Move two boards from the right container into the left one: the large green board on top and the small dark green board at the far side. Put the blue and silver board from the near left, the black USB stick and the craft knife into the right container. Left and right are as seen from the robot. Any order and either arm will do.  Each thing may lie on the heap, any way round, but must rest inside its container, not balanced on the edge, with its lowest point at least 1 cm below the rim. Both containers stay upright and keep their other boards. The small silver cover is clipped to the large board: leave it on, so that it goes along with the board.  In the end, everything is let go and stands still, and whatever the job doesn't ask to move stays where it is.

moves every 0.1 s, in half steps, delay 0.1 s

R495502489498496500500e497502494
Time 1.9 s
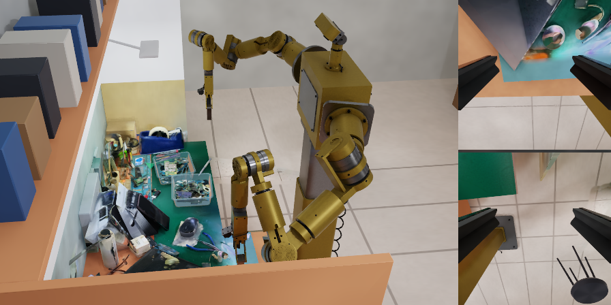C534 R476795758499600500495500600091e500743803 L507795522500600501490499600091e537748488

R484504458494488501500e489508475
R472506419491476505500e479516448
R460506379487462509500e470518420
R454500348487452511500e466516400
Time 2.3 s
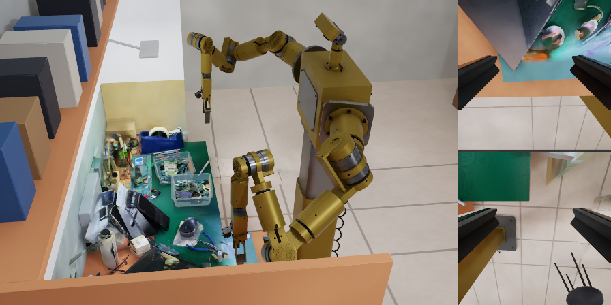C534 R471797748496600496482503598091e498745796 L507795522500600501490499600091e537748488

R454492330488448515500e462508383
R457480316492442519500e465496372
R461468315495438524500e470484366
R469456320499438528500e477474371
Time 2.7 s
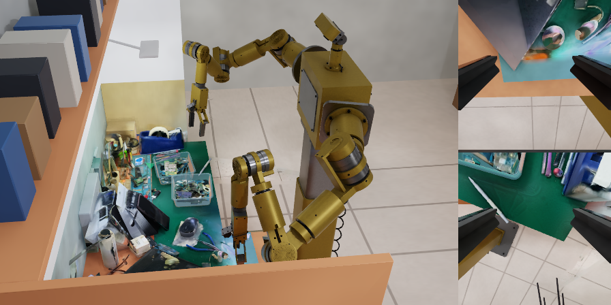C534 R460794710485598487439502579091e491746770 L507795522500600501490499600091e537748488

R479452337503444528500e484468382
R486452362505452527500e493466399
R491458394504464521500e498472423
R497472435503478512500e501482454
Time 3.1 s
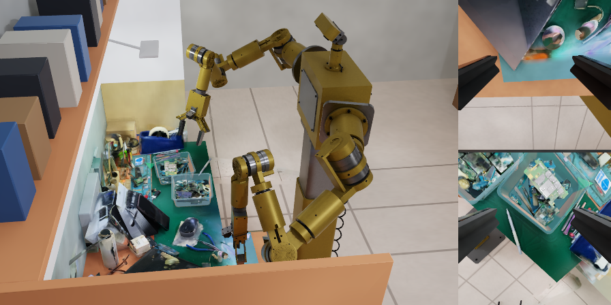C534 R456787685474595483418487556091e488741752 L507795522500600501490499600091e537748488

R501488472499490506500e500492482
R503496490
hold
hold
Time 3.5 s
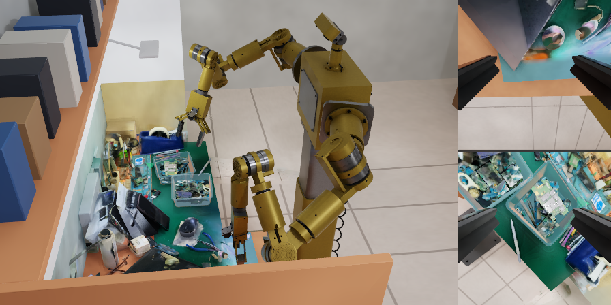C534 R455784679470594481415483551091e488739746 L507795522500600501490499600091e537748488

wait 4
R498502500e500498498
R490504497502496498500e498496496
R483506494502492496500e499494494
R475508493503488494500e499494492
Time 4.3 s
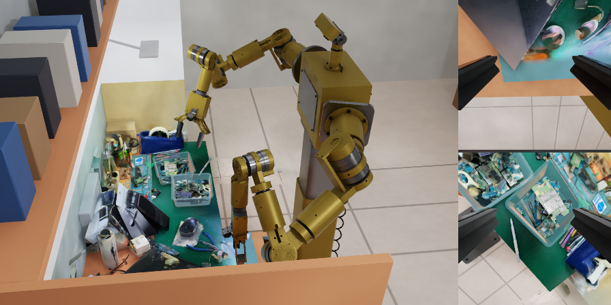C534 R454785679472594482414484548091e488739746 L507795522500600501490499600091e537748488

R469512493503486494500e499494492
R465518492503484494500e499492490
R462524496505480492500e499492490
R462528498505478490500e497490488
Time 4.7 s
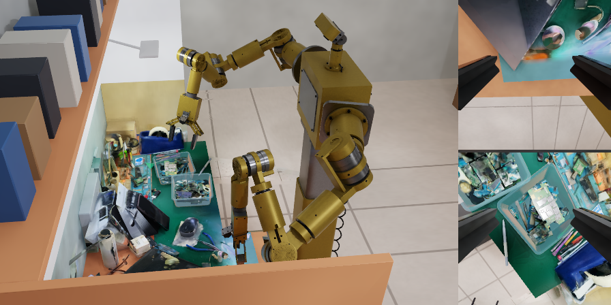C534 R447788678478596481408486536091e488738745 L507795522500600501490499600091e537748488

R462530500503478490500e497490488
R466536502501476492500e499492490
R471542505501476492500e499492492
R477546510503476490500e499490490
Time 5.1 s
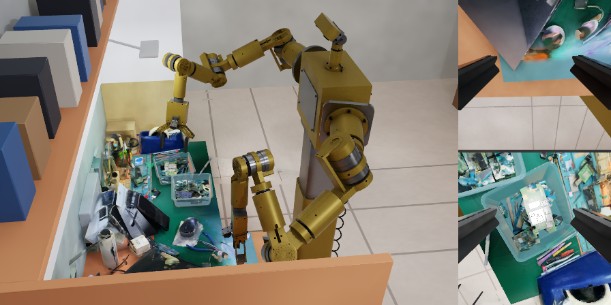C534 R440795678488597480402491517091e488736743 L507795522500600501490499600091e537748488

R481546510503476492500e497488488
R489544509501478492500e499490490
R495542512499478492500e499492492
R499536508499480494500e499494492
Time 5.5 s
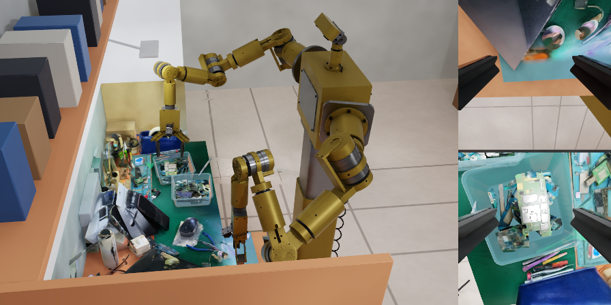C534 R436806681498598480400497496091e487734740 L507795522500600501490499600091e537748488

R501532508501486494500e499494494
R503524506500490496500e499494494
R502512502498494498500e500498498
R500506500e500498498
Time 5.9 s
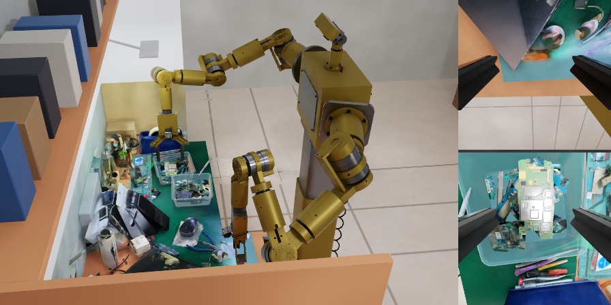C534 R436810682502598480401500488091e487733739 L507795522500600501490499600091e537748488

hold
hold
hold
hold
R500508496502500500479
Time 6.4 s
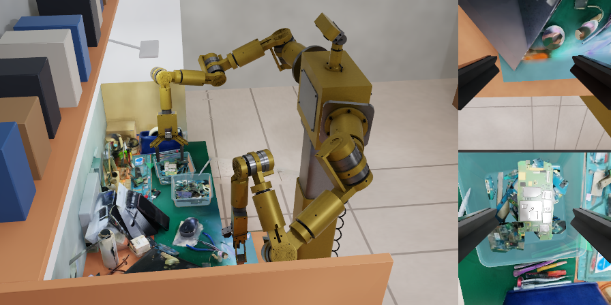C534 R436811681502598479401500487091e487733739 L507795522500600501490499600091e537748488

R499516492502500500479
R501514492500500500485
R502510496
R500508500
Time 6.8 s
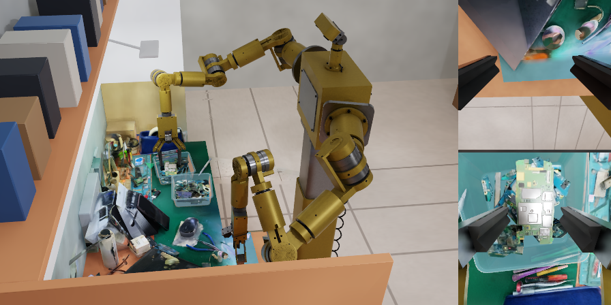C534 R436813680502598480401500487068e487733738 L507795522500600501490499600091e537748488

R500506502
hold
R502504500
R500504500
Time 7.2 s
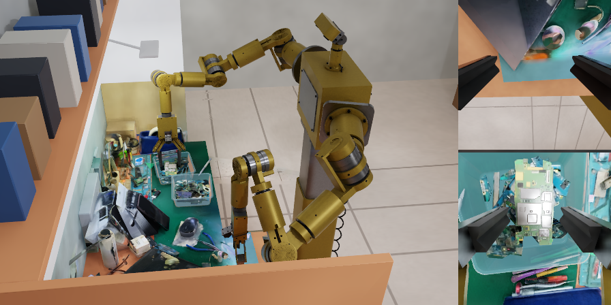C534 R436814680502598480401499487068e488733738 L507795522500600501490499600091e537748488

hold
R500502500500500500469
R500502500500500500469
R500500500500500500479
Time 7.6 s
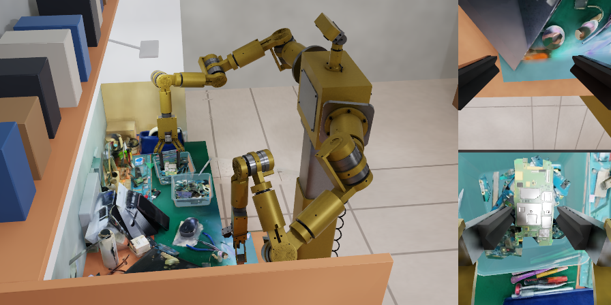C534 R435814680502598479401499488050e488733738 L507795522500600501490499600091e537748488

R500500500500500500488
R500500500500500500488
R500500500500500500488
R500488500
R500476500
R498462500
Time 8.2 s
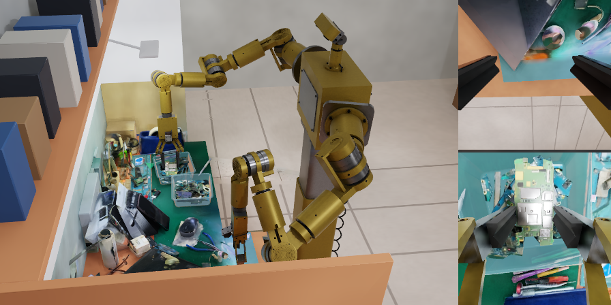C534 R436813680503598480401500487050e487732738 L507795522500600501490499600091e537748488

R498454498
R508440483
R517430470
R510456477
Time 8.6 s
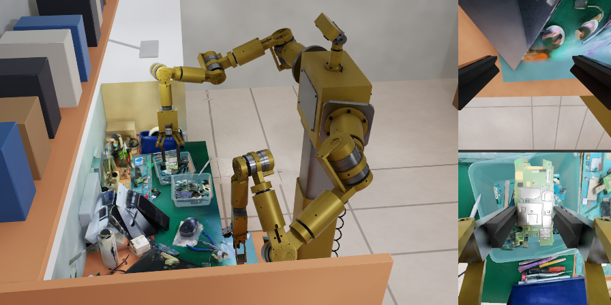C534 R438803679503598480401500488050e487729737 L507795522500600501490499600091e537748488

R501486490
hold
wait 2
R518514460e511504475
R564542368498504502490e538522422
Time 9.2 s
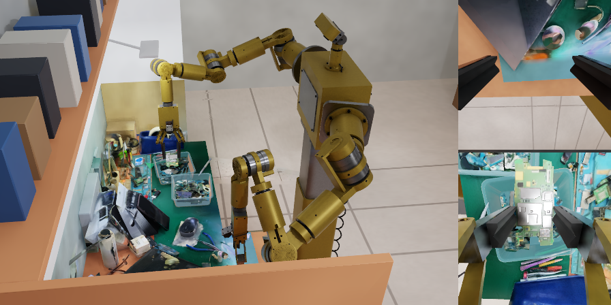C534 R439800674501598480401499488050e489728731 L507795522500600501490499600091e537748488

R616554295496504504490e564536386
R617540321494498501490e562528404
R565516414496496500490e533512453
R518504480
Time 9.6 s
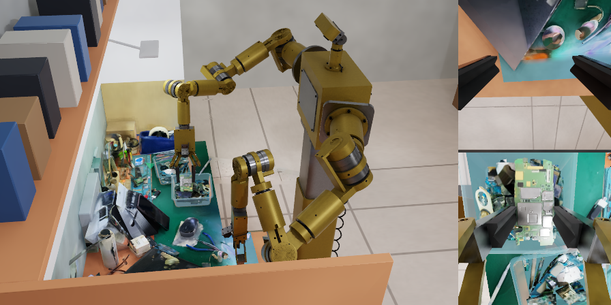C534 R458808643500597477401498490050e497732718 L507795522500600501490499600091e537748488

hold
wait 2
R496510502
R494522503
R498522504
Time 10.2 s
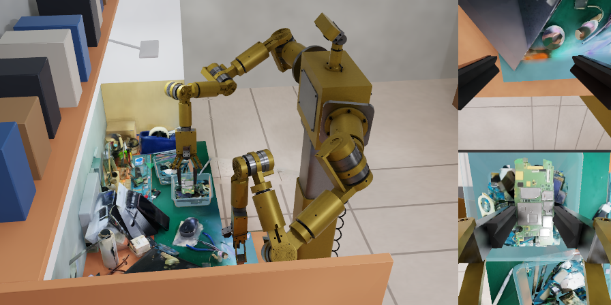C534 R457809643499597476400497490050e498733717 L507795522500600501490499600091e537748488

R500516502
R500510500
R500506500
R502504500
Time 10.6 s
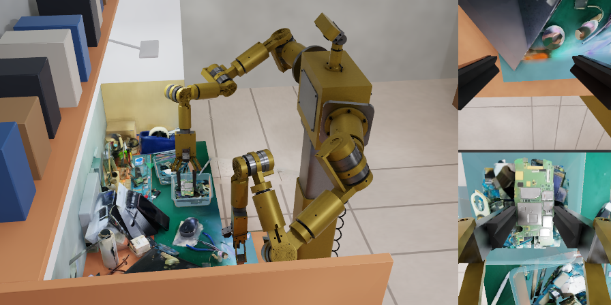C534 R456812643499597476400497491050e498734717 L507795522500600501490499600091e537748488

R502504500
R500504502500498500514
R500502502500498500510
R500500500500500500508
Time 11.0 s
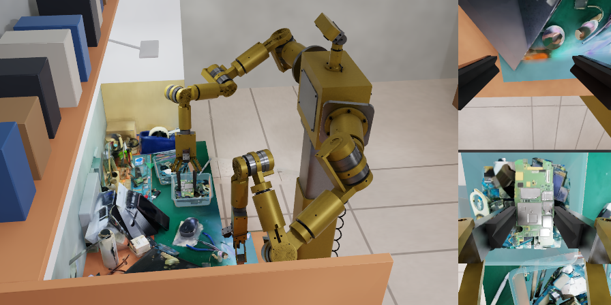C534 R456812643500597477401497490059e498734717 L507795522500600501490499600091e537748488

hold
hold
hold
R500488500
R500476500
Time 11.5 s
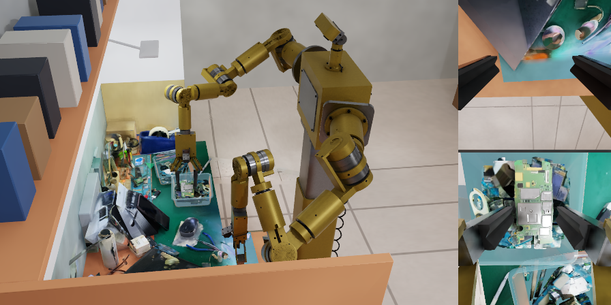C534 R457812643500597477401497490059e498734717 L507795522500600501490499600091e537748488

R498468500
R498466500
R486444517500500502489
R476424534500500502489
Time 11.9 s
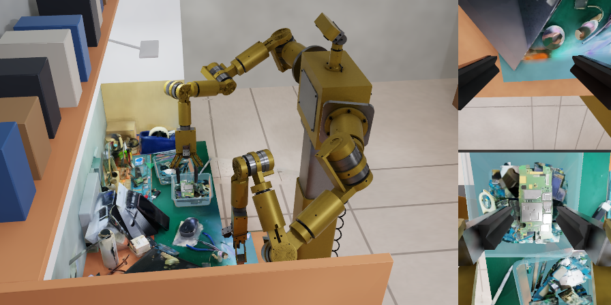C534 R457805645500597477401498489056e496731718 L507795522500600501490499600091e537748488

R477450524500502502492
R487484507
hold
hold
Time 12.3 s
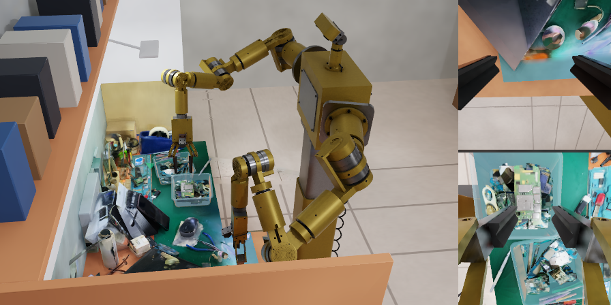C534 R453798648499597477400497491048e494728719 L507795522500600501490499600091e537748488

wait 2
R498502504500496500500e500500502
R490508517504490504500e498500504
R480514534509482509500e497500508
R470520551515472512500e495498508
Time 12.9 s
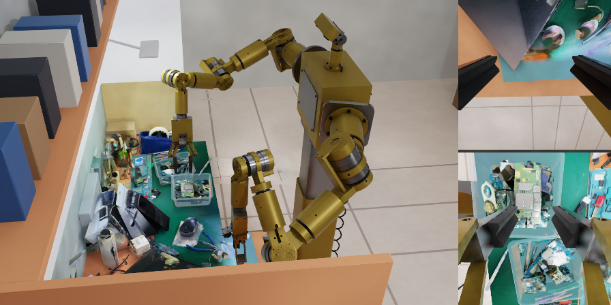C534 R451799651497598479402494482048e494728720 L507795522500600501490499600091e537748488

R465524563519466514500e495498510
R460524570521464514500e493500511
R458522578523460512500e493498511
R459520580525460511500e493498511
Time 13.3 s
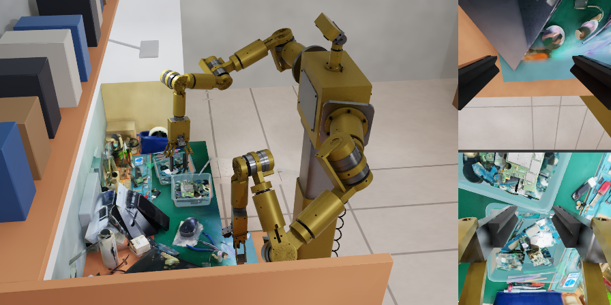C534 R445804663493599491410489457048e493728722 L507795522500600501490499600091e537748488

R462516578523462508500e493498513
R464512573521466506500e493498513
R469510563520472504500e495498510
R479506548516478504500e497498506
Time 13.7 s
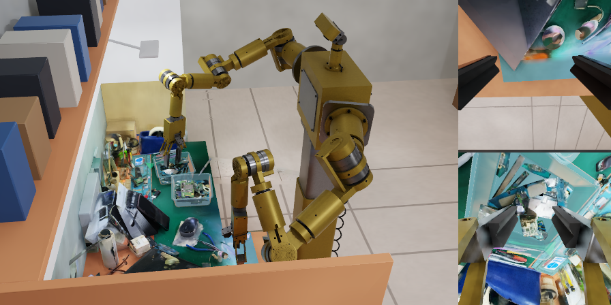C534 R437808681487599507429495430048e492728725 L507795522500600501490499600091e537748488

R489502527508488501500e497500506
R493500511e500498502
hold
hold
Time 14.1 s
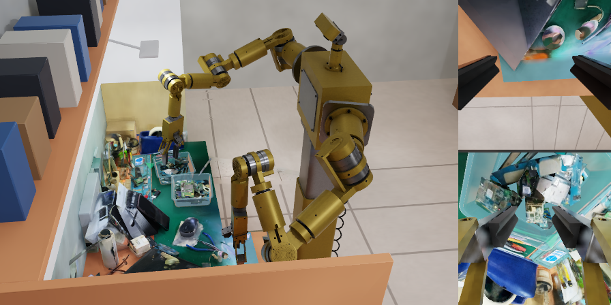C534 R435808684486599510432498426048e491728725 L507795522500600501490499600091e537748488

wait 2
R500500500500502500500e500502500
R500500500498508502500e500504502
R502502498496514502500e500506504
R500502500496520502500e500504504
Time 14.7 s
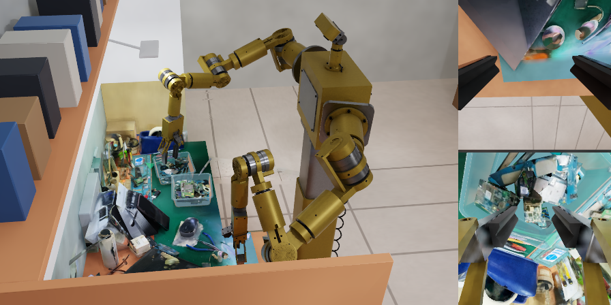C534 R434807684485598509429495430048e491728726 L507795522500600501490499600091e537748488

R500504500494528501500e500506504
R500502500492534501500e499508506
R502502500490538501500e499510508
R502502498488542501500e499512510
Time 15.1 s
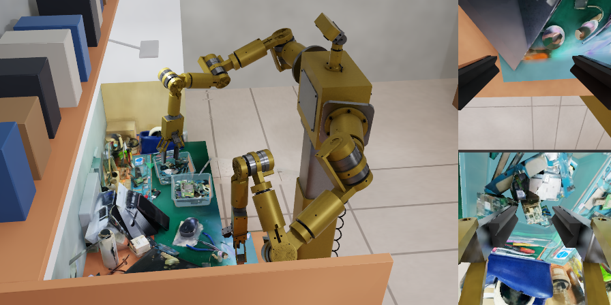C534 R435807684486599506414491451048e491729727 L507795522500600501490499600091e537748488

R500504500488546501500e499512510
R500504502488548501500e499510508
R500502502488550499500e499510508
R498502504488552499500e499510508
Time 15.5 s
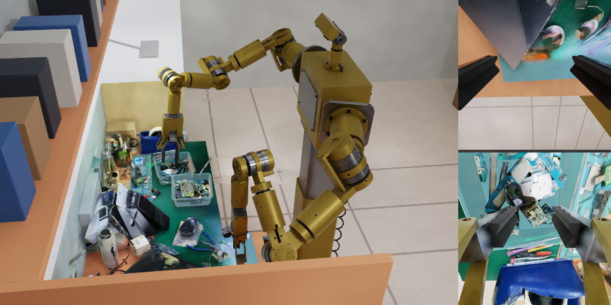C534 R435808683487599502402488486048e491732729 L507795522500600501490499600091e537748488

R498502502488554499500e499510510
R498502504488554499500e499512512
R498502504488554499500e499514512
R497502506490552499500e501512512
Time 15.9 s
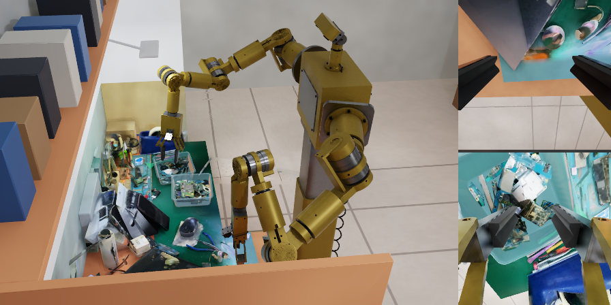C534 R434808684488599498403489523048e490734731 L507795522500600501490499600091e537748488

R497502506490550497500e499512510
R497500506490546497500e499512510
R497500506490544497500e501512512
R497502508492540497500e501512512
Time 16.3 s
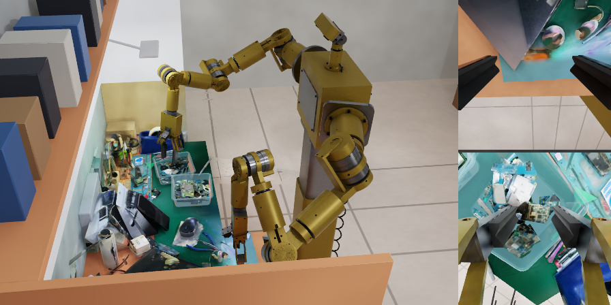C534 R434808684488599494421494561048e490737733 L507795522500600501490499600091e537748488

R497500506492536497500e501510510
R498500504494530499500e501510508
R497500506496524500500e501508506
R499502506496518498500e500504504
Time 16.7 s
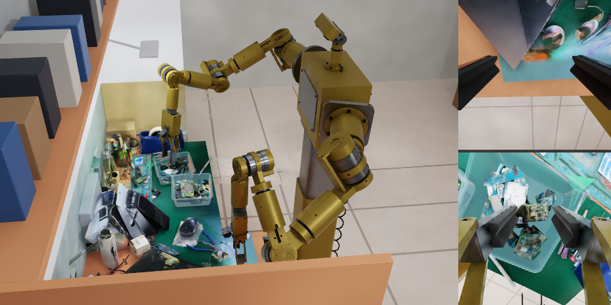C534 R433808685488599492437499578048e490738735 L507795522500600501490499600091e537748488

R500502502498510498500e500502502
Re500500500
hold
hold
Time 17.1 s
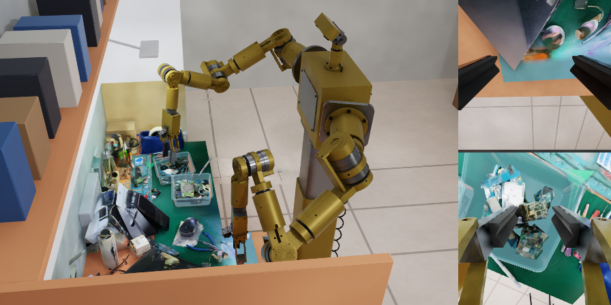C534 R434808686489599492441500580048e490739736 L507795522500600501490499600091e537748488

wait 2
R500512500500500502509
R500524500500500502509
R502518502500500500507
R502514502
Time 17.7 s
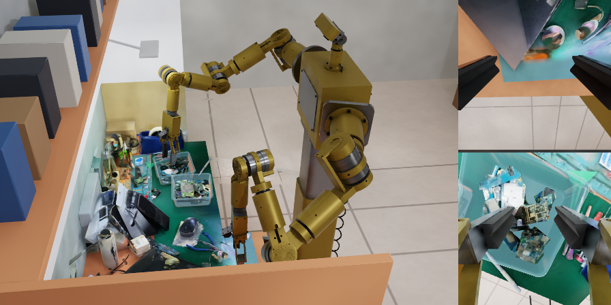C534 R433811685488599492441500581055e491741736 L507795522500600501490499600091e537748488

R500516500
R502516500
R502512500
R500508500
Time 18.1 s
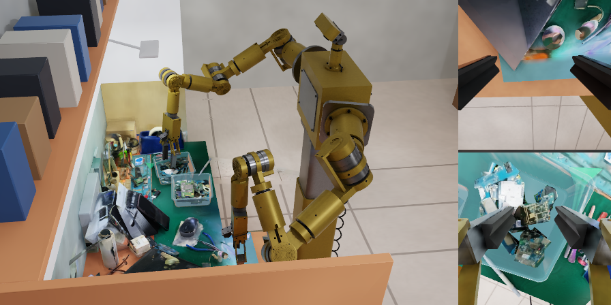C534 R433813685488599491441500581055e492742736 L507795522500600501490499600091e537748488

R500506502
hold
R500504500
hold
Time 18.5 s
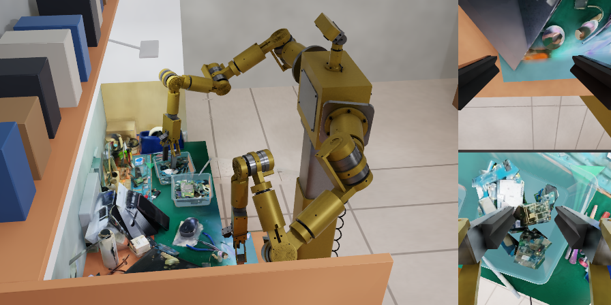C534 R433814685488599491441500581056e492742736 L507795522500600501490499600091e537748488

R502504500
R502502500500502500475
R500500500500502500475
R500500500500500500483
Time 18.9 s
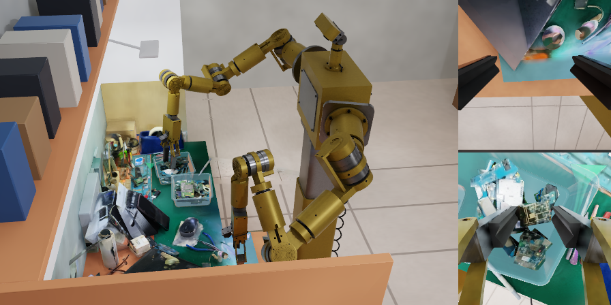C534 R433814685488599491441500581043e492743736 L507795522500600501490499600091e537748488

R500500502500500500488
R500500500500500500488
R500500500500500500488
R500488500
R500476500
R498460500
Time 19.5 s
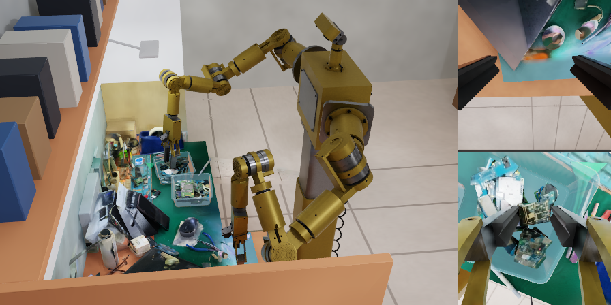C534 R434814686489599492441500581043e492742736 L507795522500600501490499600091e537748488

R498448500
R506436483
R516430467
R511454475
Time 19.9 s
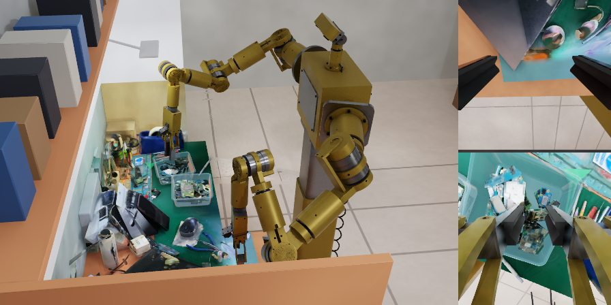C534 R436801684489599492442500581029e490737735 L507795522500600501490499600091e537748488

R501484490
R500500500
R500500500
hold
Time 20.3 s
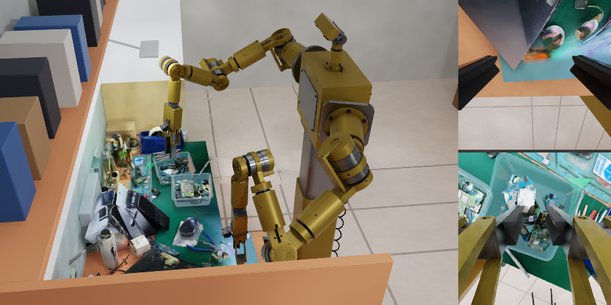C534 R436798682488599491441500581029e490734732 L507795522500600501490499600091e537748488

hold
R500500500500500500540
R500500500500500500540
R500500500500500500540
R500500500500500500524
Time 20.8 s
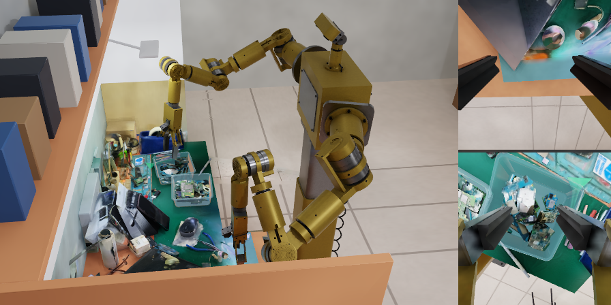C534 R436798682488599491441500581071e490735733 L507795522500600501490499600091e537748488

R500500500500500500513
hold
hold
hold
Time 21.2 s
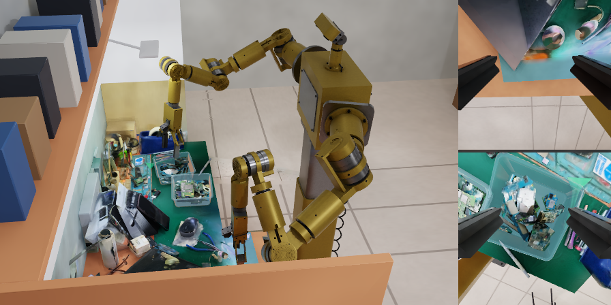C534 R436799682488599491441500581083e490735733 L507795522500600501490499600091e537748488

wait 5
R498502500498502502500e502506504
R489508505495510506500e502524516
R483518512491520509500e507544531
R482524518486526515500e513564546
R485530525486528517500e520576556
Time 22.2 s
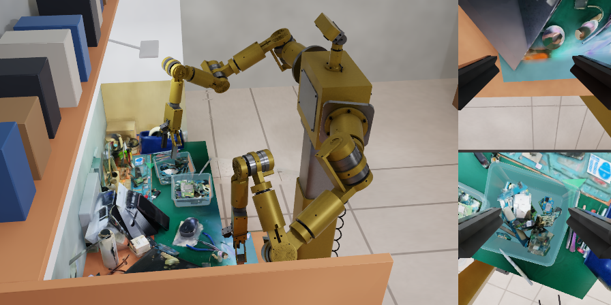C534 R433800683481597488450501587083e491741737 L507795522500600501490499600091e537748488

R495530528484526514500e526574561
R505526527484524514500e530570561
R511520525487520513500e530562557
R518516520489514509500e527546545
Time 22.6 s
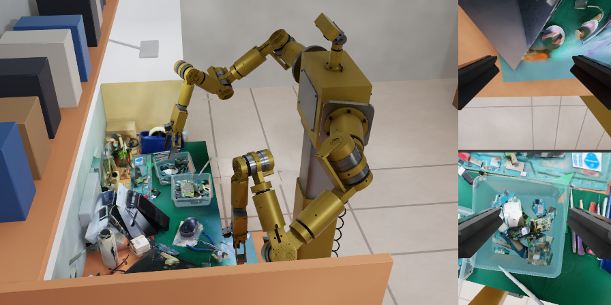C534 R433805687466592481469508595083e496755749 L507795522500600501490499600091e537748488

R515512514493508505500e517528530
R507506509e508512515
R502502502
hold
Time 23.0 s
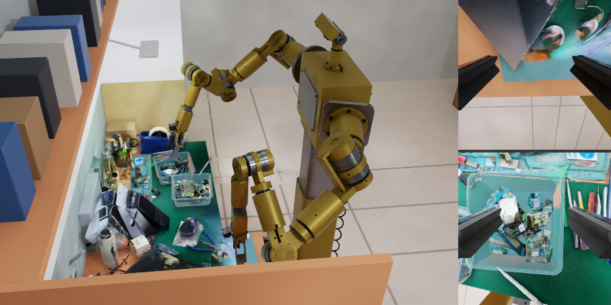C534 R434806689464591479472511595083e499760754 L507795522500600501490499600091e537748488

hold
hold
R502500502494490495460
R502500502489480491460
R497502510489482491460
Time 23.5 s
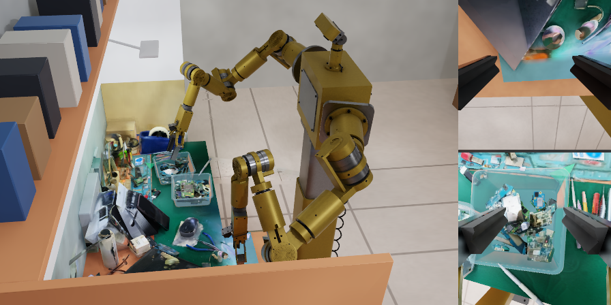C534 R435806688469591473464516592054e498760756 L507795522500600501490499600091e537748488

R497504508491484491460
R499504506493488493473
R499502506494492495486
R500504504494492495500
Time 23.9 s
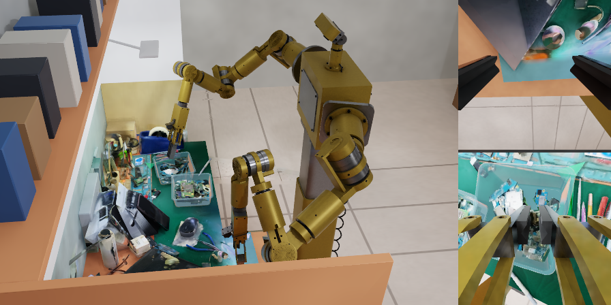C534 R435807689476591465457522587010e497759760 L507795522500600501490499600091e537748488

R500506504495490493500
R500506504495490493500
R500502502496494498500
R500502502
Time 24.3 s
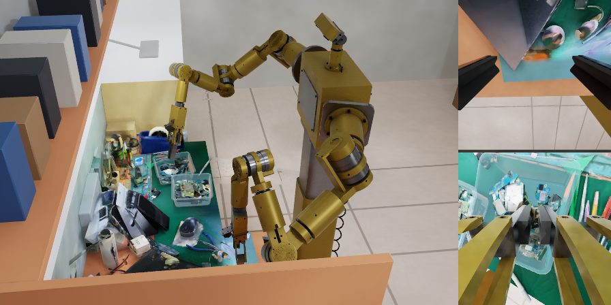C534 R436808690483590460451527583010e497758762 L507795522500600501490499600091e537748488

R500504502
R500504500
R500504500
R500504500
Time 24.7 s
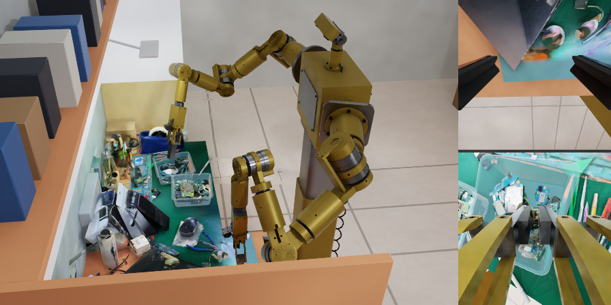C534 R435808690482590460451527583010e497758763 L507795522500600501490499600091e537748488

R500504500
R500506500
R500506500
R500506498
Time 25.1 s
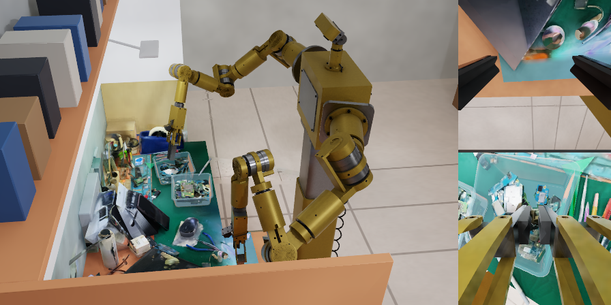C534 R435809690482590460451527583010e497759763 L507795522500600501490499600091e537748488

R500504498
R500504500
R500504500
R500504500
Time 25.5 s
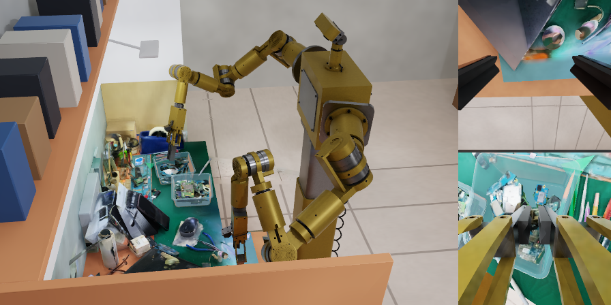C534 R435810690482590460451527583010e498759763 L507795522500600501490499600091e537748488

R500504500
R502506500
R502506500
R500506500
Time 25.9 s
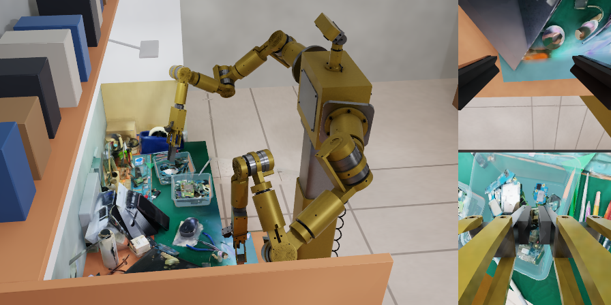C534 R435811690482590460451527583010e498760763 L507795522500600501490499600091e537748488

R500504500
R500504500
R500506500
R500506500
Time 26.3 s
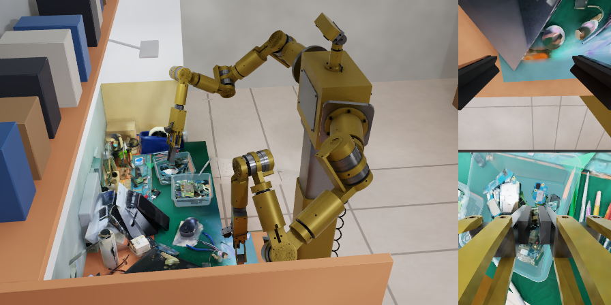C534 R435812690482590460451527583010e498760763 L507795522500600501490499600091e537748488

R500504500
R502504500
R502506500
R500506500
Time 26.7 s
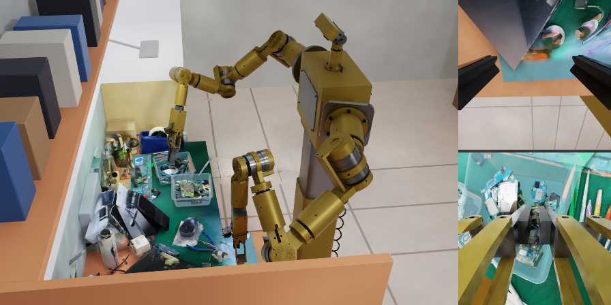C534 R435813690482590460451527583010e499761763 L507795522500600501490499600091e537748488

R500504500
R500504500
R500506500
R500504500
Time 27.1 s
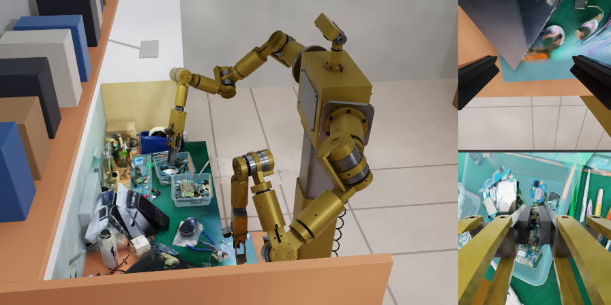C534 R435814690482590460451527583010e499761764 L507795522500600501490499600091e537748488

R500504500
R500504500
R502504498
R502504500
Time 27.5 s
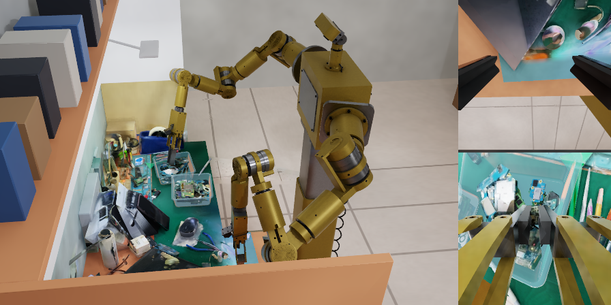C534 R435815690482590460451527583010e499761764 L507795522500600501490499600091e537748488

R500504500
hold
R500502500
R500504500
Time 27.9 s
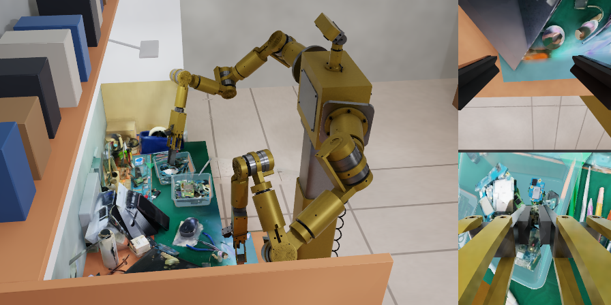C534 R434815690482590460451527583010e499762764 L507795522500600501490499600091e537748488

R500504500
R500504498
R500504498
R502504500
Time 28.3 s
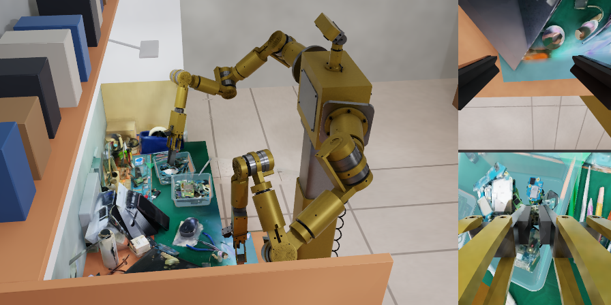C534 R434816690482590460451527583010e500762764 L507795522500600501490499600091e537748488

R502504500
R500500500
hold
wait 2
R500502500508500497500
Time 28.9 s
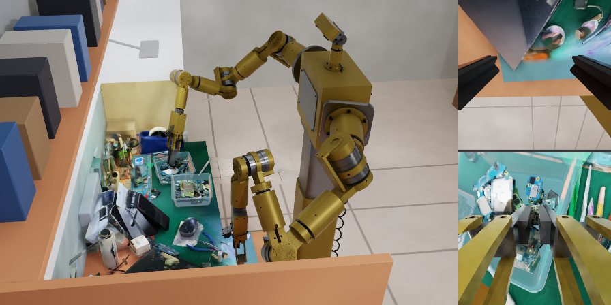C534 R434817690482590460451527583010e499761763 L507795522500600501490499600091e537748488

R500502500515500494500
R499496494517500494500
R499496494517500494500
R497496492508502497500
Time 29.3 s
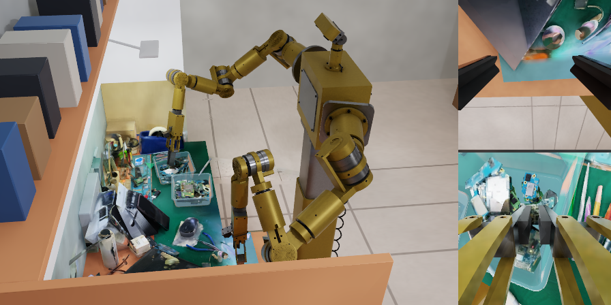C534 R434817690485594470453520586010e496757758 L507795522500600501490499600091e537748488

R497496492
R498498496500502500500
R496498498500504500500
R496500496500504500500
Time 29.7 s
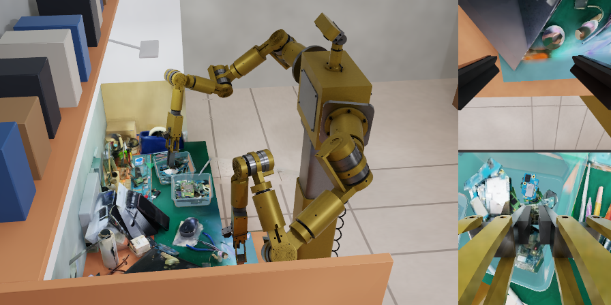C534 R434817690486595472454519587010e495755754 L507795522500600501490499600091e537748488

R498500496
R498498496500504500500
R496500498500506500500
R496500496
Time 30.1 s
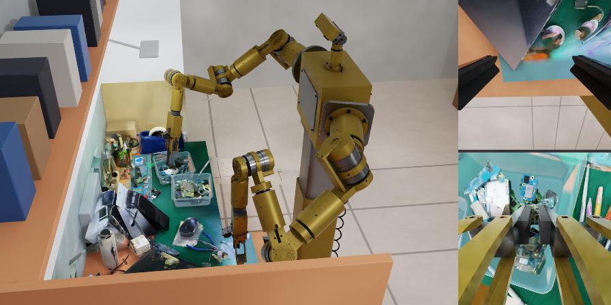C534 R433817689485595473457519588010e495755754 L507795522500600501490499600091e537748488

R496500496500504500500
R496498496
R498498496500504500500
R498500498
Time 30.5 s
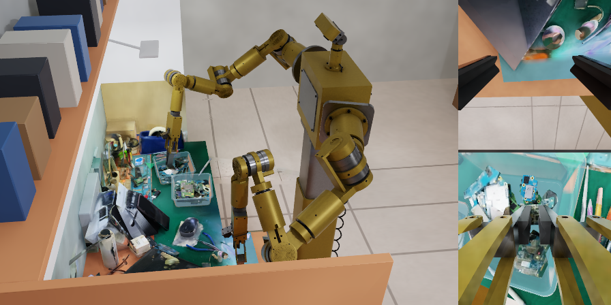C534 R433817688484595473459518590010e495755753 L507795522500600501490499600091e537748488

R496500496500504500500
R496500496
hold
hold
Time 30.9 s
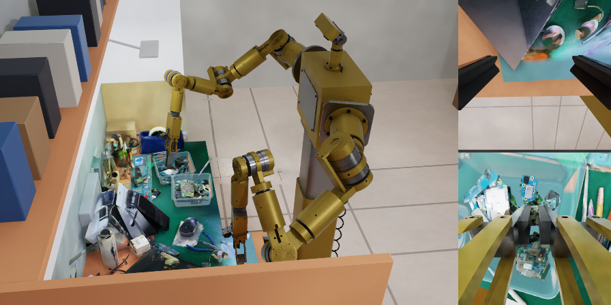C534 R432817688484595474462518590010e495754752 L507795522500600501490499600091e537748488

hold
R498502500
R500500500
R500500500
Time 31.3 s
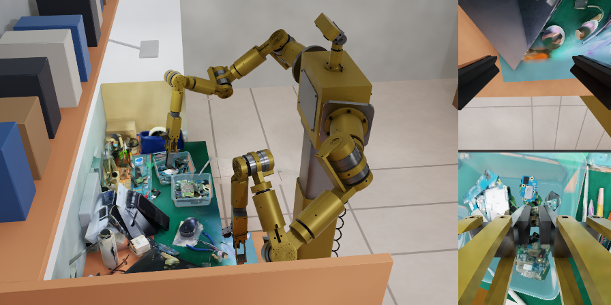C534 R432817688484595474462518591010e495754752 L507795522500600501490499600091e537748488

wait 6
R502484502
R504468504
R498450498
R495434491
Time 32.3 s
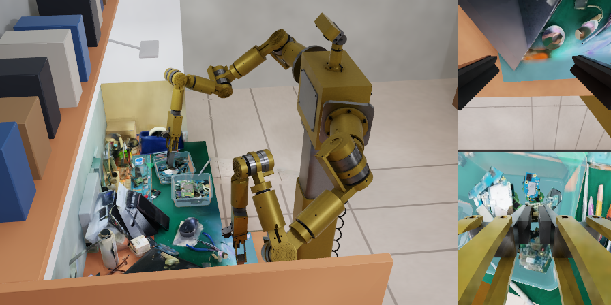C534 R434814688485595474461518590010e494753751 L507795522500600501490499600091e537748488

R491436491500500502540
R489446491500500502540
R495470493500500500535
R496488498500500500516
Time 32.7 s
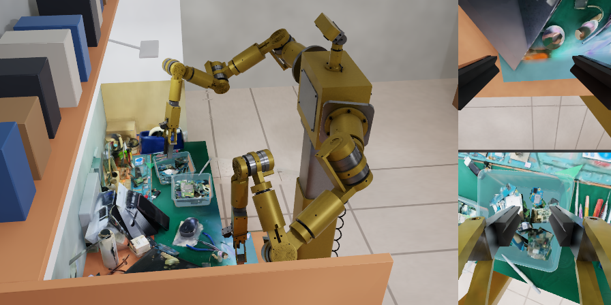C534 R432802687484595474461518590050e491747749 L507795522500600501490499600091e537748488

R500498500500500500506
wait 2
R498500500e500500500
R498502500502494502500e500500500
R496502500504488502500e498498496
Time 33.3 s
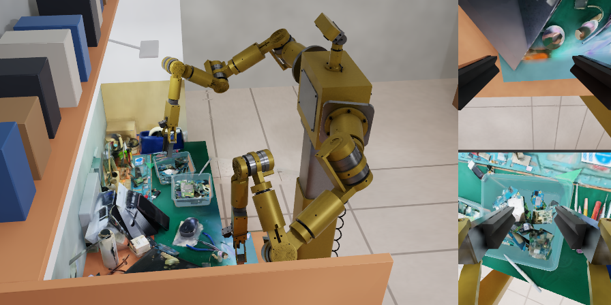C534 R432802687484595474461518590055e490746749 L507795522500600501490499600091e537748488

R494504501504484502500e499494492
R492504499506478505500e497492490
R492504499508474505500e497488488
R490504499510470505500e496486483
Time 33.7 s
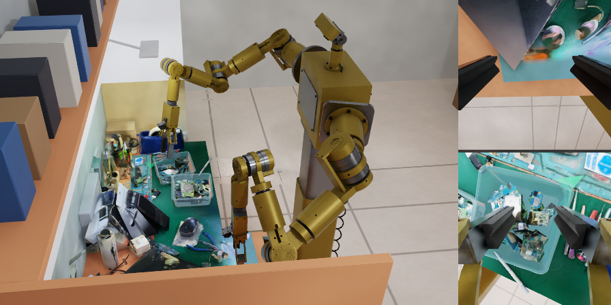C534 R430803687485596476448513584055e490745747 L507795522500600501490499600091e537748488

R490506499510466505500e496484483
R492506499510462505500e496484483
R492506501512460505500e498484482
R494508501512458505500e498482480
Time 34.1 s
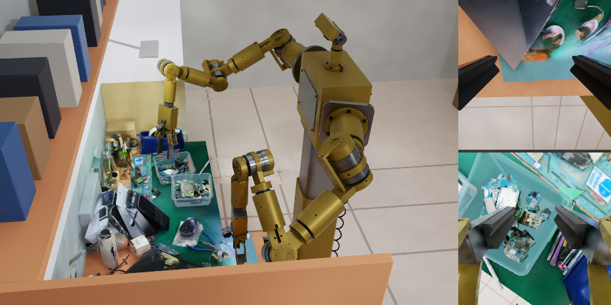C534 R428805688488597481423503564055e489741743 L507795522500600501490499600091e537748488

R496508500512456505500e498482482
R496508502512456505500e498480480
R498506504514456503500e498478480
R500508504514454503500e498476478
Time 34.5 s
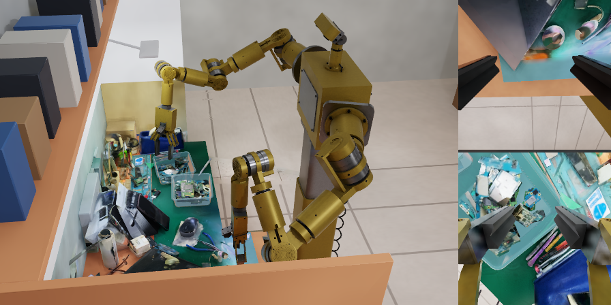C534 R427807689489598485408496538055e489738740 L507795522500600501490499600091e537748488

R500506502512454501500e498480480
R502508504510456501500e498480480
R504504500510458501500e500482484
R506506505510462499500e500480484
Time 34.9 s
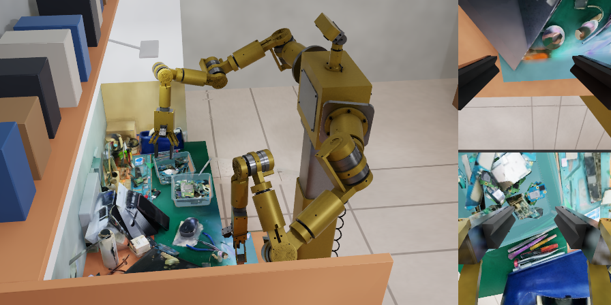C534 R428809691492599492400492499055e488733735 L507795522500600501490499600091e537748488

R506504505510464499500e500482484
R504504504508468501500e501486488
R504502502506472499500e501488490
R504502504506478499500e501488490
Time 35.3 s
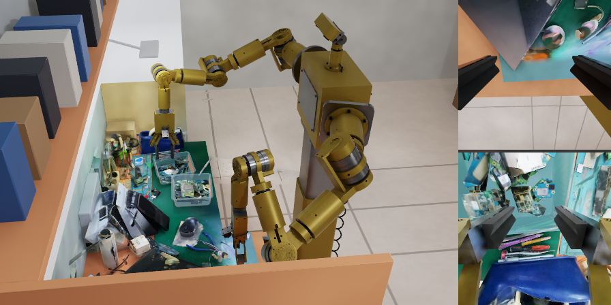C534 R428811692494600497404494474055e488730733 L507795522500600501490499600091e537748488

R504500498504486500500e501492494
R502500498502492500500e500498498
Re500498498
hold
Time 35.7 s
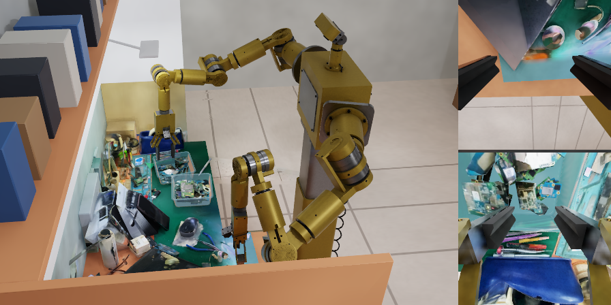C534 R429811692494600499406494467055e488729732 L507795522500600501490499600091e537748488

hold
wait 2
R498506498500496500500
R498512496500492500500
R498514496500494500500
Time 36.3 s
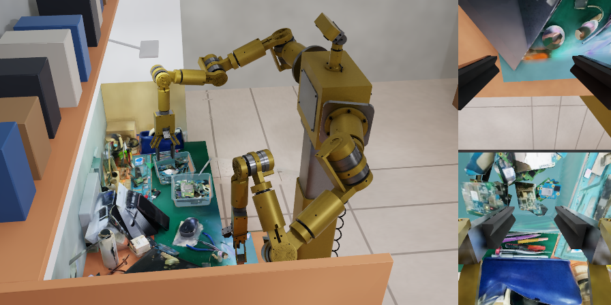C534 R429811692494600498406494465055e488728731 L507795522500600501490499600091e537748488

R498508496
R500508498
R500510500
R500510500
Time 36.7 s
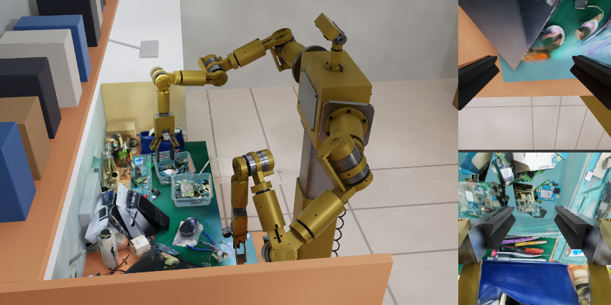C534 R428813691494600498407494464055e488728731 L507795522500600501490499600091e537748488

R500510500
R502508500
R502506500
R502506502
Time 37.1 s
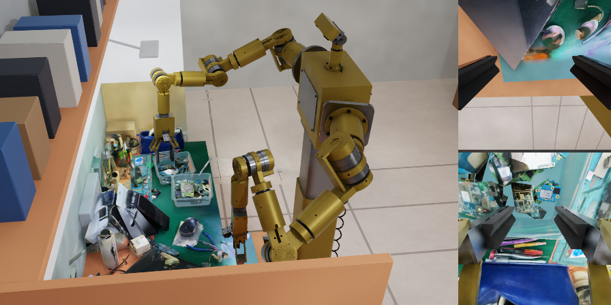C534 R428814691494600498407494464055e489729731 L507795522500600501490499600091e537748488

R500506502
R500508500
R502506500
R502506500
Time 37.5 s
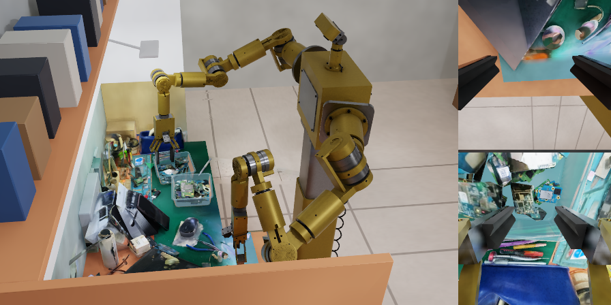C534 R428815691494600498407494464055e489730731 L507795522500600501490499600091e537748488

R502506500
R502504500
R500504502
R500506502
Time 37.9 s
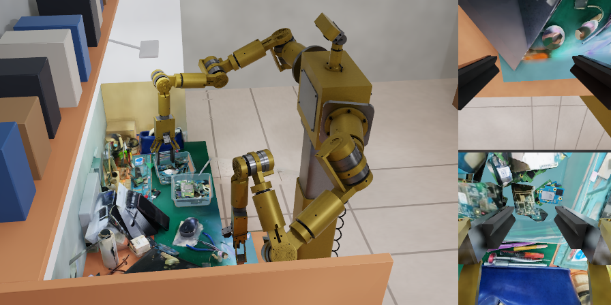C534 R428816691494600498407494463055e489730731 L507795522500600501490499600091e537748488

R502506500
R502506500
R500506502
R502506502
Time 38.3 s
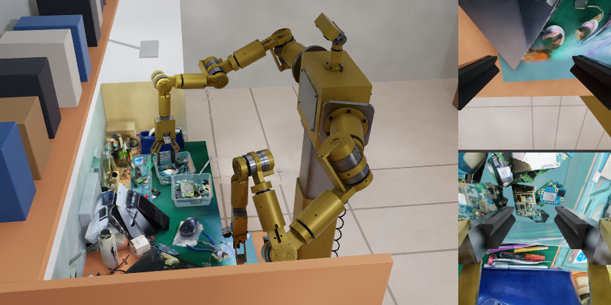C534 R429817691494600498407494463055e489731731 L507795522500600501490499600091e537748488

hold
hold
hold
hold
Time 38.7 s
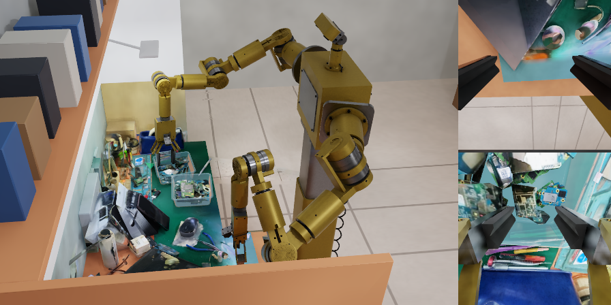C534 R429818690494600498407494463055e489732731 L507795522500600501490499600091e537748488

hold
R500500500500498500500
R502502502
R502502504
R501502506
R502502504
R502504502
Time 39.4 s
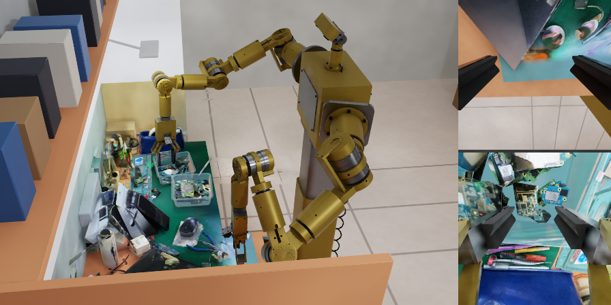C534 R429818691494600498408493462055e489733732 L507795522500600501490499600091e537748488

R500506502
R500506502
R500506500
R500506500
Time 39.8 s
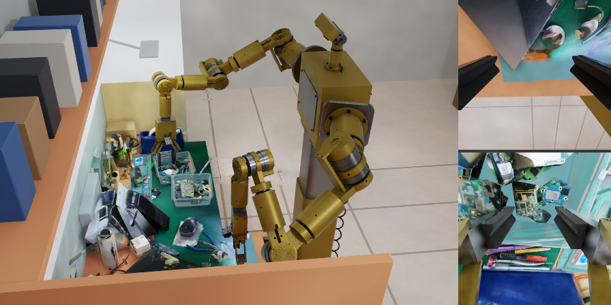C534 R429819692494600498408493463055e490734732 L507795522500600501490499600091e537748488

R500504500
R500504500
R502504500
R502504500
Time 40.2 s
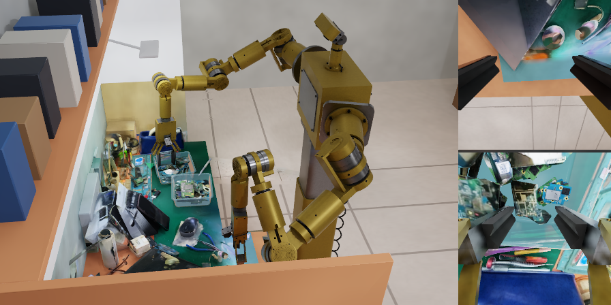C534 R429820692494600498407493463055e490734732 L507795522500600501490499600091e537748488

R500504500
R500504500
R500500500
hold
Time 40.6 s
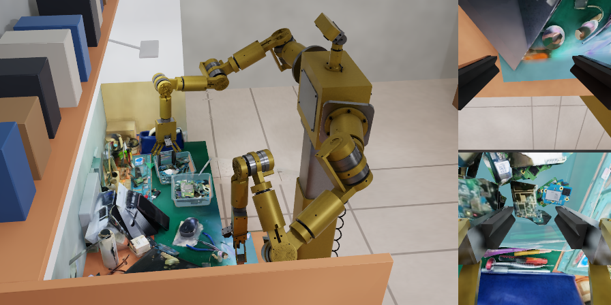C534 R429820692494600498407493463055e490734732 L507795522500600501490499600091e537748488

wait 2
R498500500
R496500498
R496498498
R496498498
R496496500
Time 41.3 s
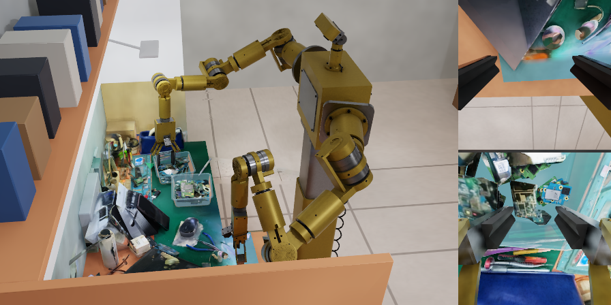C534 R428820692494600498407494463056e489733732 L507795522500600501490499600091e537748488

R498494500
R502496500
R504498500
R502498502
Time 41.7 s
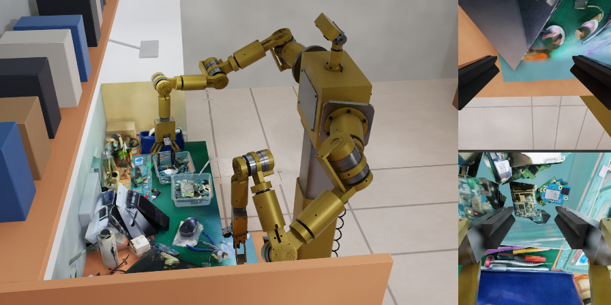C534 R428820692494600498408494463056e489733732 L507795522500600501490499600091e537748488

R504500502
hold
hold
hold
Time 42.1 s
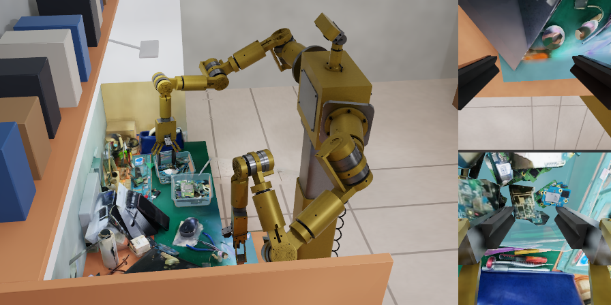C534 R429820692494600498408494462056e490734732 L507795522500600501490499600091e537748488

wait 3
R498500500
R498502500
hold
R500504500
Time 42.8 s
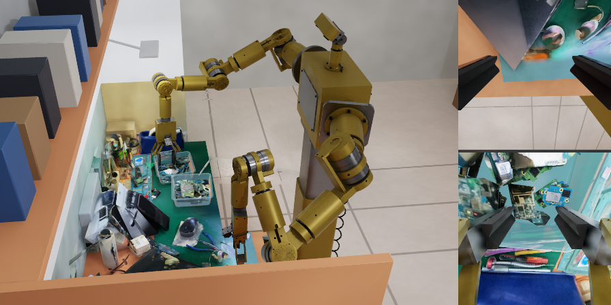C534 R429820692494600498408494462056e490734732 L507795522500600501490499600091e537748488

R500504500
R498504500
hold
R498500498500502500495
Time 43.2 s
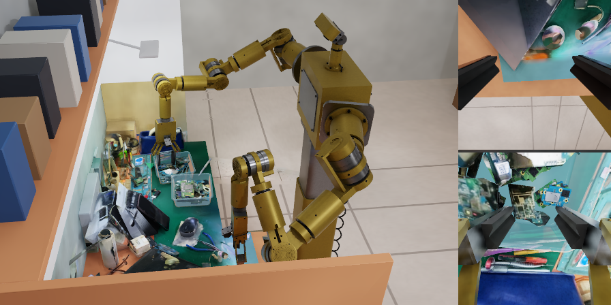C534 R429820692494600498407493463056e490734732 L507795522500600501490499600091e537748488

R498500500500502500495
R498500500500500500494
hold
hold
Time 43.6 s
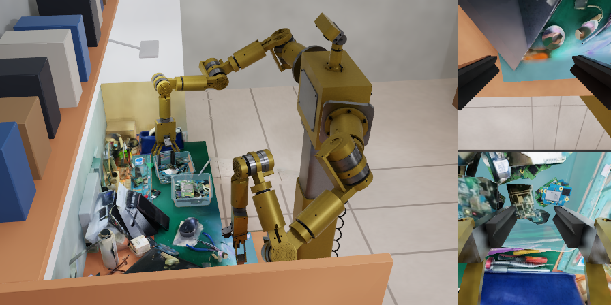C534 R429820692494600498407494463051e489733732 L507795522500600501490499600091e537748488

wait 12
R498500498
hold
hold
R498498500
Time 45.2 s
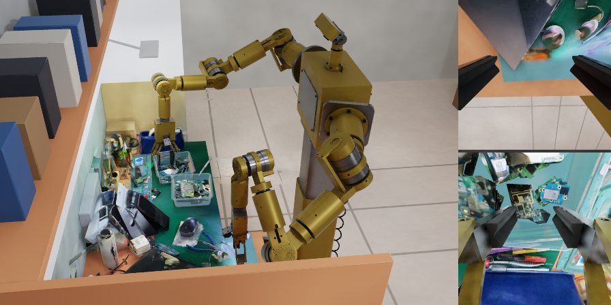C534 R428820692494600498407494463050e489732732 L507795522500600501490499600091e537748488

R496498500
R498500498500500500495
R498500498500500500495
hold
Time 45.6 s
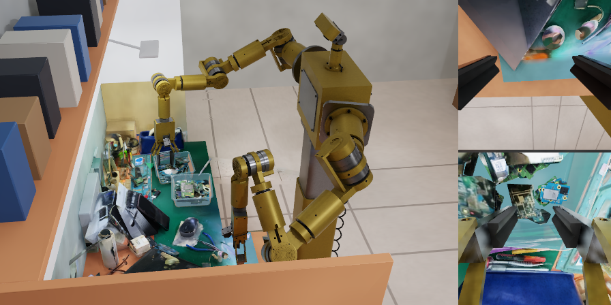C534 R428820692494600498407494463046e489732732 L507795522500600501490499600091e537748488

hold
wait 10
R500496500
R500492500
R502496500500502498504
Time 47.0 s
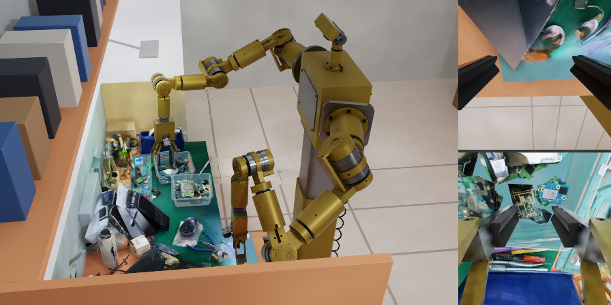C534 R428820692494600498407494463046e489731731 L507795522500600501490499600091e537748488

R504500500500504498500
R504500500
R502500500500504498507
R504502500500504496506e499480490
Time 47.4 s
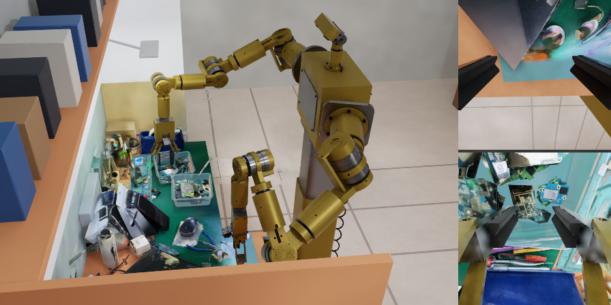C534 R428820692495600498406495465049e489730731 L507795522500600501490499600091e537748488

R504502498500504496505
hold
hold
hold
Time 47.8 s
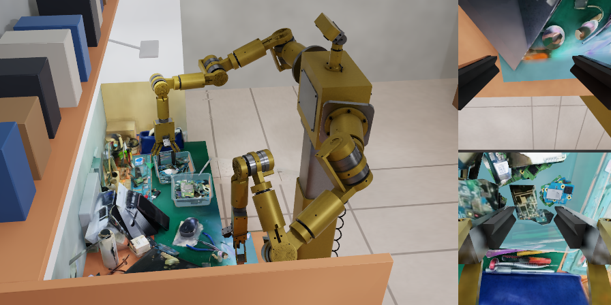C534 R429821692498600499406497467054e489727729 L507795522500600501490499600091e537748488

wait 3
R500498500
R500496500
R502498500502498502500
hold
hold
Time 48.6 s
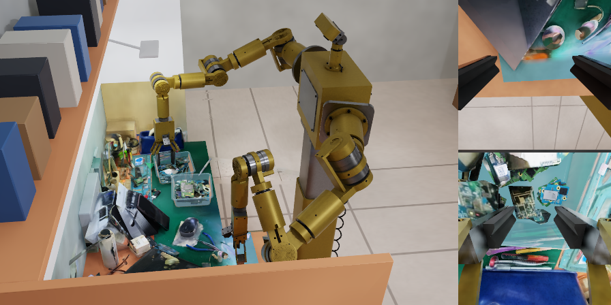C534 R429819692496600499406496467054e489728729 L507795522500600501490499600091e537748488

hold
hold
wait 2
R502502500498498498505
R502504500498498498505
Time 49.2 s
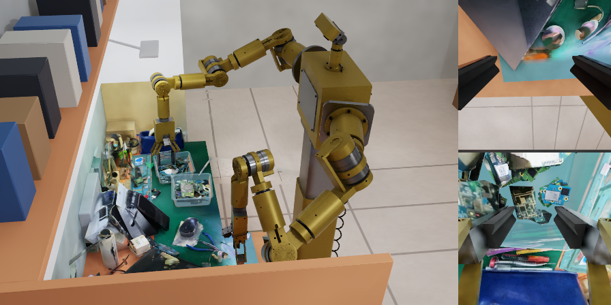C534 R429820692497600499406496466054e489728730 L507795522500600501490499600091e537748488

R500504500
R500506500
hold
hold
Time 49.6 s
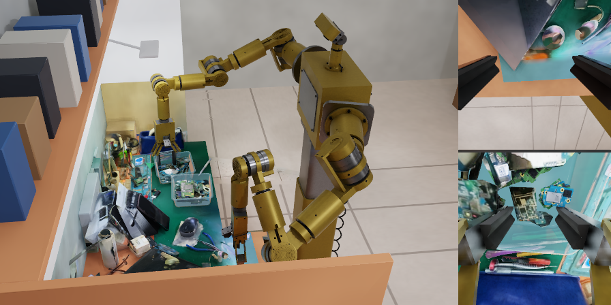C534 R430821692497600499406497466057e489728730 L507795522500600501490499600091e537748488

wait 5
R500502502
R500504502
R500504502502502502500
R500504502500502502496
R500504502500502500500
R500504504
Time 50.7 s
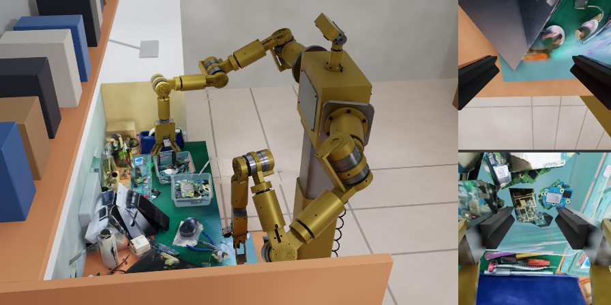C534 R430822692497600499406496467055e489730730 L507795522500600501490499600091e537748488

R502502500500502500500
R500504500
R500504500
R502504500
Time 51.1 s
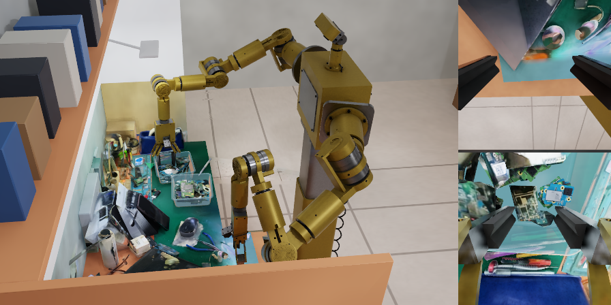C534 R429822692496600499406496468054e489730730 L507795522500600501490499600091e537748488

hold
R500500500
hold
hold
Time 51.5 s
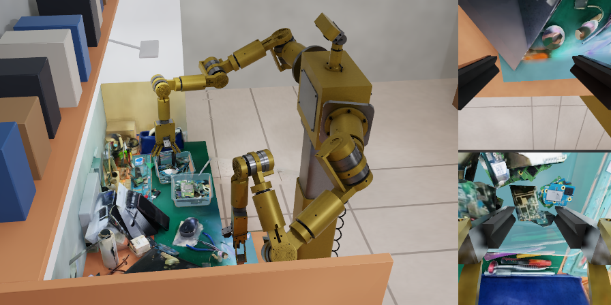C534 R429822692496600499406496467054e489730730 L507795522500600501490499600091e537748488

hold
R500500500500500500495
R500498500500500500495
R500498500500500500492
R500500500500500500492
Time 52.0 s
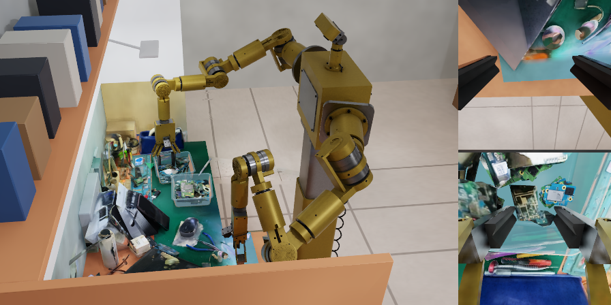C534 R429822692496600499406496467052e489730730 L507795522500600501490499600091e537748488

R500500500500500500495
R500500500500500500495
R500500500500500500506
hold
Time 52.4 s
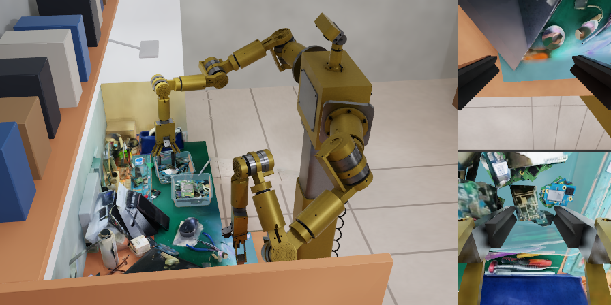C534 R429822692496600499406496467051e489730730 L507795522500600501490499600091e537748488

R500494500
R500490500
R498488500
R498488502
R498486502
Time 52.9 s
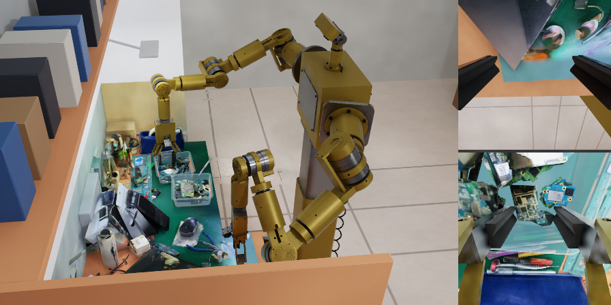C534 R430821692497600499406497467051e489730730 L507795522500600501490499600091e537748488

R496486502
R496482502500500502500e499506508
R496480502e499508510
R496480504
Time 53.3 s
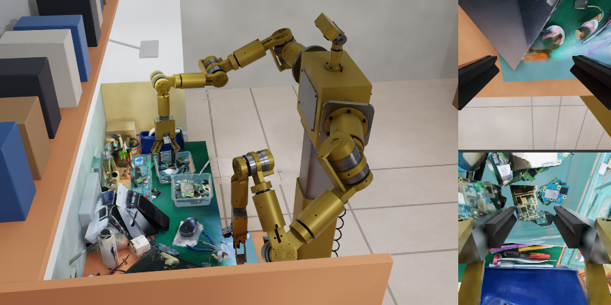C534 R429817692496600499406496467051e489729731 L507795522500600501490499600091e537748488

R498476502498500502500e497502510
R498470502e497502510
R498466504
R502458496
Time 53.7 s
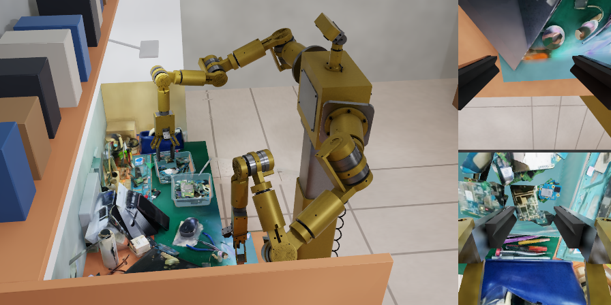C534 R430812693496600498406496467051e488729732 L507795522500600501490499600091e537748488

R505452492
R510448483
R517446476
R510466481
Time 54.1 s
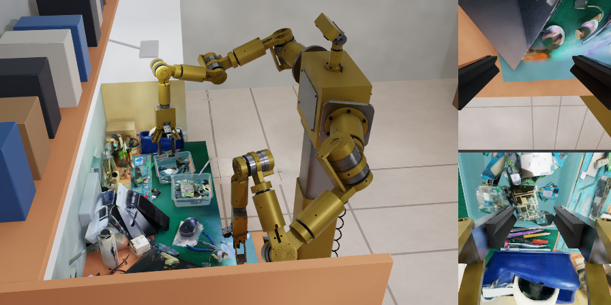C534 R431803692496600498405496468051e488726731 L507795522500600501490499600091e537748488

R501490494
hold
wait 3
R505502490e503502494
R524508464500506500500e510510479
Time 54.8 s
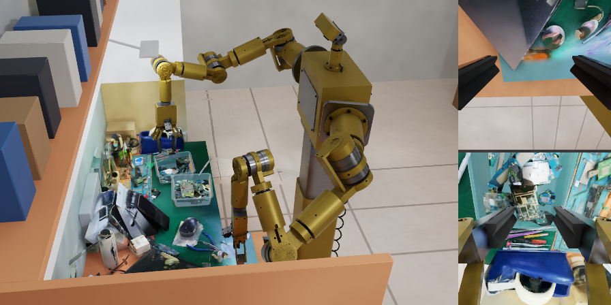C534 R432799689495600498405495468051e488725729 L507795522500600501490499600091e537748488

R547516433500512500500e522520464
R570524407500514500500e532526449
R588524391498516500500e540530442
R601522386496518500500e547532441
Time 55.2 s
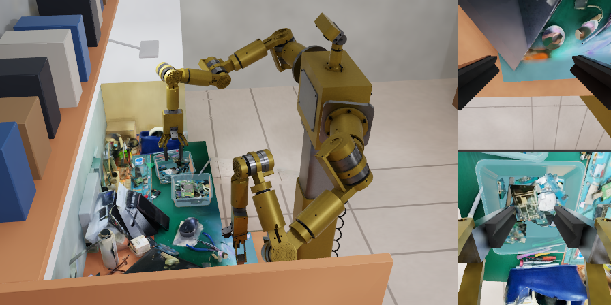C534 R442802675494600498402494479051e493728722 L507795522500600501490499600091e537748488

R604518390494516497500e548528445
R599514402494512497500e545522451
R581508422496510500500e536516462
R551504453498506500500e525510476
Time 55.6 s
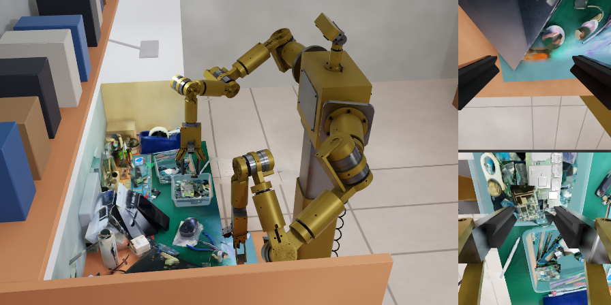C534 R463806653495600495400494494051e502733711 L507795522500600501490499600091e537748488

R522502482e511504491
R507500495
hold
hold
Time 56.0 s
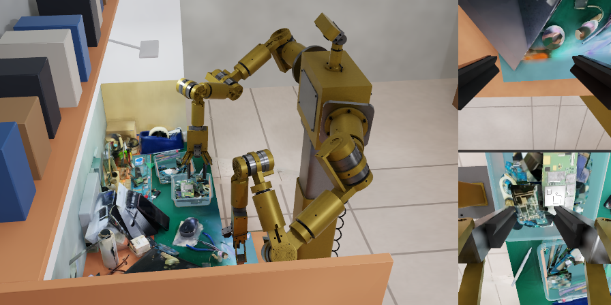C534 R466806650495600495400495494051e504734709 L507795522500600501490499600091e537748488

hold
R502512502
R502524502
R502518502
R502514504
R500518502
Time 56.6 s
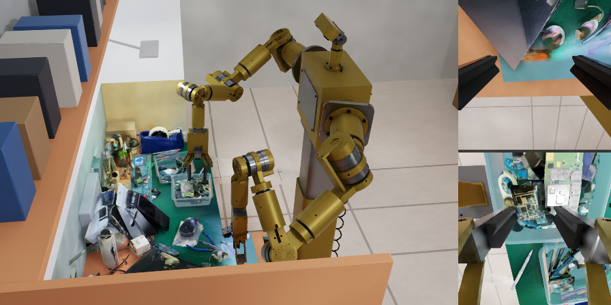C534 R467809650495600495400495494051e504736710 L507795522500600501490499600091e537748488

R500518502
R500512502e493502511
R500508500e491498513
R496504504
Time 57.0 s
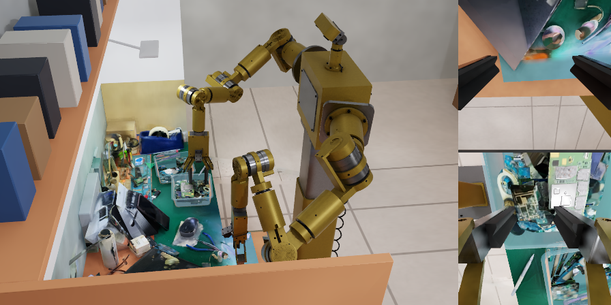C534 R467813650496600495400495494051e504737711 L507795522500600501490499600091e537748488

hold
R500502502
R500502502498500500514
R500500500498500500510
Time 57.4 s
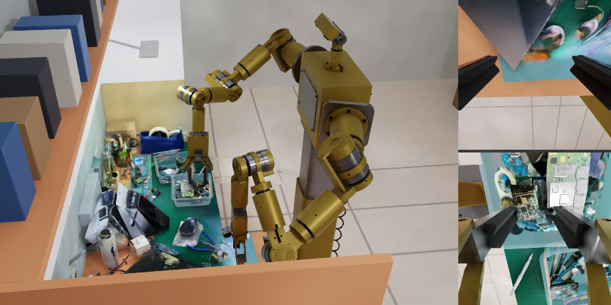C534 R467812650495600494400495494053e504737711 L507795522500600501490499600091e537748488

R500502502500500500507
hold
hold
hold
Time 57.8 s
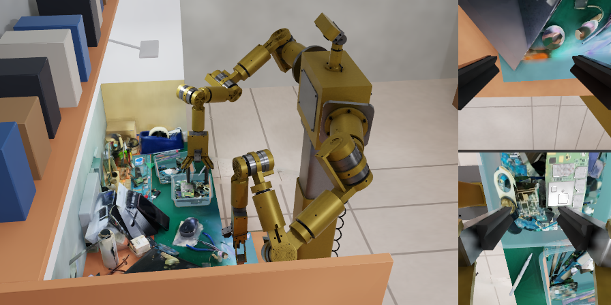C534 R467812651495600494400495494061e503737712 L507795522500600501490499600091e537748488

R500488500
R500476500
R498472498
R498472498
R479446494500500500495
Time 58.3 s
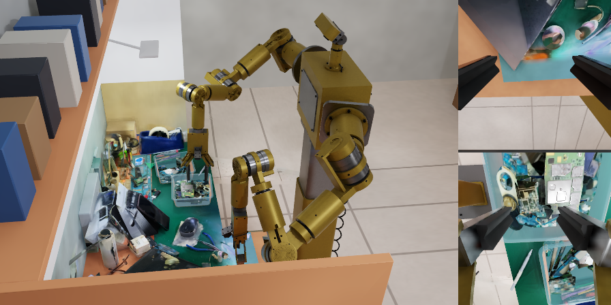C534 R467809651495600495400495494061e503735711 L507795522500600501490499600091e537748488

R459424492500500500495
R469444491498500500492
R490478495498500500492e492472501
R500498500500500500492
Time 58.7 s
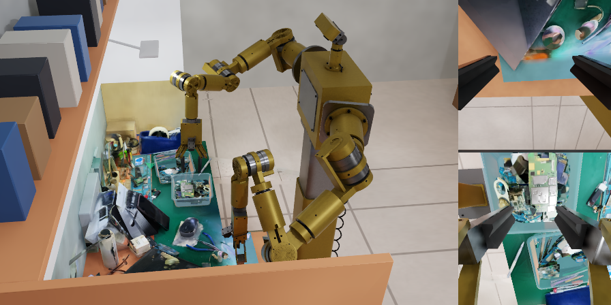C534 R462798649496600494400496494052e500724709 L507795522500600501490499600091e537748488

R496500504502500502492
R498500500500500500492
R500500500500500500492
R500500500500500500492
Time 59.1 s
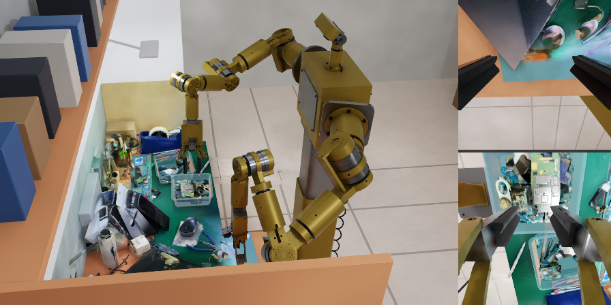C534 R462799650496600494400496494042e500724709 L507795522500600501490499600091e537748488

R500500500500500500494
hold
hold
hold
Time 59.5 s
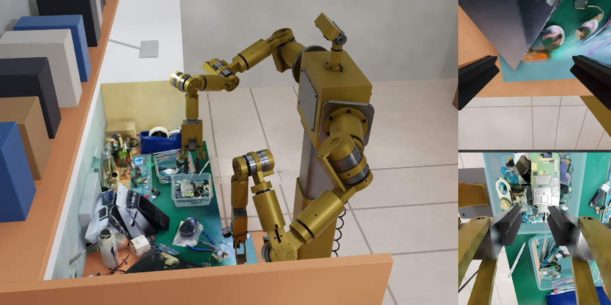C534 R462799650496600494400496494035e500724710 L507795522500600501490499600091e537748488

R491504493496506502500e498506504
R467516474486520503500e495520514
R434528459472536503500e489536527
R406532454461550504500e486554541
R385530464457558504500e487562547
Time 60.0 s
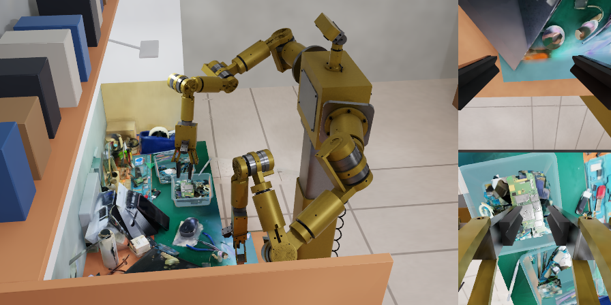C534 R451801642490597480401493515035e499728713 L507795522500600501490499600091e537748488

R378522477457560504500e491562549
R382514496462558502500e493556550
R402508510468546501500e496546542
R438506512480528502500e499532528
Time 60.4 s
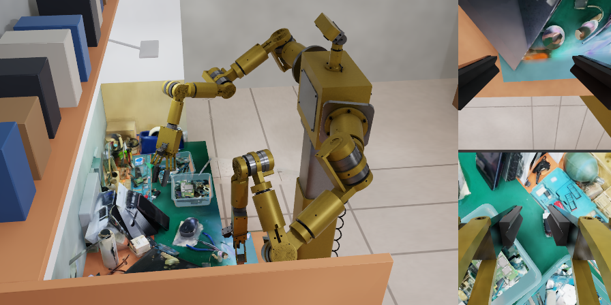C534 R424803637473586457419503558035e497739722 L507795522500600501490499600091e537748488

R477506510494510501500e501514512
R495504506
hold
hold
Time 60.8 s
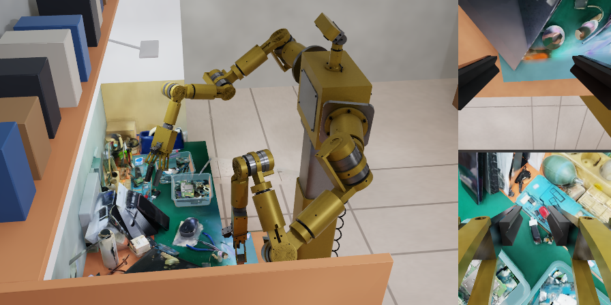C534 R421804638470585456422505562035e497743725 L507795522500600501490499600091e537748488

hold
R502526498e506510499
R507578495500504500500e518534500
R512592497500506498500e522538500
R514554501e512522499
R506514501
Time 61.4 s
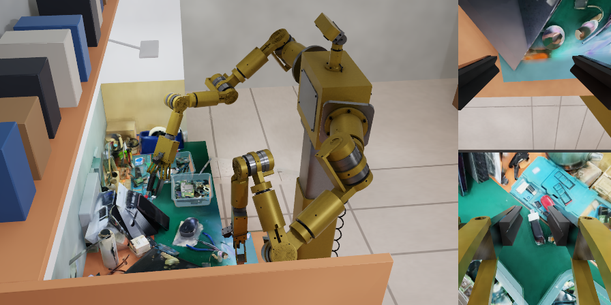C534 R422818638470585457423505564035e500748725 L507795522500600501490499600091e537748488

hold
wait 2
R500502498
R498504498
R498504498
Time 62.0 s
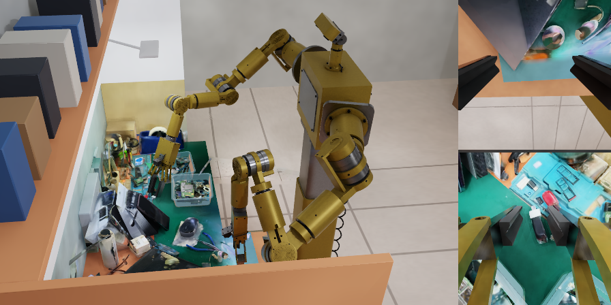C534 R422818638470585457423505564035e500748725 L507795522500600501490499600091e537748488

R498504498
R498504498500502500500
R498504498
R498504498
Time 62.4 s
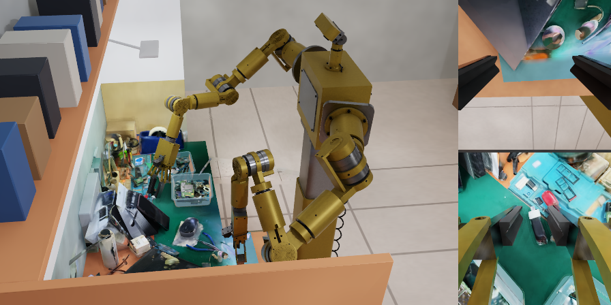C534 R422819637469585457424505564035e500748725 L507795522500600501490499600091e537748488

R500504498
R500504498
hold
R500504500
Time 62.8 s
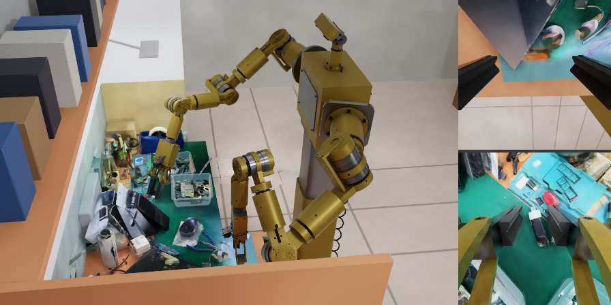C534 R422820637469585457424505565035e500748724 L507795522500600501490499600091e537748488

hold
R500504500
R500504500
R500504500
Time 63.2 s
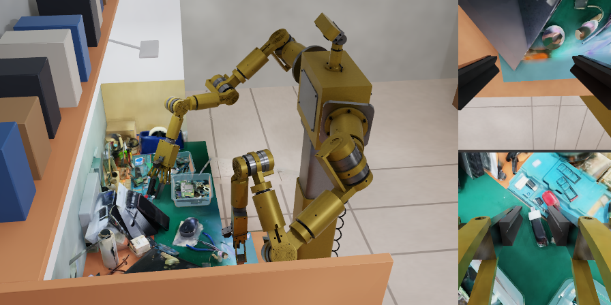C534 R421820637469585457424505565035e500748724 L507795522500600501490499600091e537748488

R500504500
R500504500
R500506500
R500504500
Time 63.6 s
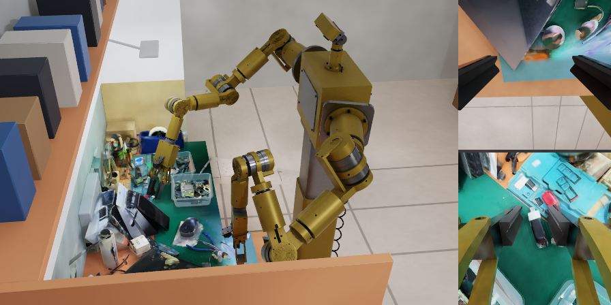C534 R421820637469585457424505565035e500748724 L507795522500600501490499600091e537748488

R500504500
R500500500
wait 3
R500498500500500500493
R500496500500500500493
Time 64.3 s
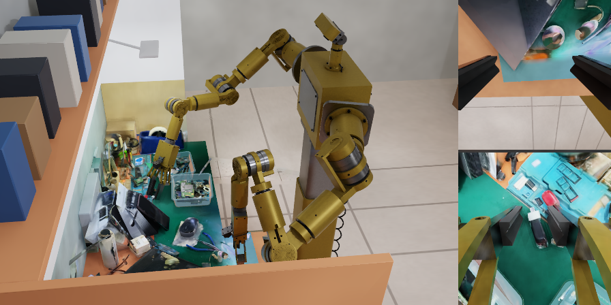C534 R421820637469585457424505565033e500748724 L507795522500600501490499600091e537748488

R500496500500500500486
R500498500500500500486
R500500500500500500486
R500500500500500500490
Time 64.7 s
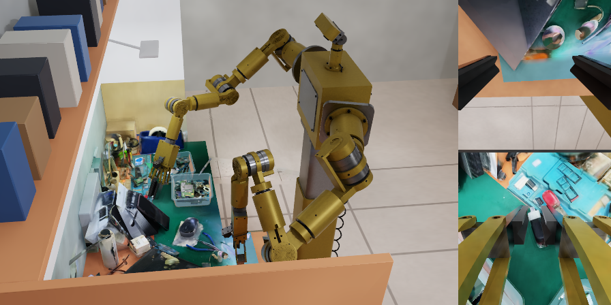C534 R421820637469585457424505565017e500748724 L507795522500600501490499600091e537748488

R500500500500500500493
R500500500500500500494
R500488500
R500476500
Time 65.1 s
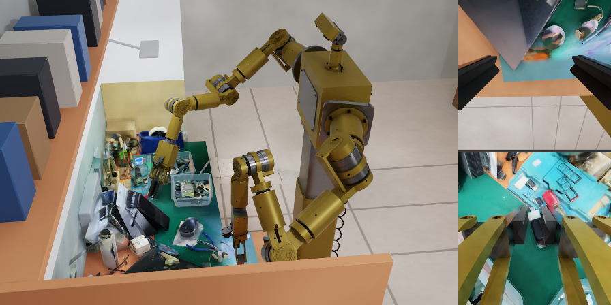C534 R422820637469585457424505565017e500747724 L507795522500600501490499600091e537748488

R498458500
R498444500
R496436498
R496436498
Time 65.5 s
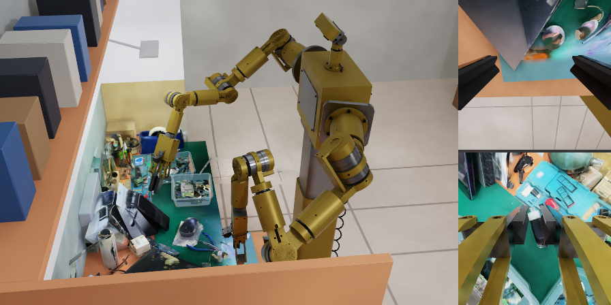C534 R422810636470585457424506564017e499745724 L507795522500600501490499600091e537748488

R503432514
R509426533
R503458524
R495488508
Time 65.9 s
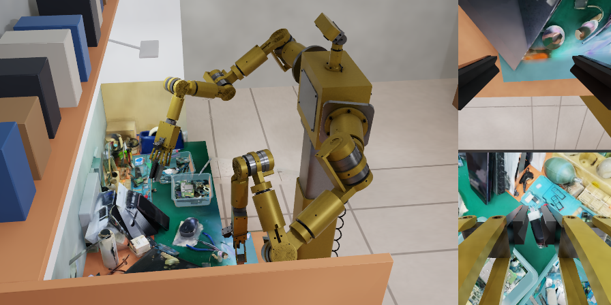C534 R423798640469585457424505564017e497743726 L507795522500600501490499600091e537748488

hold
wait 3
R499500508e499506508
R499504526496502498490e499520526
R498510554492504497490e499540552
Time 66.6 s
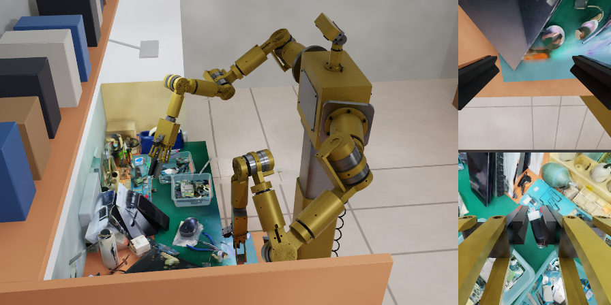C534 R423797642469584455424506564017e496745730 L507795522500600501490499600091e537748488

R502518581492504497490e502556575
R509524604496504498490e506560593
R522524615498502500490e513560606
R538526621500498502490e520558615
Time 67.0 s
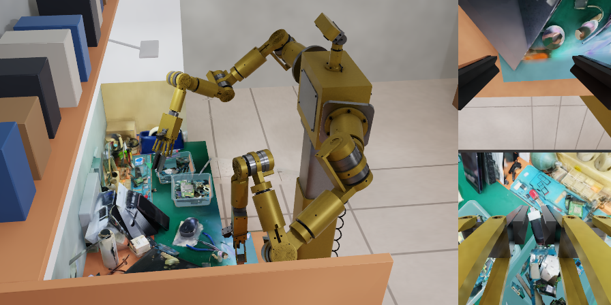C534 R426799660470582451425511565017e497755746 L507795522500600501490499600091e537748488

R554532620504494502490e526552615
R563532611510492503490e529538606
R564528595510490503490e527526591
R556524574510490501490e523518571
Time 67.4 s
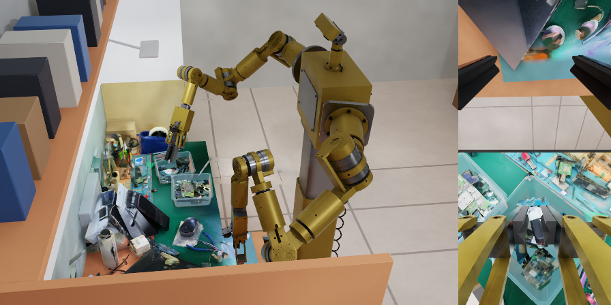C534 R437803679471583452421508561017e501763764 L507795522500600501490499600091e537748488

R535518548508494501490e513508544
R512506519e506504519
R501504506
hold
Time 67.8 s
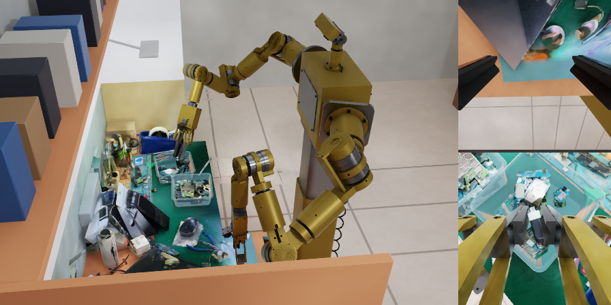C534 R444806687472585454419505558017e504765773 L507795522500600501490499600091e537748488

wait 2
R506510505
R509520509498502500490
R509520509
R507516507
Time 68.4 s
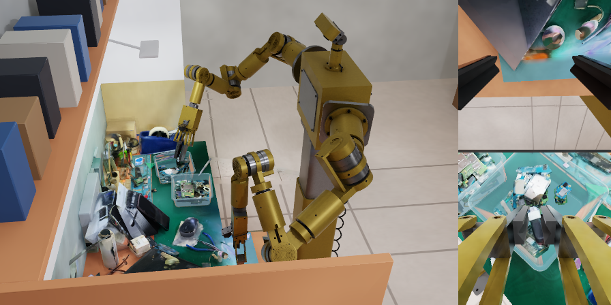C534 R445809688472584454419505559017e506767774 L507795522500600501490499600091e537748488

R504514502
R502512500
R502508500
R500504500
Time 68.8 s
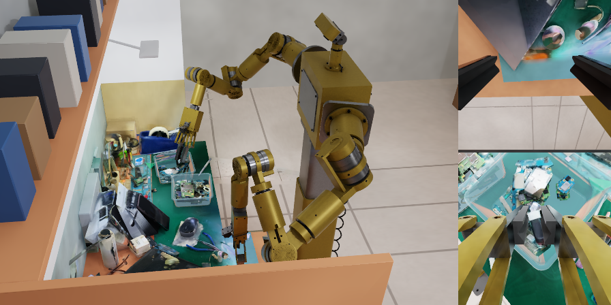C534 R445810688472584454419505559017e507768775 L507795522500600501490499600091e537748488

R500504500
R500502500500500500514
R500502500500500500510
R500502500500500500508
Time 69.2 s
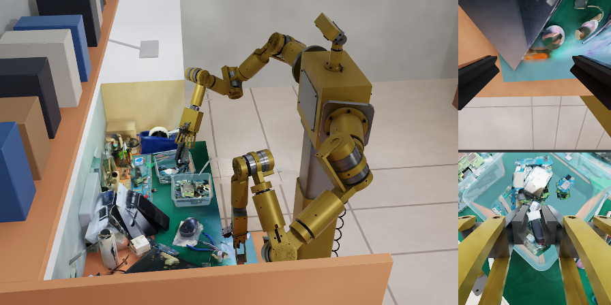C534 R445811688472584454419505559022e507768775 L507795522500600501490499600091e537748488

hold
hold
hold
R500488500
R500476500
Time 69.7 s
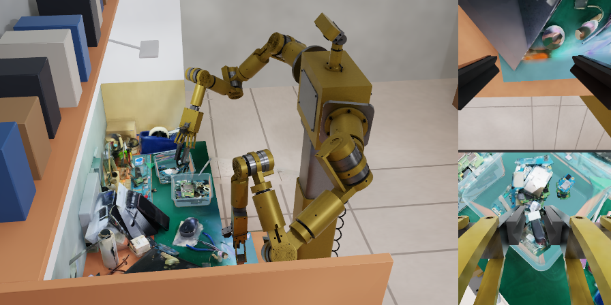C534 R446811689472585454419505559025e507768775 L507795522500600501490499600091e537748488

R498468500
R498464500
R518442500e474470503
R538422500e468464503
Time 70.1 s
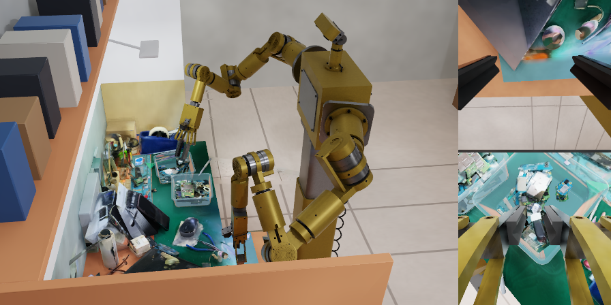C534 R447805688473585454420506559025e505766774 L507795522500600501490499600091e537748488

R522448502
R502482500
R500498500
hold
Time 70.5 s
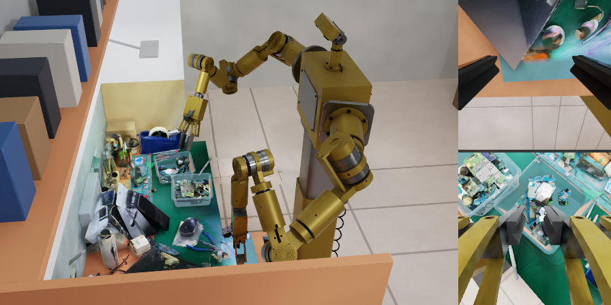C534 R450796688472584454419505559025e501761775 L507795522500600501490499600091e537748488

hold
R513506507506496497500e492492497
R547518529521486492500e480476498
R580524561537474490500e468456499
R592520598550470487500e462444502
R581508623554472488500e463438504
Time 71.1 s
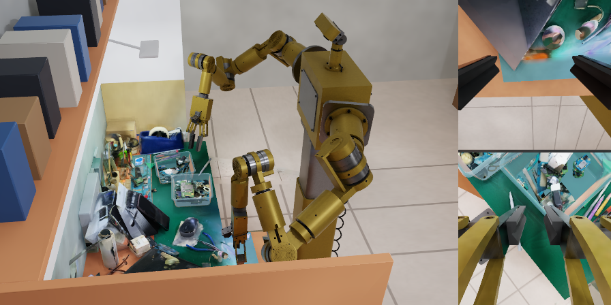C534 R467802702486596474411500546025e496755775 L507795522500600501490499600091e537748488

R560496621547478491500e469446505
R531490584530486497500e481464506
R509492533512494499500e492484503
R499498506
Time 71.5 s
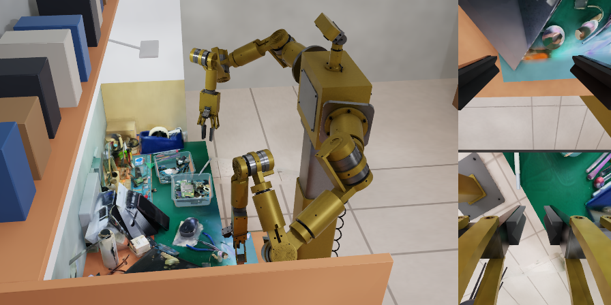C534 R475802719492600496407494535025e492747776 L507795522500600501490499600091e537748488

hold
hold
hold
L497500506500504500500e498498502
L492502519500512502500e491496505
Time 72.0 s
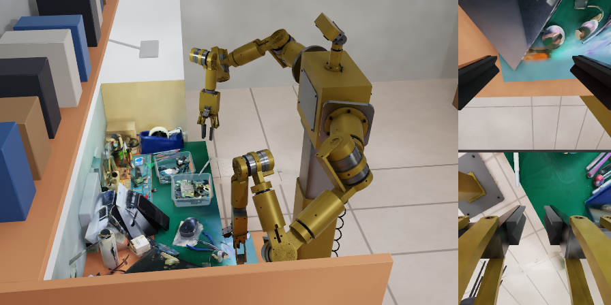C534 R475801720492600496406494535025e492747776 L507795522500600501491499600091e536748488

L484504539502524504500e485490508
L478504556502536504500e478484514
L474506572502544504500e470478521
L475508586501552506500e465474524
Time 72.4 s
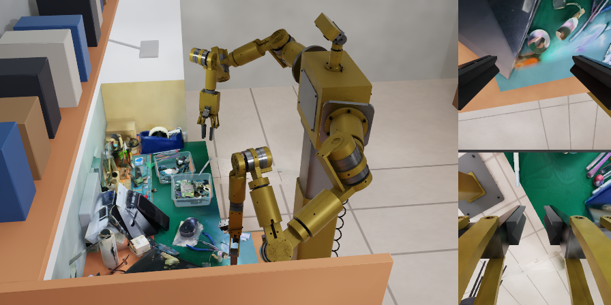C534 R475801720492600496406494535025e492747776 L504796532498600502512498599091e533746490

L480512594499560506500e461470528
L484516599499566506500e458466532
L489520599499568506500e458462534
L500526597497570506500e460460536
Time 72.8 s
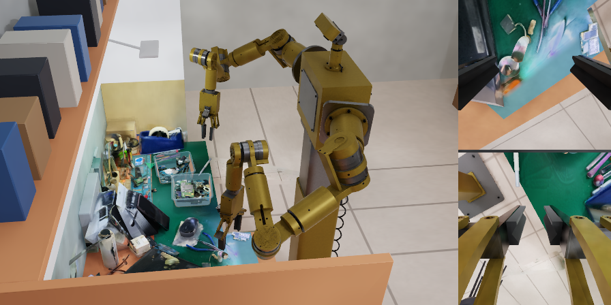C534 R475801720492600496406494535025e492747776 L500799552495600505556499583091e525740496

L506530591496572504500e460456540
L513534584496570504500e462454540
L518536572496568502500e466454539
L522540557494564499500e470454539
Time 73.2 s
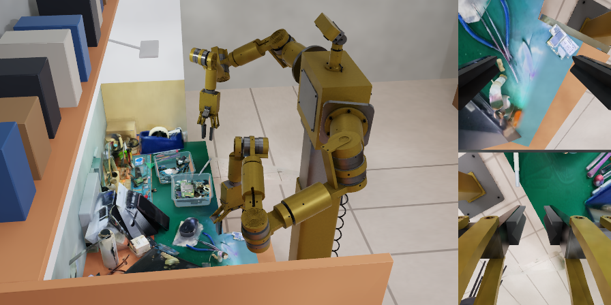C534 R475801720492600496406494535025e492747776 L502806572495600506590502543091e517731503

L522540543494558499500e472456537
L523540531494554499500e476460534
L522536520494546499500e481462530
L519532512494540499500e485468527
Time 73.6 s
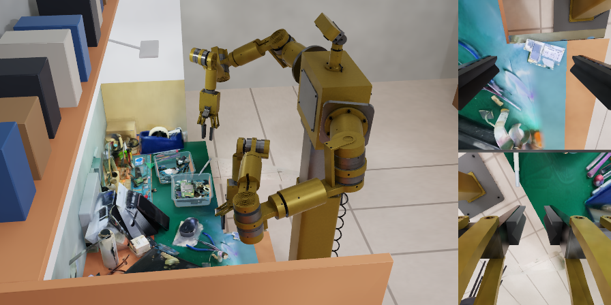C534 R475801720492600496406494535025e492747776 L508815581498600504600502501091e512723510

L514526505496532500500e488474521
L510518501496522498500e492480515
L504510498498512500500e495488510
Le498494504
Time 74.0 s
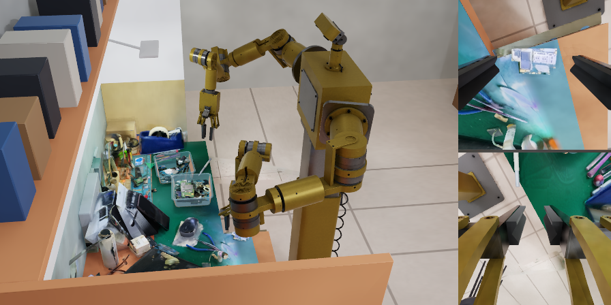C534 R475801720492600496406494535025e492747776 L511820582500600501598500480091e510718514

hold
hold
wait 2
L500502500500500500495
L500504500500500500495
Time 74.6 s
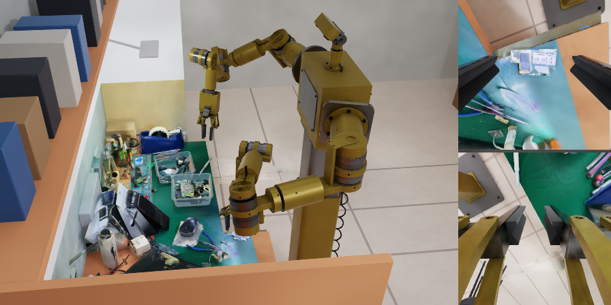C534 R475801720492600496406494535025e492747776 L511820582499600501598501478091e509717515

L500504502498500500495
L500504502
L500506502e504526498
L500506502500498498500e506532497
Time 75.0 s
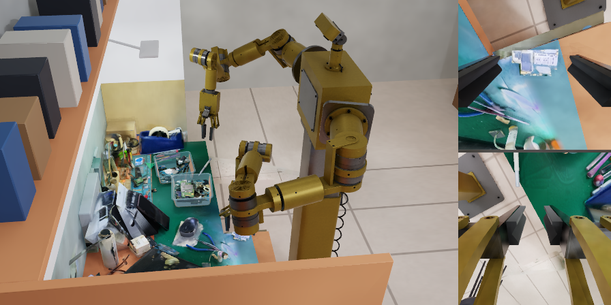C534 R475801720492600496406494535025e492747776 L510821582499600500598501478087e509718516

L506508505
L502506502
L500506500
L500506502
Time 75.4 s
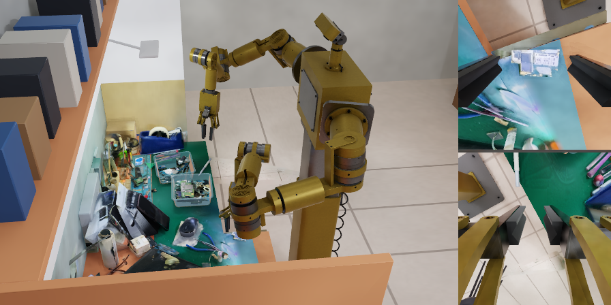C534 R475801720492600496406494535025e492747776 L510822583500600500598500479087e510722515

L500506502e506524501
L500504500e506528499
L506508503
L504506502
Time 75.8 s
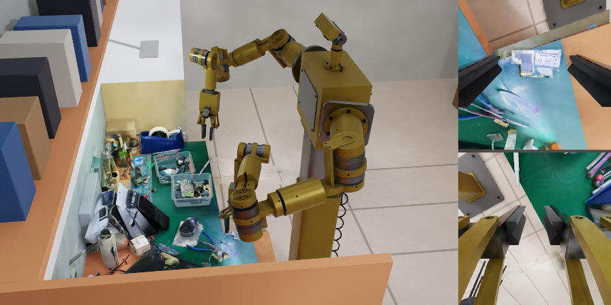C534 R475801720492600496406494535025e492747776 L510823583500600500598500479087e511725515

L502506502
L500506502
L500506500e506524501
L500504500e508528499
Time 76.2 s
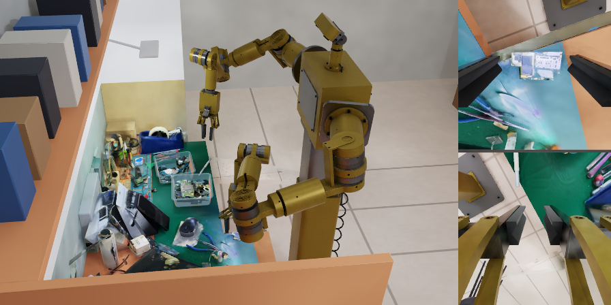C534 R475801720492600496406494535025e492747776 L510824583500600500598500479087e511726516

L506506503
L504504500
L502504500
L500504500
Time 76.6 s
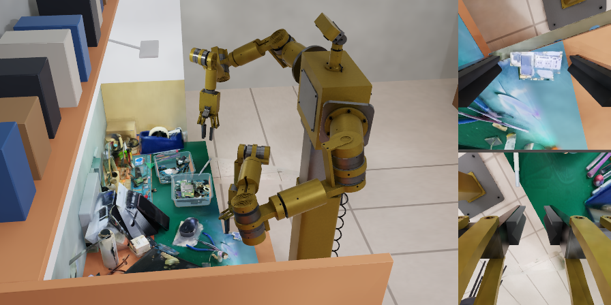C534 R475801720492600496406494535025e492747776 L510825583500600500598500479086e512730516

L500504500e506520501
L500504500e508524501
L506508503
L504506502
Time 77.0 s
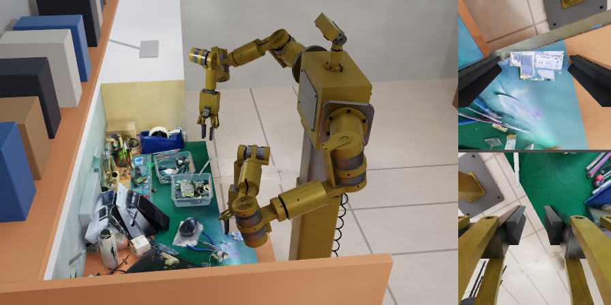C534 R475801720492600496406494535025e492747776 L510825583500600500598500479086e513732516

L502504500
L500504500
L500504500e506520501
L500504500e508524501
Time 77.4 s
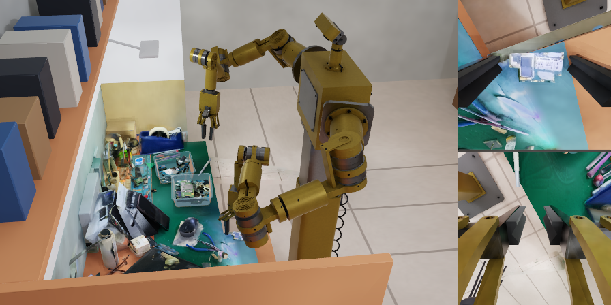C534 R475801720492600496406494535025e492747776 L510826583500600500598500479086e513733516

L506506505
L504506502
L500500500
L500500500
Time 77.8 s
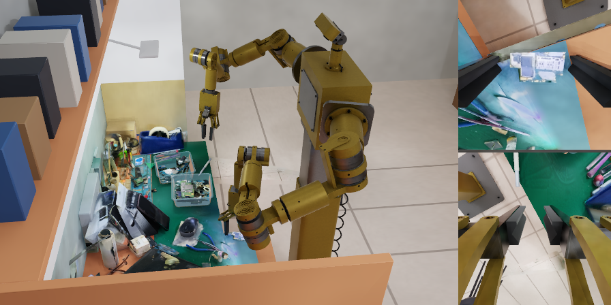C534 R475801720492600496406494535025e492747776 L510826583500600500598500479088e514736516

L500500500
L500498500
hold
L500492500500500500495
L500486500500500500495
L500490500500500500495
L500498500500500500495
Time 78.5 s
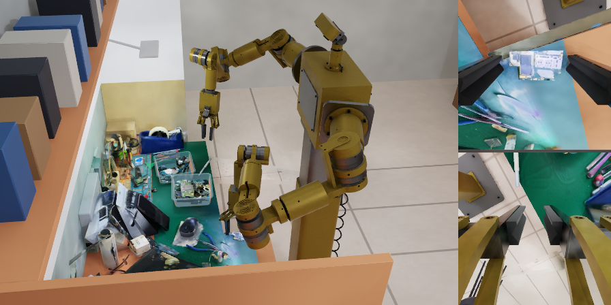C534 R475801720492600496406494535025e492747776 L510825582500600500598500479083e514735516

L500500502500500500495
L500500500500500500495
L500500500500500500495
L500500500500500500495
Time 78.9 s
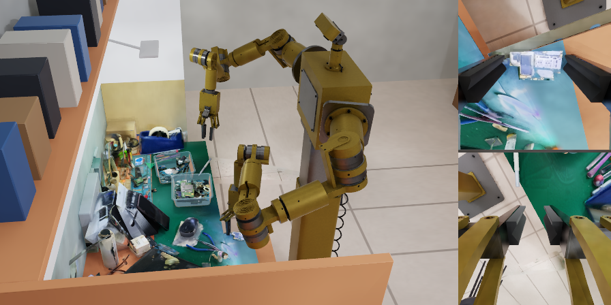C534 R475801720492600496406494535025e492747776 L510825583500600500598500479077e513735516

L500500502500500500495
L500500500500500500495
L500500500500500500495
L500500500500500500495
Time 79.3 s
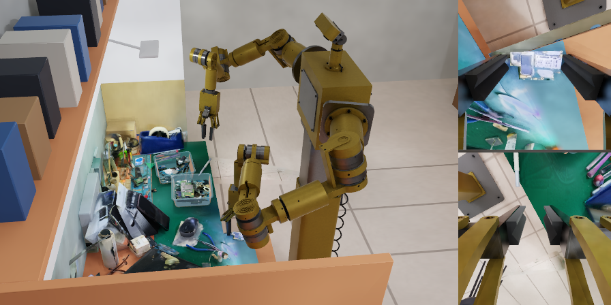C534 R475801720492600496406494535025e492747776 L510825583500600500598500479071e513735516

L500500500500500500495
L500500500500500500495
L500500500500500500495
L500500500500500500495
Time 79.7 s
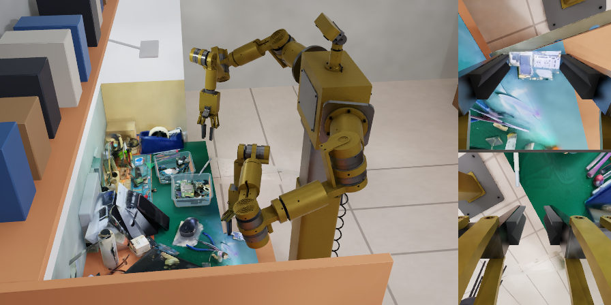C534 R475801720492600496406494535025e492747776 L510824583500600500598500479068e513735516

L500502500500500500495
L500502500500500500508
L500488500
L500476500
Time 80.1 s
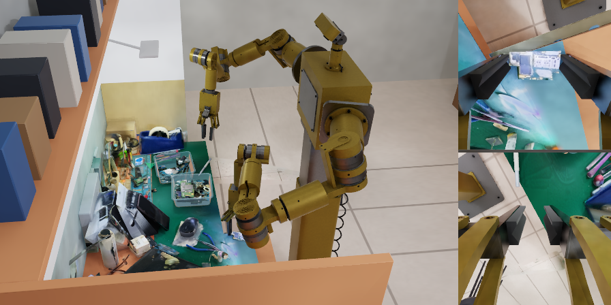C534 R475801720492600496406494535025e492747776 L510824583500600500598500479068e513735516

L498458502e496494504
L498444502e493488505
L499442506
L498440504
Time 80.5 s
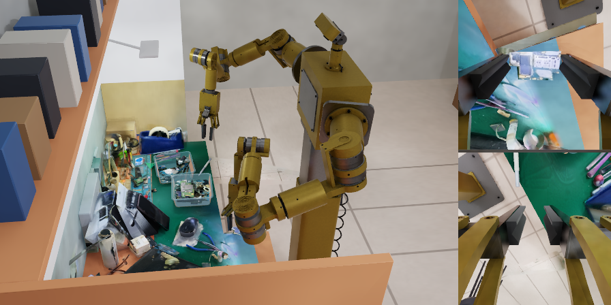C534 R475801720492600496406494535025e492747776 L511816582501600500598499479068e512732517

L491452509
L486464515
L493480509
L498494504e499508506
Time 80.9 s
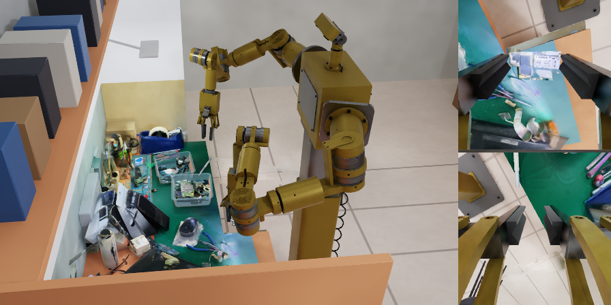C534 R475801720492600496406494535025e492747776 L509807584500600500598500479068e510727519

L500500502e502512504
hold
hold
hold
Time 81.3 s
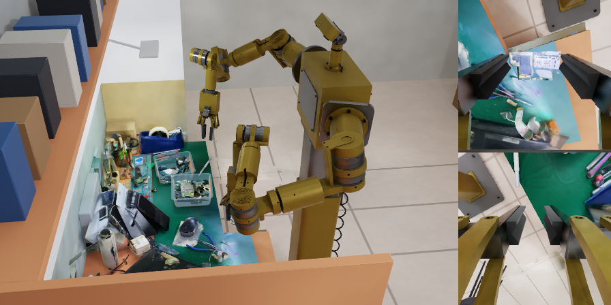C534 R475801720492600496406494535025e492747776 L509806584500600500598500479068e510728520

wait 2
L493500511502498502500e500502502
L475498542510494503500e499506514
L453494582517486506500e497512528
L431490617525478509500e495518546
L414484646531474509500e495522562
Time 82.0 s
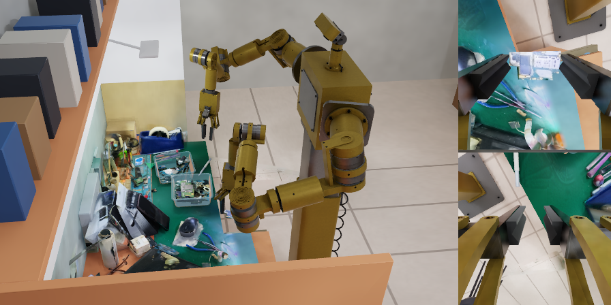C534 R475801720492600496406494535025e492747776 L501805596496599509599505487068e510730524

L398476662533470510500e498526574
L387470671537468512500e501528585
L383468671537466512500e509532589
L381472656535464510500e514532594
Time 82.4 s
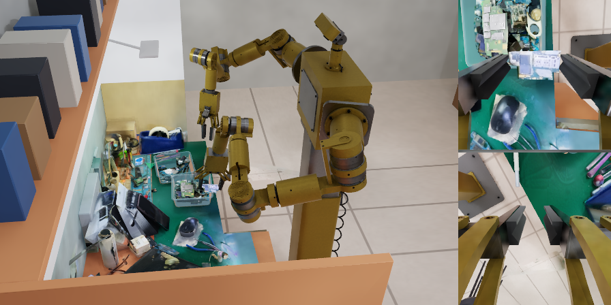C534 R475801720492600496406494535025e492747776 L477799630482593532598515513067e510735539

L386476645533466508500e522532595
L396486626529468507500e528532595
L410500607526468505500e533530592
L428514589522472504500e537526586
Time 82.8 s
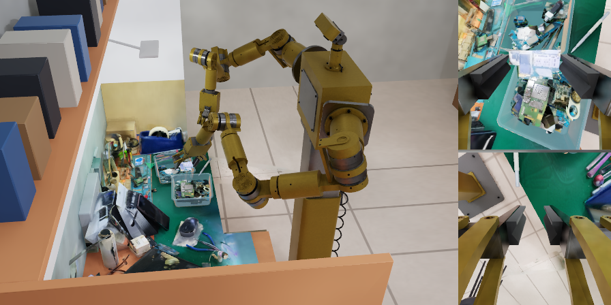C534 R475801720492600496406494535025e492747776 L448794660463580547588515545067e515741560

L446524573516476504500e540522579
L465534561510482501500e541516573
L481536550506486501500e538512562
L492534539504490500500e533510550
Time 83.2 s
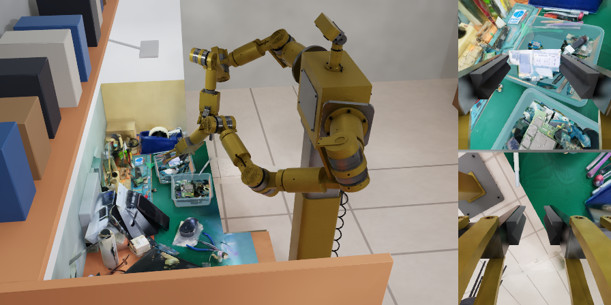C534 R475801720492600496406494535025e492747776 L437800671453575547580513559067e522745574

L501528528502494500500e526510535
L504518519e516508518
L505508509e505504507
hold
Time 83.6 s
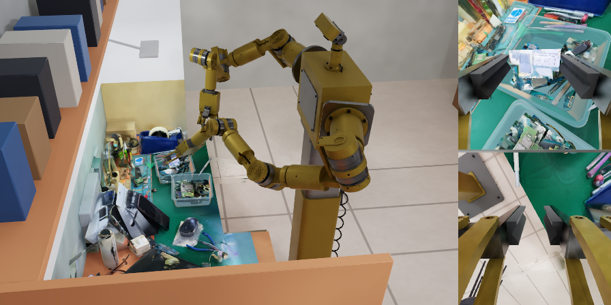C534 R475801720492600496406494535025e492747776 L437804675452575546578513561067e526746580

hold
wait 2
L500510502e504506500
L499532506e508510501
L502538504e508510501
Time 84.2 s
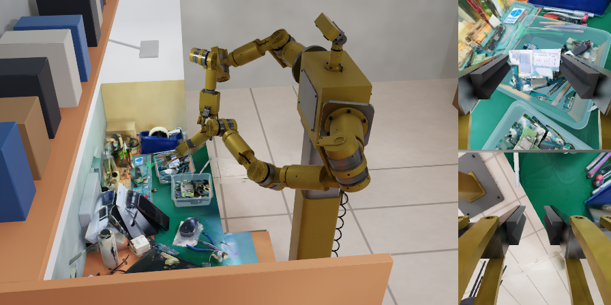C534 R475801720492600496406494535025e492747776 L437805676452574546578512561067e526746580

L502520500e506510501
L500506498
hold
hold
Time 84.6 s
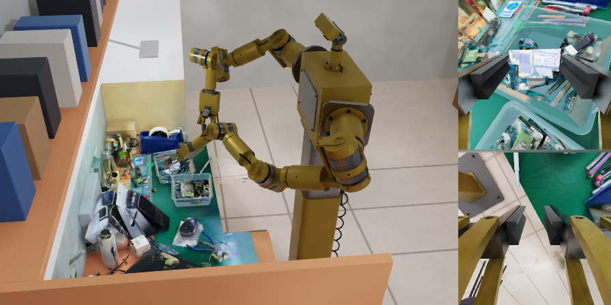C534 R475801720492600496406494535025e492747776 L437809676452574546578512561067e526746580

hold
L500500500502500500514
L500500500502500500510
L500502500500498500506
hold
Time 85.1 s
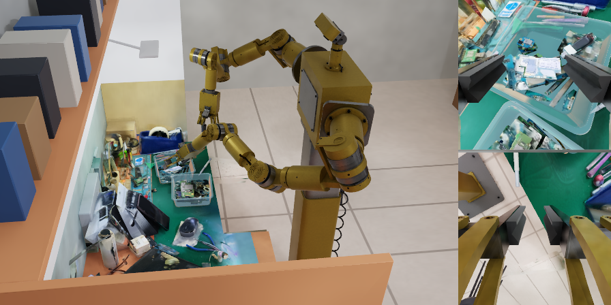C534 R475801720492600496406494535025e492747776 L438809676452574547578512562077e527747580

hold
hold
L500488500
L500476500
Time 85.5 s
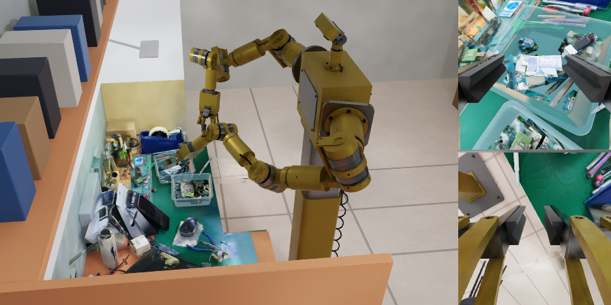C534 R475801720492600496406494535025e492747776 L438809676452574546578512562077e526746580

L498476500
L498480500e482482484
L510454483500500500512e468486458
L515426457498500504512
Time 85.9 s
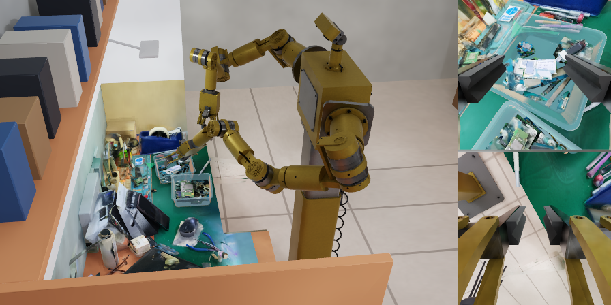C534 R475801720492600496406494535025e492747776 L439804676452575547578511562079e524745578

L507448473500500502509
L497484492
L496498498
hold
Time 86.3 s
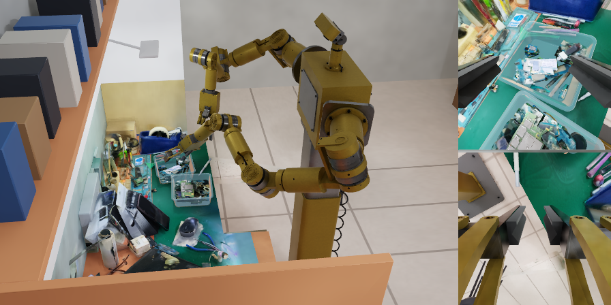C534 R475801720492600496406494535025e492747776 L441796672452574546578512562088e521744572

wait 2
L503500494e498502496
L510500479497498494500e495496493
L521502456491494487500e489486491
L529494439488492483500e483480486
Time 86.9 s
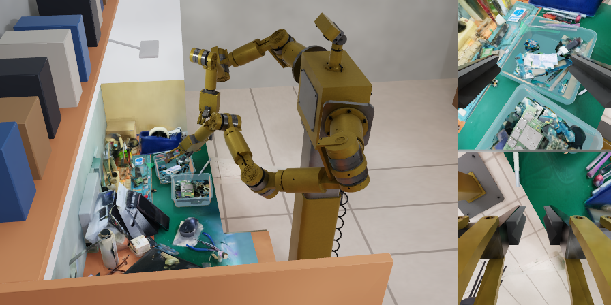C534 R475801720492600496406494535025e492747776 L443797668454577544577511562088e520743571

L540488422484494478500e480474482
L550480411482496478500e476472477
L558472404482496478500e477470473
L563468400480498478500e479470474
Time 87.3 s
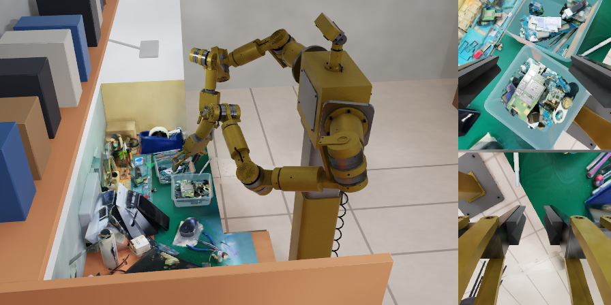C534 R475801720492600496406494535025e492747776 L453795651466589531576506564088e516738568

L559464400480500482500e480468478
L554462405479502486500e482470478
L547464416481502488500e486474482
L533468435487502491500e489480487
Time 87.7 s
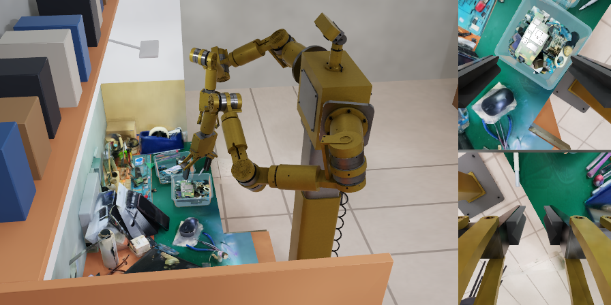C534 R475801720492600496406494535025e492747776 L467789630480596517577505563088e512732563

L518480462492502495500e493488489
L505492486e497496494
hold
hold
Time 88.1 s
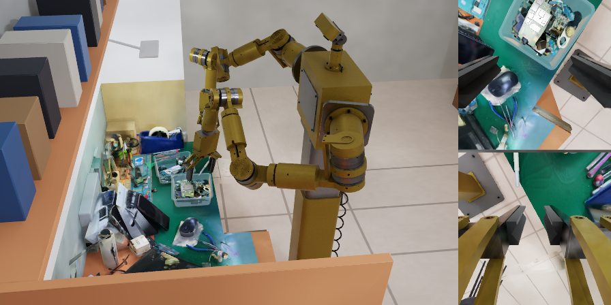C534 R475801720492600496406494535025e492747775 L470786623483598512578506562088e511730562

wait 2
R497506486e501504490
R491522449496502496500e500512460
R490542406497502490500e502520424
R496560387501502488500e505520398
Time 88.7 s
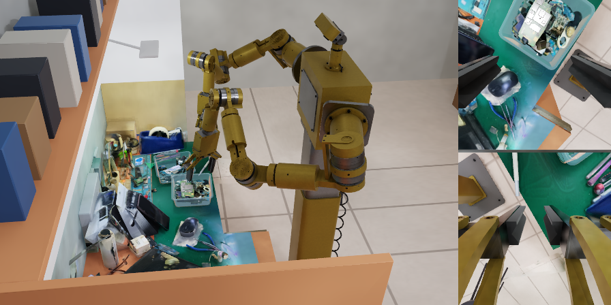C534 R473805713494600496407496536025e492748770 L470786623483598512578506562088e511730562

R504566390505498490500e511518393
R509558410507496495500e514512405
R512538441506496497500e511506437
R509516475e505502472
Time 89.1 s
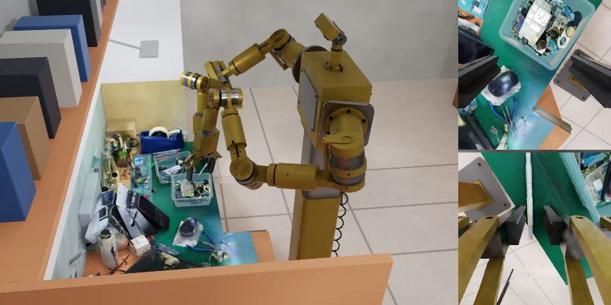C534 R473817694499600499407500536025e494751752 L470786623483598512578506562088e511730562

R503502492
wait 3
R500502502
R500502502
R500504502
R498506502498502500500
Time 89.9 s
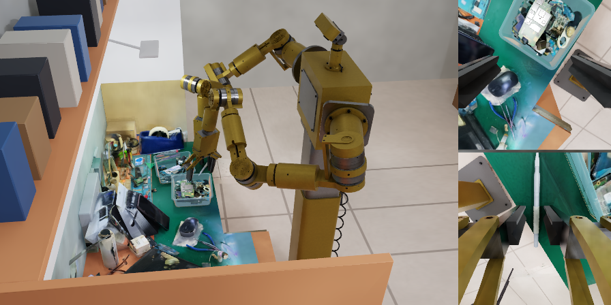C534 R473818692500600500406500535025e494751749 L470786623483598512578506562088e511730562

R498506502
R500506504
R500504502
hold
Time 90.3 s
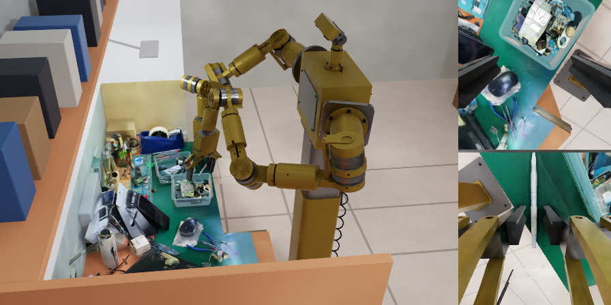C534 R473819692499600499407500535025e494752750 L470786623483598512578506562088e511730562

R500502500
R500504500
R500506500
R500506500
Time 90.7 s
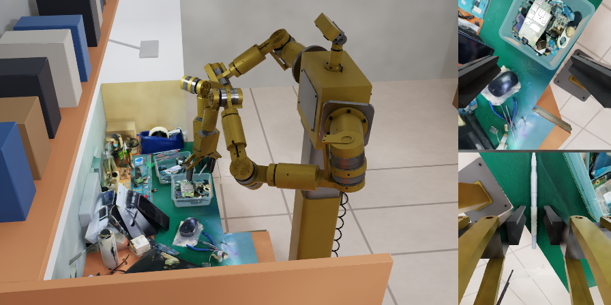C534 R473820692499600499407500536025e494752750 L470786623483598512578506562088e511730562

R500504500
R500504500
R500504500
R500504500
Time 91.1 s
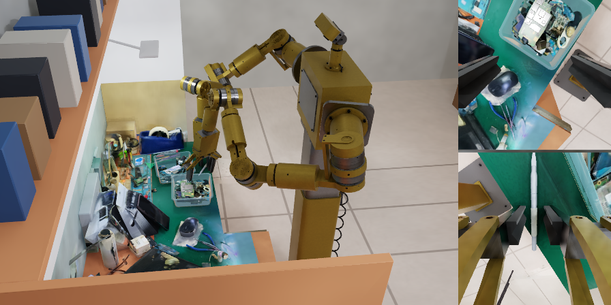C534 R473820692499600499407500536025e495752750 L470786623483598512578506562088e511730562

R500504500
R500504500
R500504500
R500504500
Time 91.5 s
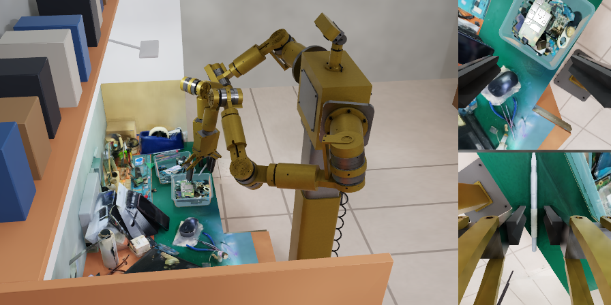C534 R473821692499600499407500536025e495753750 L470786623483598512578506562088e511730562

R500504500
R500506502
R500504502
R500504500
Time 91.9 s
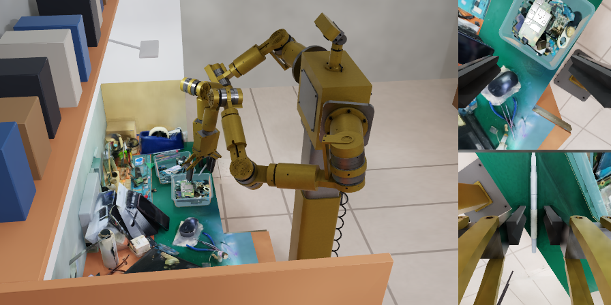C534 R473822692500600499407500536025e495753750 L470786623483598512578506562088e511730562

R500504500
R502504500
R500500500
hold
R500498500
hold
R500498500500500500492
R500498500500500500492
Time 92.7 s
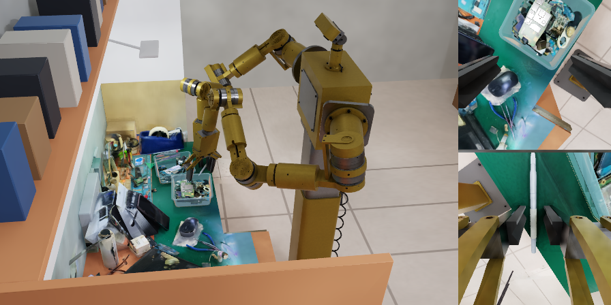C534 R472822692500600499407500536025e495753750 L470786623483598512578506562088e511730562

R500498500500500500477
R500500500500500500482
R500500500500500500493
R500500500500500500494
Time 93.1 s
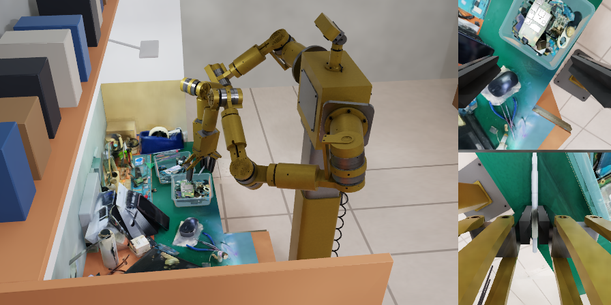C534 R473822692500600499407500536007e495753750 L470786623483598512578506562088e511730562

R500500500500500500494
hold
R500488500
R500476500
R498458500
R498446498
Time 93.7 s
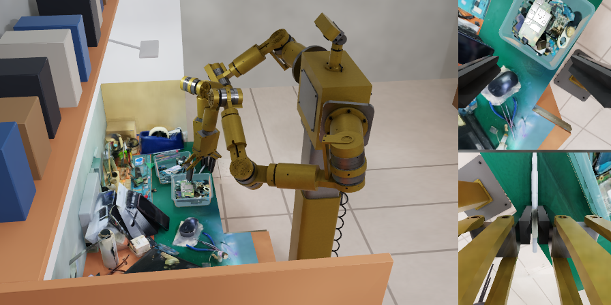C534 R473819693500600500407500535007e494752750 L470786623483598512578506562088e511730562

R496440498
R496440498
R479436492
R463430486
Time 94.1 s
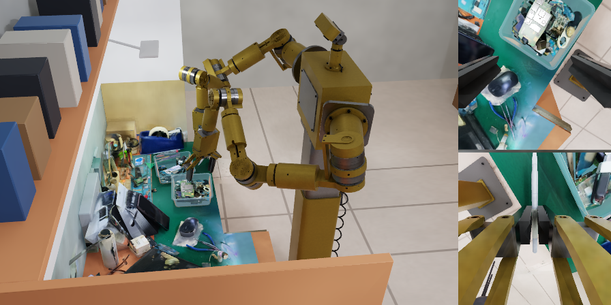C534 R472807693500600500407500536007e491746748 L470786623483598512578506562088e511730562

R475454489
R491484493
hold
hold
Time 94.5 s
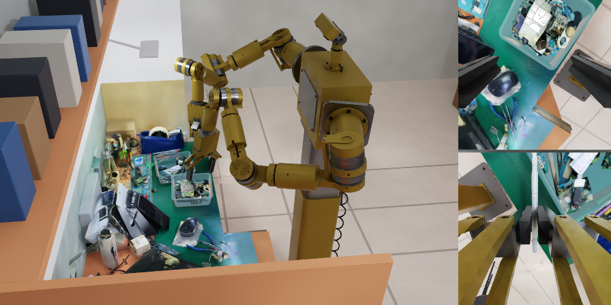C534 R468799691500600499407500536007e489739745 L470786623483598512578506562088e511730562

hold
R492500495500502500494e500498498
R474502481496508500494e499492490
R451506467494512501494e498486480
R434510463494516501494e499478472
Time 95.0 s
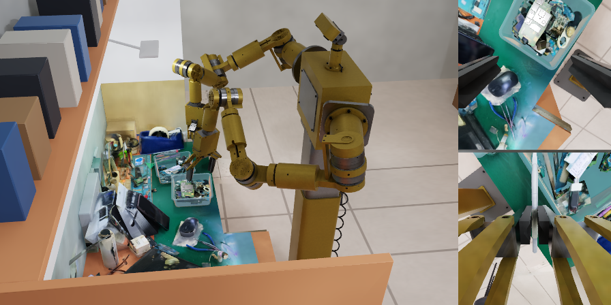C534 R464801689500600498408500539007e489738743 L470786623483598512578506562088e511730562

R429512464496518502494e500474466
R431516471498516502494e500472464
R442518478498512500494e499474468
R459518488500510500494e501478476
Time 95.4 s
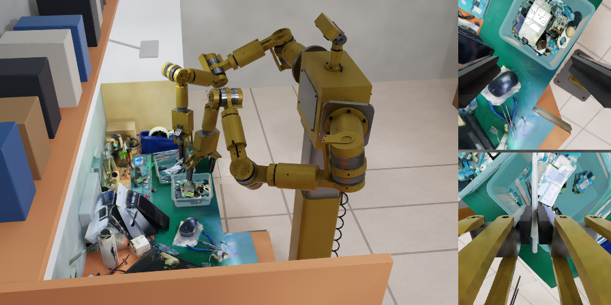C534 R448805682498600495414500551007e489734737 L470786623483598512578506562088e511730562

R477512493500506500494e502486484
R492504497e501494492
hold
hold
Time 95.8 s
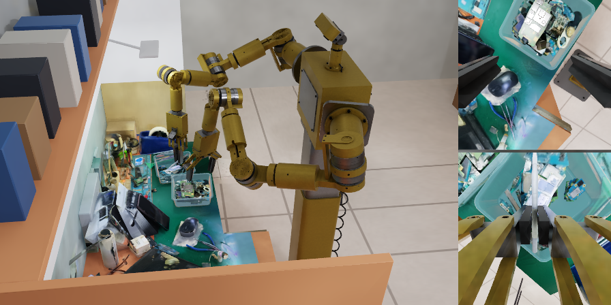C534 R445806681498600496415500553007e489732734 L470786623483598512578506562088e511730562

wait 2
R496510500
R494520497
R496520500
R500514500
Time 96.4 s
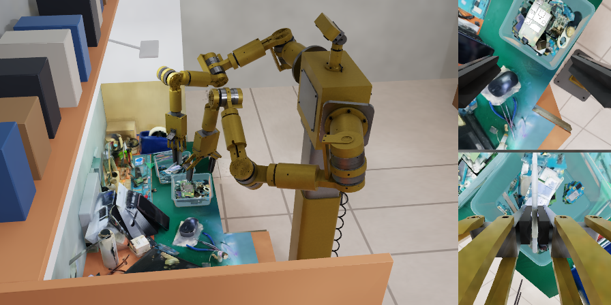C534 R443808681497600495415500553007e489732734 L470786623483598512578506562088e511730562

R502510500
R502508500
R500506500
hold
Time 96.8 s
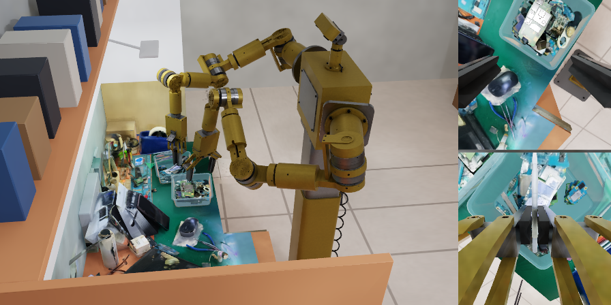C534 R444810681497600495415500553007e489733734 L470786623483598512578506562088e511730562

R500502502502500500514
R500502500502500500510
R500500498500500500508
hold
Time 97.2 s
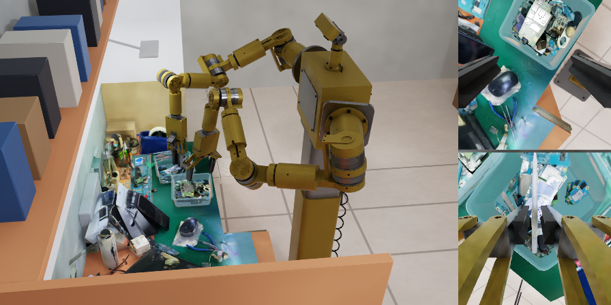C534 R444810681497600496415500553016e489733734 L470786623483598512578506562088e511730562

hold
hold
R500488500
R500476500
R500476500
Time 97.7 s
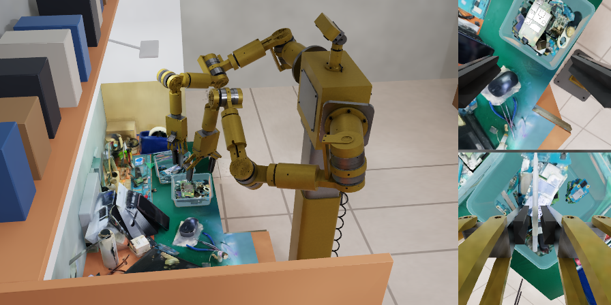C534 R444809681498600496415500553016e489732734 L470786623483598512578506562088e511730562

R498482500
R512456515500500502524
R527426531500500502524
R512454523500500502516
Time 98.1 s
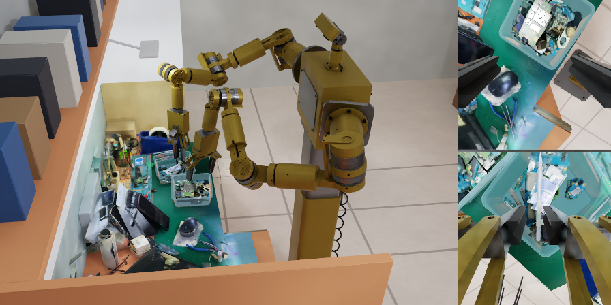C534 R448799683498600496415500552037e488731735 L470786623483598512578506562088e511730562

R497488508
hold
hold
R492502497e501496490
R477508490500506500500e505488472
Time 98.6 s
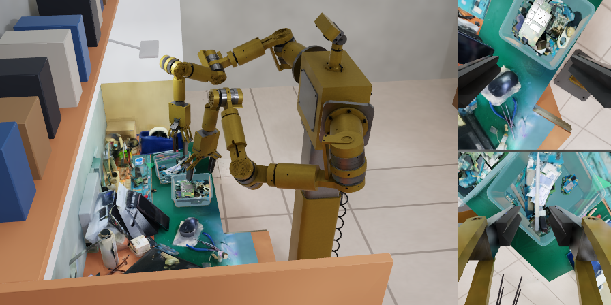C534 R446797685496600496415499553039e488729735 L470786623483598512578506562088e511730562

R470518483502508496500e511480449
R480528482507504493500e517472433
R504536482509500491500e519470434
R522536486511494491500e520474446
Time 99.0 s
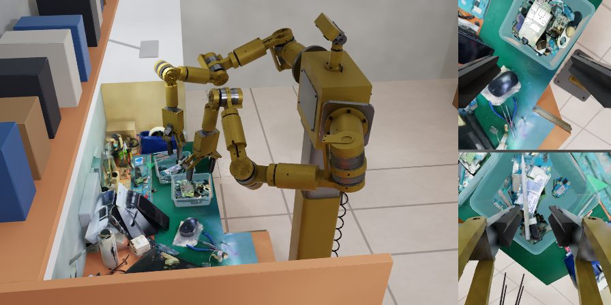C534 R441803684499600500417499556039e490726728 L470786623483598512578506562088e511730562

R523526490507494493500e514482463
R515510492e506492485
R502502496
hold
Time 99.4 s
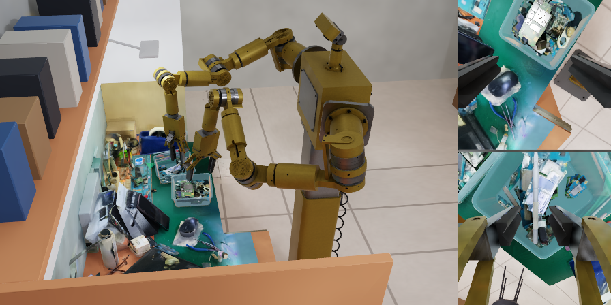C534 R445807681503600504416500554039e492723721 L470786623483598512578506562088e511730562

hold
hold
hold
R498508498498500502485
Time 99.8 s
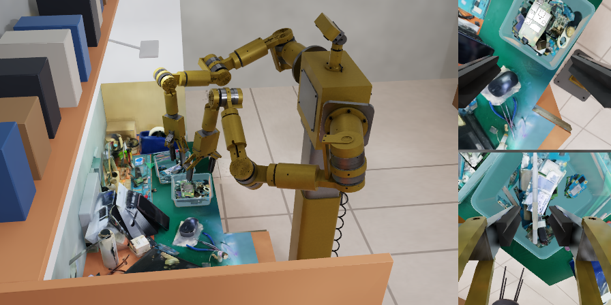C534 R445807682503600504416500554039e492724721 L470786623483598512578506562088e511730562

R498516498498500504485
R498516500498500502490
R500514500
R500508500
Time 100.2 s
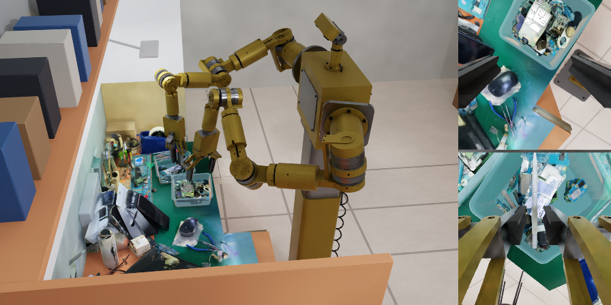C534 R444809681501600502415500553023e492727722 L470786623483598512578506562088e511730562

R502504500
R500504500
R500504500
R502504500
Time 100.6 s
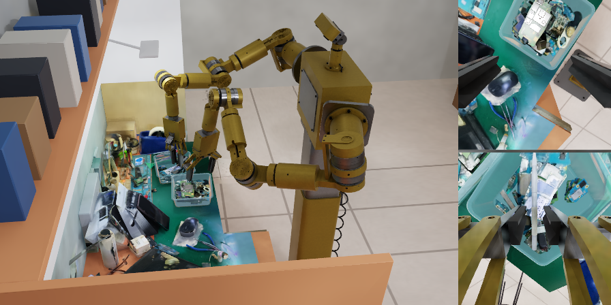C534 R444810681501600502415500553023e492727722 L470786623483598512578506562088e511730562

R500504500
R500502500500500500477
R500500500500500500477
R500500500500500500488
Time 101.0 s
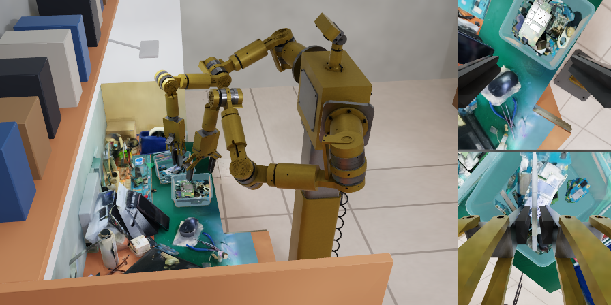C534 R444810681501600502415500553010e492727722 L470786623483598512578506562088e511730562

R500500500500500500494
R500500500500500500494
R500500500500500500494
R500494502
R500488500
R500492496496504504494
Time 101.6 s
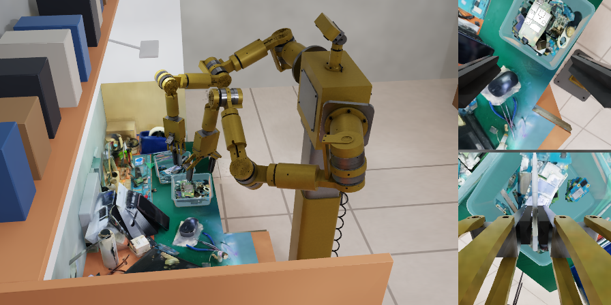C534 R444810681502600502415500553007e492729723 L470786623483598512578506562088e511730562

R503496492491506507494
R502506496491506507494
R504512498491506505494
R504512500496502504494
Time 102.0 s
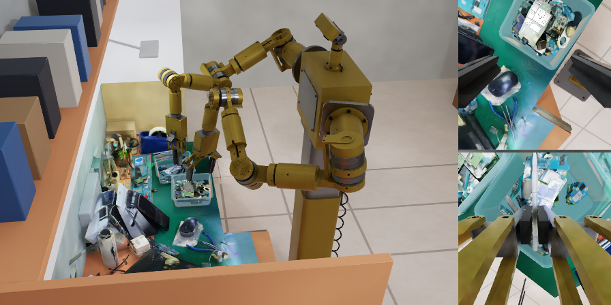C534 R444809679496600495418500557007e493735727 L470786623483598512578506562088e511730562

R502512502
R500510500
R500506500
R502504500
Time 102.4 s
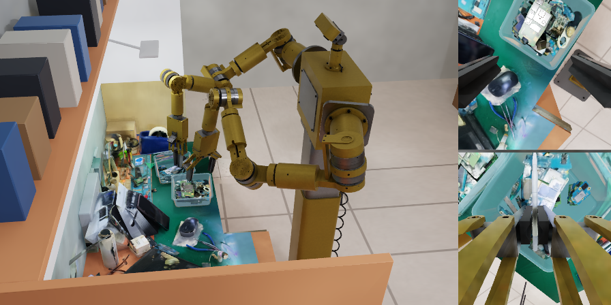C534 R444810679496600495418499557007e493739728 L470786623483598512578506562088e511730562

R500504500
R500504500498500500514
R500502500498500500511
R500500502500500500509
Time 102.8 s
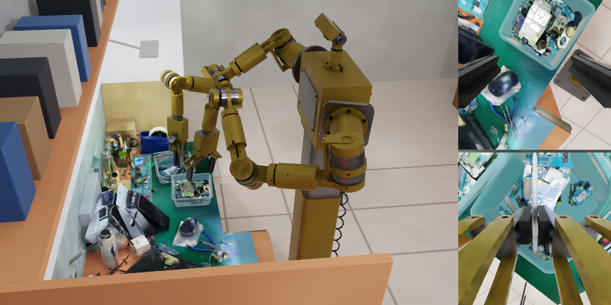C534 R445811679496600494418500557012e493739729 L470786623483598512578506562088e511730562

hold
hold
hold
R500488500
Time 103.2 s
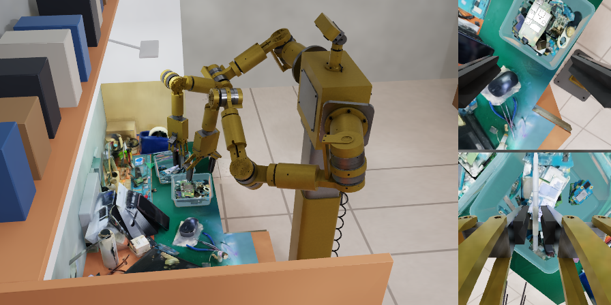C534 R445811679496600494418500557016e493739729 L470786623483598512578506562088e511730562

R500476500
R498474500
R498476500
R512450515500500502524
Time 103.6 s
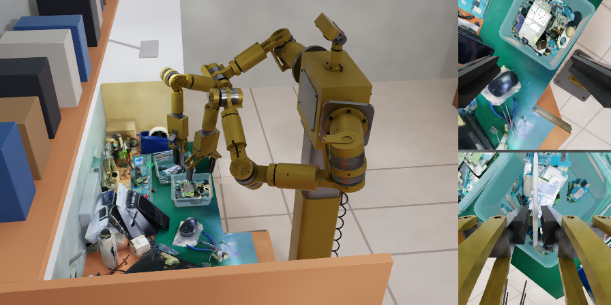C534 R445807680497600495418500557016e493738729 L470786623483598512578506562088e511730562

R527424531500500502524
R512452521500500502516
R497488506
hold
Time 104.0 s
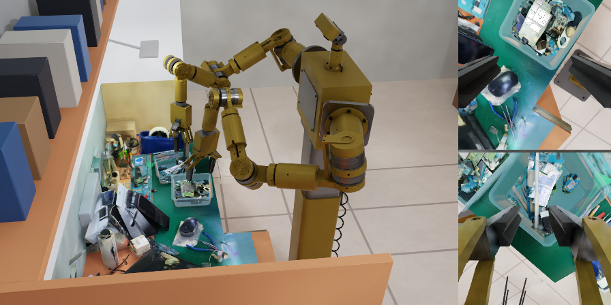C534 R448797683495600495418499557039e491737731 L470786623483598512578506562088e511730562

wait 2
R500496502498502500500e497500506
R499486508496504502500e494504519
R502474516493506505500e490508537
R507466527491506507500e486510555
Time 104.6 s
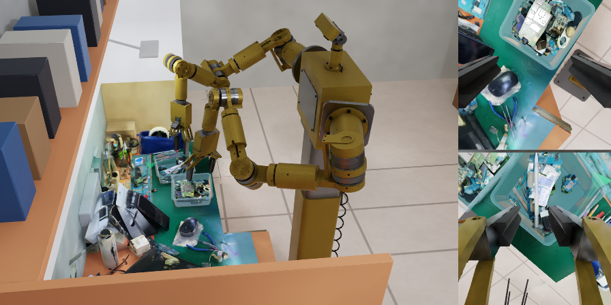C534 R449795684495600492419500559039e490737734 L470786623483598512578506562088e511730562

R516466540493504507500e485510567
R531470554497502508500e486508575
R543476565499500508500e489508581
R552486576503498506500e493506582
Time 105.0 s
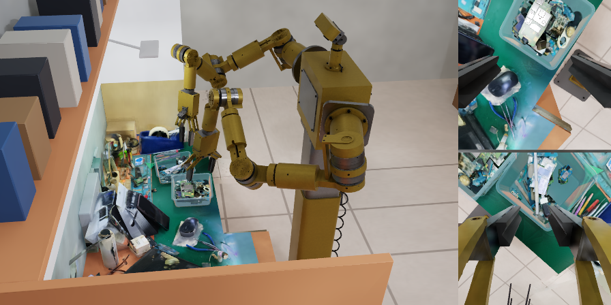C534 R456787693489599487420499561039e488739749 L470786623483598512578506562088e511730562

R556498580508496505500e496504574
R554504578510494503500e499502564
R543506565510494501500e501500550
R526504541506498503500e501498530
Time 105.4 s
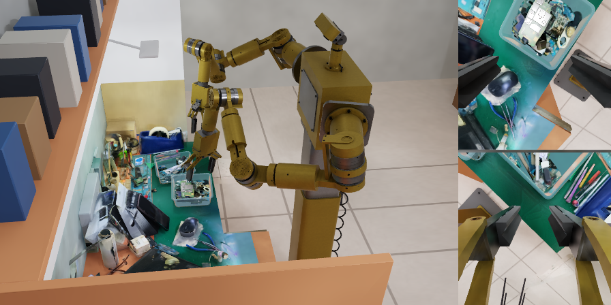C534 R468787708488599492418495557039e487740761 L470786623483598512578506562088e511730562

R508502517e501500514
R501500506
hold
hold
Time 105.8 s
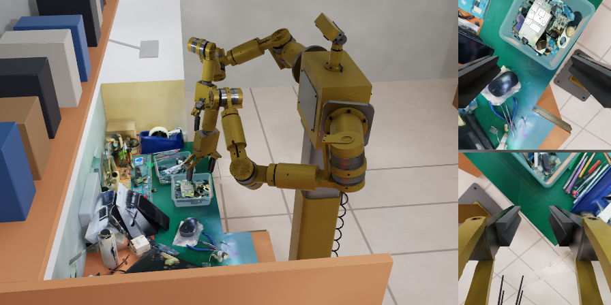C534 R469787710487599493418493557039e487740764 L470786623483598512578506562088e511730562

hold
hold
hold
hold
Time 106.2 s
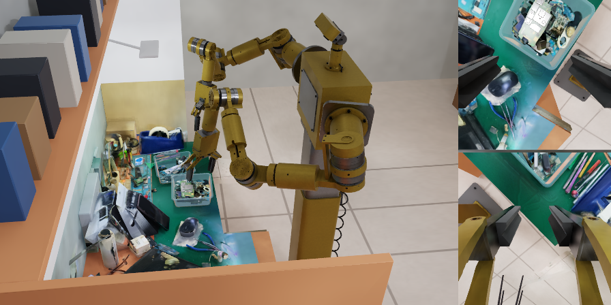C534 R469787710487599493418493557039e487740764 L470786623483598512578506562088e511730562

hold
hold
hold
hold
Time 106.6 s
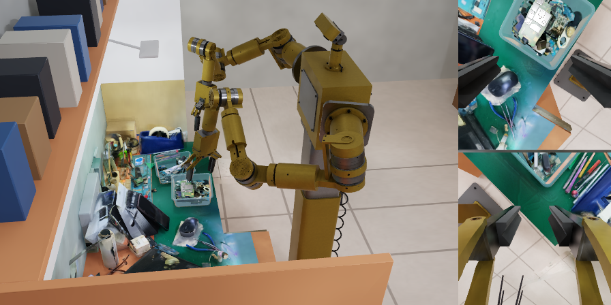C534 R469787710487599493418493557039e487740764 L470786623483598512578506562088e511730562

hold
hold
hold
hold
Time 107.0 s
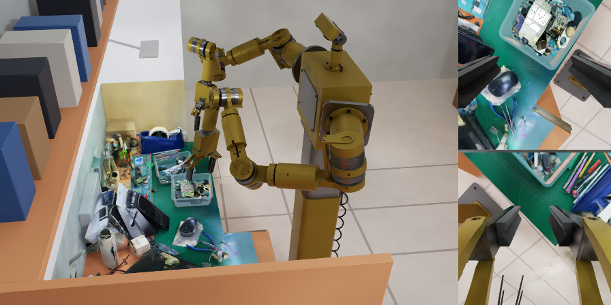C534 R469787710487599493418493557039e487740764 L470786623483598512578506562088e511730562

done
